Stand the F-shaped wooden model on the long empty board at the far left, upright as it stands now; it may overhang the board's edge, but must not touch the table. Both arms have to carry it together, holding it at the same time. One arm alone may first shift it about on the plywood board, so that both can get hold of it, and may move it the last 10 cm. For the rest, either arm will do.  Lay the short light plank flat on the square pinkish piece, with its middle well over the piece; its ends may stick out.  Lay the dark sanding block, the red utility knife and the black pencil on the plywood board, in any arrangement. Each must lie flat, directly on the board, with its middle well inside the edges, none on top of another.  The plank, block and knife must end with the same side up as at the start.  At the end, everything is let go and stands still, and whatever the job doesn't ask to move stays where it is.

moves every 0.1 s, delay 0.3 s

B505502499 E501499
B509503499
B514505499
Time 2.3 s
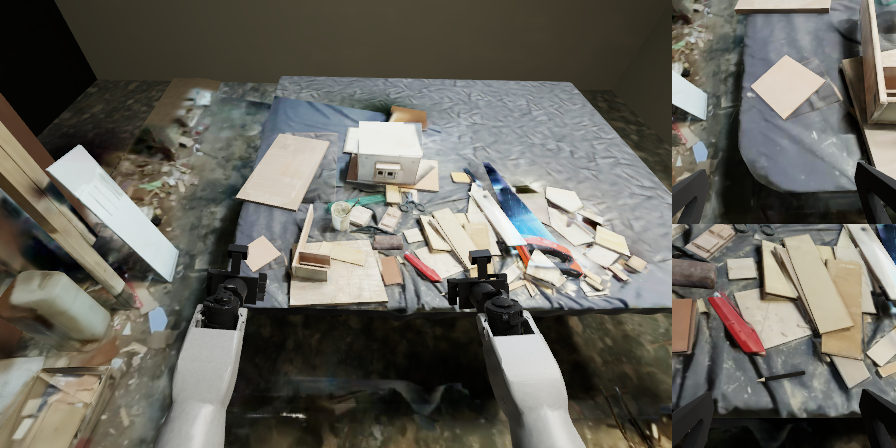C550 R586684362509561579599485501089e578653211 L441683364491561579599516499089e449653213 E500549

B517507499
B518508498
B519508498
B519508498
B519508498
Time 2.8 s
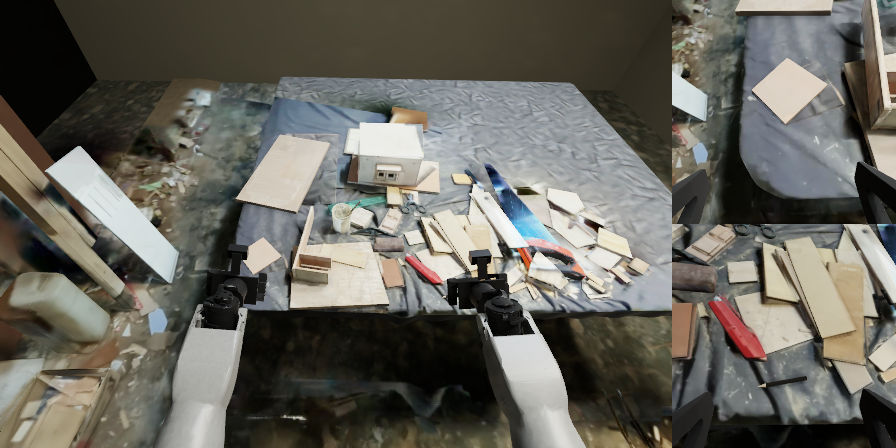C550 R585686363508561579599485501089e578655212 L440685365491561579599516499089e449655213 E500549

B519508498
B519508498
B518508498
B518508498
B518508498
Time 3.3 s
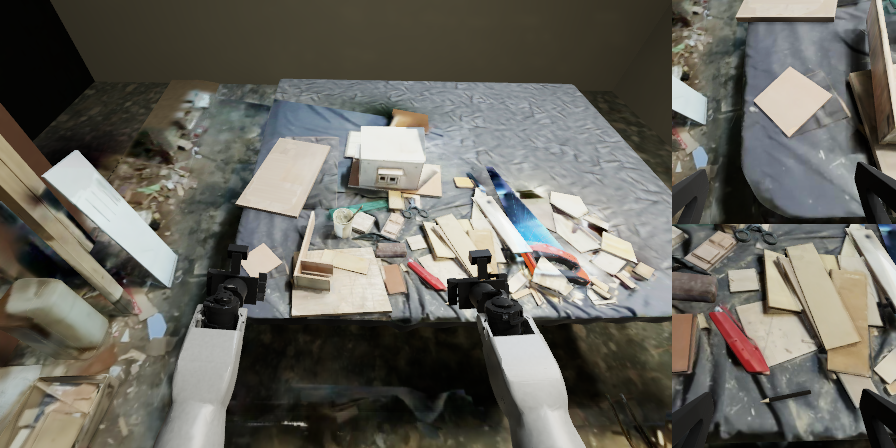C549 R585685363508561579599485501089e578655212 L440684365491561579599516499089e449654213 E500549

B518508498
B519508498
B519508498
B519508498
B519508498
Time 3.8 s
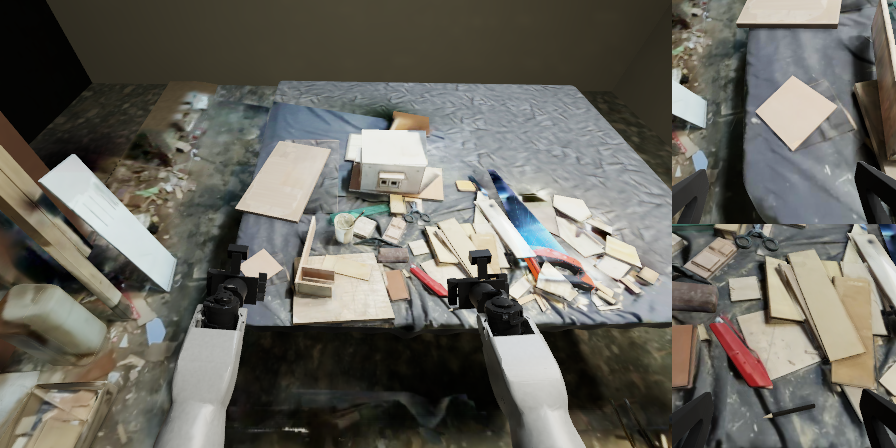C549 R585684363509561578599485500089e575654212 L439684366492561579599516498089e446653215 E500549

B519508498
B519508498
B518508498
B518508498
B518508498
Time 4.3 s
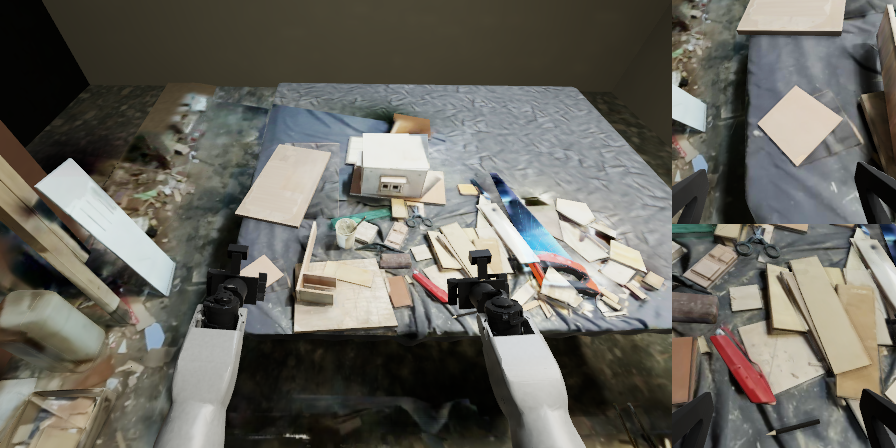C551 R583686361509561578599485501089e574656209 L438686363492561579599516498089e446656212 E500549

B518508498
B519508498
B519508498
B519508498
B519508498
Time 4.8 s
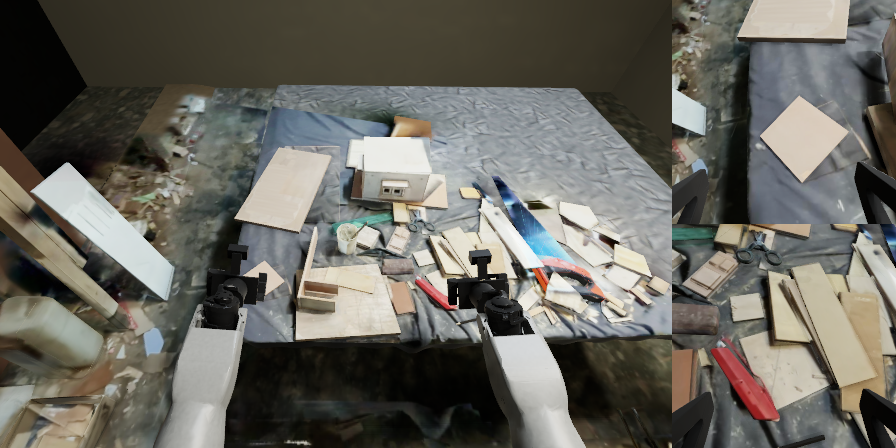C549 R589681364510561578599485500089e578651213 L444681368492561579599516497089e450651217 E500549

B518508498
B518508498
B518508498
B518508497
B519508497
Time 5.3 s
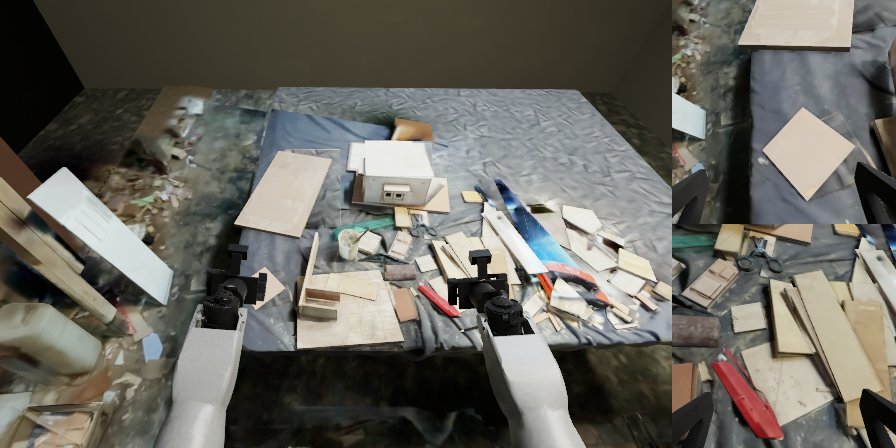C549 R586684364509561579599485501089e578654213 L441683367491561579599516499089e449653215 E500549

B519508498
B519508498
B519508498
B519508498
B518508498
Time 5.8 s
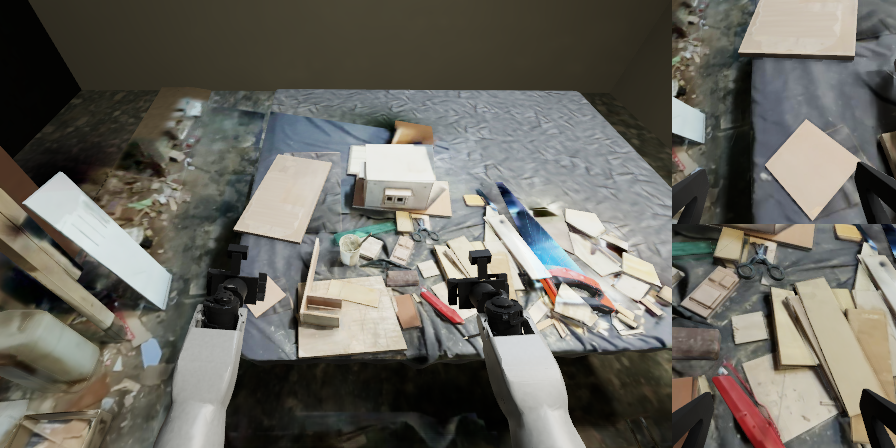C549 R590683362509561578599485500089e581653210 L445683364492561579599516498089e452653213 E500549

B518508498
B518508498
B518508498
B519508498
B519508498
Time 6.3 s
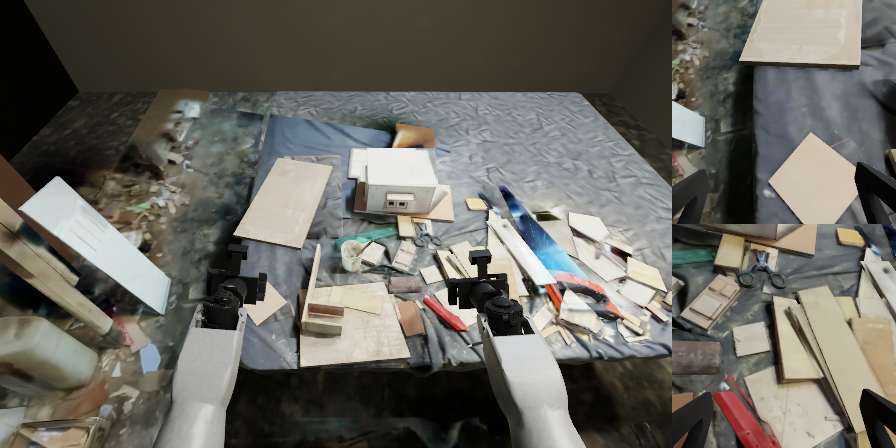C550 R586686362508561579599485501089e579656211 L441686363491561579599516499089e450655212 E500549

B519508498
B519509498
B518509498
B518509498
B518508498
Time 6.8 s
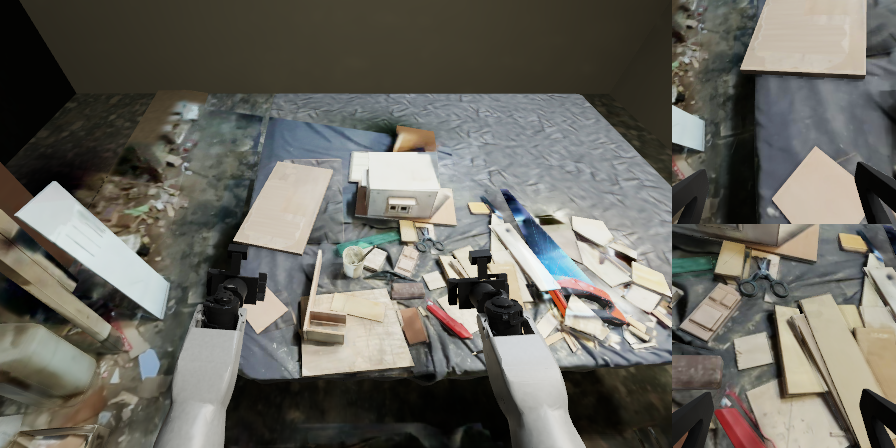C550 R586685363509561578599485500089e578655211 L441685366492561579599516498089e449655214 E500549

B518508498
B519508498
B519508498
B519508498
B519508498
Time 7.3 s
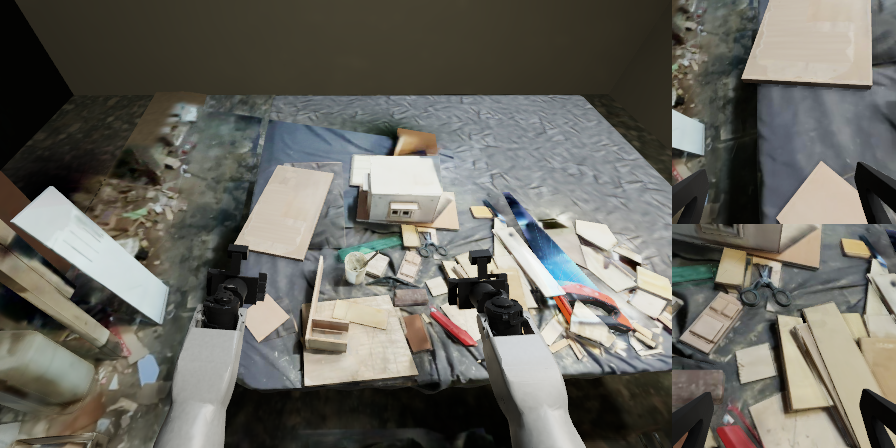C549 R584683361509561578599485501089e576653210 L439683364492561579599516498089e447653212 E500549

B518508498
B518508498
B518508498
B518508498
B519508498
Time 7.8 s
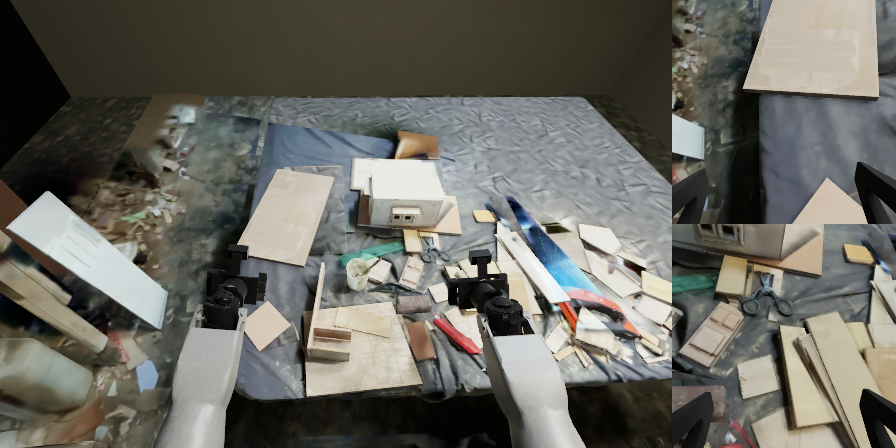C548 R589679369509561579599485501089e581649217 L443679371491561579599516499089e452649219 E500549

B519508498
B519508498
B519508498
B518508498
B518508498
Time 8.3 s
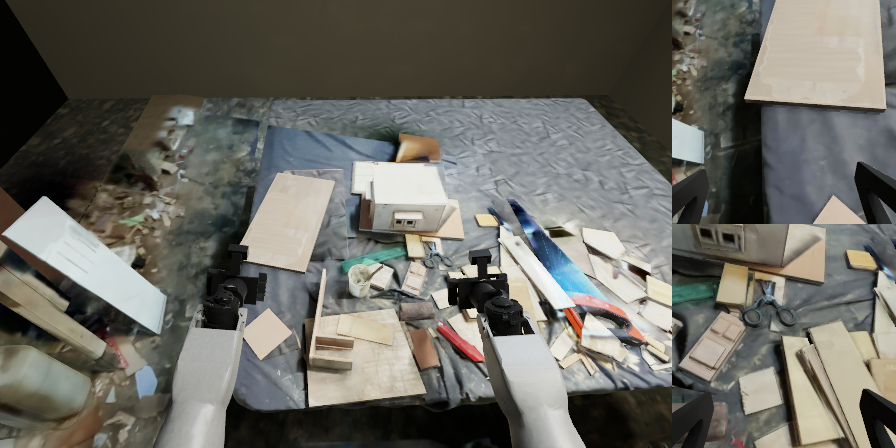C549 R590686365509561579599485501089e582656214 L445686368491561579599516499089e453656216 E500549

B518508498
B518508498
B519508498
B519508498
B519508498
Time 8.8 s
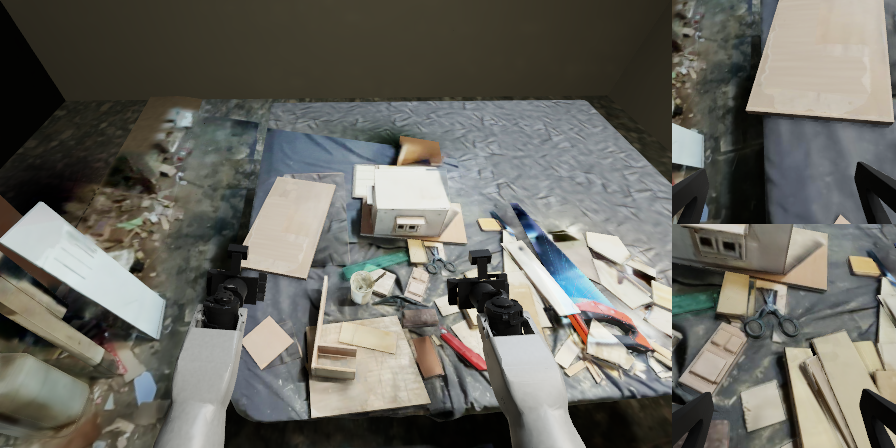C549 R587684365509561579599485501089e579654214 L442683367491561579599516499089e450653216 E500549

B519508497
B518508498
B518508498
B518508498
B518508498
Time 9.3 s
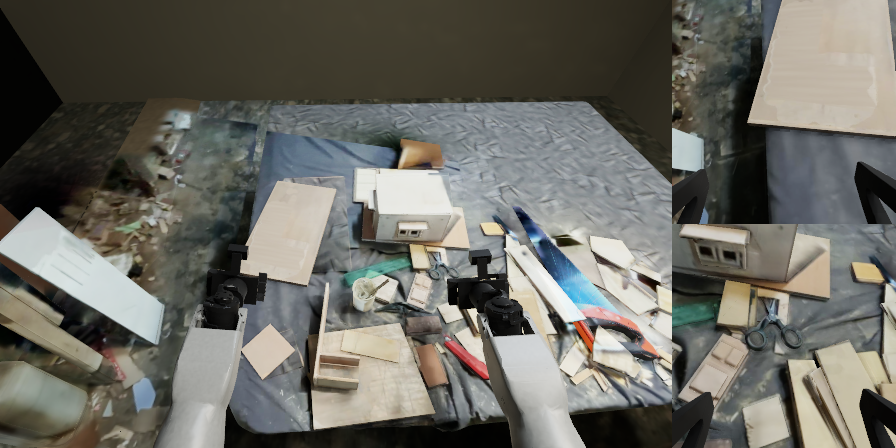C549 R589685363509561578599485500089e580655212 L444685367492561579599516498089e451654215 E500549

B519508498
B519509498
B519509498
B519509498
B518508498
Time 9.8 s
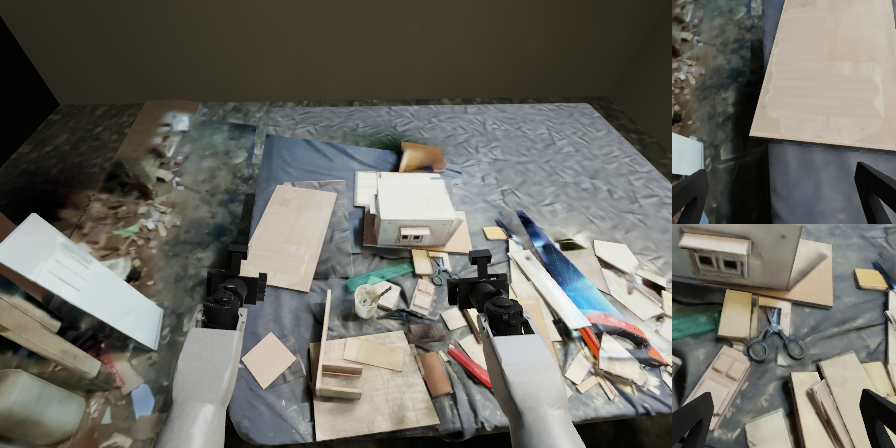C550 R587684362509561578599485500089e578654211 L442684365492561579599516498089e450654214 E500549

B518508498
B518508498
B518508498
B519508498
B519508498
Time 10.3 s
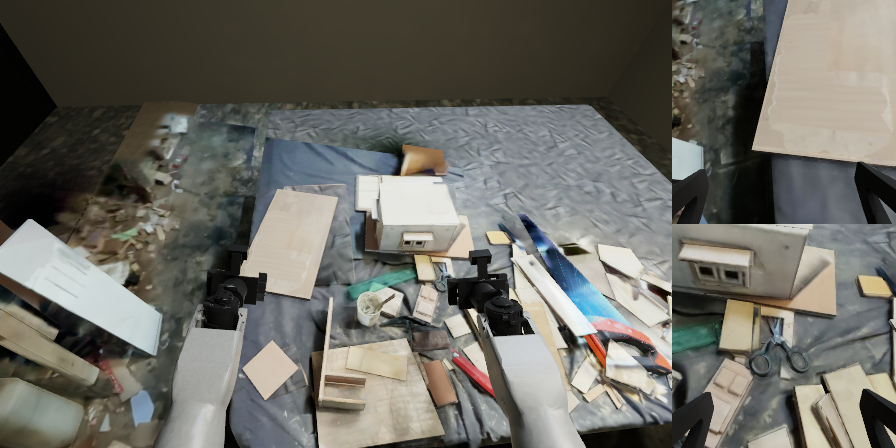C550 R582685360509561579599485501089e574655209 L436685362491561579599516499089e445655211 E500549

B519508498
B519508498
B518508498
B518508498
B518508498
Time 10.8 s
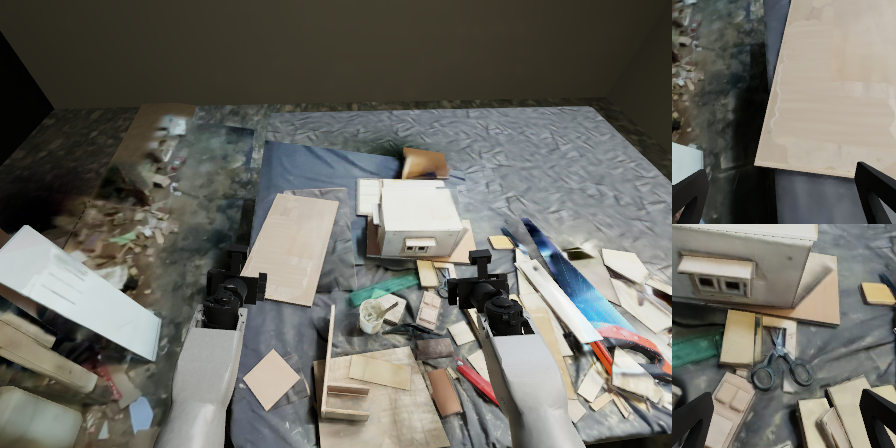C550 R585684362509561578599485500089e576653211 L440683366492561579599516498089e447653214 E500549

B518508498
B518508498
B519508498
B519508498
B519508497
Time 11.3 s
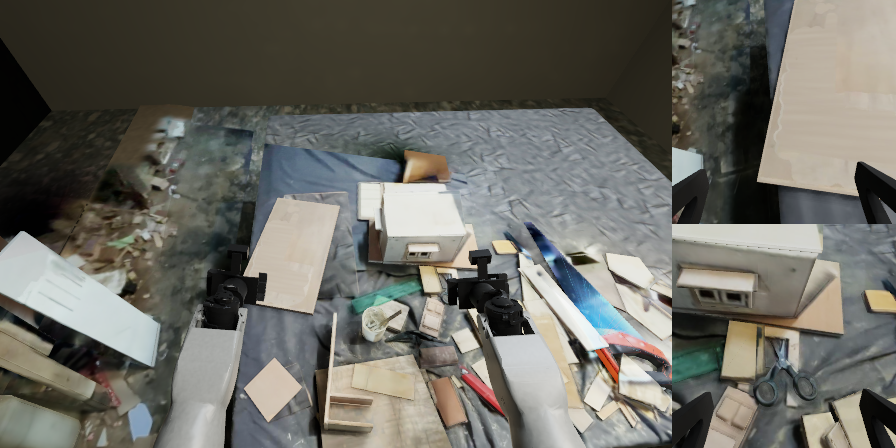C550 R584687357509561578599485500089e575657206 L439687360492561579599516498089e446657208 E500549

B519508498
B518508498
B514507498
B509505499
B505503500
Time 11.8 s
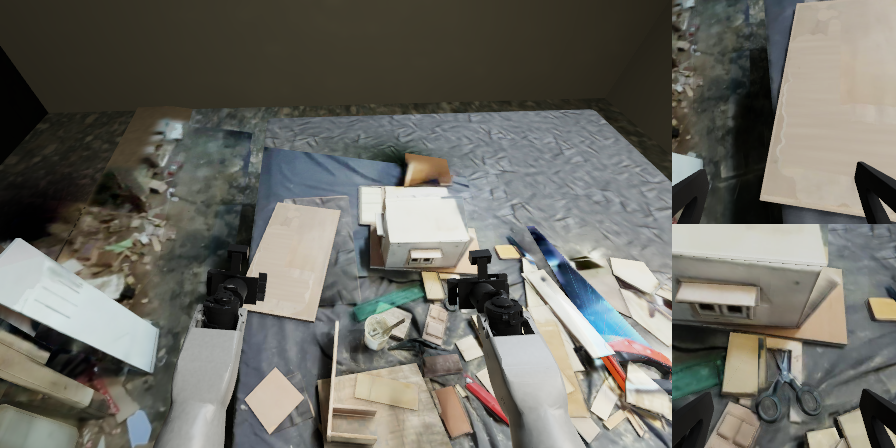C550 R586686359508561579599485501089e579656208 L441686361491561579599516499089e450656209 E500549

hold
hold
hold
hold
E500586
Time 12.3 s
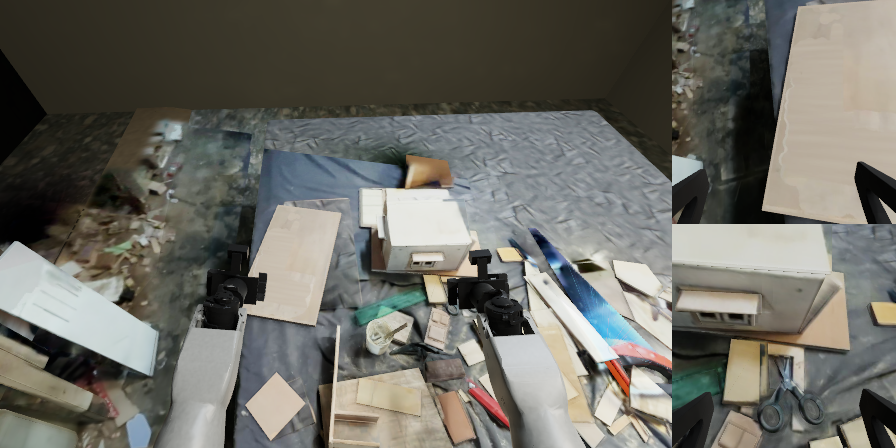C549 R589684362508561579599485501089e582654210 L444684363491561579599516499089e453653212 E500552

E500586
E500542
hold
hold
hold
R494501493500499500500 L504500498
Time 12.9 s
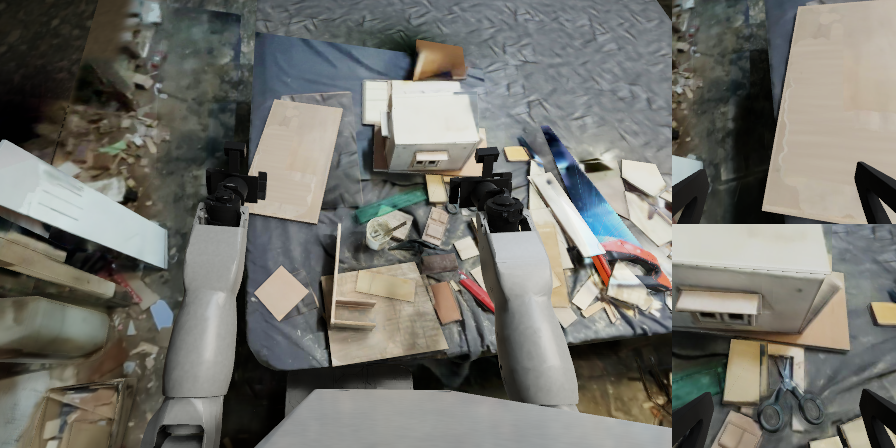C566 R586681360509561579599485501089e577650208 L441680363492561579599516498089e449650211 E500566

R488501486500497500500 L507500496
R481503476500493500491 L511500495500500499495
R478507469500490500491 L515500494500500499495
R483507470500491500500 L515502492
R485506471499491499492 L516502491499500498493
R481504471499489499492 L517502490499500497493
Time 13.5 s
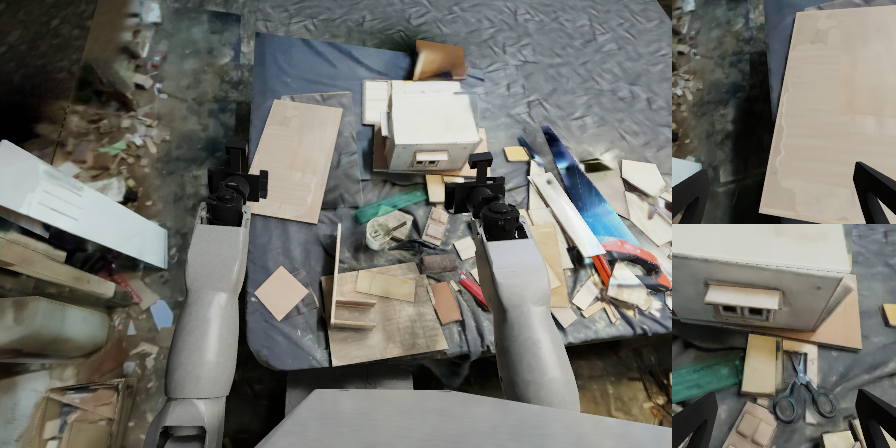C566 R577680353501561580599486509080e579650202 L443679362492560580599515499085e450650210 E500566

R477503469499488500500 L520501490
R489503479499493499500 L514502493
R490504479499493499492 L515502492499500498491
R482503476499490500492 L517501490499499497491
R478502471499488500500 L520500488
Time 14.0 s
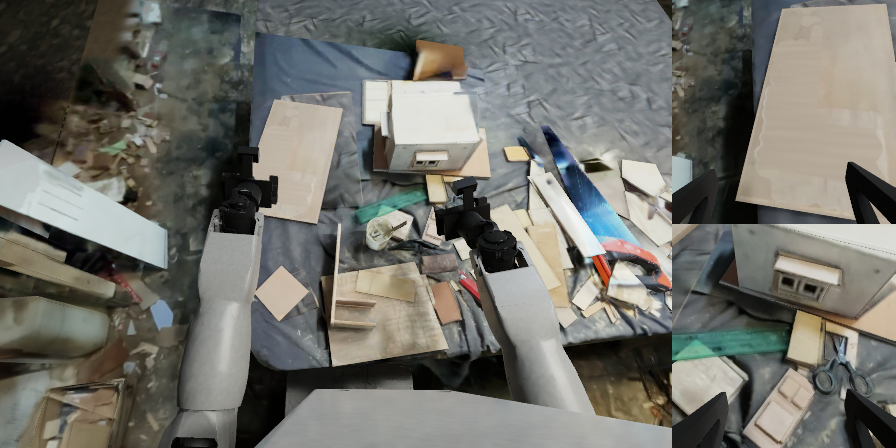C566 R568682340488562578596486525071e587647190 L452679358494561579599512498078e455650206 E500566

R488505478499493499500 L516502491
R489505479499493498492 L517503491499501498492
R482504475498489499492 L517501491498500498492
R478503471498487499500 L520500489498500497500
R490503481499493499500 L515501493e502499494
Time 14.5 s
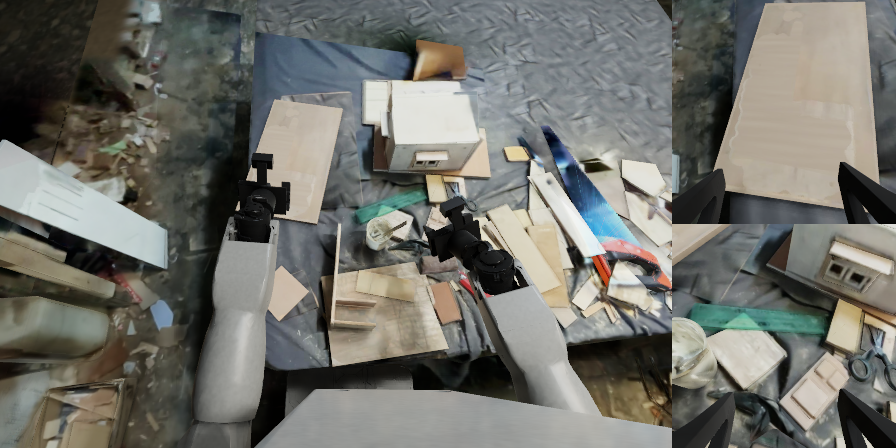C566 R560684329478563574591487539059e593644182 L460680354496562579600508498065e460650203 E500566

R490504481498492499493 L517502492499501498492e500499493
R482504475498489499493 L517502490498501499492
R480504472498487498500 L517502488498500499500
R482506471497487498493 L521503487498500498492
R481505471497486498493 L527503486497501497492
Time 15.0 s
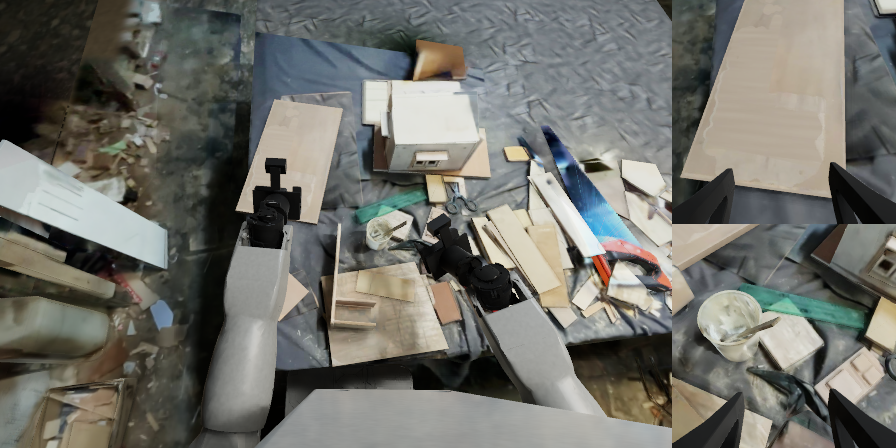C566 R550685318464565567582488556047e601641179 L467680350499564577600505498053e463650200 E500566

R484503476498488498500 L523503488497501498500e501499493
R484504475497488498500 L521504489497501499492e498499494
R482505473497486498500 L522505487497502498492
R485504478497488498500 L515504489
R486504480498488498500 L519506488497501499500
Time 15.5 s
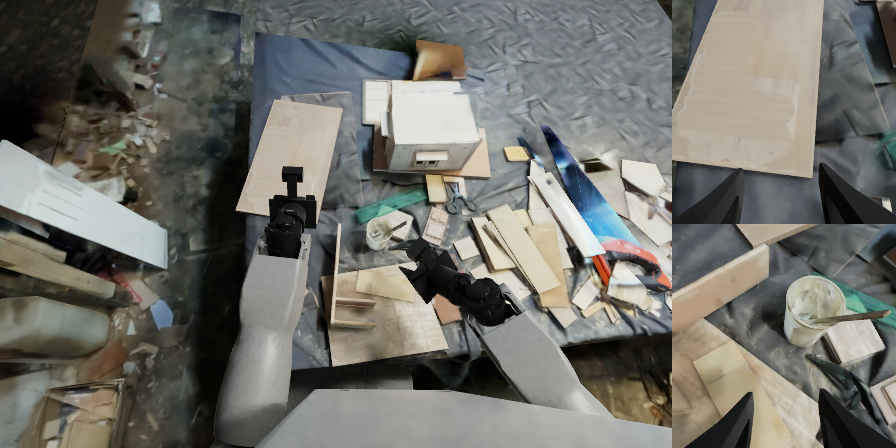C566 R539687305453570554567490573040e611637178 L480681344503567574600501496042e467650196 E500566

R483503479498486497500 L527507486495502499500e503499496
R487502483498489498500 L521505489496501499500e498500498
R488502483498488498500 L521506489496501498500
R484504479498485497500 L519509488495501500500
R488502485499489498500 L516508490497501500500
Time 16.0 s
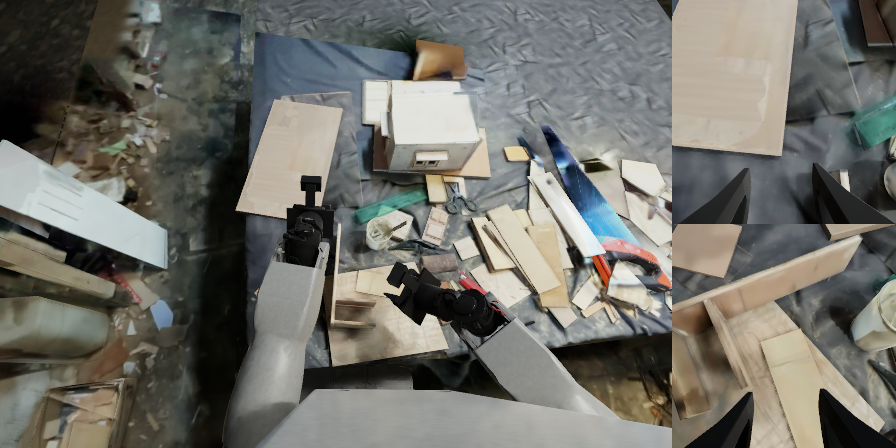C566 R529691291443574536548494588040e618634181 L491684338506571570600498493038e469649193 E500566

R490501489499490498500 L520510490496501499500e499500500
R488503486499487497500 L517514490495501500500e496501502
R489503487499488497500 L513513493496502501500
R493503493500491497500 L506511496496500502500
R495505493499492497500 L503509498497499501500
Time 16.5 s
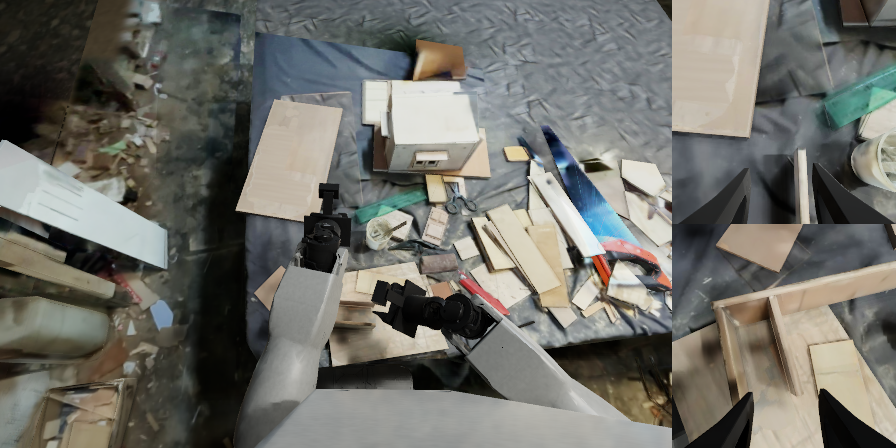C566 R521692280440577520527497596040e622634187 L499689332507576564600497492038e470649192 E500566

R494504492498493498500 L504508499497499501500e493502507
R495503494499494499500 L503507500e489502507
R498503498500496499500 L501505501
R500505499500497499500 L496504501
R500506499 L498504501
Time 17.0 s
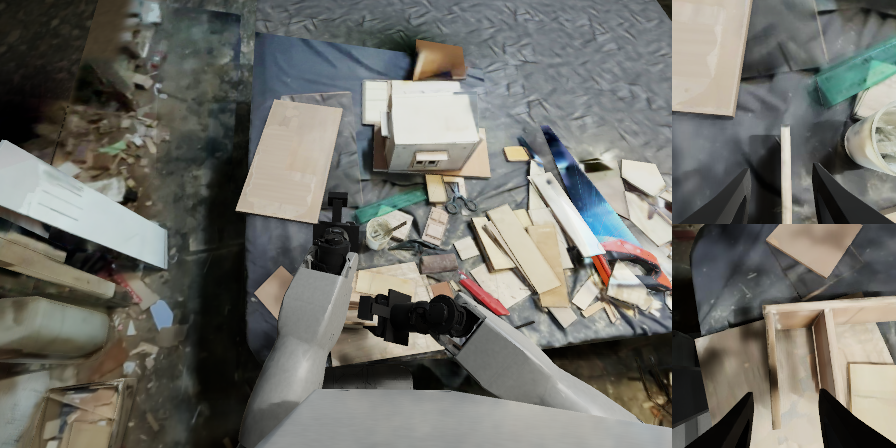C566 R516694275440579509514498599040e624634193 L503694330506580560600498492038e470649193 E500566

R499506498500498499500 L499505500499500500500e487502506
R498507498499498499500 L499505500e484502507
R498505499499498499500 L497504502
R499502502 L496502502
R500500502
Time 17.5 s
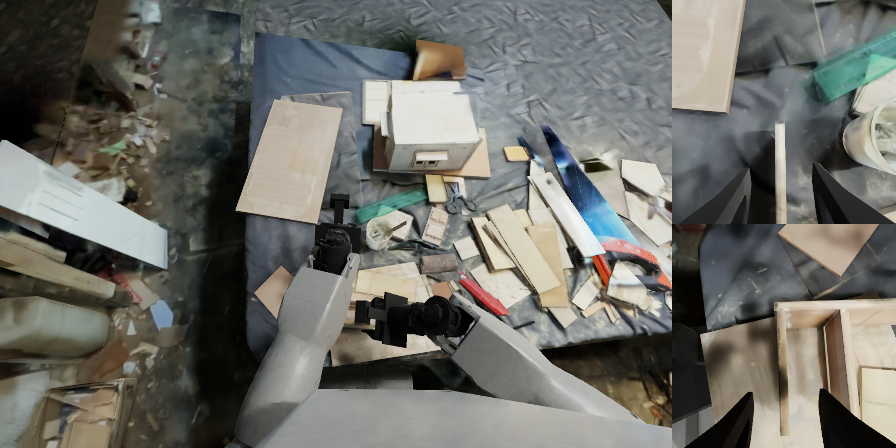C566 R516697274441581506510500600040e624634195 L503696330506581559600498492038e466649195 E500566

hold
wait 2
R501505500 L501505500500499501500
R504510500501498500500 L501511500
R503520500 L501521499
R502527501 L501527500499499500500
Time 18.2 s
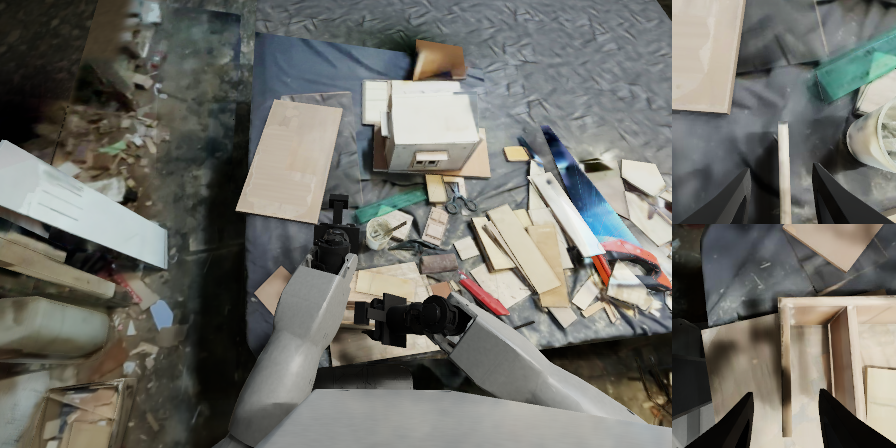C566 R516698274442581505509499600040e623634196 L501697331505580560600500493038e464650196 E500566

R502527501 L501527500e489501508
R499523501 L501523500e487501508
R498515501 L500515501
R498510502 L494509503
R499505502500499500461 L497505501501500501462
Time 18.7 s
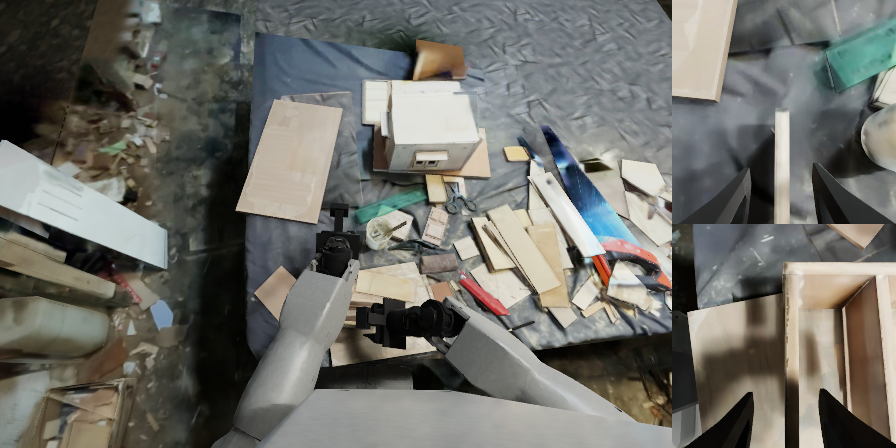C566 R518710273442581504506500600040e622635196 L504709329505581558600498494038e463650197 E500566

R499501502500499500461 L499501501501500501462
R500499502501500500477 L499500501500500501478
R499499500500500501494 L501500500500500499492
R499500499500500501494 L501500500500500499492
R499499499500500501494 L501500499500500500492
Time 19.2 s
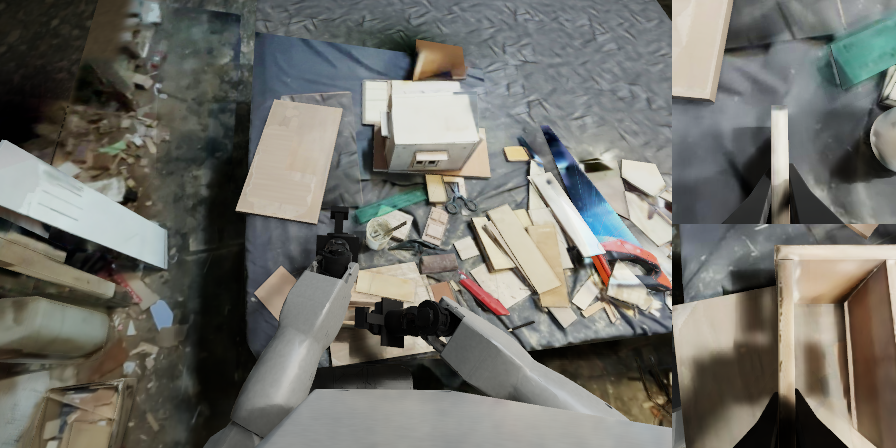C566 R518713274442581504506499600008e621636196 L501711331503580559600501495009e461650199 E500566

R499494499 L501494499
R499488499 L500488500
R499475499 L500476500e493500500
R499466500 L501468500e493500500
R499477500 L502477501
R499491500 L501492501
hold
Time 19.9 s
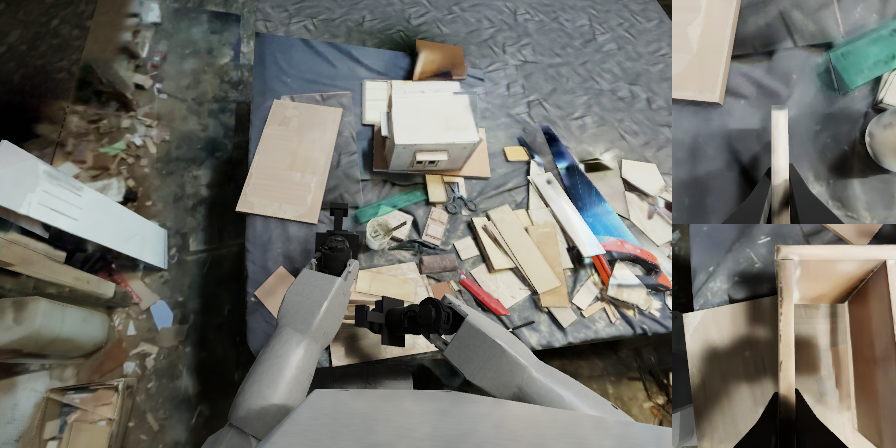C566 R517705274442581504506500600008e622636196 L501703330502581559600501495009e460650198 E500566

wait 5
R495498506 L496499508
R490497513 L492498515
R484496525500501500494 L486496525500501500492
R478494535 L481492535e480501533
R477493536502502500494 L482492536501501500492e477500535
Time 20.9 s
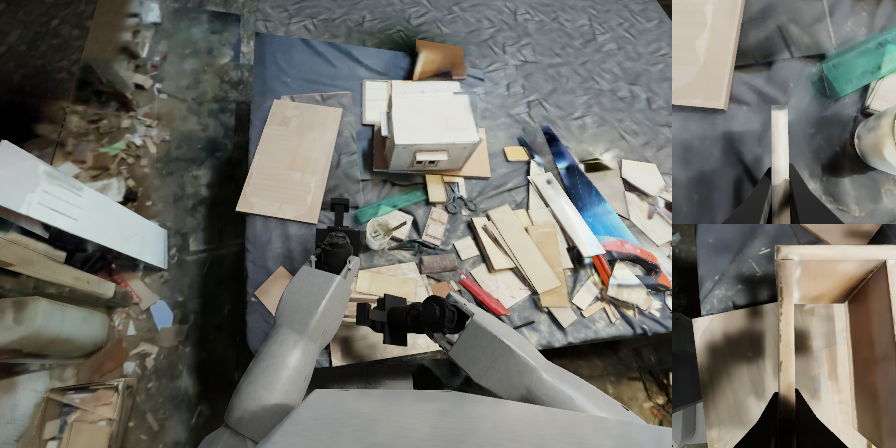C566 R517703275442581504507500600008e622636198 L501702332503581558600500494009e458650201 E500566

R477494536 L481492536501502500492
R477495535 L481493536
R477496535501501500494 L480496535
R483496526 L485495525
R483496526 L486494526501501500492e479495527
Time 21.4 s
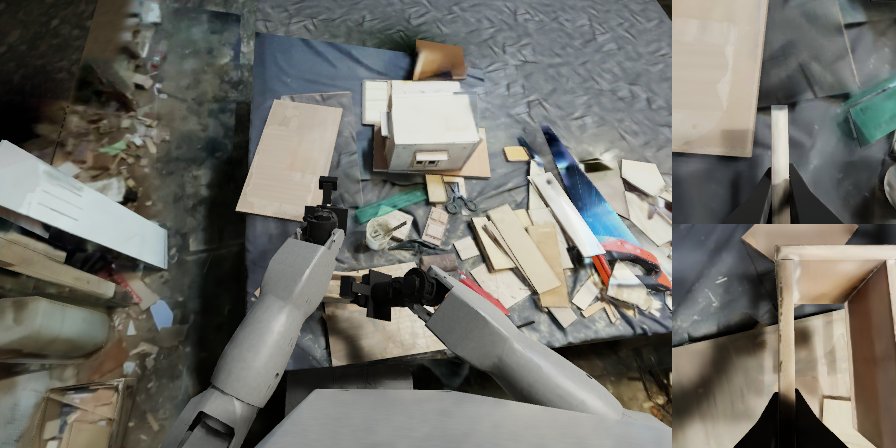C566 R508702290442581506509500600008e613641208 L493700347505581559600500492009e451650214 E500566

R481497529500501500494 L484497529e476493532
R476497533 L480498535500502500492
R480494528 L483493528
R483495528502501500494 L486493528
R481497530501501500494 L485497530501501500492e484490529
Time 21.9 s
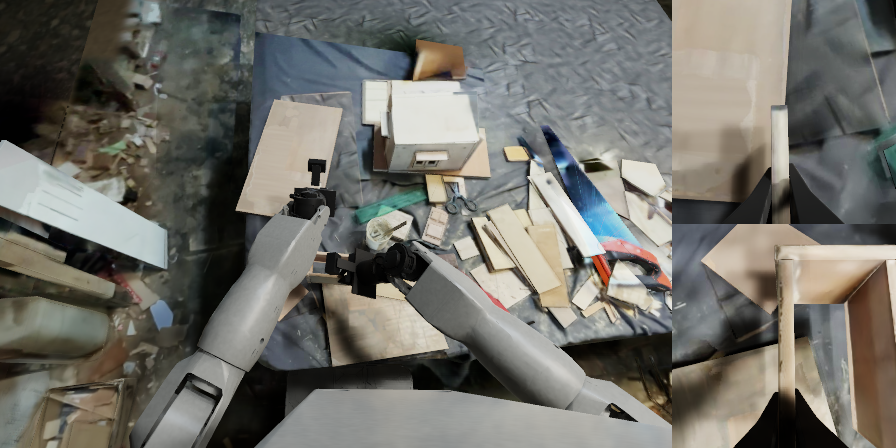C566 R500702303442582506511500599008e604644219 L486701360506581558600500490009e444648227 E500566

R476499532500502500494 L481500534e480487534
R480496525 L484495527
R480493528 L483492529501501501492
R481497531 L484496531
R476498534501501501494 L479499535501501500492
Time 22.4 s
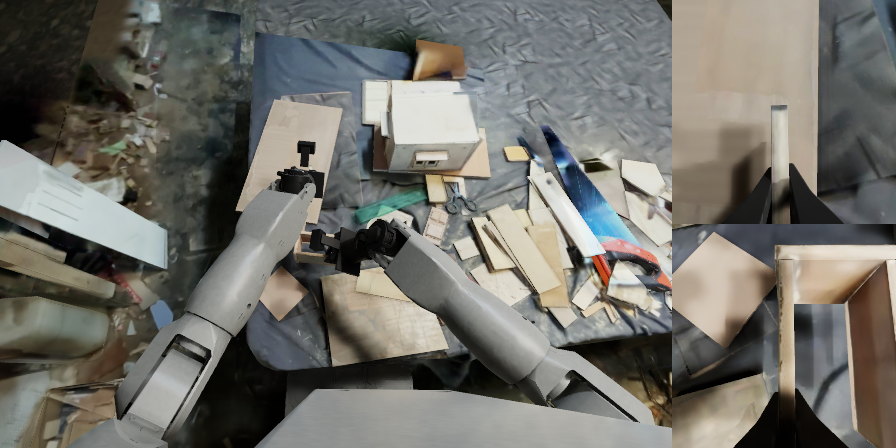C566 R492701316443582508513500599008e593645229 L479700373507581558599500488009e439643241 E500566

R481496526 L485495526e488487525
R481495526 L485493528e488485526
R480497531501501500494 L483497531501501500492
R476497536 L479498536
R481494527 L485494527
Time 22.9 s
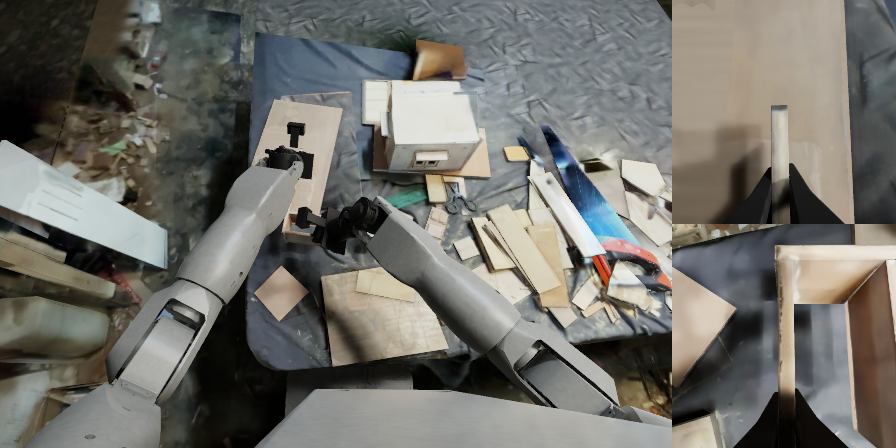C566 R485702328443581509514499599008e583645240 L473700386508581559599500486009e436638253 E500566

R482493528501501501494 L486493527501501501492
R481497531 L484498531
R477498531500501500494 L482500532
R477497533 L482497534501501500492
R477498536502501500494 L481497536
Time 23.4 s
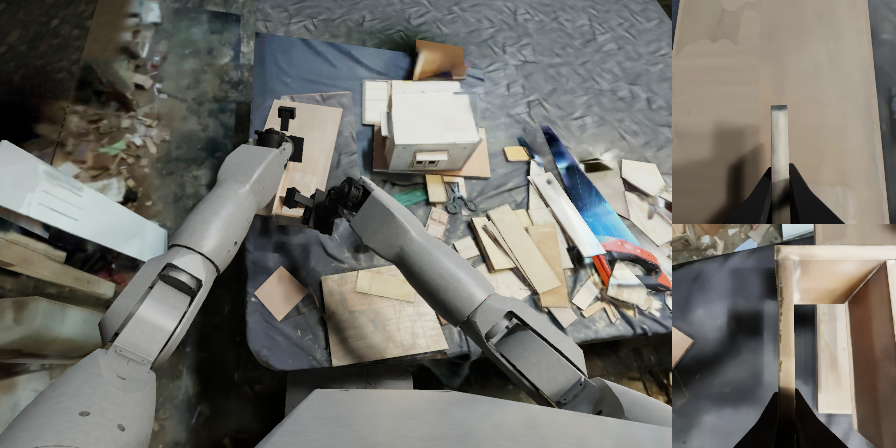C566 R477703341443581509516500599008e572642250 L466702399509581558599500484009e436631266 E500566

R482505528 L486503529
R486509519501501501494 L490508520501501501492
R492511510 L496511512
R494511503 L497511506
R497508501 L498508504
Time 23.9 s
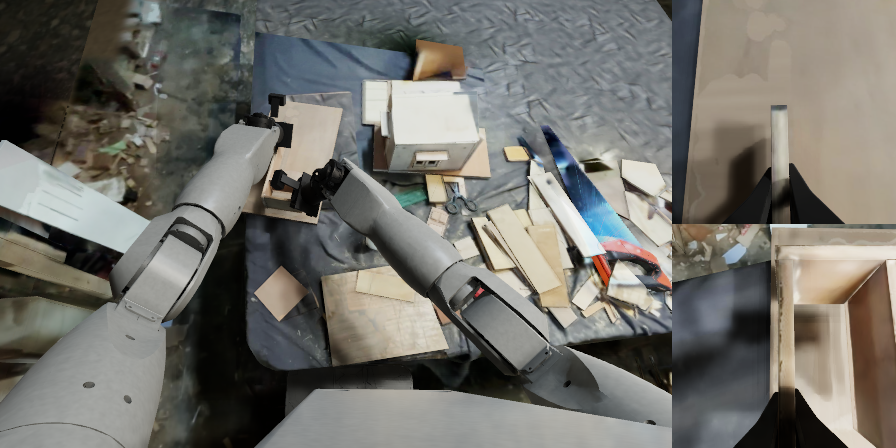C566 R469706355443581512518498598008e560637260 L460704413511580559598500483009e441622279 E500566

R496506501 L499507502
R496502503 L499502504
R496501503 L499501504
R496499503e501496508 L499500503
R496499502e502496508 L499499503
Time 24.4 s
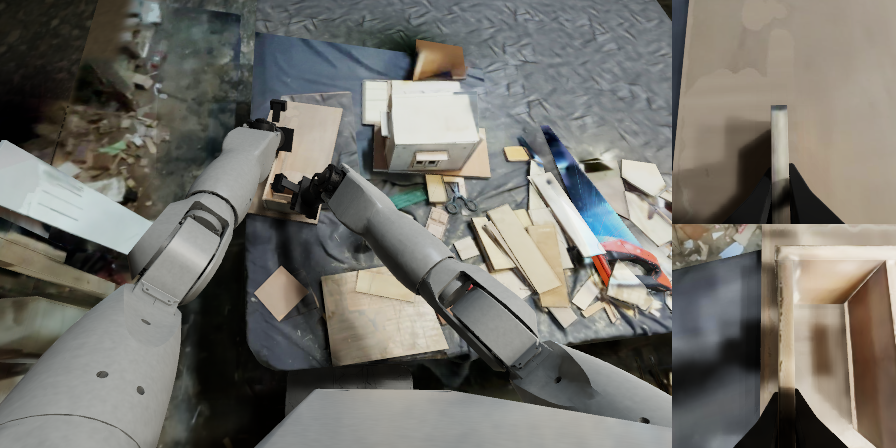C566 R469712355443581511519499598008e556636261 L460711412511581558598499482009e447619283 E500566

R499499502 L499499502
R499498503 L500499502
R499499501500500500530 L500499502500500500528
R499499501500500500530 L500499502500500500528
R499499501500500499523 L500499501500500500521
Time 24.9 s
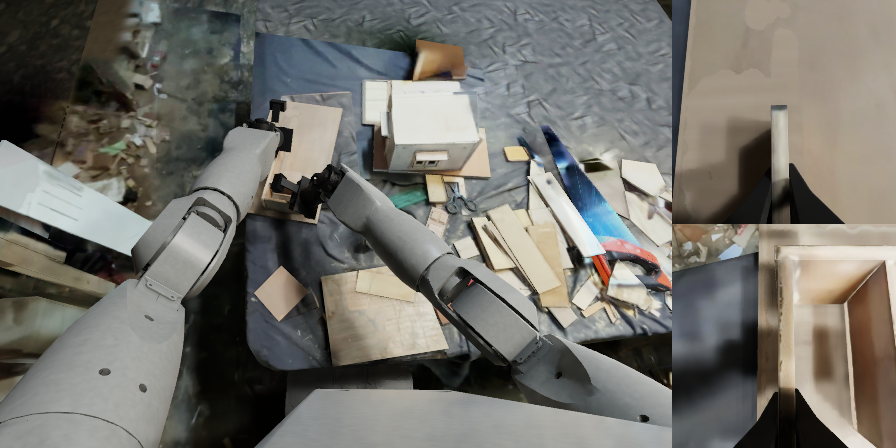C566 R468713355443581512519499598008e556635263 L459711413511581558598500482009e448618285 E500566

hold
hold
R501499502
R502500502
R502491501 L499491500
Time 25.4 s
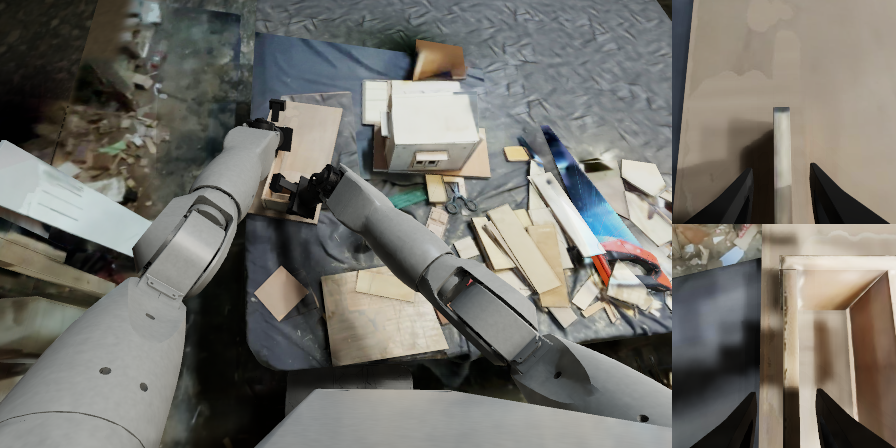C566 R467712355442580512518499598036e556635263 L459711414510581558598500482034e448618285 E500566

R501482500 L499482500
R500466501 L499466500
R503458500 L492456499
R506474501 L492473498
R507494502 L493493498
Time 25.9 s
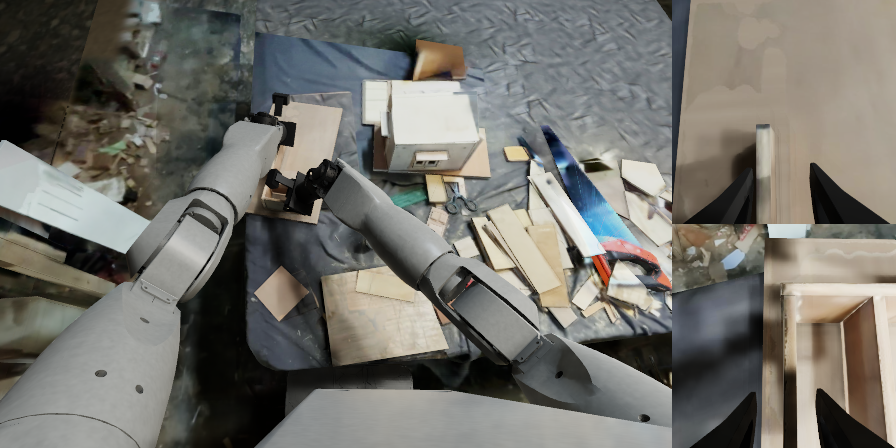C566 R465704355442581511518499598036e557635263 L462702415511580559598500481034e445619283 E500566

R506506499 L496504497
R504506498 L502504497
R503503499 L502502499
L501501499
hold
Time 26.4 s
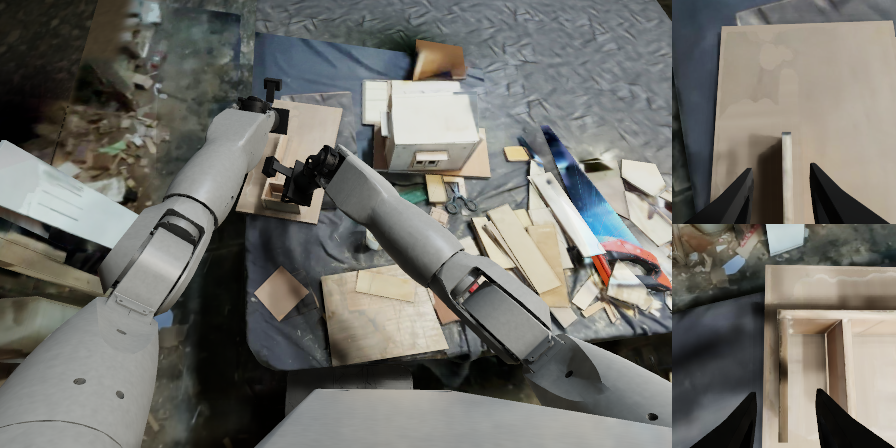C566 R466696356442580512518498598036e561635263 L459695415511580559598500482034e438621280 E500566

hold
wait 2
R507501492501498501500 L502497493501501500500
R513501485502497502500 L505493486502503499500
R523504477504496501500 L510491476504507498506
R528507472505494501500 L505491471505509499506
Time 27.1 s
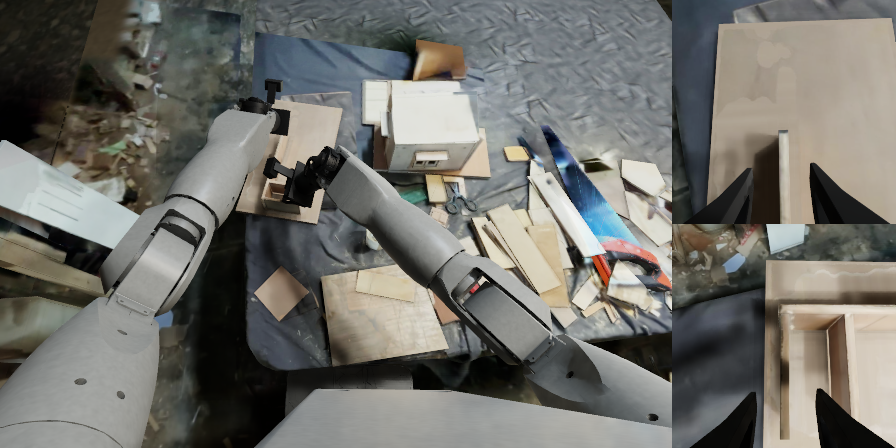C566 R466696355442580512518498598036e564636261 L460694414511580559598500482034e436622277 E500566

R528507472506493501500 L501492471505509500500
R527505473506494501500 L503490471506509500507
R527503473505494500500 L508488470506510500507
R527502472505493500500 L512487467505512500500
R519503483504495500500 L505493478503507500500
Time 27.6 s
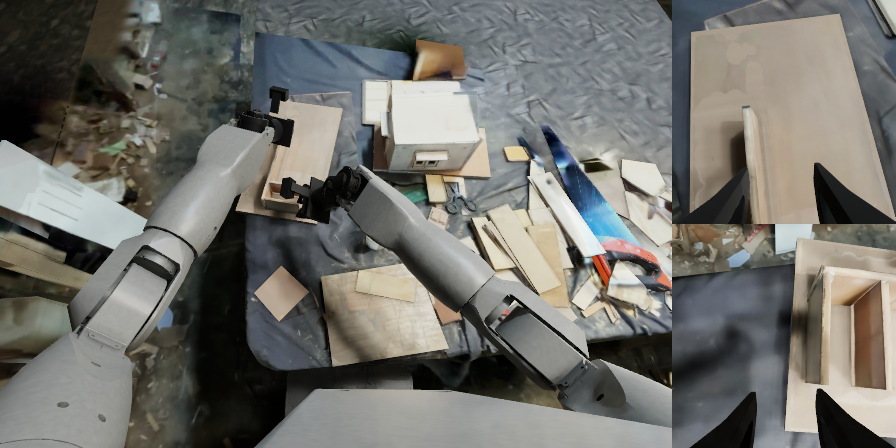C566 R478697343439578513508490599036e578640252 L465689402522574563595500468042e424627265 E500566

R520503483503496500500 L503493479503506501507
R523502479504495500500 L508491474504508501507
R524499474505494500500 L515485469505511501500
R521505482503496499500 L507494478503507501500
R523506483503497498500 L506498478502507502506
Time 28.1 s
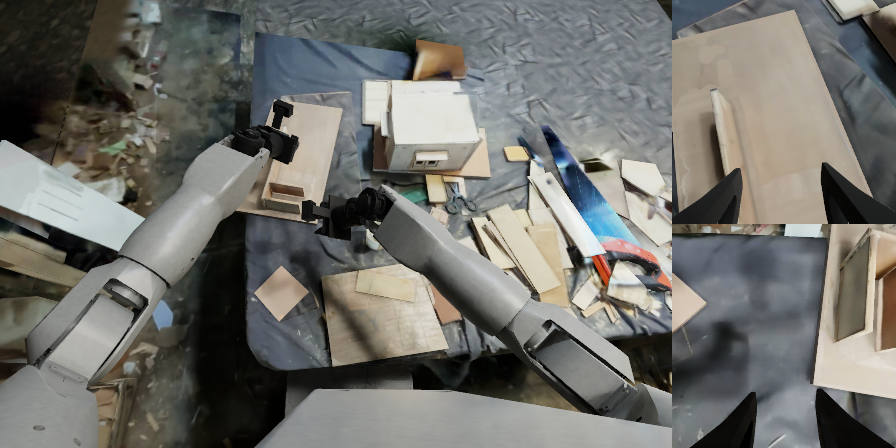C566 R488697332437577513499482598036e593641244 L471683389532570564588502453051e413628255 E500566

R524502481504496499500 L510495474502508502506
R526498476504495500500 L517490468503511501500
R521503483502497499500 L509495479502507501500
R524506483502497497500 L507499478501506502507
R526502481503496498500 L512498474501508503507
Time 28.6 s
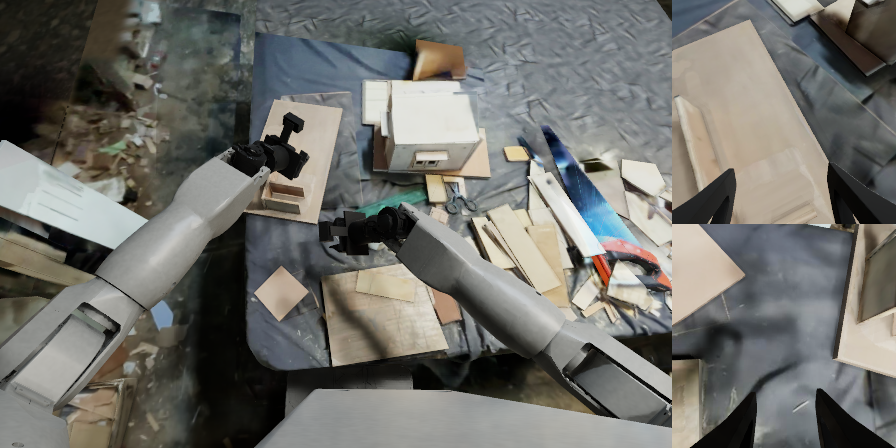C566 R499698322437577514492476597036e605640236 L478679375541567562580506440056e405627248 E500566

R526499478504496499500 L518496468502511503500
R522504484502498498500 L511498478501507502500
R524505484501498497500 L510500480501506502507
R527502483503497497500 L515500475500508503507
R529500480503496498500 L519501469500511503500
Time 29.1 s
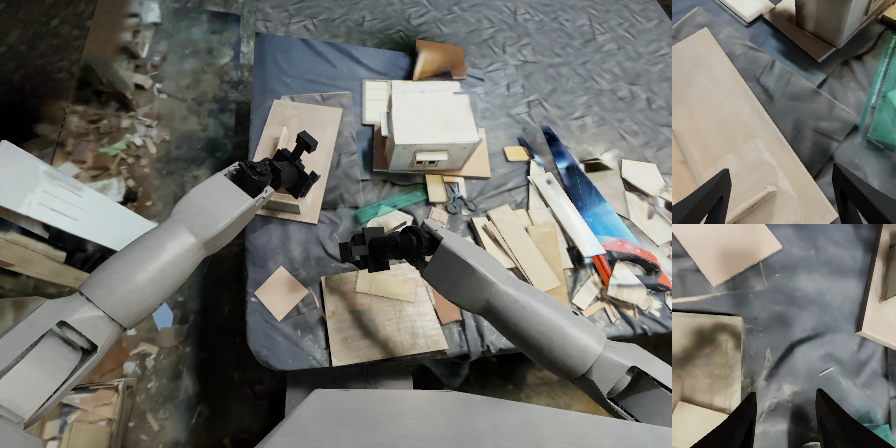C566 R512700314441579514486473595036e618636229 L485679362546568557571510430062e399625243 E500566

R523503485501498498500 L512500480500507502500
R525505485501499497500 L511502482500507503507
R527502484502499497500 L516503478500509504507
R529500481502498497500 L520506470499511504500
R524503486501498497500 L513502483499507502500
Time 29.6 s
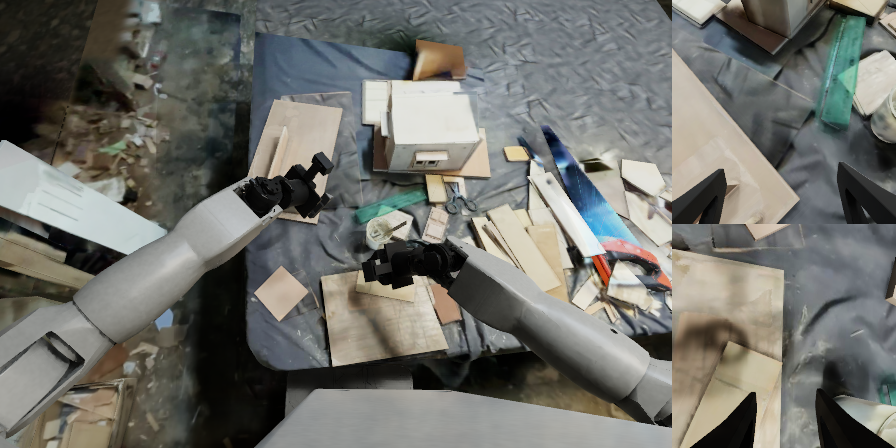C566 R524702306444582515481470594036e628631223 L492680351550570550561512422070e396623241 E500566

R525504489501499496500 L513502486499507503506
R528501487502500496500 L517504483500509505506
R531501484502500496500 L522507476499511505500
R525504486500499497500 L515504484499507503500
R526505488500500496500 L515504487499506503500
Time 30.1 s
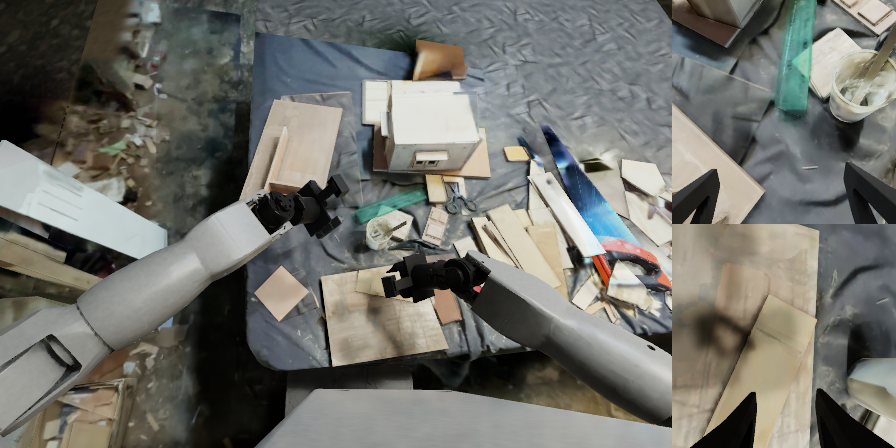C566 R535701300448583517478468592036e637625217 L500685338552576540547514413078e396622242 E500566

R529502489501501496500 L518508482499509504500
R533501487501501495500 L523509479498511505500
R526504488500500496500 L517503488499507503500
R526504490500501496500 L516503491499507503500
R529502491500502495500 L517507487499509505500
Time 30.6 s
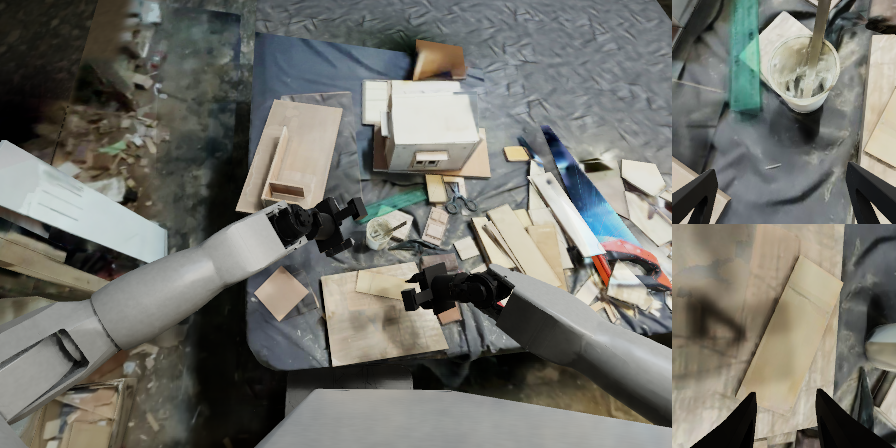C566 R549703293454587518476468592036e646617212 L508691326551581528531513406078e398622245 E500566

R534503488500501494500 L521511482498511506500
R526503491500501496500 L516505490499507503500
R527503493500501496500 L516505491499506503500
R531503493499502495500 L517508488499508505500
R535504490499502494500e512483491 L519512485499510507500
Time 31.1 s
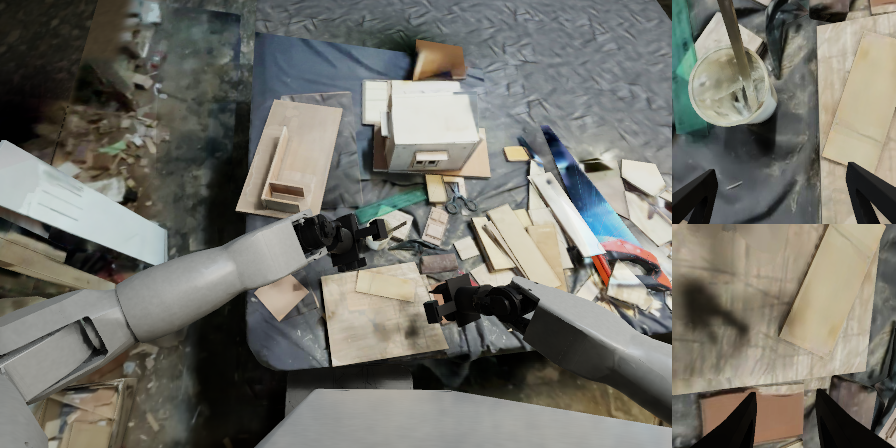C566 R563705288462591519475471592036e653609208 L518695317549585517515510402078e402623251 E500566

R526503493499501495500 L516505491499507504500
R525504492499501495500 L517504492499507503500
R529505491498501494500 L518508489499508505500
R536505491498501493500 L517512486499510507500
R527503495499501495500 L516505491499507504500
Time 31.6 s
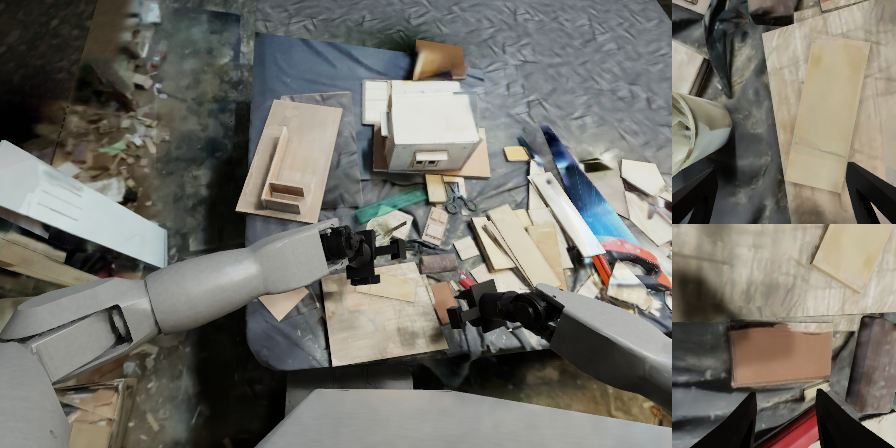C566 R577706285470593519476473593036e658601206 L525700310544590508501508400078e409624257 E500566

R527503495499500495500 L515505493499506504500
R531503494498500494500 L514510493499507506500
R536504492497500493500 L514515491499508507500
R527503495498500495500 L512508495499505504500
R527504495498500494500 L509505499500503502500
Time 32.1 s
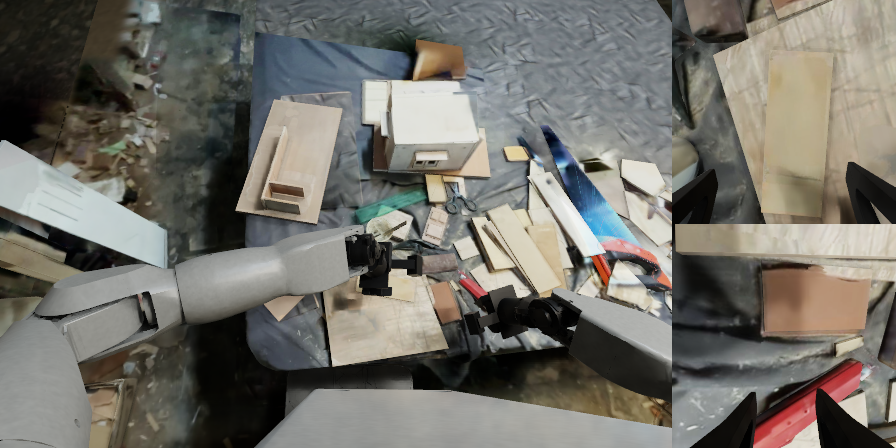C566 R590708282479596517474478594036e662595205 L530706303534594500487504401078e416625263 E500566

R530504493497500494500 L505508501499502503500
R535504492496500493500 L501513502499501504500
R526503494497500495500 L501509501
R523504496497499495500 L503502500
R522506495496499496500 L501499501
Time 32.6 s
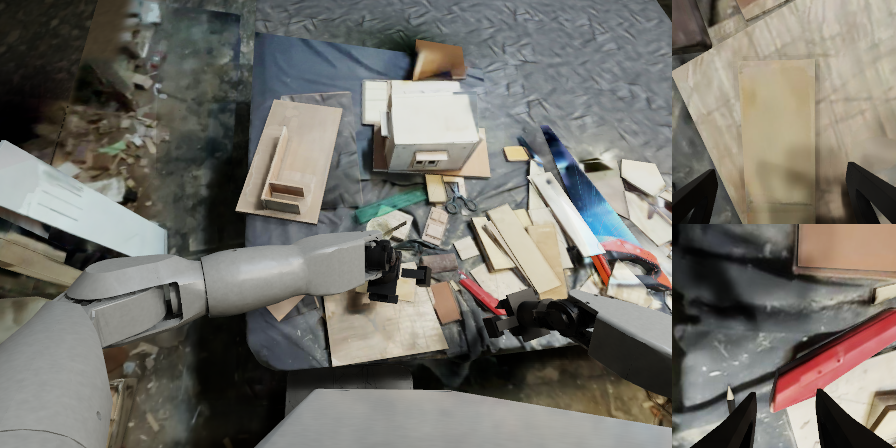C566 R605710279489599512473485595036e664590205 L534712300527596495482500402078e422625267 E500566

R521506495496499496500
R517505498497499497500
R514503501498499498500
R508501502
R505503501499499499500
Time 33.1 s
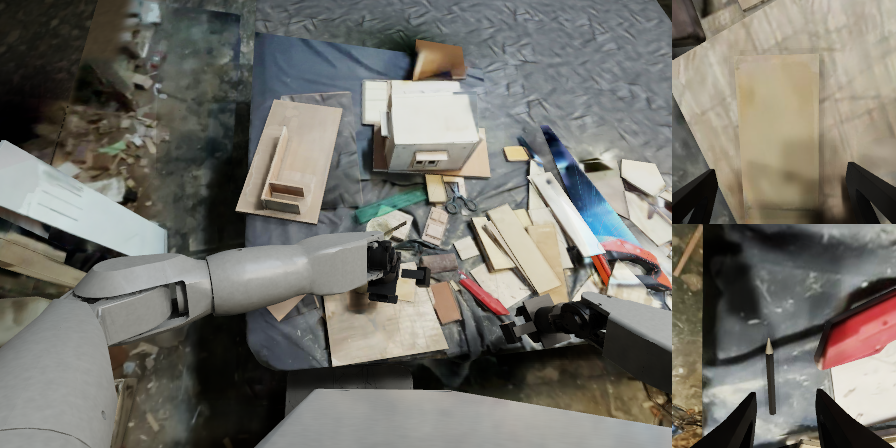C566 R616713275497600506471493595036e666587205 L534713300526596495481500402078e424625267 E500566

R503505500498499499500
R502507501
R501507502498499501500
R499507501
R500507501498499500500
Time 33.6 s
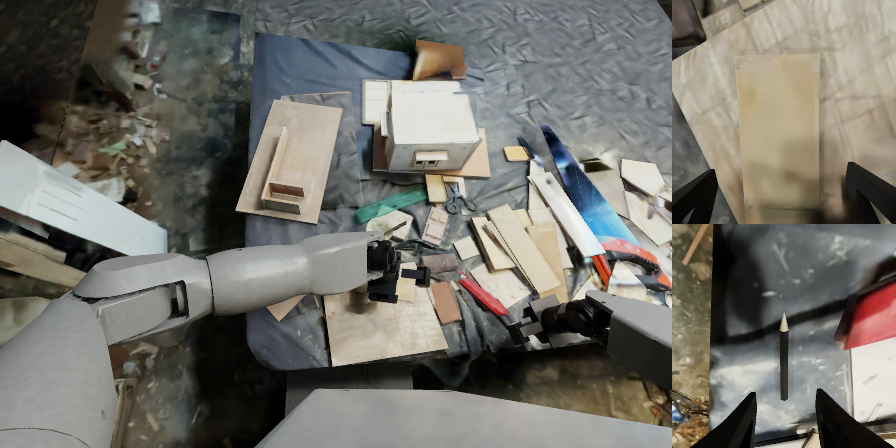C566 R621715275501600503470497595036e666588206 L534713300526596495481500402078e424625267 E500566

R499504501
R496502502
R496500503
R496500503
R496500502
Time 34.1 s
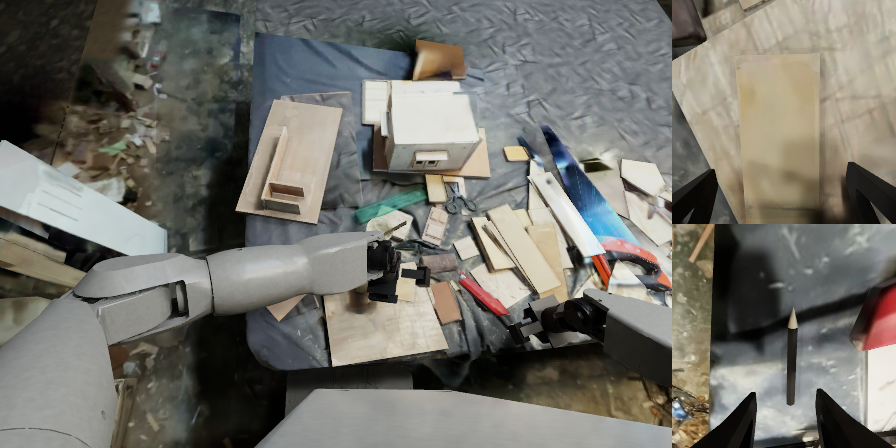C566 R623717275501600500469500595036e665590206 L534713300526596495481500402078e424625267 E500566

R496500502
R497500501
hold
hold
hold
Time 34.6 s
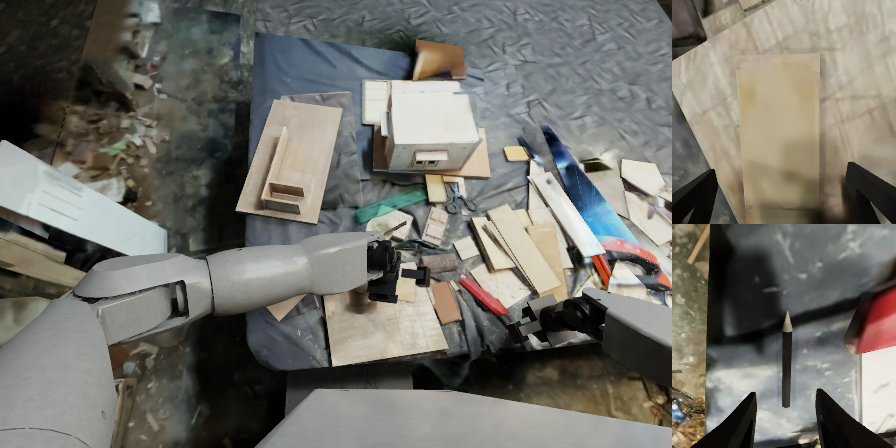C566 R622717275500600501469499595036e665590206 L534713300526596495481500402078e424625267 E500566

L500502500
L500506500
L499508500
L499509500
L500508500
L500508500
L501508499
L500509499
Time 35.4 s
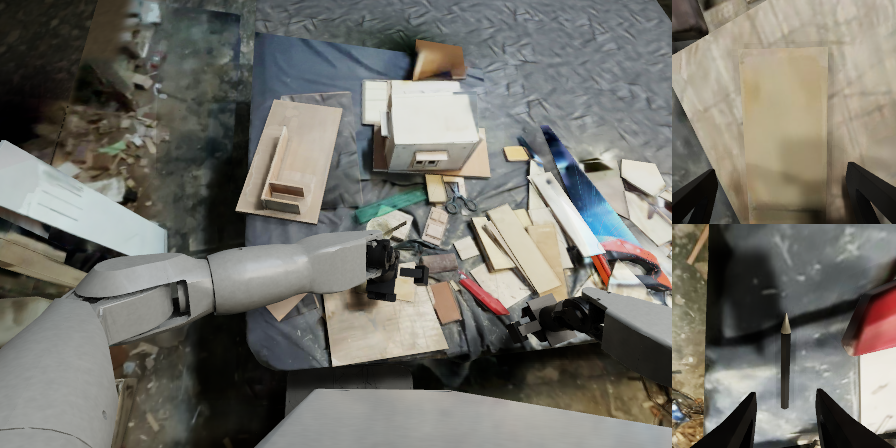C566 R621717275500600501469499595036e664590207 L534715302526596496481501402078e424626267 E500566

L500510498
L501509498
L501509498
L502509498e505507493
L501509498e505507493
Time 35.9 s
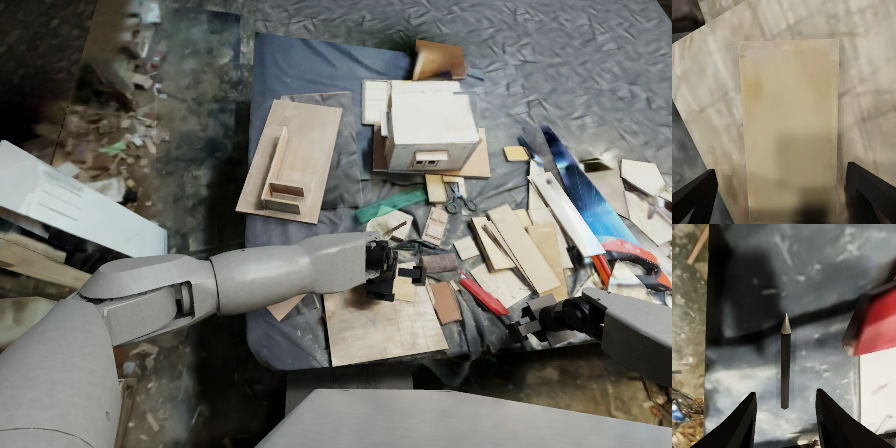C566 R621717275500600501469499595036e664590207 L533719302526596496481501402078e425627267 E500566

L501510496
L501509497
L500500500
hold
hold
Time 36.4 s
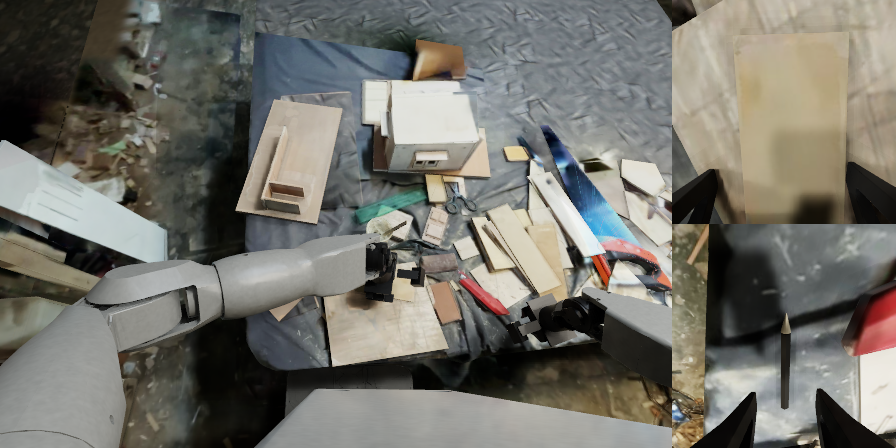C566 R621717275500600501469499595036e664590207 L533721302526596496481501402078e426628265 E500566

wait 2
L500500500
L500500500500500500461
L500500500500500500461
L500500499500500500475
L499500499499500501483
L499500500499500501483
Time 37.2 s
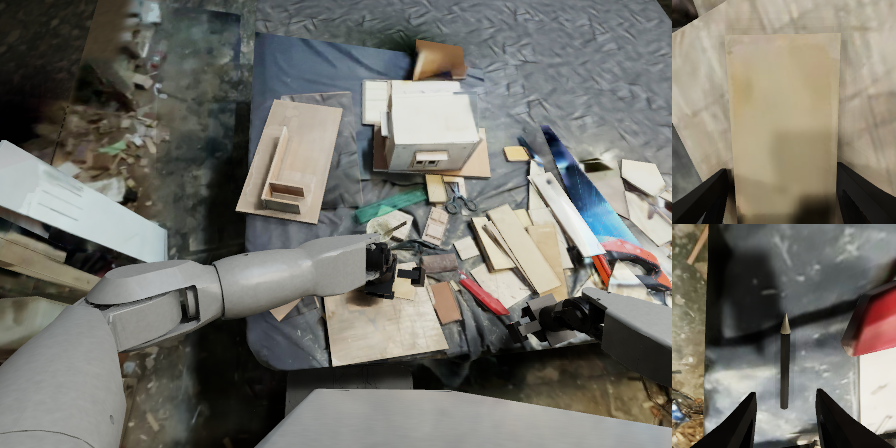C566 R621717275500600501469499595036e664590207 L534721302527596497481502402058e426628265 E500566

L500500499500500500483
hold
hold
L500496500
L500492500
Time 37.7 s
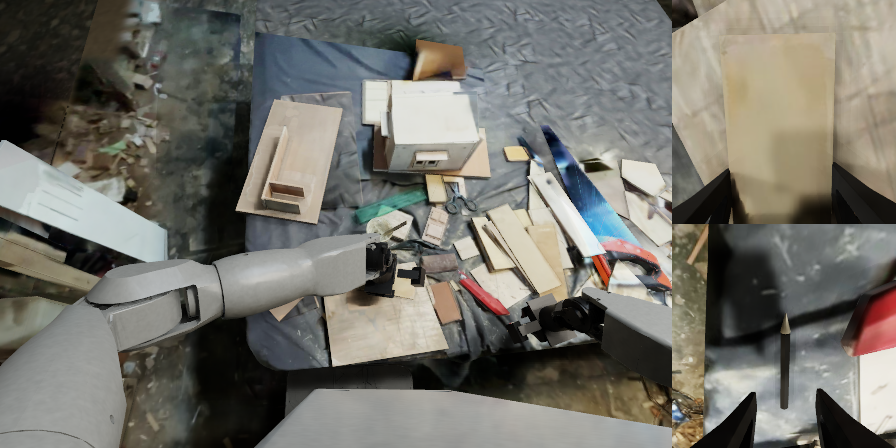C566 R621717275500600501469499595036e664590207 L534721302526596496481501402058e426628265 E500566

L501485501
L500480501
L499475502
L499470504
L499479505
L500490505
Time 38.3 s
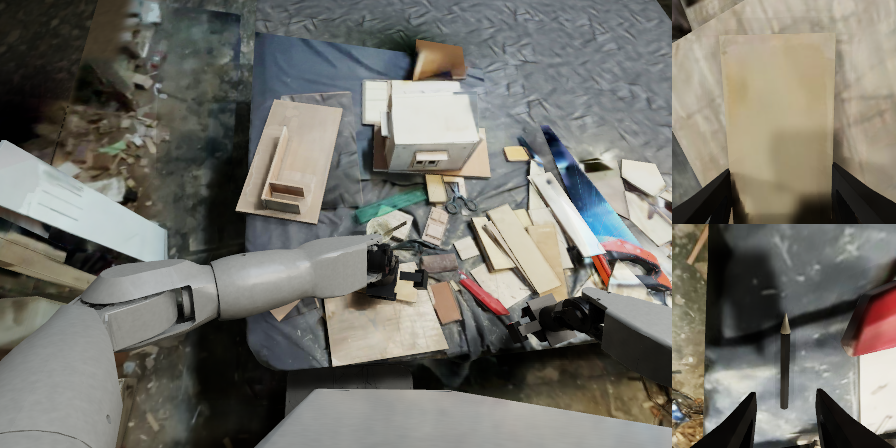C566 R621717275500600501469499595036e664590207 L534715299526596495481500402058e425627266 E500566

L499498503
L499499502
hold
hold
hold
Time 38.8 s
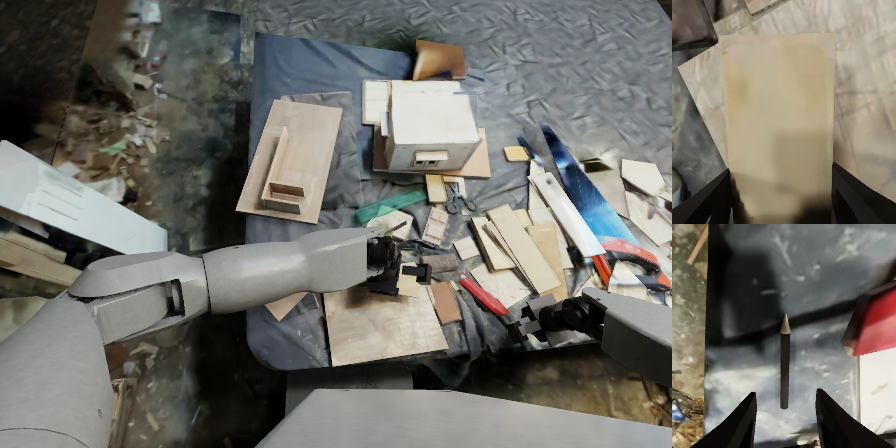C566 R621717275500600501469499595036e664590207 L534710301526596496480501402058e422625268 E500566

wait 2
L492500500
L483499499
L470499499
L462499498
L463499498
L463500499
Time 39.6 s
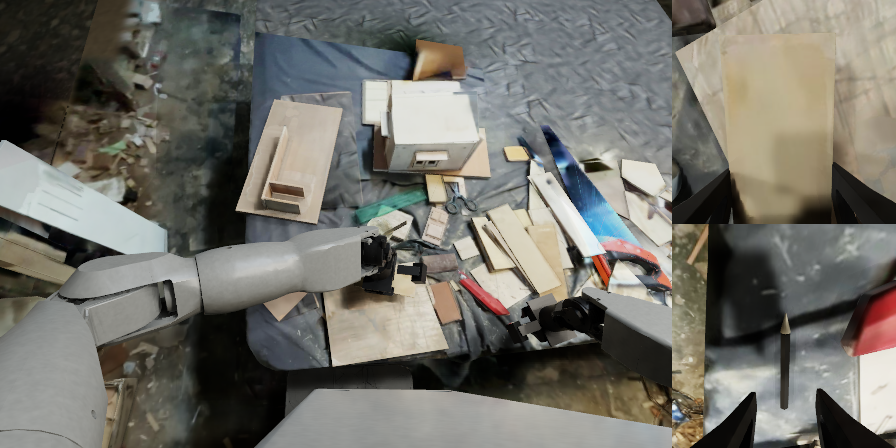C566 R621717275500600501469499595036e664590207 L528709301526596496481501402058e417623266 E500566

L464499498
L462499496
L474500497
L472502497499499500490
L470501497
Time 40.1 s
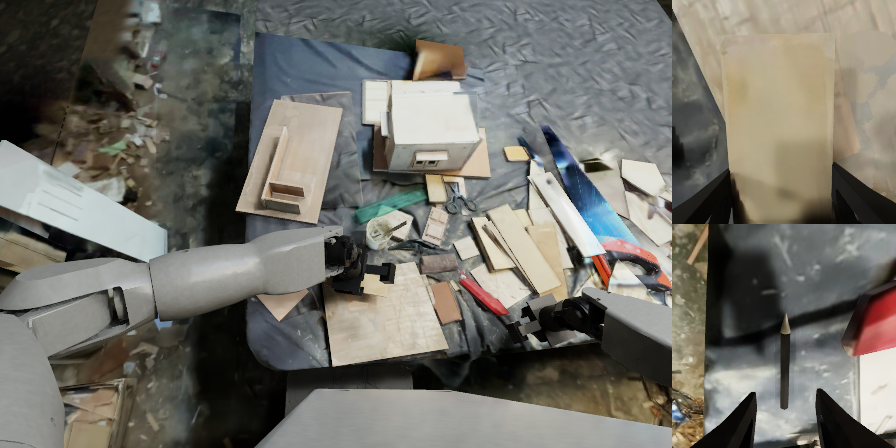C566 R621717275500600501469499595036e664590207 L510708301526596496481501402058e404617262 E500566

L465500496
L471502498e483494485
L471504498e484494485
L470506495
L465506493
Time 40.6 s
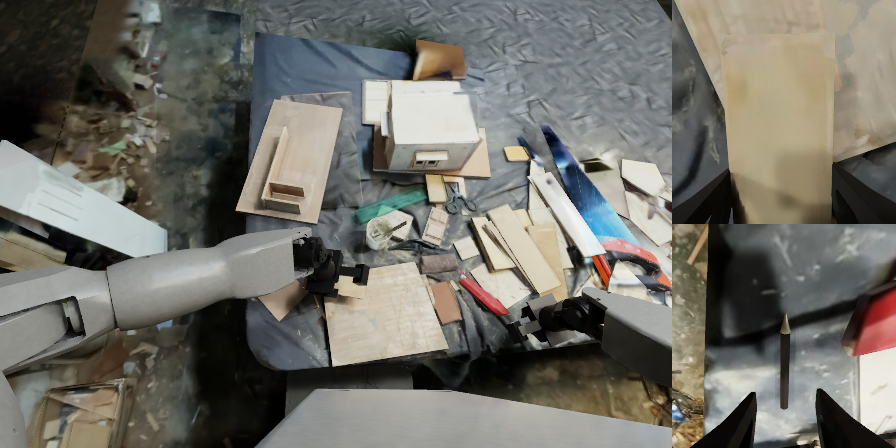C566 R621717275500600501469499595036e664590207 L495709301526596496483501402058e394612256 E500566

L472505495
L472506496500499501490
L471507496
L465509495
L473507496
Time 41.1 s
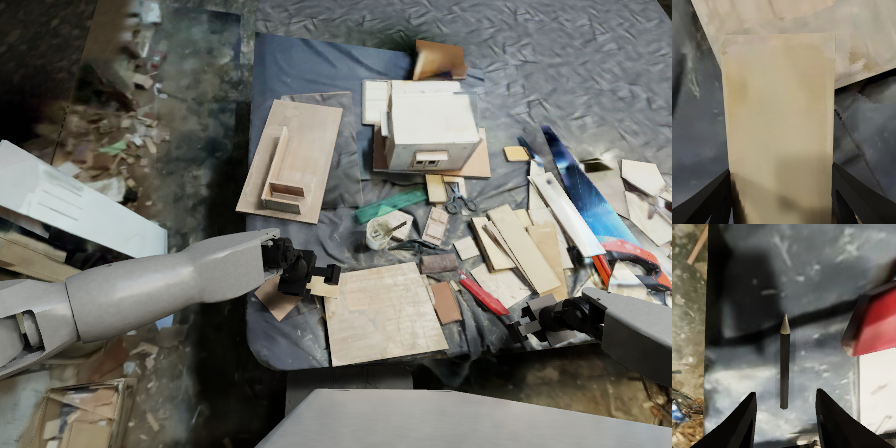C566 R621717275500600501469499595036e664590207 L481710301526596497483501402058e386608250 E500566

L473510498
L473513497
L479516496
L483519496
L491517497e503508494
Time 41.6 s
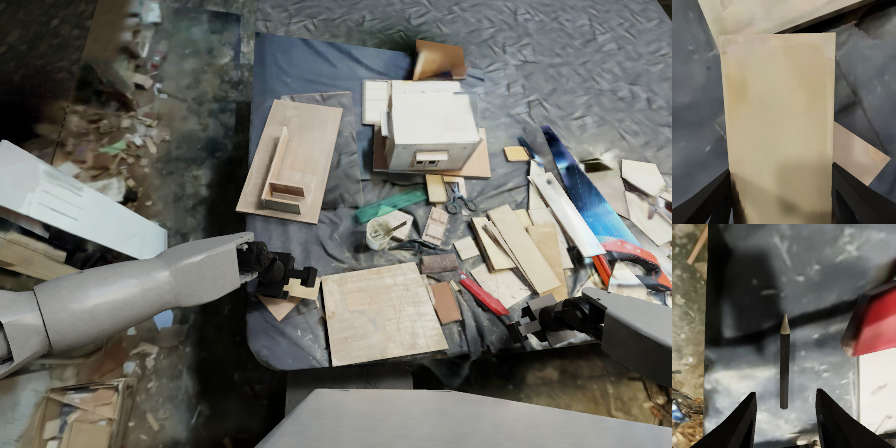C566 R621717275500600501469499595036e664590207 L469714300527596497482502402058e381605246 E500566

L498514497e505509495
L503511496
L505508496
L503506499
L502505499
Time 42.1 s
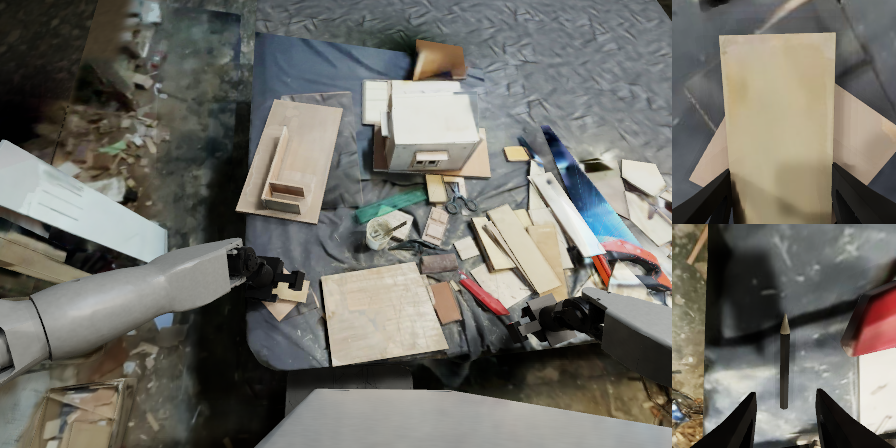C566 R621717275500600501469499595036e664590207 L463722299526596496484500401058e381606244 E500566

L501503499
L502502499
L502502499500500500521
L502501499500500500521
L501501500500500500516
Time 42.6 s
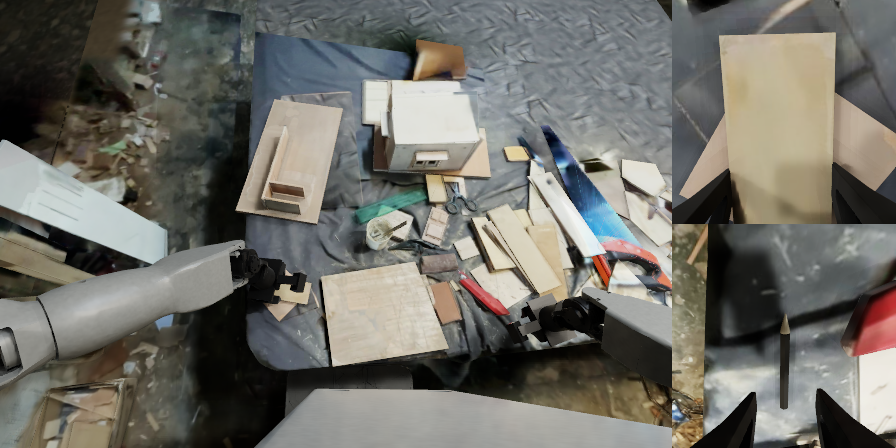C566 R621717275500600501469499595036e664590207 L463723299526596496483500401058e382607244 E500566

hold
hold
hold
hold
L500490499
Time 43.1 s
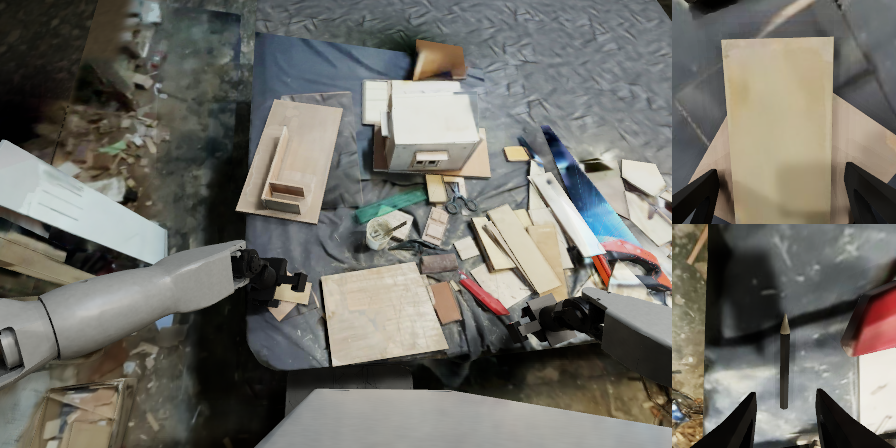C566 R621717275500600501469499595036e664590207 L464723299527596496483501401076e381606244 E500566

L500480500
L500463500
L496452500
L495452506
L496459507
L497479502
L498492501
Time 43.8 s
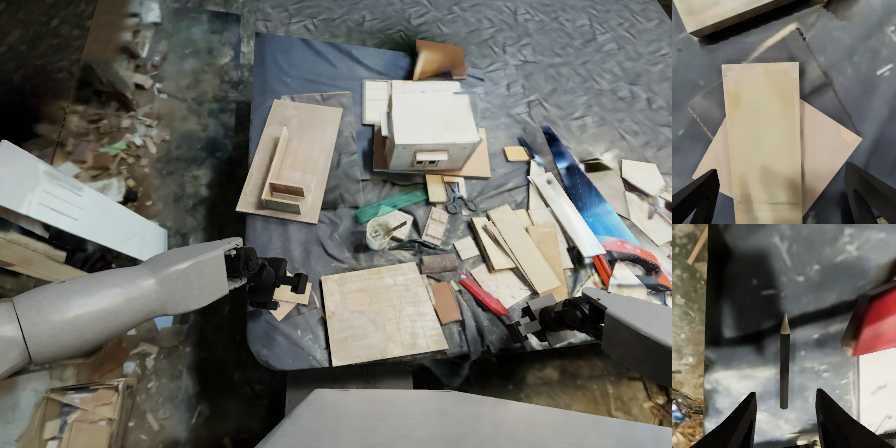C566 R621717275500600501469499595036e664590207 L465707297527596495482500402076e377601242 E500566

hold
hold
hold
hold
hold
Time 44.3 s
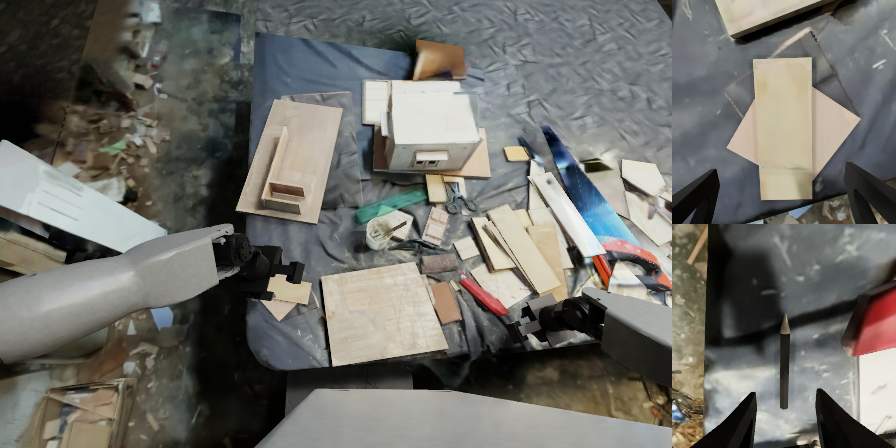C566 R621717275500600501469499595036e664591207 L464701299526596497483501401076e374597242 E500566

hold
R500503500
R499506500
R499508499
R498508499
R499507500501501501500
R499507500
R500507499
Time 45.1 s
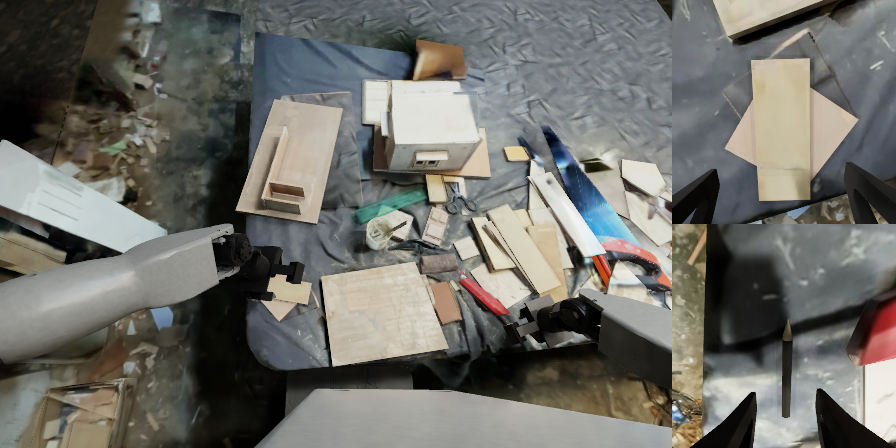C566 R621720275500600500469500595036e664592206 L464701299527596496483501401076e374597242 E500566

R499508500
R499508499
R499508499
R500508500
R500508501
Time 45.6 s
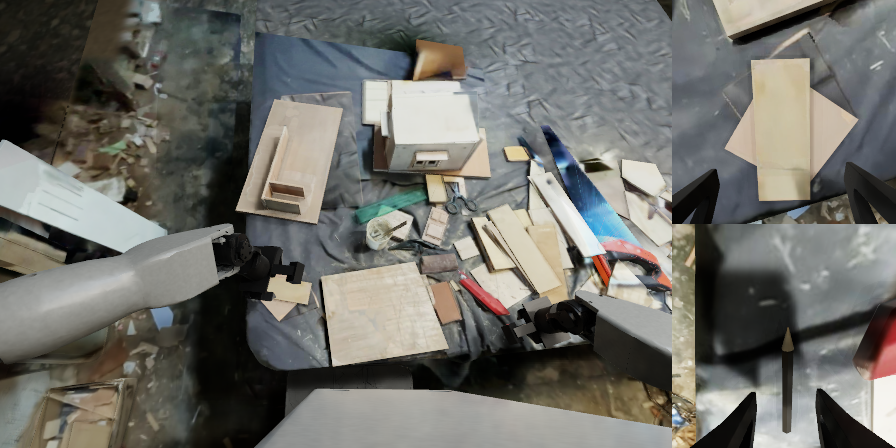C566 R621723274500600501469499595036e662594206 L464701299527596496483501401076e374597242 E500566

R499507501
R500500500500500500500
hold
hold
hold
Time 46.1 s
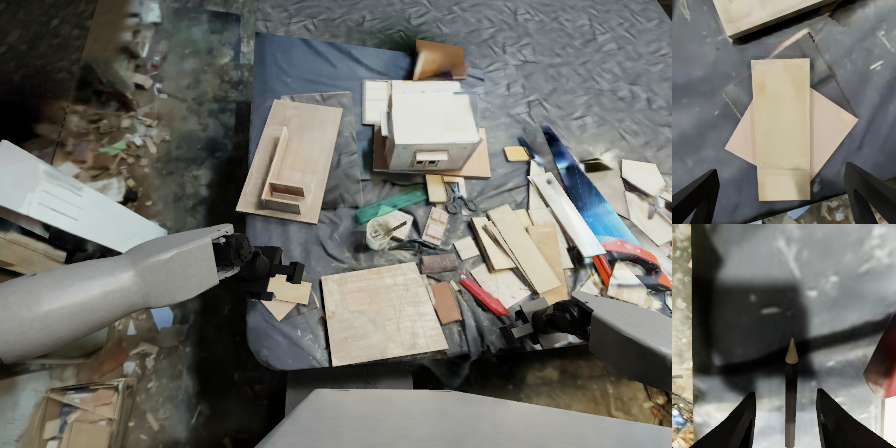C566 R621725274500600499469501595037e661596206 L464701299526596496483501401076e374597242 E500566

hold
R501499501
R500499500500500500464
R501500501500500500464
R499500504501500500479
R497499509504500501500
R497499508503500501500
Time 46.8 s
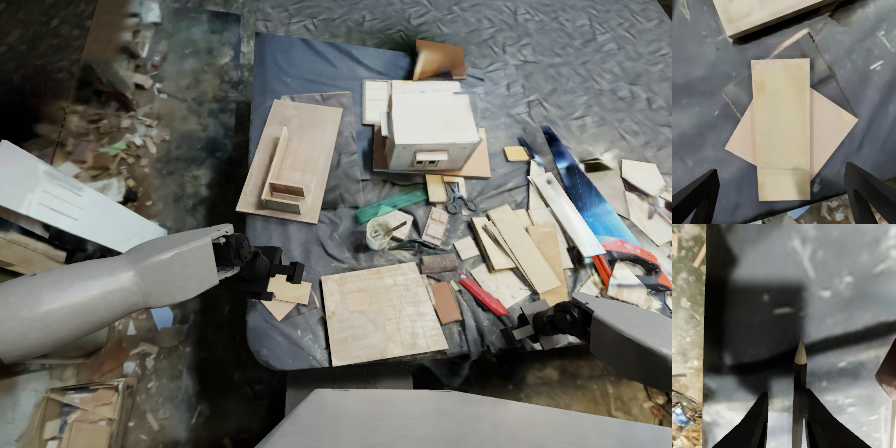C566 R622725271501600496469505595006e662596206 L464701299526596496483501401076e374597242 E500566

R497500507
R497500507
R497500507
R497496507
R497492507
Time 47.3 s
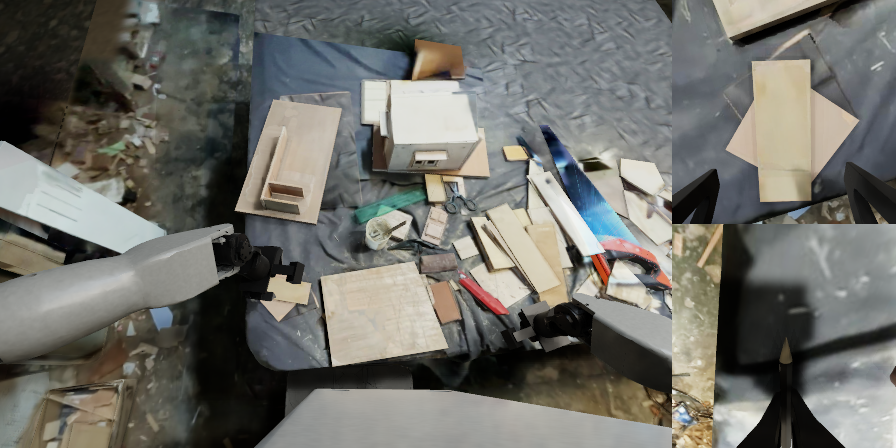C566 R622725272501600497469503595006e662594206 L464701299526596496483501401076e374597242 E500566

R498485506
R501480500
R506474499
R507470498
R505481497
R504493497
R504500496
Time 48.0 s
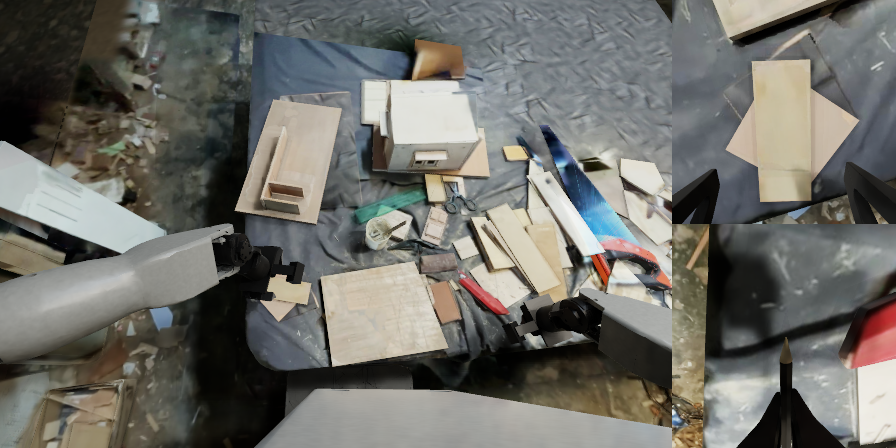C566 R620715275498600501469499595006e665590207 L464701299526596496483501401076e374597242 E500566

R500501495
R500501496
hold
hold
hold
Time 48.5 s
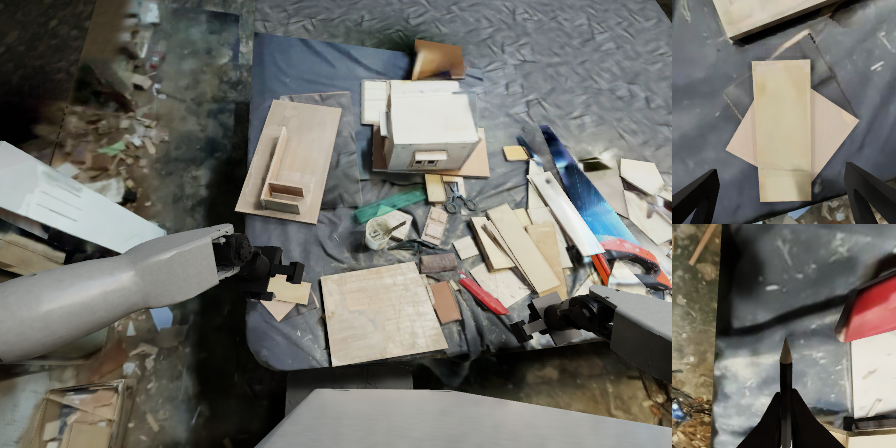C566 R621712275500600501468499595006e666586207 L464701299526596496483501401076e374597242 E500566

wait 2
R491499501
R482498503500501500496
R470497506501502501496
R462497509
R463497510501501501496
R462497510
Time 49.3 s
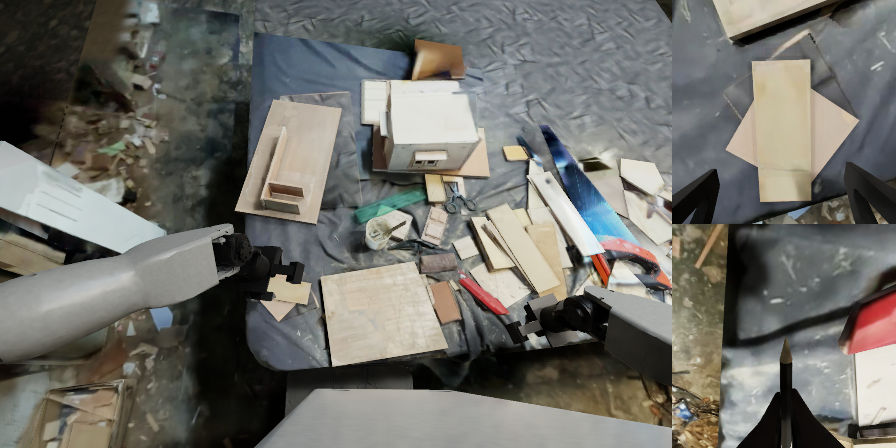C566 R616713274500600499471501596006e665590207 L464701299526596496483501401076e374597242 E500566

R462497510501501501496
R461497511501502501496
R473497509
R473497509
R469498509501501500496
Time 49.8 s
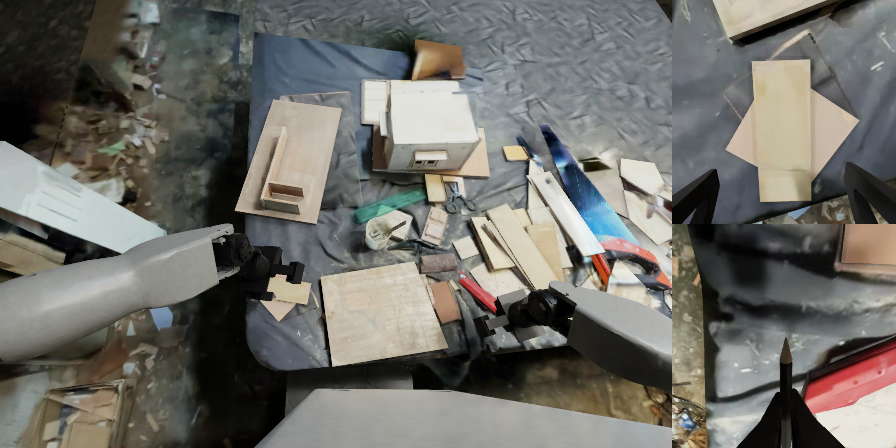C566 R598712277500600498474501597006e659600208 L464701299526596496483501401076e374597242 E500566

R463498512502502500496
R469498510
R470498508501501501496
R470498509
R465498512502502500496
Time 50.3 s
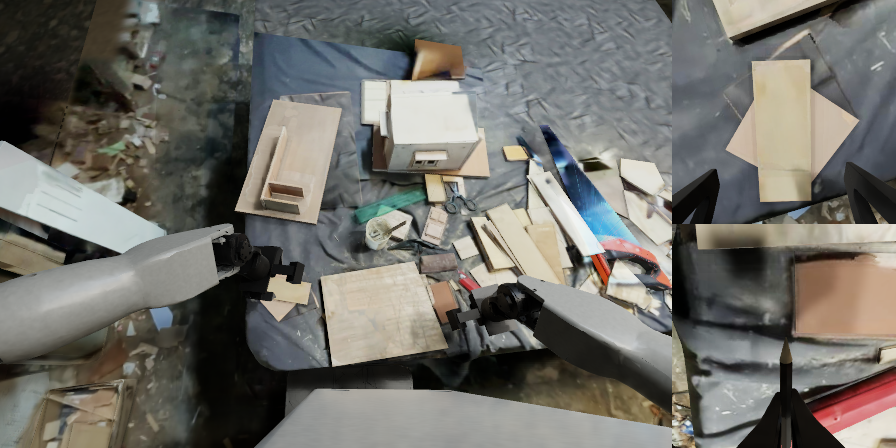C566 R582712280498600499476500597006e653609211 L464701299526596496483501401076e374597242 E500566

R471498511
R471499508
R470499508500501500496
R465498511501502500496
R471497511e478520503
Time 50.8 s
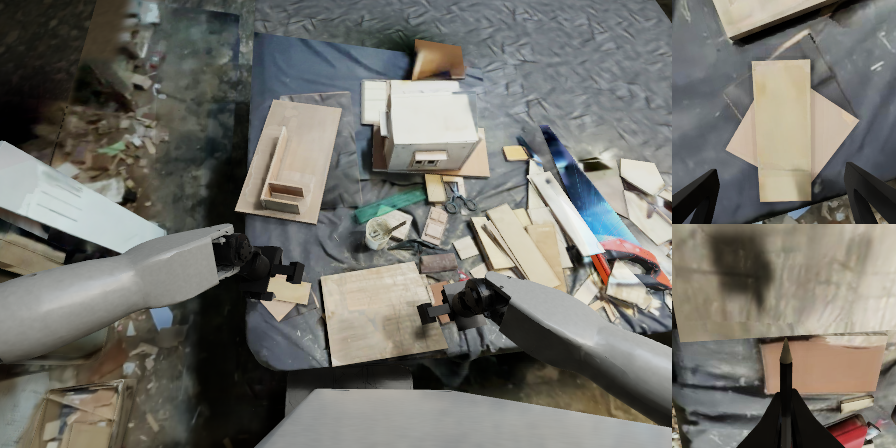C566 R569711281499600500478500598006e644619214 L464701299526596496483501401076e374597242 E500566

R471498509501501501496e477520502
R468501506
R463502504500502500496
R472499507
R473499512e475517502
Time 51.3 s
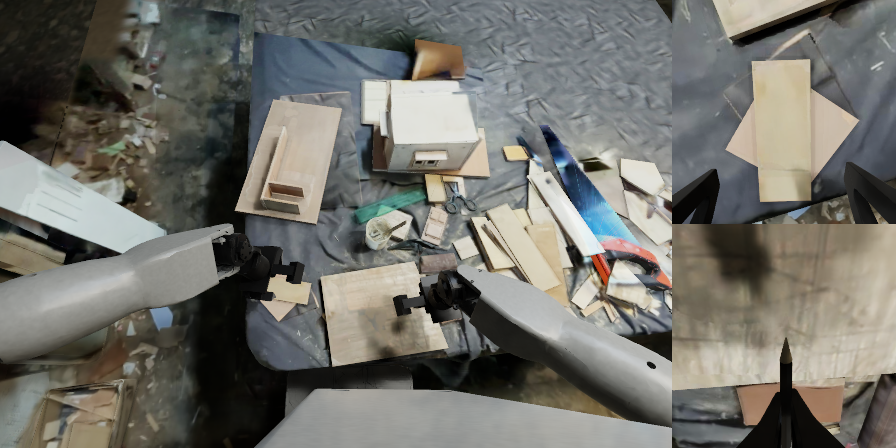C566 R556711285500600500481500598006e635627217 L464701299526596496483501401076e374597242 E500566

R472503512501501499496e470519502
R475511507
R475514498499501502496
R490513501
R500512504e487508490
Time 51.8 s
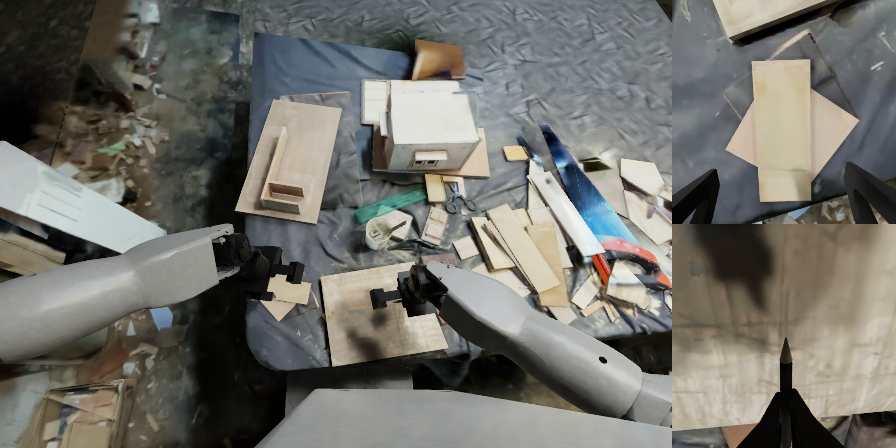C566 R542713288500600500484500599006e624634219 L464701299526596496483501401076e374597242 E500566

R503509503e489507488
R499509498
R495507494
R498505498
R501502502e495503494
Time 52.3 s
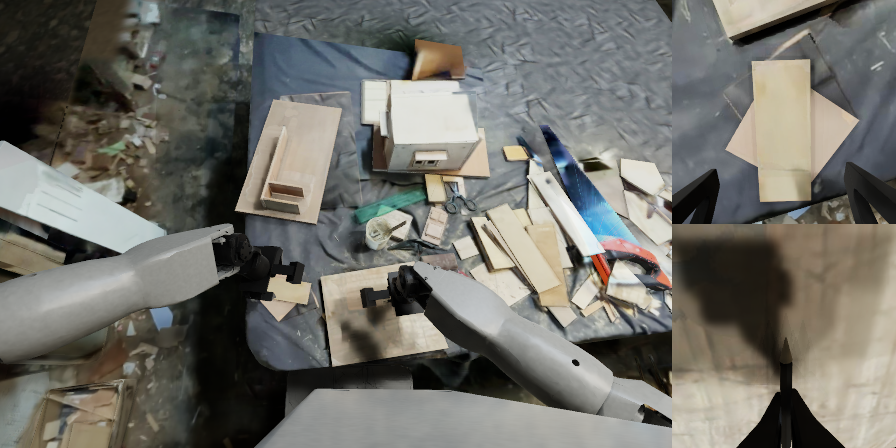C566 R540718289500600501486499599006e617639217 L464701299526596496483501401076e374597242 E500566

R501501502e496503494
R499501500501499500522
R499501498500499500522
R500501499500499500516
hold
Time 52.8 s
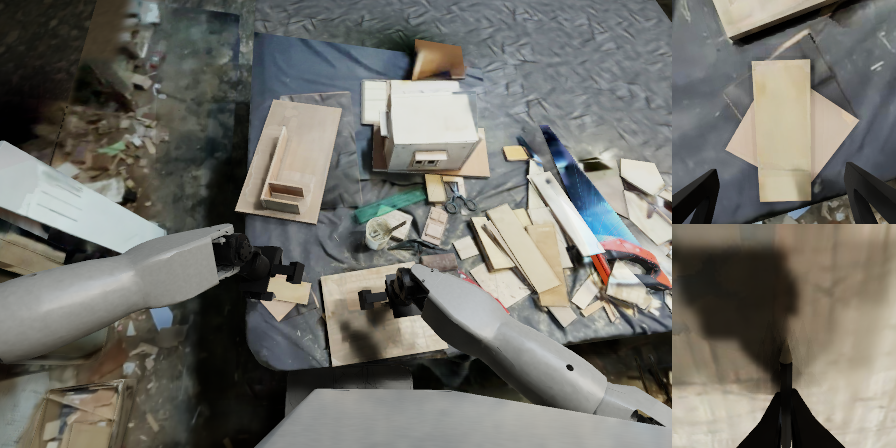C566 R539719289500600501485499599010e615640215 L464701299526596496483501401076e374597242 E500566

hold
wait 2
R501490501
R501480501
R500463501
R503452503e511494502
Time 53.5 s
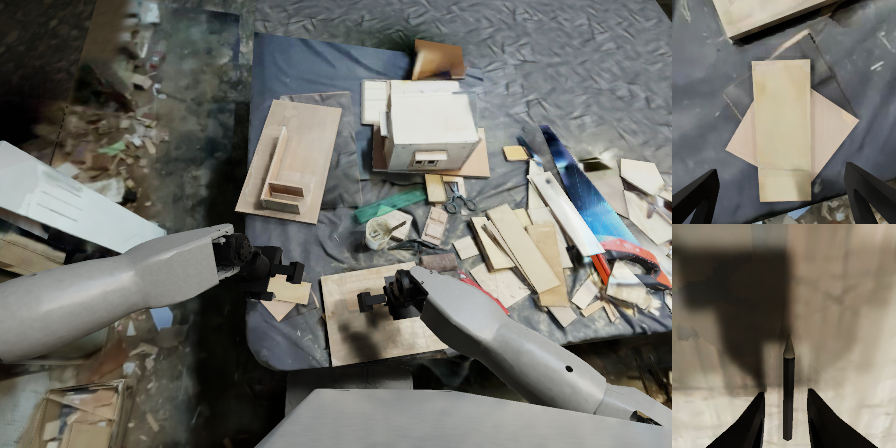C566 R539719288499600500484500599026e615639215 L464701299526596496483501401076e374597242 E500566

R504467506e506497500
R501489505
R501502496
R501502495
R501501498
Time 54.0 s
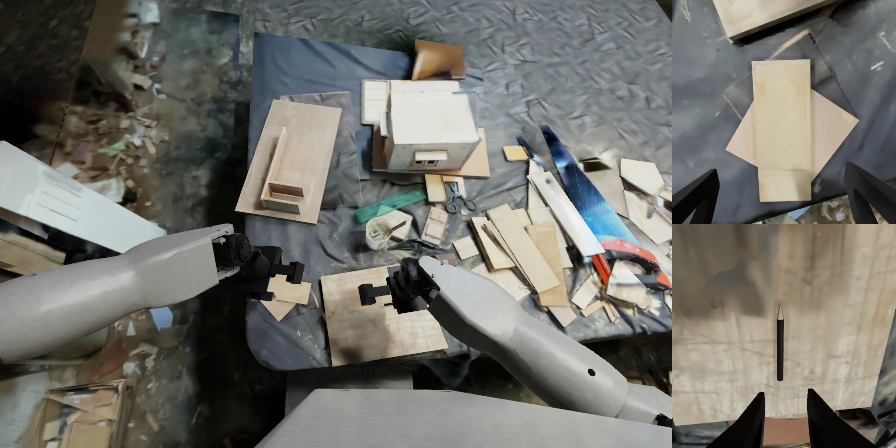C566 R538703290499600502484498599026e618638216 L464701299526596496483501401076e374597242 E500566

hold
hold
R508500500500502500500
R516500501500503501500
R527500501500509502506
R534501501500513504506e507497469
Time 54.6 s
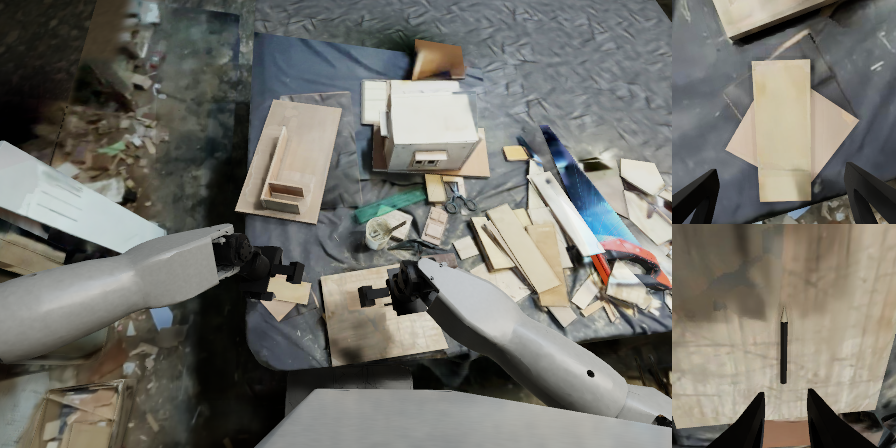C566 R539704289499600501485499599026e619638214 L464701299526596496483501401076e374597242 E500566

R537502498499516505509e504498461
R535505493499517506507
R519505489499510504500
R519504491499510503507
R526501497500514505506e490502467
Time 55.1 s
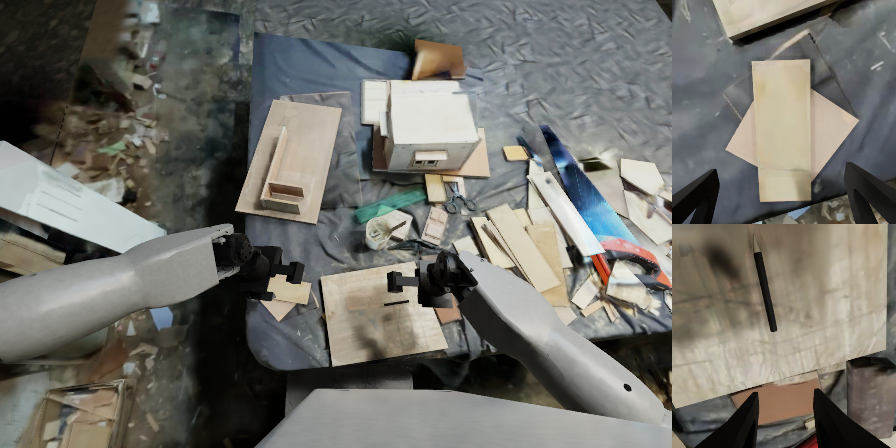C566 R556703292492600503509498600036e622636204 L464701299526596496483501401076e374597242 E500566

R523500503502511503500e486504472
R519504495500511503506
R518506491500514506506
R518504496501510504500e484504475
R522504497501510503506e481504477
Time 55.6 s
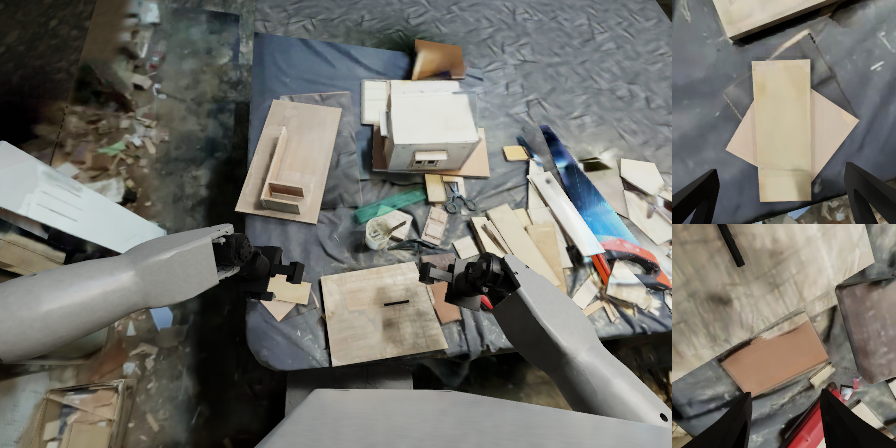C566 R568704291488599506528498596044e620635191 L464701299526596496483501401076e374597242 E500566

R521505498501514505506
R514504497501511504500
R518507496500510503500
R523506499501512504500e476506484
R524505501502511502500e474507486
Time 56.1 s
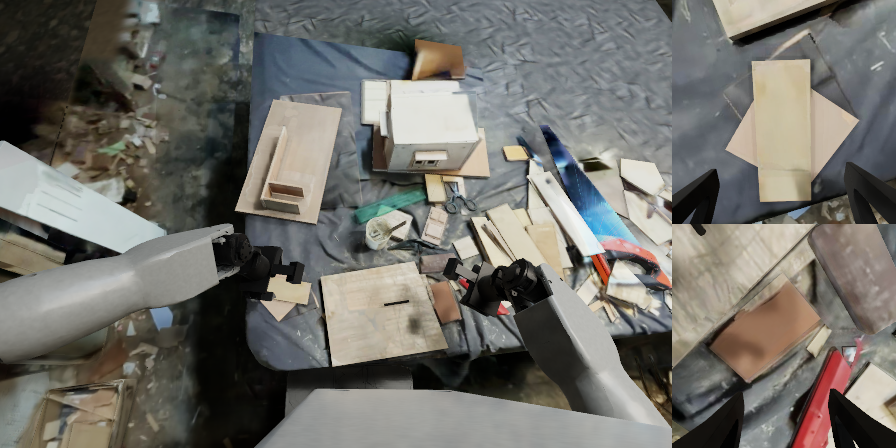C566 R582705292485598513549496587052e613637181 L464701299526596496483501401076e374597242 E500566

R512509497501509503500
R505510496500507504500
R512509499501508503500
R512507501501506502500
R507505500500504502500
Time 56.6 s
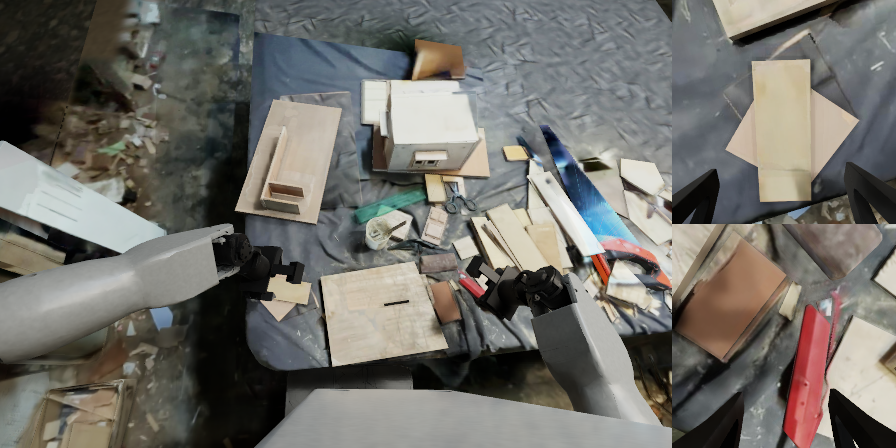C566 R592707291483597516564498577052e606638176 L464701299526596496483501401076e374597242 E500566

R503506500e482506500
R500507501500502501500e480507500
R497508501
R496508502
R500506503501501501500
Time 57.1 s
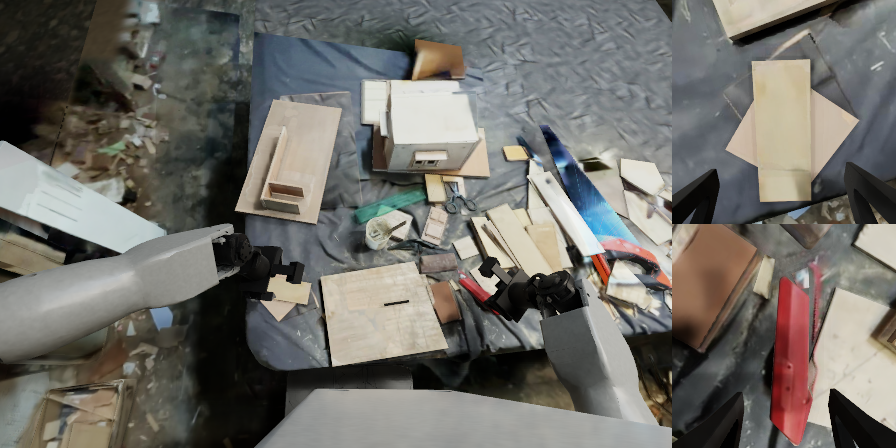C566 R599710291484597518569498572052e602640175 L464701299526596496483501401076e374597242 E500566

R501504503
R499501503e490504502
R497500502e491503502
R497499503
R497499502
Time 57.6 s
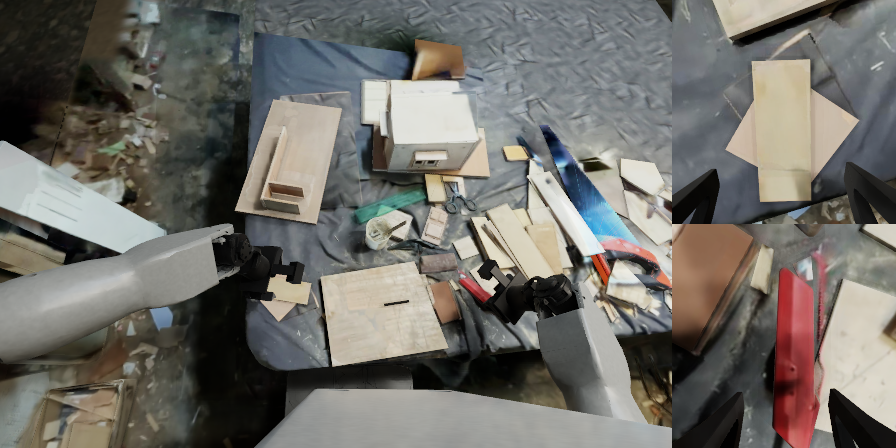C566 R598713291483597518570499571052e598641175 L464701299526596496483501401076e374597242 E500566

R498499502
R499500502
R499500502
hold
hold
hold
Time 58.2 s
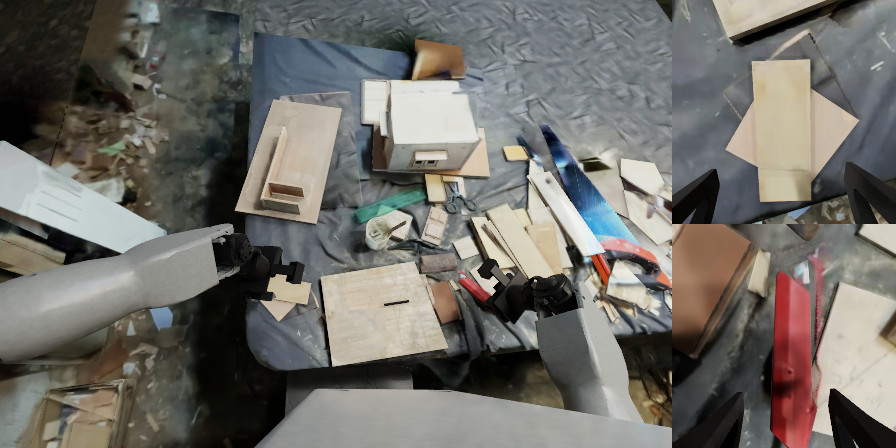C566 R598713292483597519570498571052e596641175 L464701299526596496483501401076e374597242 E500566

hold
R500504500
R501509501
R502515501499500501500
R502518502
R501516502
R500513502
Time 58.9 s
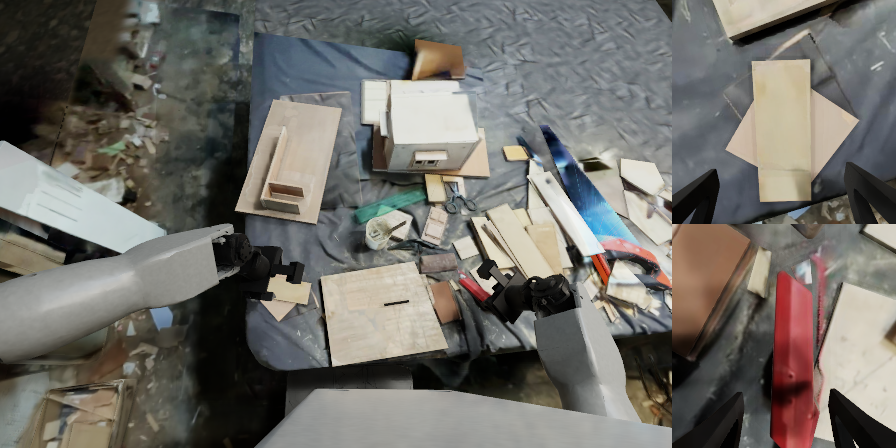C566 R598716291482597518570500571052e596642176 L464701299526596496483501401076e374597242 E500566

R499509501
R499506501
R499502501500500500460
R499500501500500500460
R500500501500500500471
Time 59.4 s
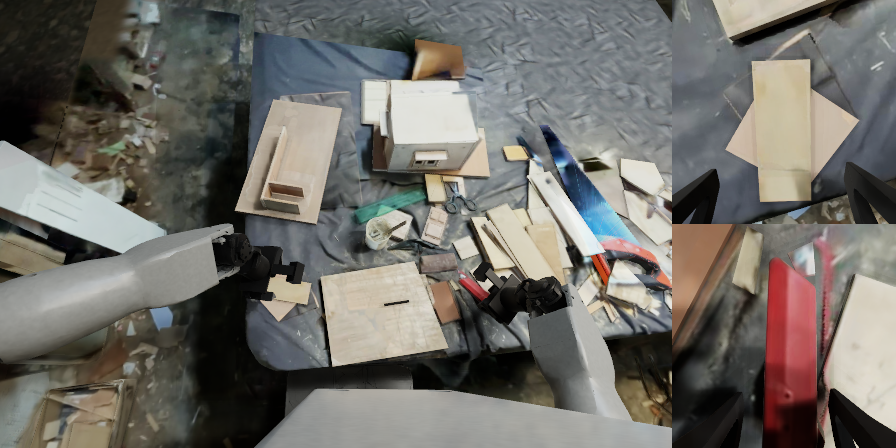C566 R599722292482597518570500571052e594643178 L464701299526596496483501401076e374597242 E500566

R500500500500501500484
R500500500500501500484
R500500500500500500484
R500492500
R501484500
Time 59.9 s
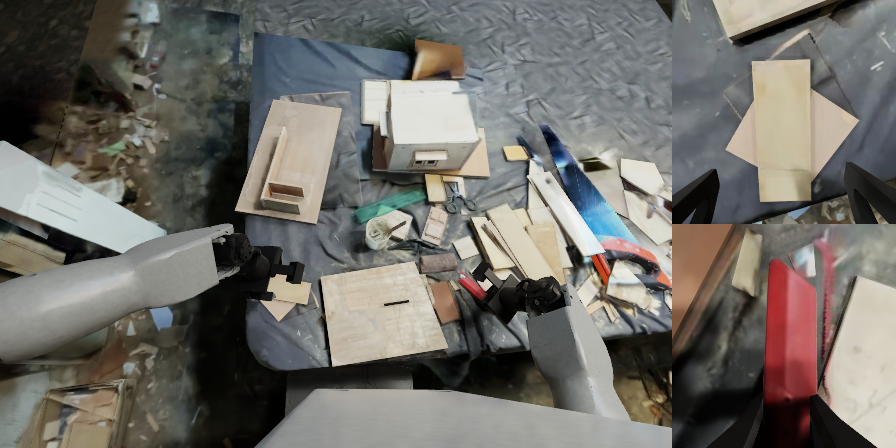C566 R598722292482597518570500571025e595643178 L464701299526596496483501401076e374597242 E500566

R501471500
R503463499
R505476498
R505492499e499499497
R503501497e496501499
R498502497
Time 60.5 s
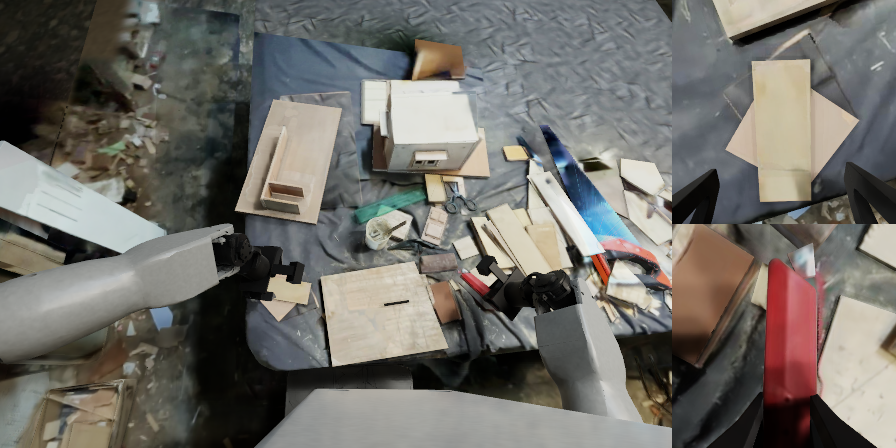C566 R597710293481596519570500572025e596642177 L464701299526596496483501401076e374597242 E500566

R499501498
hold
hold
R493500497500497500490
R486500495500494500490
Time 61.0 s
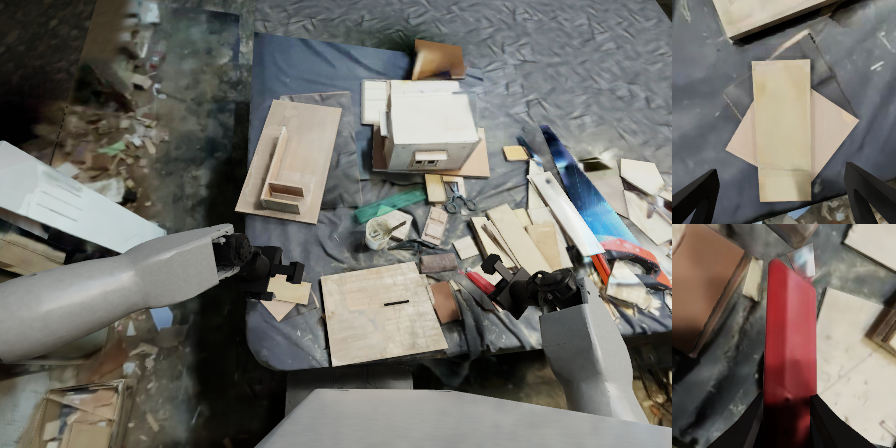C566 R599710293483597518570499571025e597642176 L464701299526596496483501401076e374597242 E500566

R475499492500489500490
R470497490500486500490
R481496493500490499490
R482497493501491499490
R476498492501488499490
R474498491500487499490
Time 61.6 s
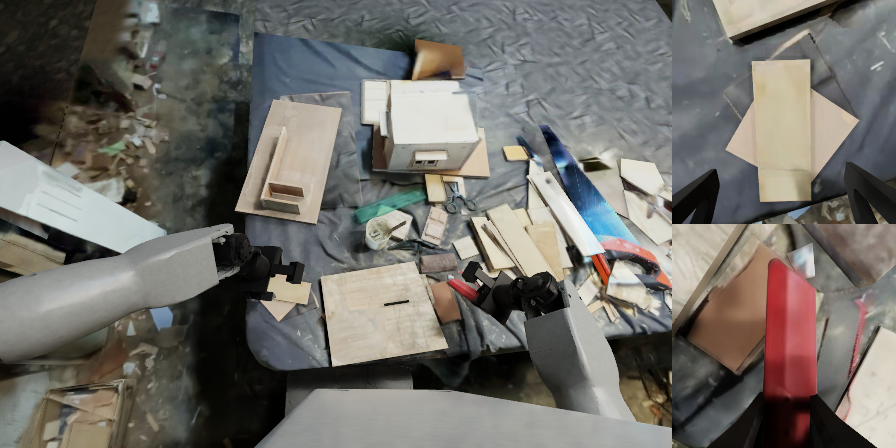C566 R585710289478596514558501582025e598641174 L464701299526596496483501401076e374597242 E500566

R473498491500487499490
R474498492501487499490
R478498494501488499490
R474498493501488500490
R472498493501486499490
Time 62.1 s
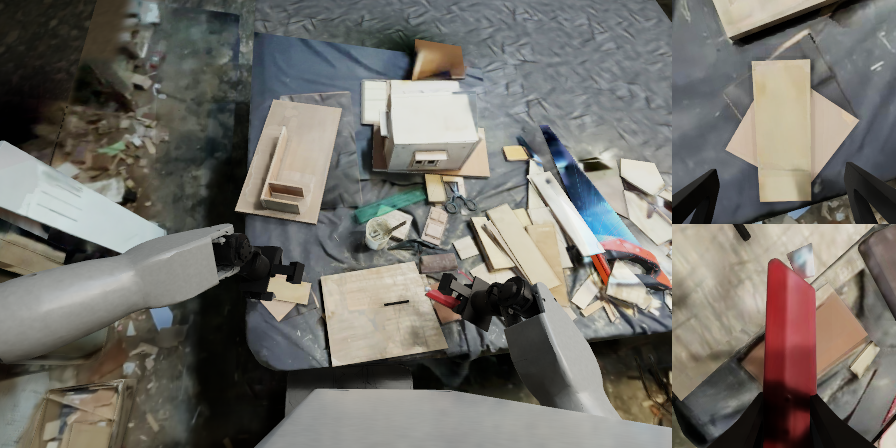C566 R572710284476597510539500592025e600640173 L464701299526596496483501401076e374597242 E500566

R477498496501488499490
R475497497501488500490
R474498496502487499490
R476498497501488499490
R474498496501488500490e506502512
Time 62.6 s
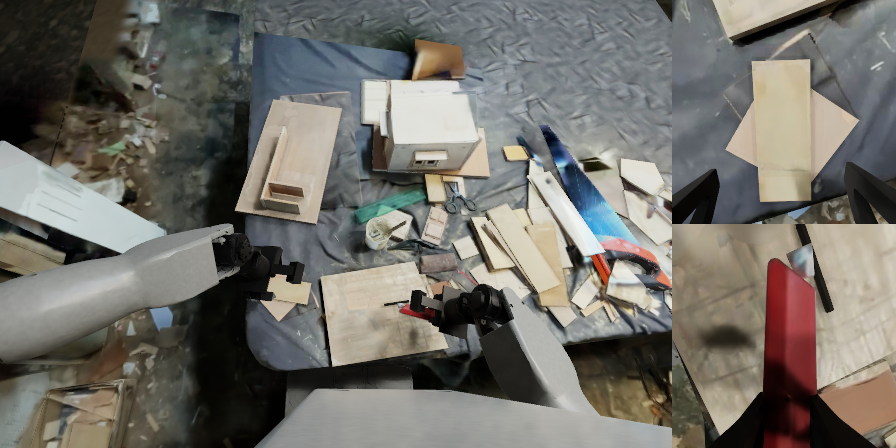C566 R557710279474596504519501598025e602640174 L464701299526596496483501401076e374597242 E500566

R472498496502486500490
R480499498501489499490
R484503500501491499490
R484507500501490499490
R487510500501492500490
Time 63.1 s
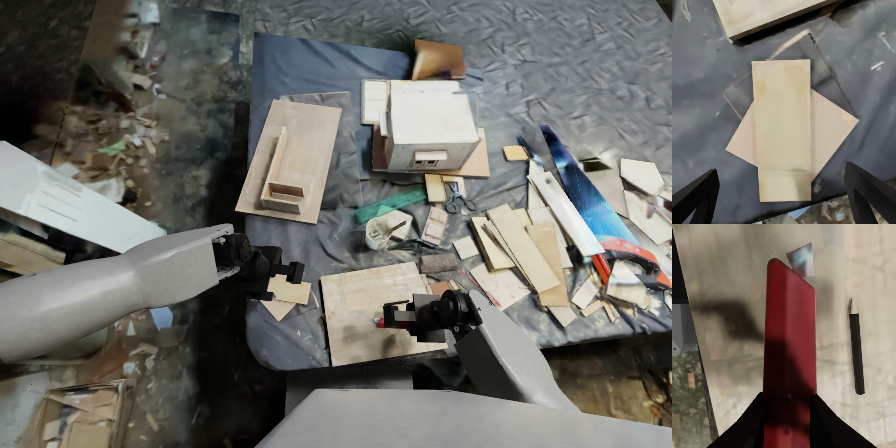C566 R541710274473596498496500600025e603640178 L464701299526596496483501401076e374597242 E500566

R492512502501495500490
R499512503
R499509504
R498506503
R499505503
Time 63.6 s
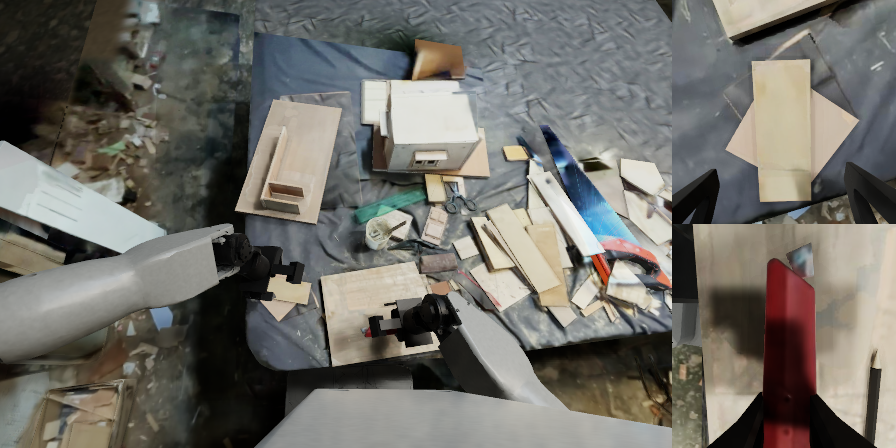C566 R537716272475597495485501599025e602642182 L464701299526596496483501401076e374597242 E500566

R499503504
R500503504
R499501504
R499500504
R499499503501500500527
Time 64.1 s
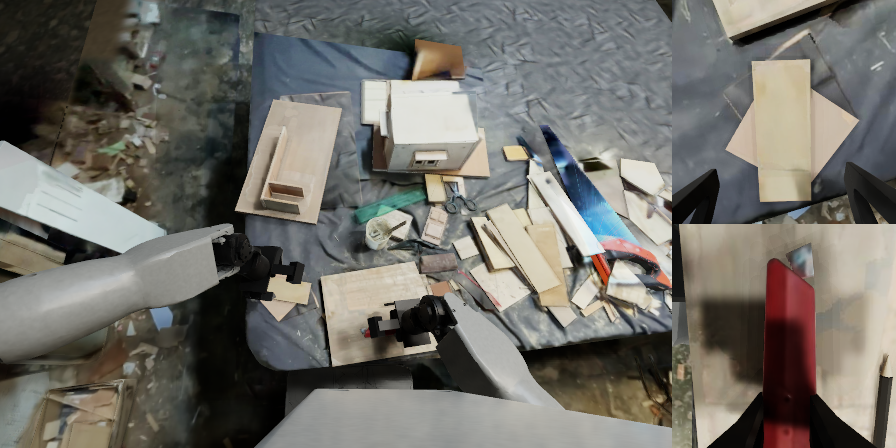C566 R537718272475597495485501599025e601642182 L464701299526596496483501401076e374597242 E500566

R499499503501500500527
R499499503501500500521
R500499503
R500499503
hold
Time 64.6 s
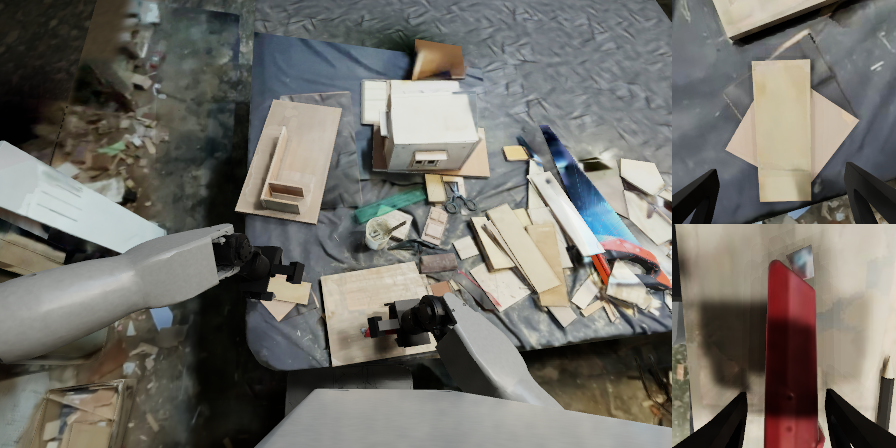C566 R537719273475597495485501599050e601642182 L464701299526596496483501401076e374597242 E500566

hold
R500490500
R500480500
R500464499
R502453499
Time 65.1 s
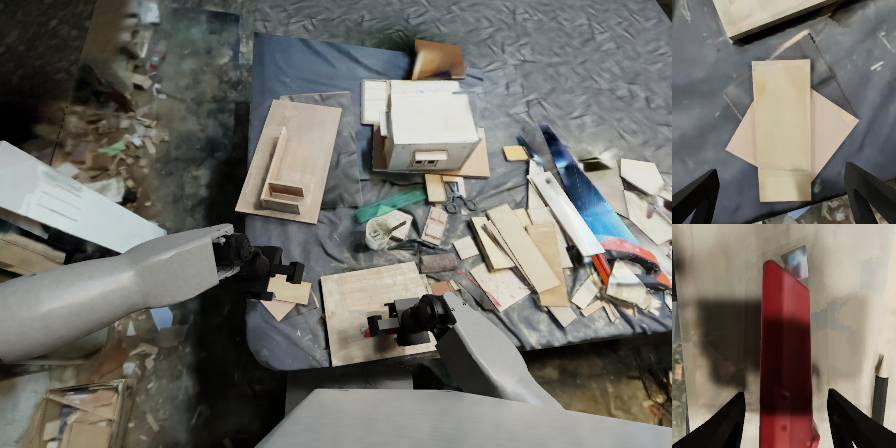C566 R537717274474597497484499599050e602642182 L464701299526596496483501401076e374597242 E500566

R504470499
R504491499e510497502
R504503497e507498502
R503502498
R503501500
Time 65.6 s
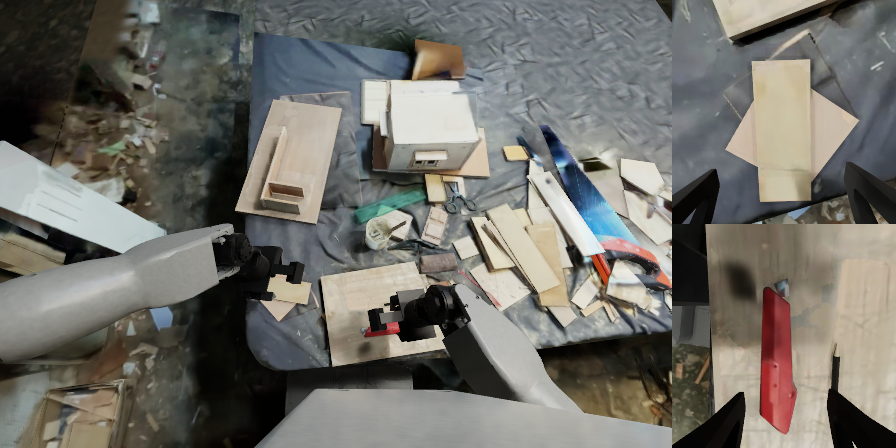C566 R535702274474596497484498599050e604641183 L464701299526596496483501401076e374597242 E500566

R502501500
hold
hold
hold
hold
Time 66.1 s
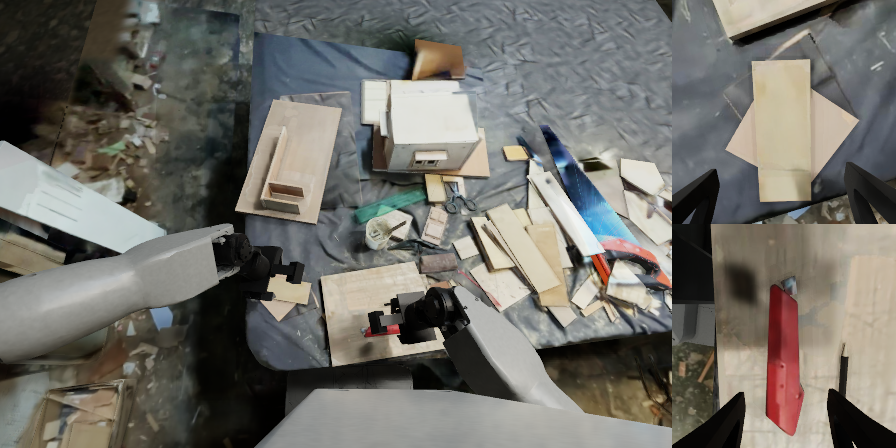C566 R536702273474597496484499599050e605641183 L464701299526596496483501401076e374597242 E500566

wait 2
R506500507
R512500515500502500500
R519500525501503500508
R522499530502503501508
R522499529502503501505
R522500529502503500509
R521501529502502500508
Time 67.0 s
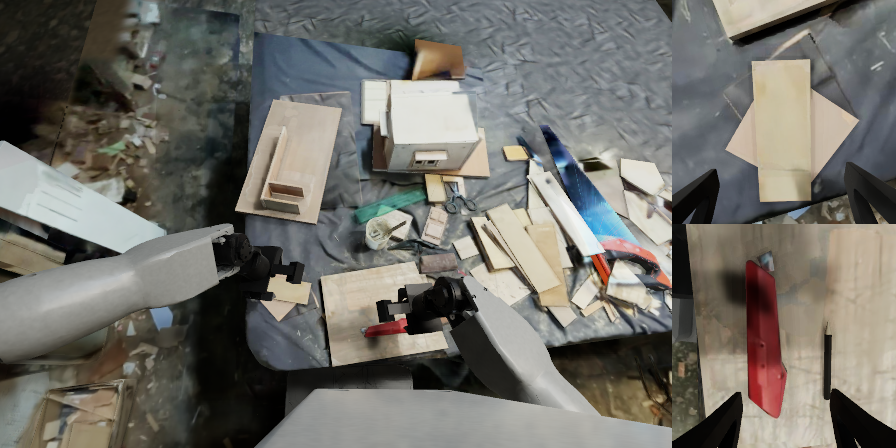C566 R542703281473596498488499599057e606641187 L464701299526596496483501401076e374597242 E500566

R521500530e509500520
R516500522501501500500e509499516
R518500523502500499506
R520502526501500500506
R522504528
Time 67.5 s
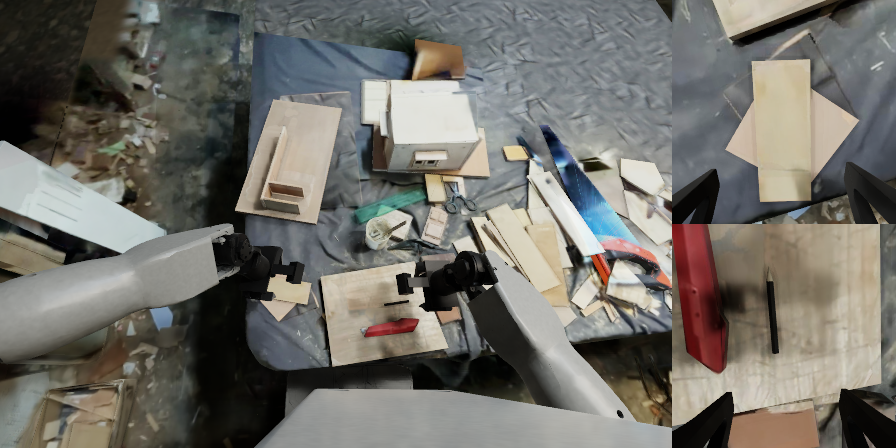C566 R553703295473596501493497600064e609642195 L464701299526596496483501401076e374597242 E500566

R518501524
R515502522
R513505518499499499500
R513508516
R510505516
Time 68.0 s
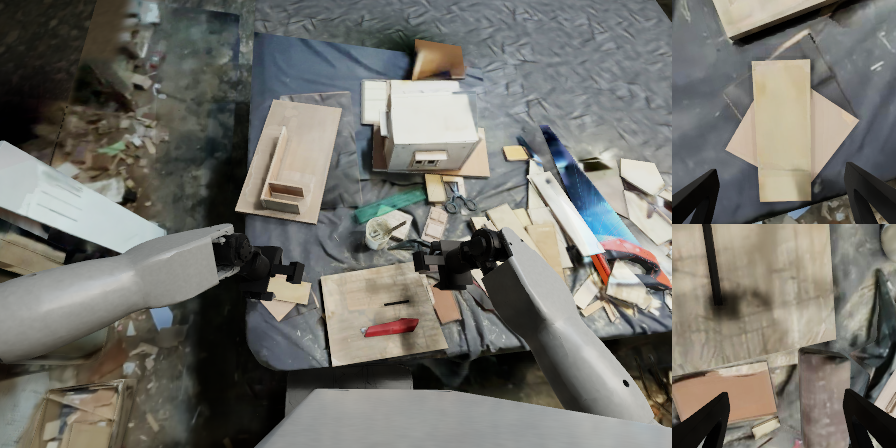C566 R562704307473596503493495600069e611642203 L464701299526596496483501401076e374597242 E500566

R508503513
R505502508
R503504504499499500500
R501506502e502499507
R501507503499499500500
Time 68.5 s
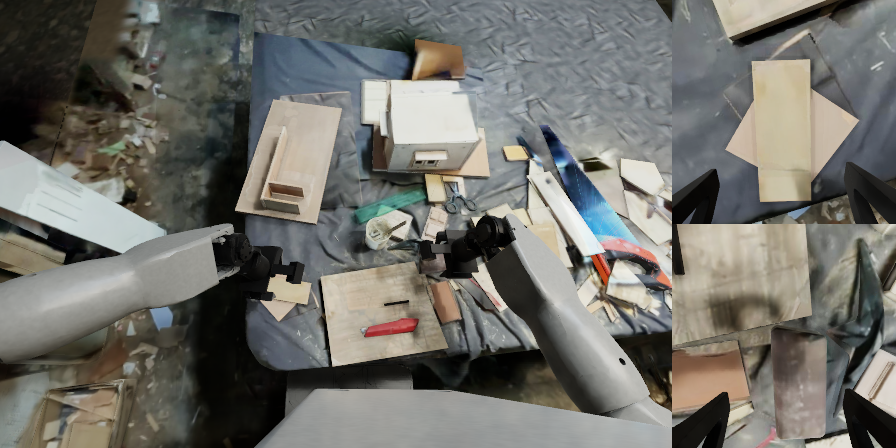C566 R567707313474597501493497600069e611642209 L464701299526596496483501401076e374597242 E500566

R501507502
R502507503499499500500
R501506502
R499502502
R498500500
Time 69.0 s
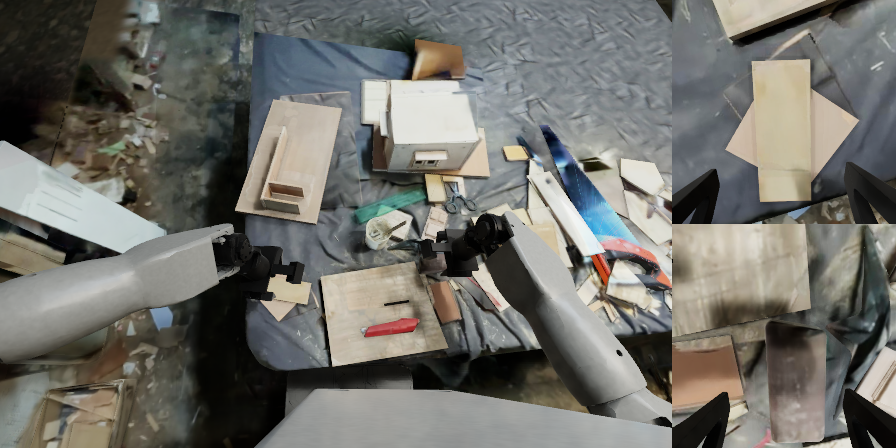C566 R569710314475597499492499600069e612641211 L464701299526596496483501401076e374597242 E500566

R498500499
R498500499
R497501499
R498501499
hold
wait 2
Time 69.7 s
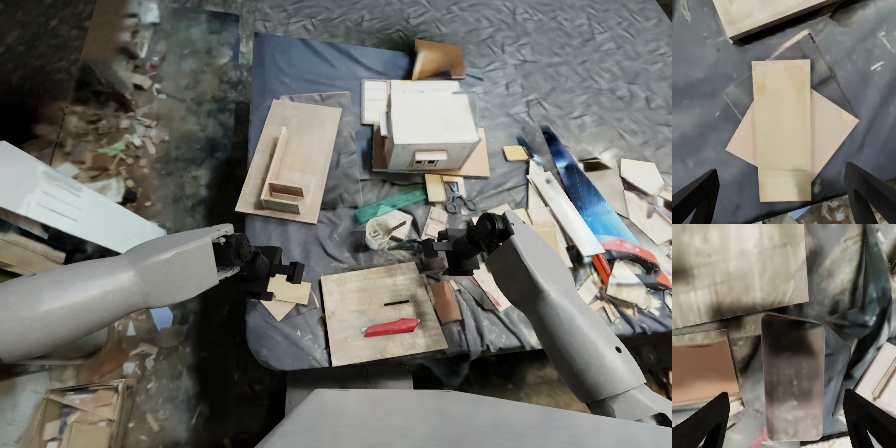C566 R569711314475597499492499600069e612641213 L464701299526596496483501401076e374597242 E500566

R500504502
R501509504
R501515504499499500500
R501518505
R500516505
R500513503
R499509501
R499507501
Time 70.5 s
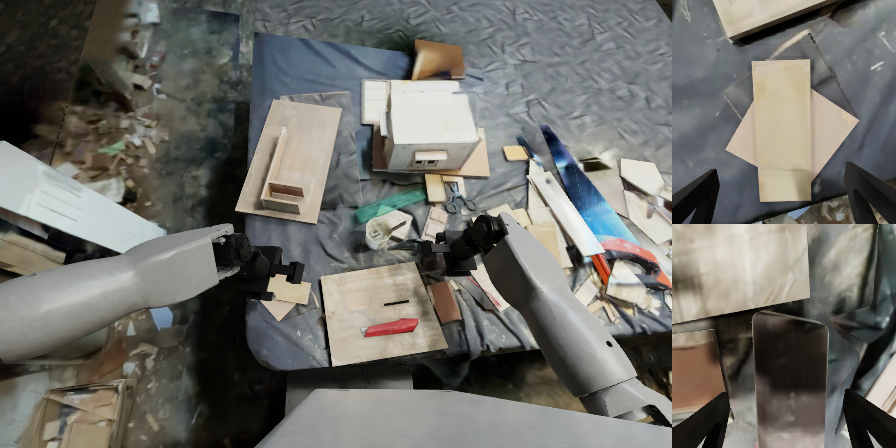C566 R570718316474597497491500600069e610642214 L464701299526596496483501401076e374597242 E500566

R500503501500500500460
R500501501500500500460
R500499502500500500464
R500499501500500500483
R500499502500500500483
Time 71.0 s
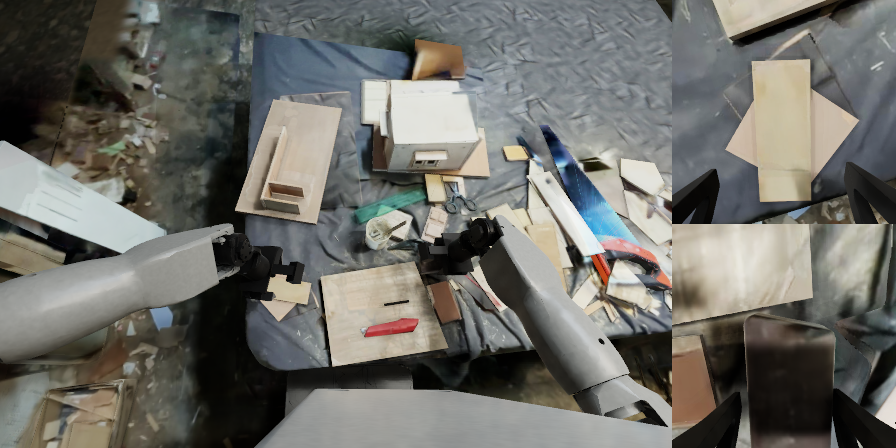C566 R570721316474597497491500600037e609643215 L464701299526596496483501401076e374597242 E500566

R500499502500500500483
R500491501
R499484501
R500472500
R502464500
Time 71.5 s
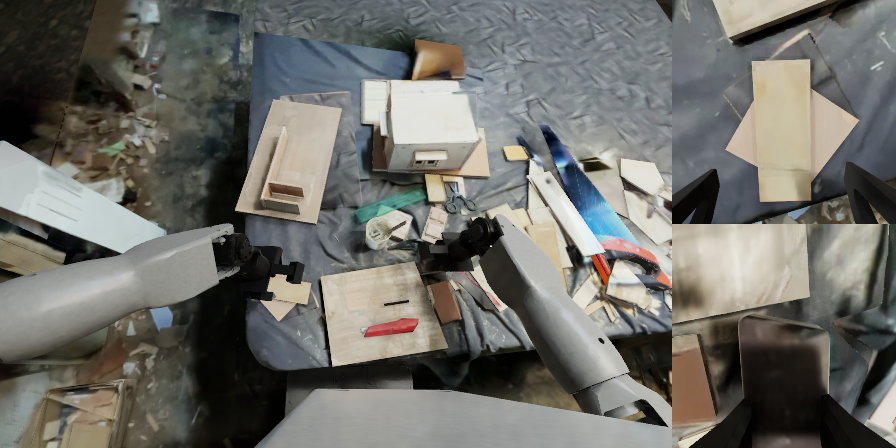C566 R570721316474597497490500600037e609642215 L464701299526596496483501401076e374597242 E500566

R504475500
R505493499
R503502496
R501503496
R501502497
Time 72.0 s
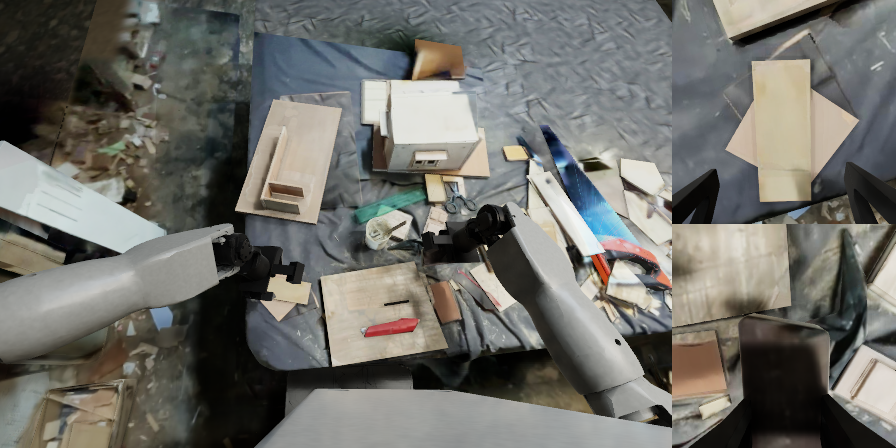C566 R569708318474596499490499599037e611641215 L464701299526596496483501401076e374597242 E500566

R502501498
R502501498
hold
hold
hold
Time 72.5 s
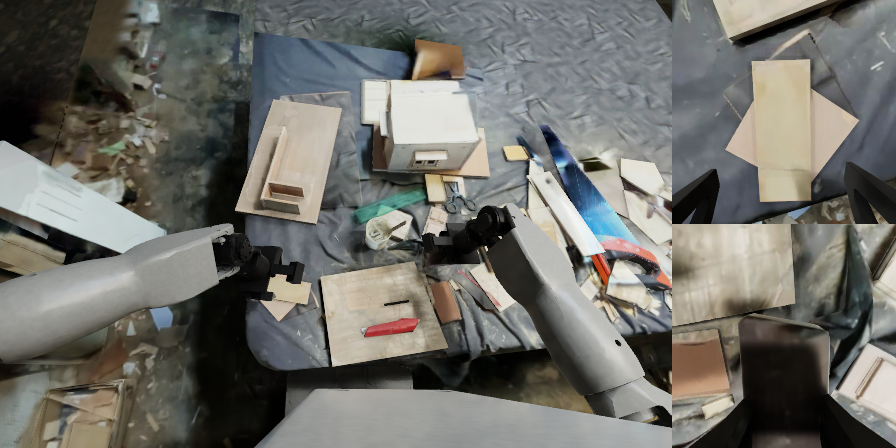C566 R569709317474596498490499600037e612641214 L464701299526596496483501401076e374597242 E500566

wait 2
R496499493
R493499486501499500490
R486498476
R481499469500498499490
R481499471
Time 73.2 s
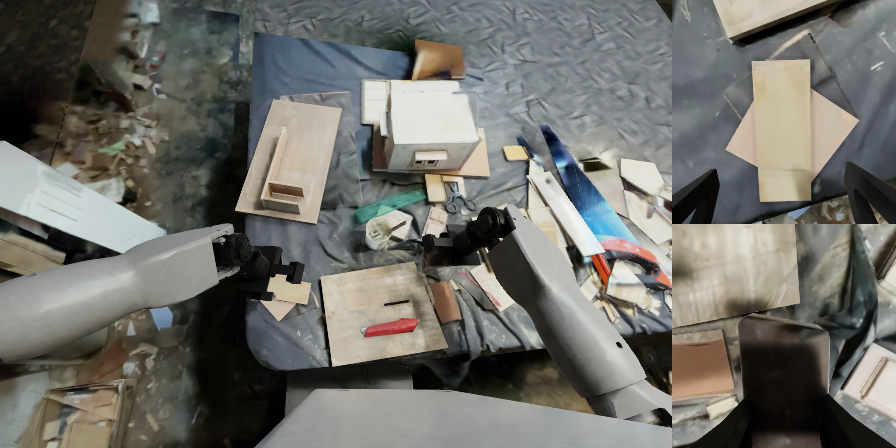C566 R568708315473596498490499600037e612641212 L464701299526596496483501401076e374597242 E500566

R476500477
R473500482500499500490
R467499483501498500490e494502493
R475498490e497501497
R475498498
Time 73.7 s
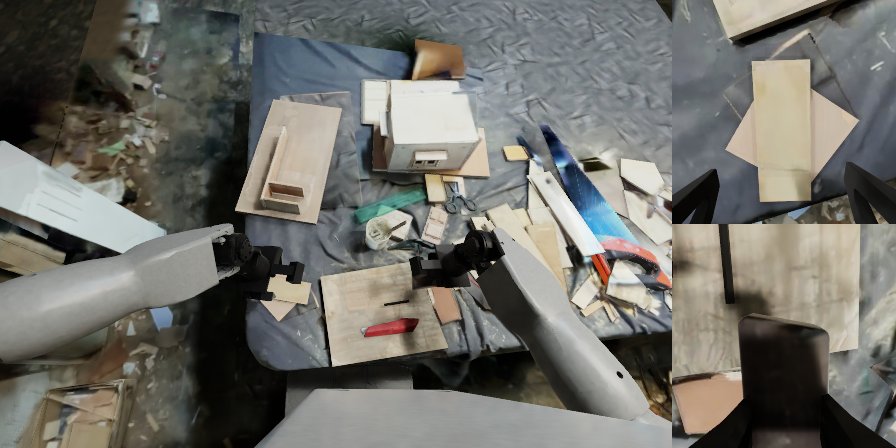C566 R559709301476597496488501599037e612641204 L464701299526596496483501401076e374597242 E500566

R472499504501499500490
R465499505
R460500506
R465504508501499501490
R477510507
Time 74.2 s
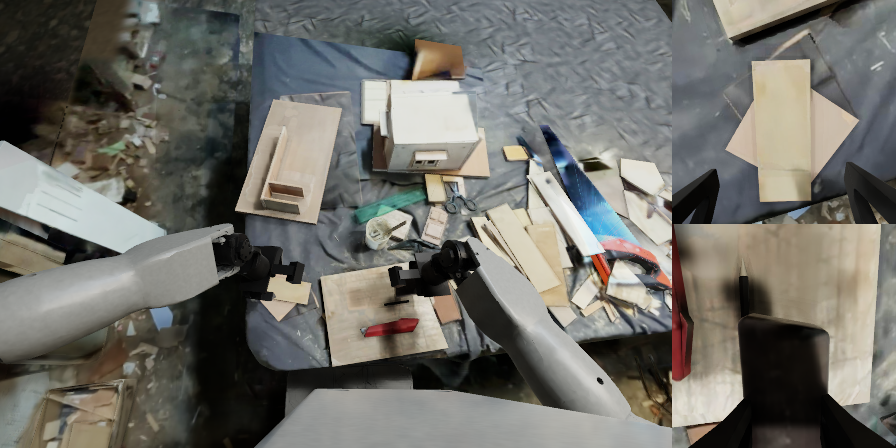C566 R545709298476597497485500599037e607643204 L464701299526596496483501401076e374597242 E500566

R486512507
R493511505
R496509504
R497506503
R497504504
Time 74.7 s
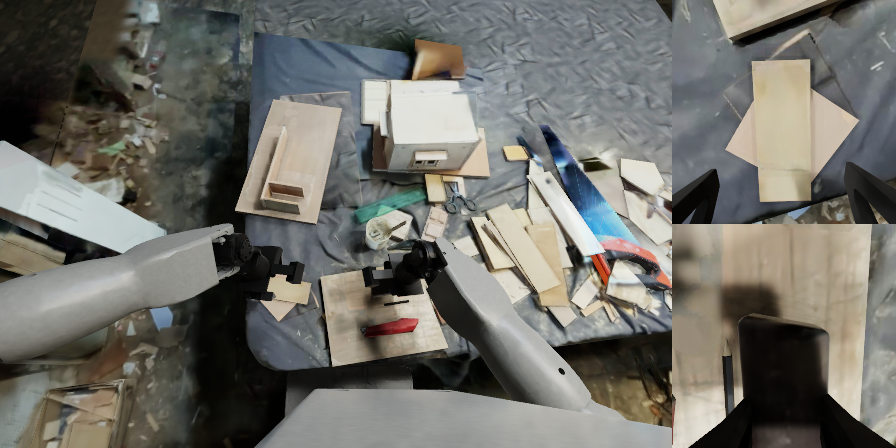C566 R535715299475597496485500599037e600646207 L464701299526596496483501401076e374597242 E500566

R497502503
R496501503
R497500503
R497499503
R497498503501499501529
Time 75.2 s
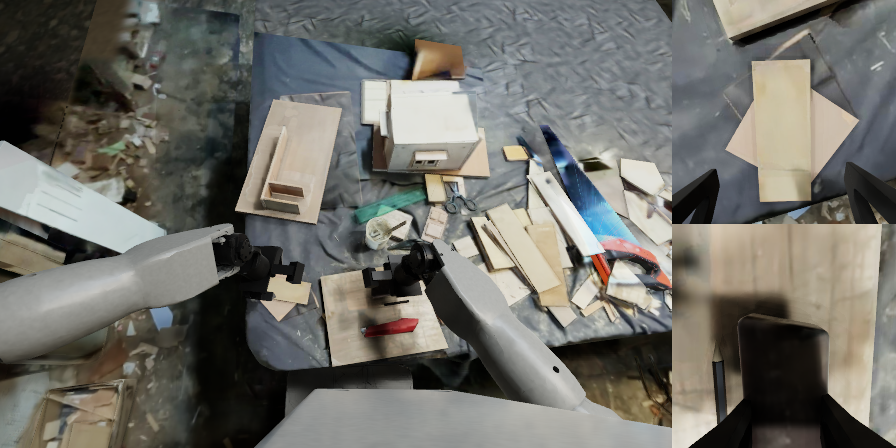C566 R535717299475597496486500599037e599646207 L464701299526596496483501401076e374597242 E500566

R497498503501499501529
R497498503501499500521
R497499502
R498499502
hold
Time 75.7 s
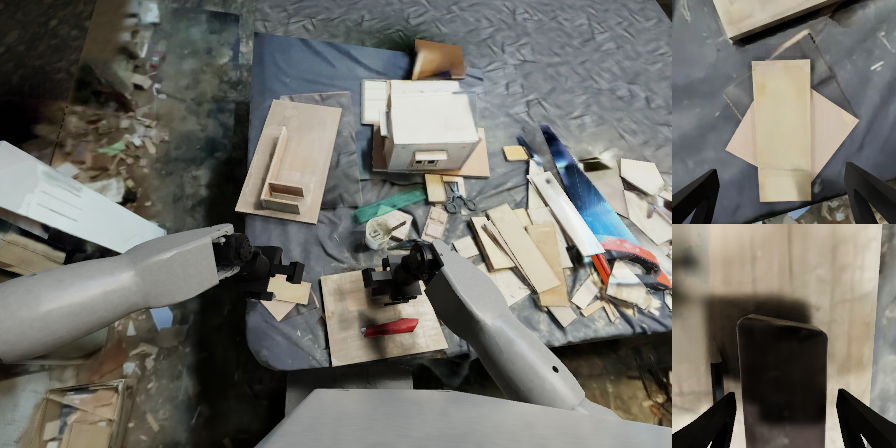C566 R535717300475597497485500599064e599646207 L464701299526596496483501401076e374597242 E500566

hold
R501491500
R500480500
R500463500
R502453500
R505456502e523492510
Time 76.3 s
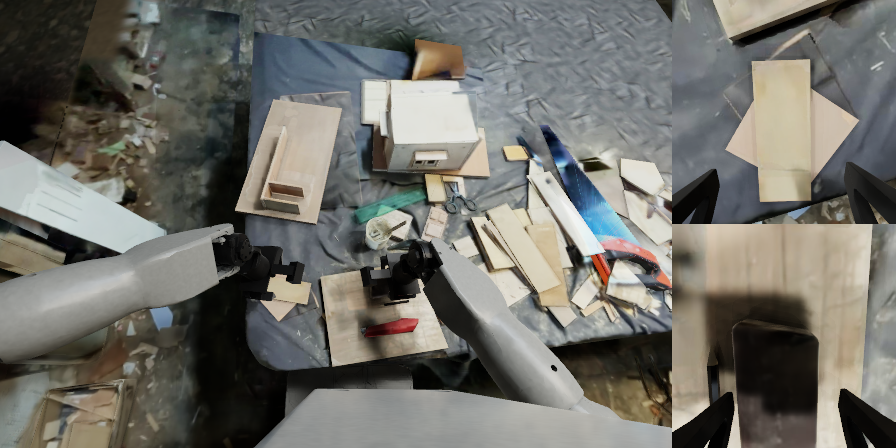C566 R532713300474597497484499599064e599646208 L464701299526596496483501401076e374597242 E500566

R505463503e523492513
R506480503
R504494502
R502501499
R501502498
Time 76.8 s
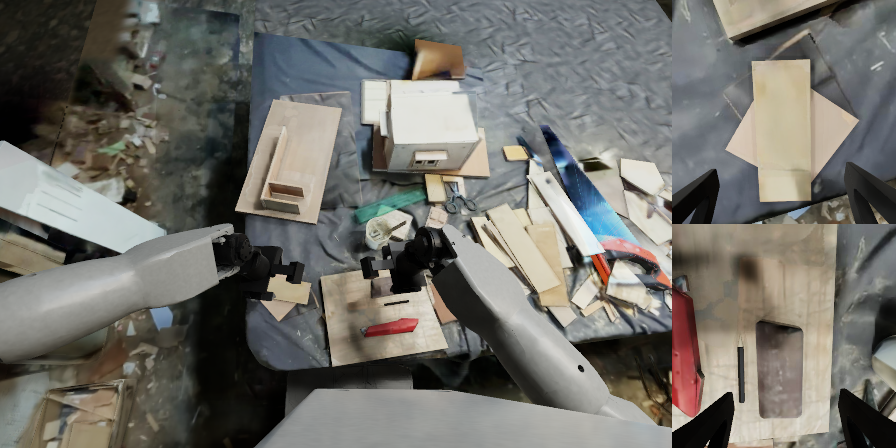C566 R533694301475597498483498599064e605644211 L464701299526596496483501401076e374597242 E500566

R501501498
hold
hold
hold
hold
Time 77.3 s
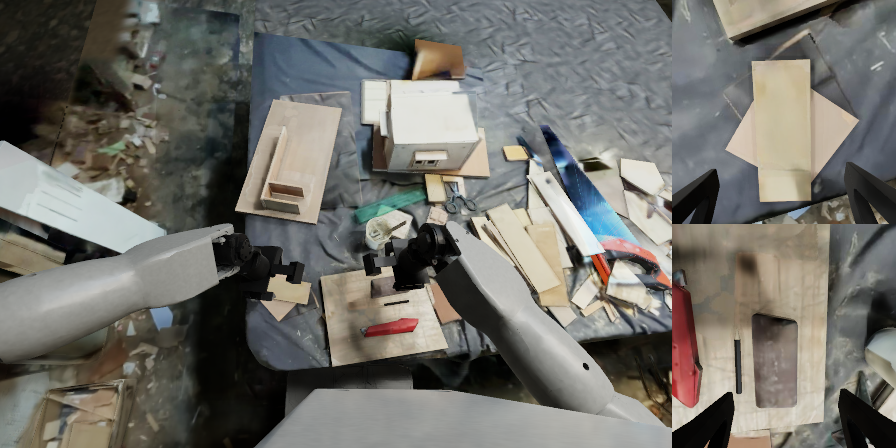C566 R533694301475597498484498599064e606644212 L464701299526596496483501401076e374597242 E500566

hold
hold
hold
hold
hold
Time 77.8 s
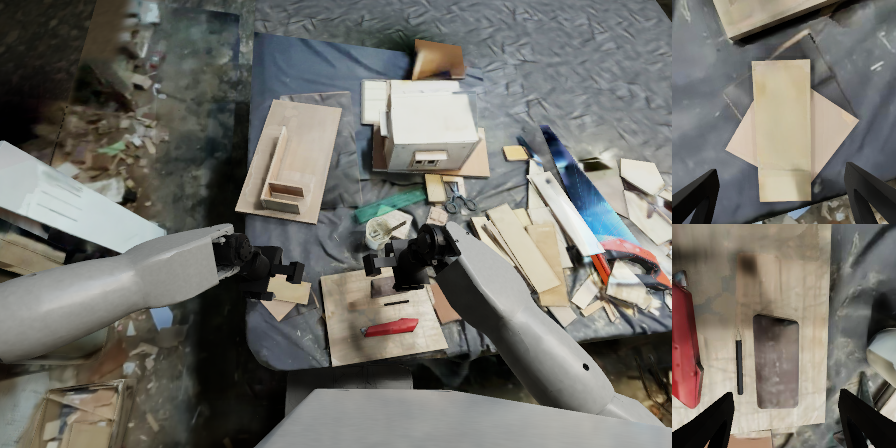C566 R533694301475597498484498599064e606644211 L464701299526596496483501401076e374597242 E500566

hold
hold
hold
hold
hold
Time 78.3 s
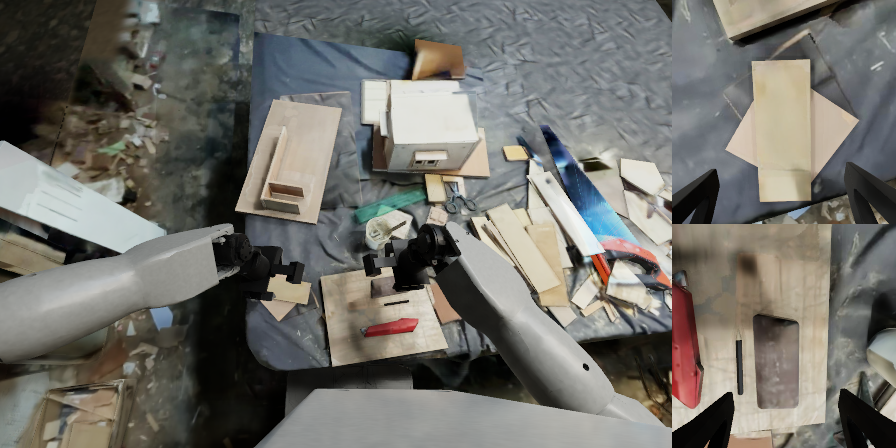C566 R533694301475597498484498599064e606644211 L464701299526596496483501401076e374597242 E500566

done
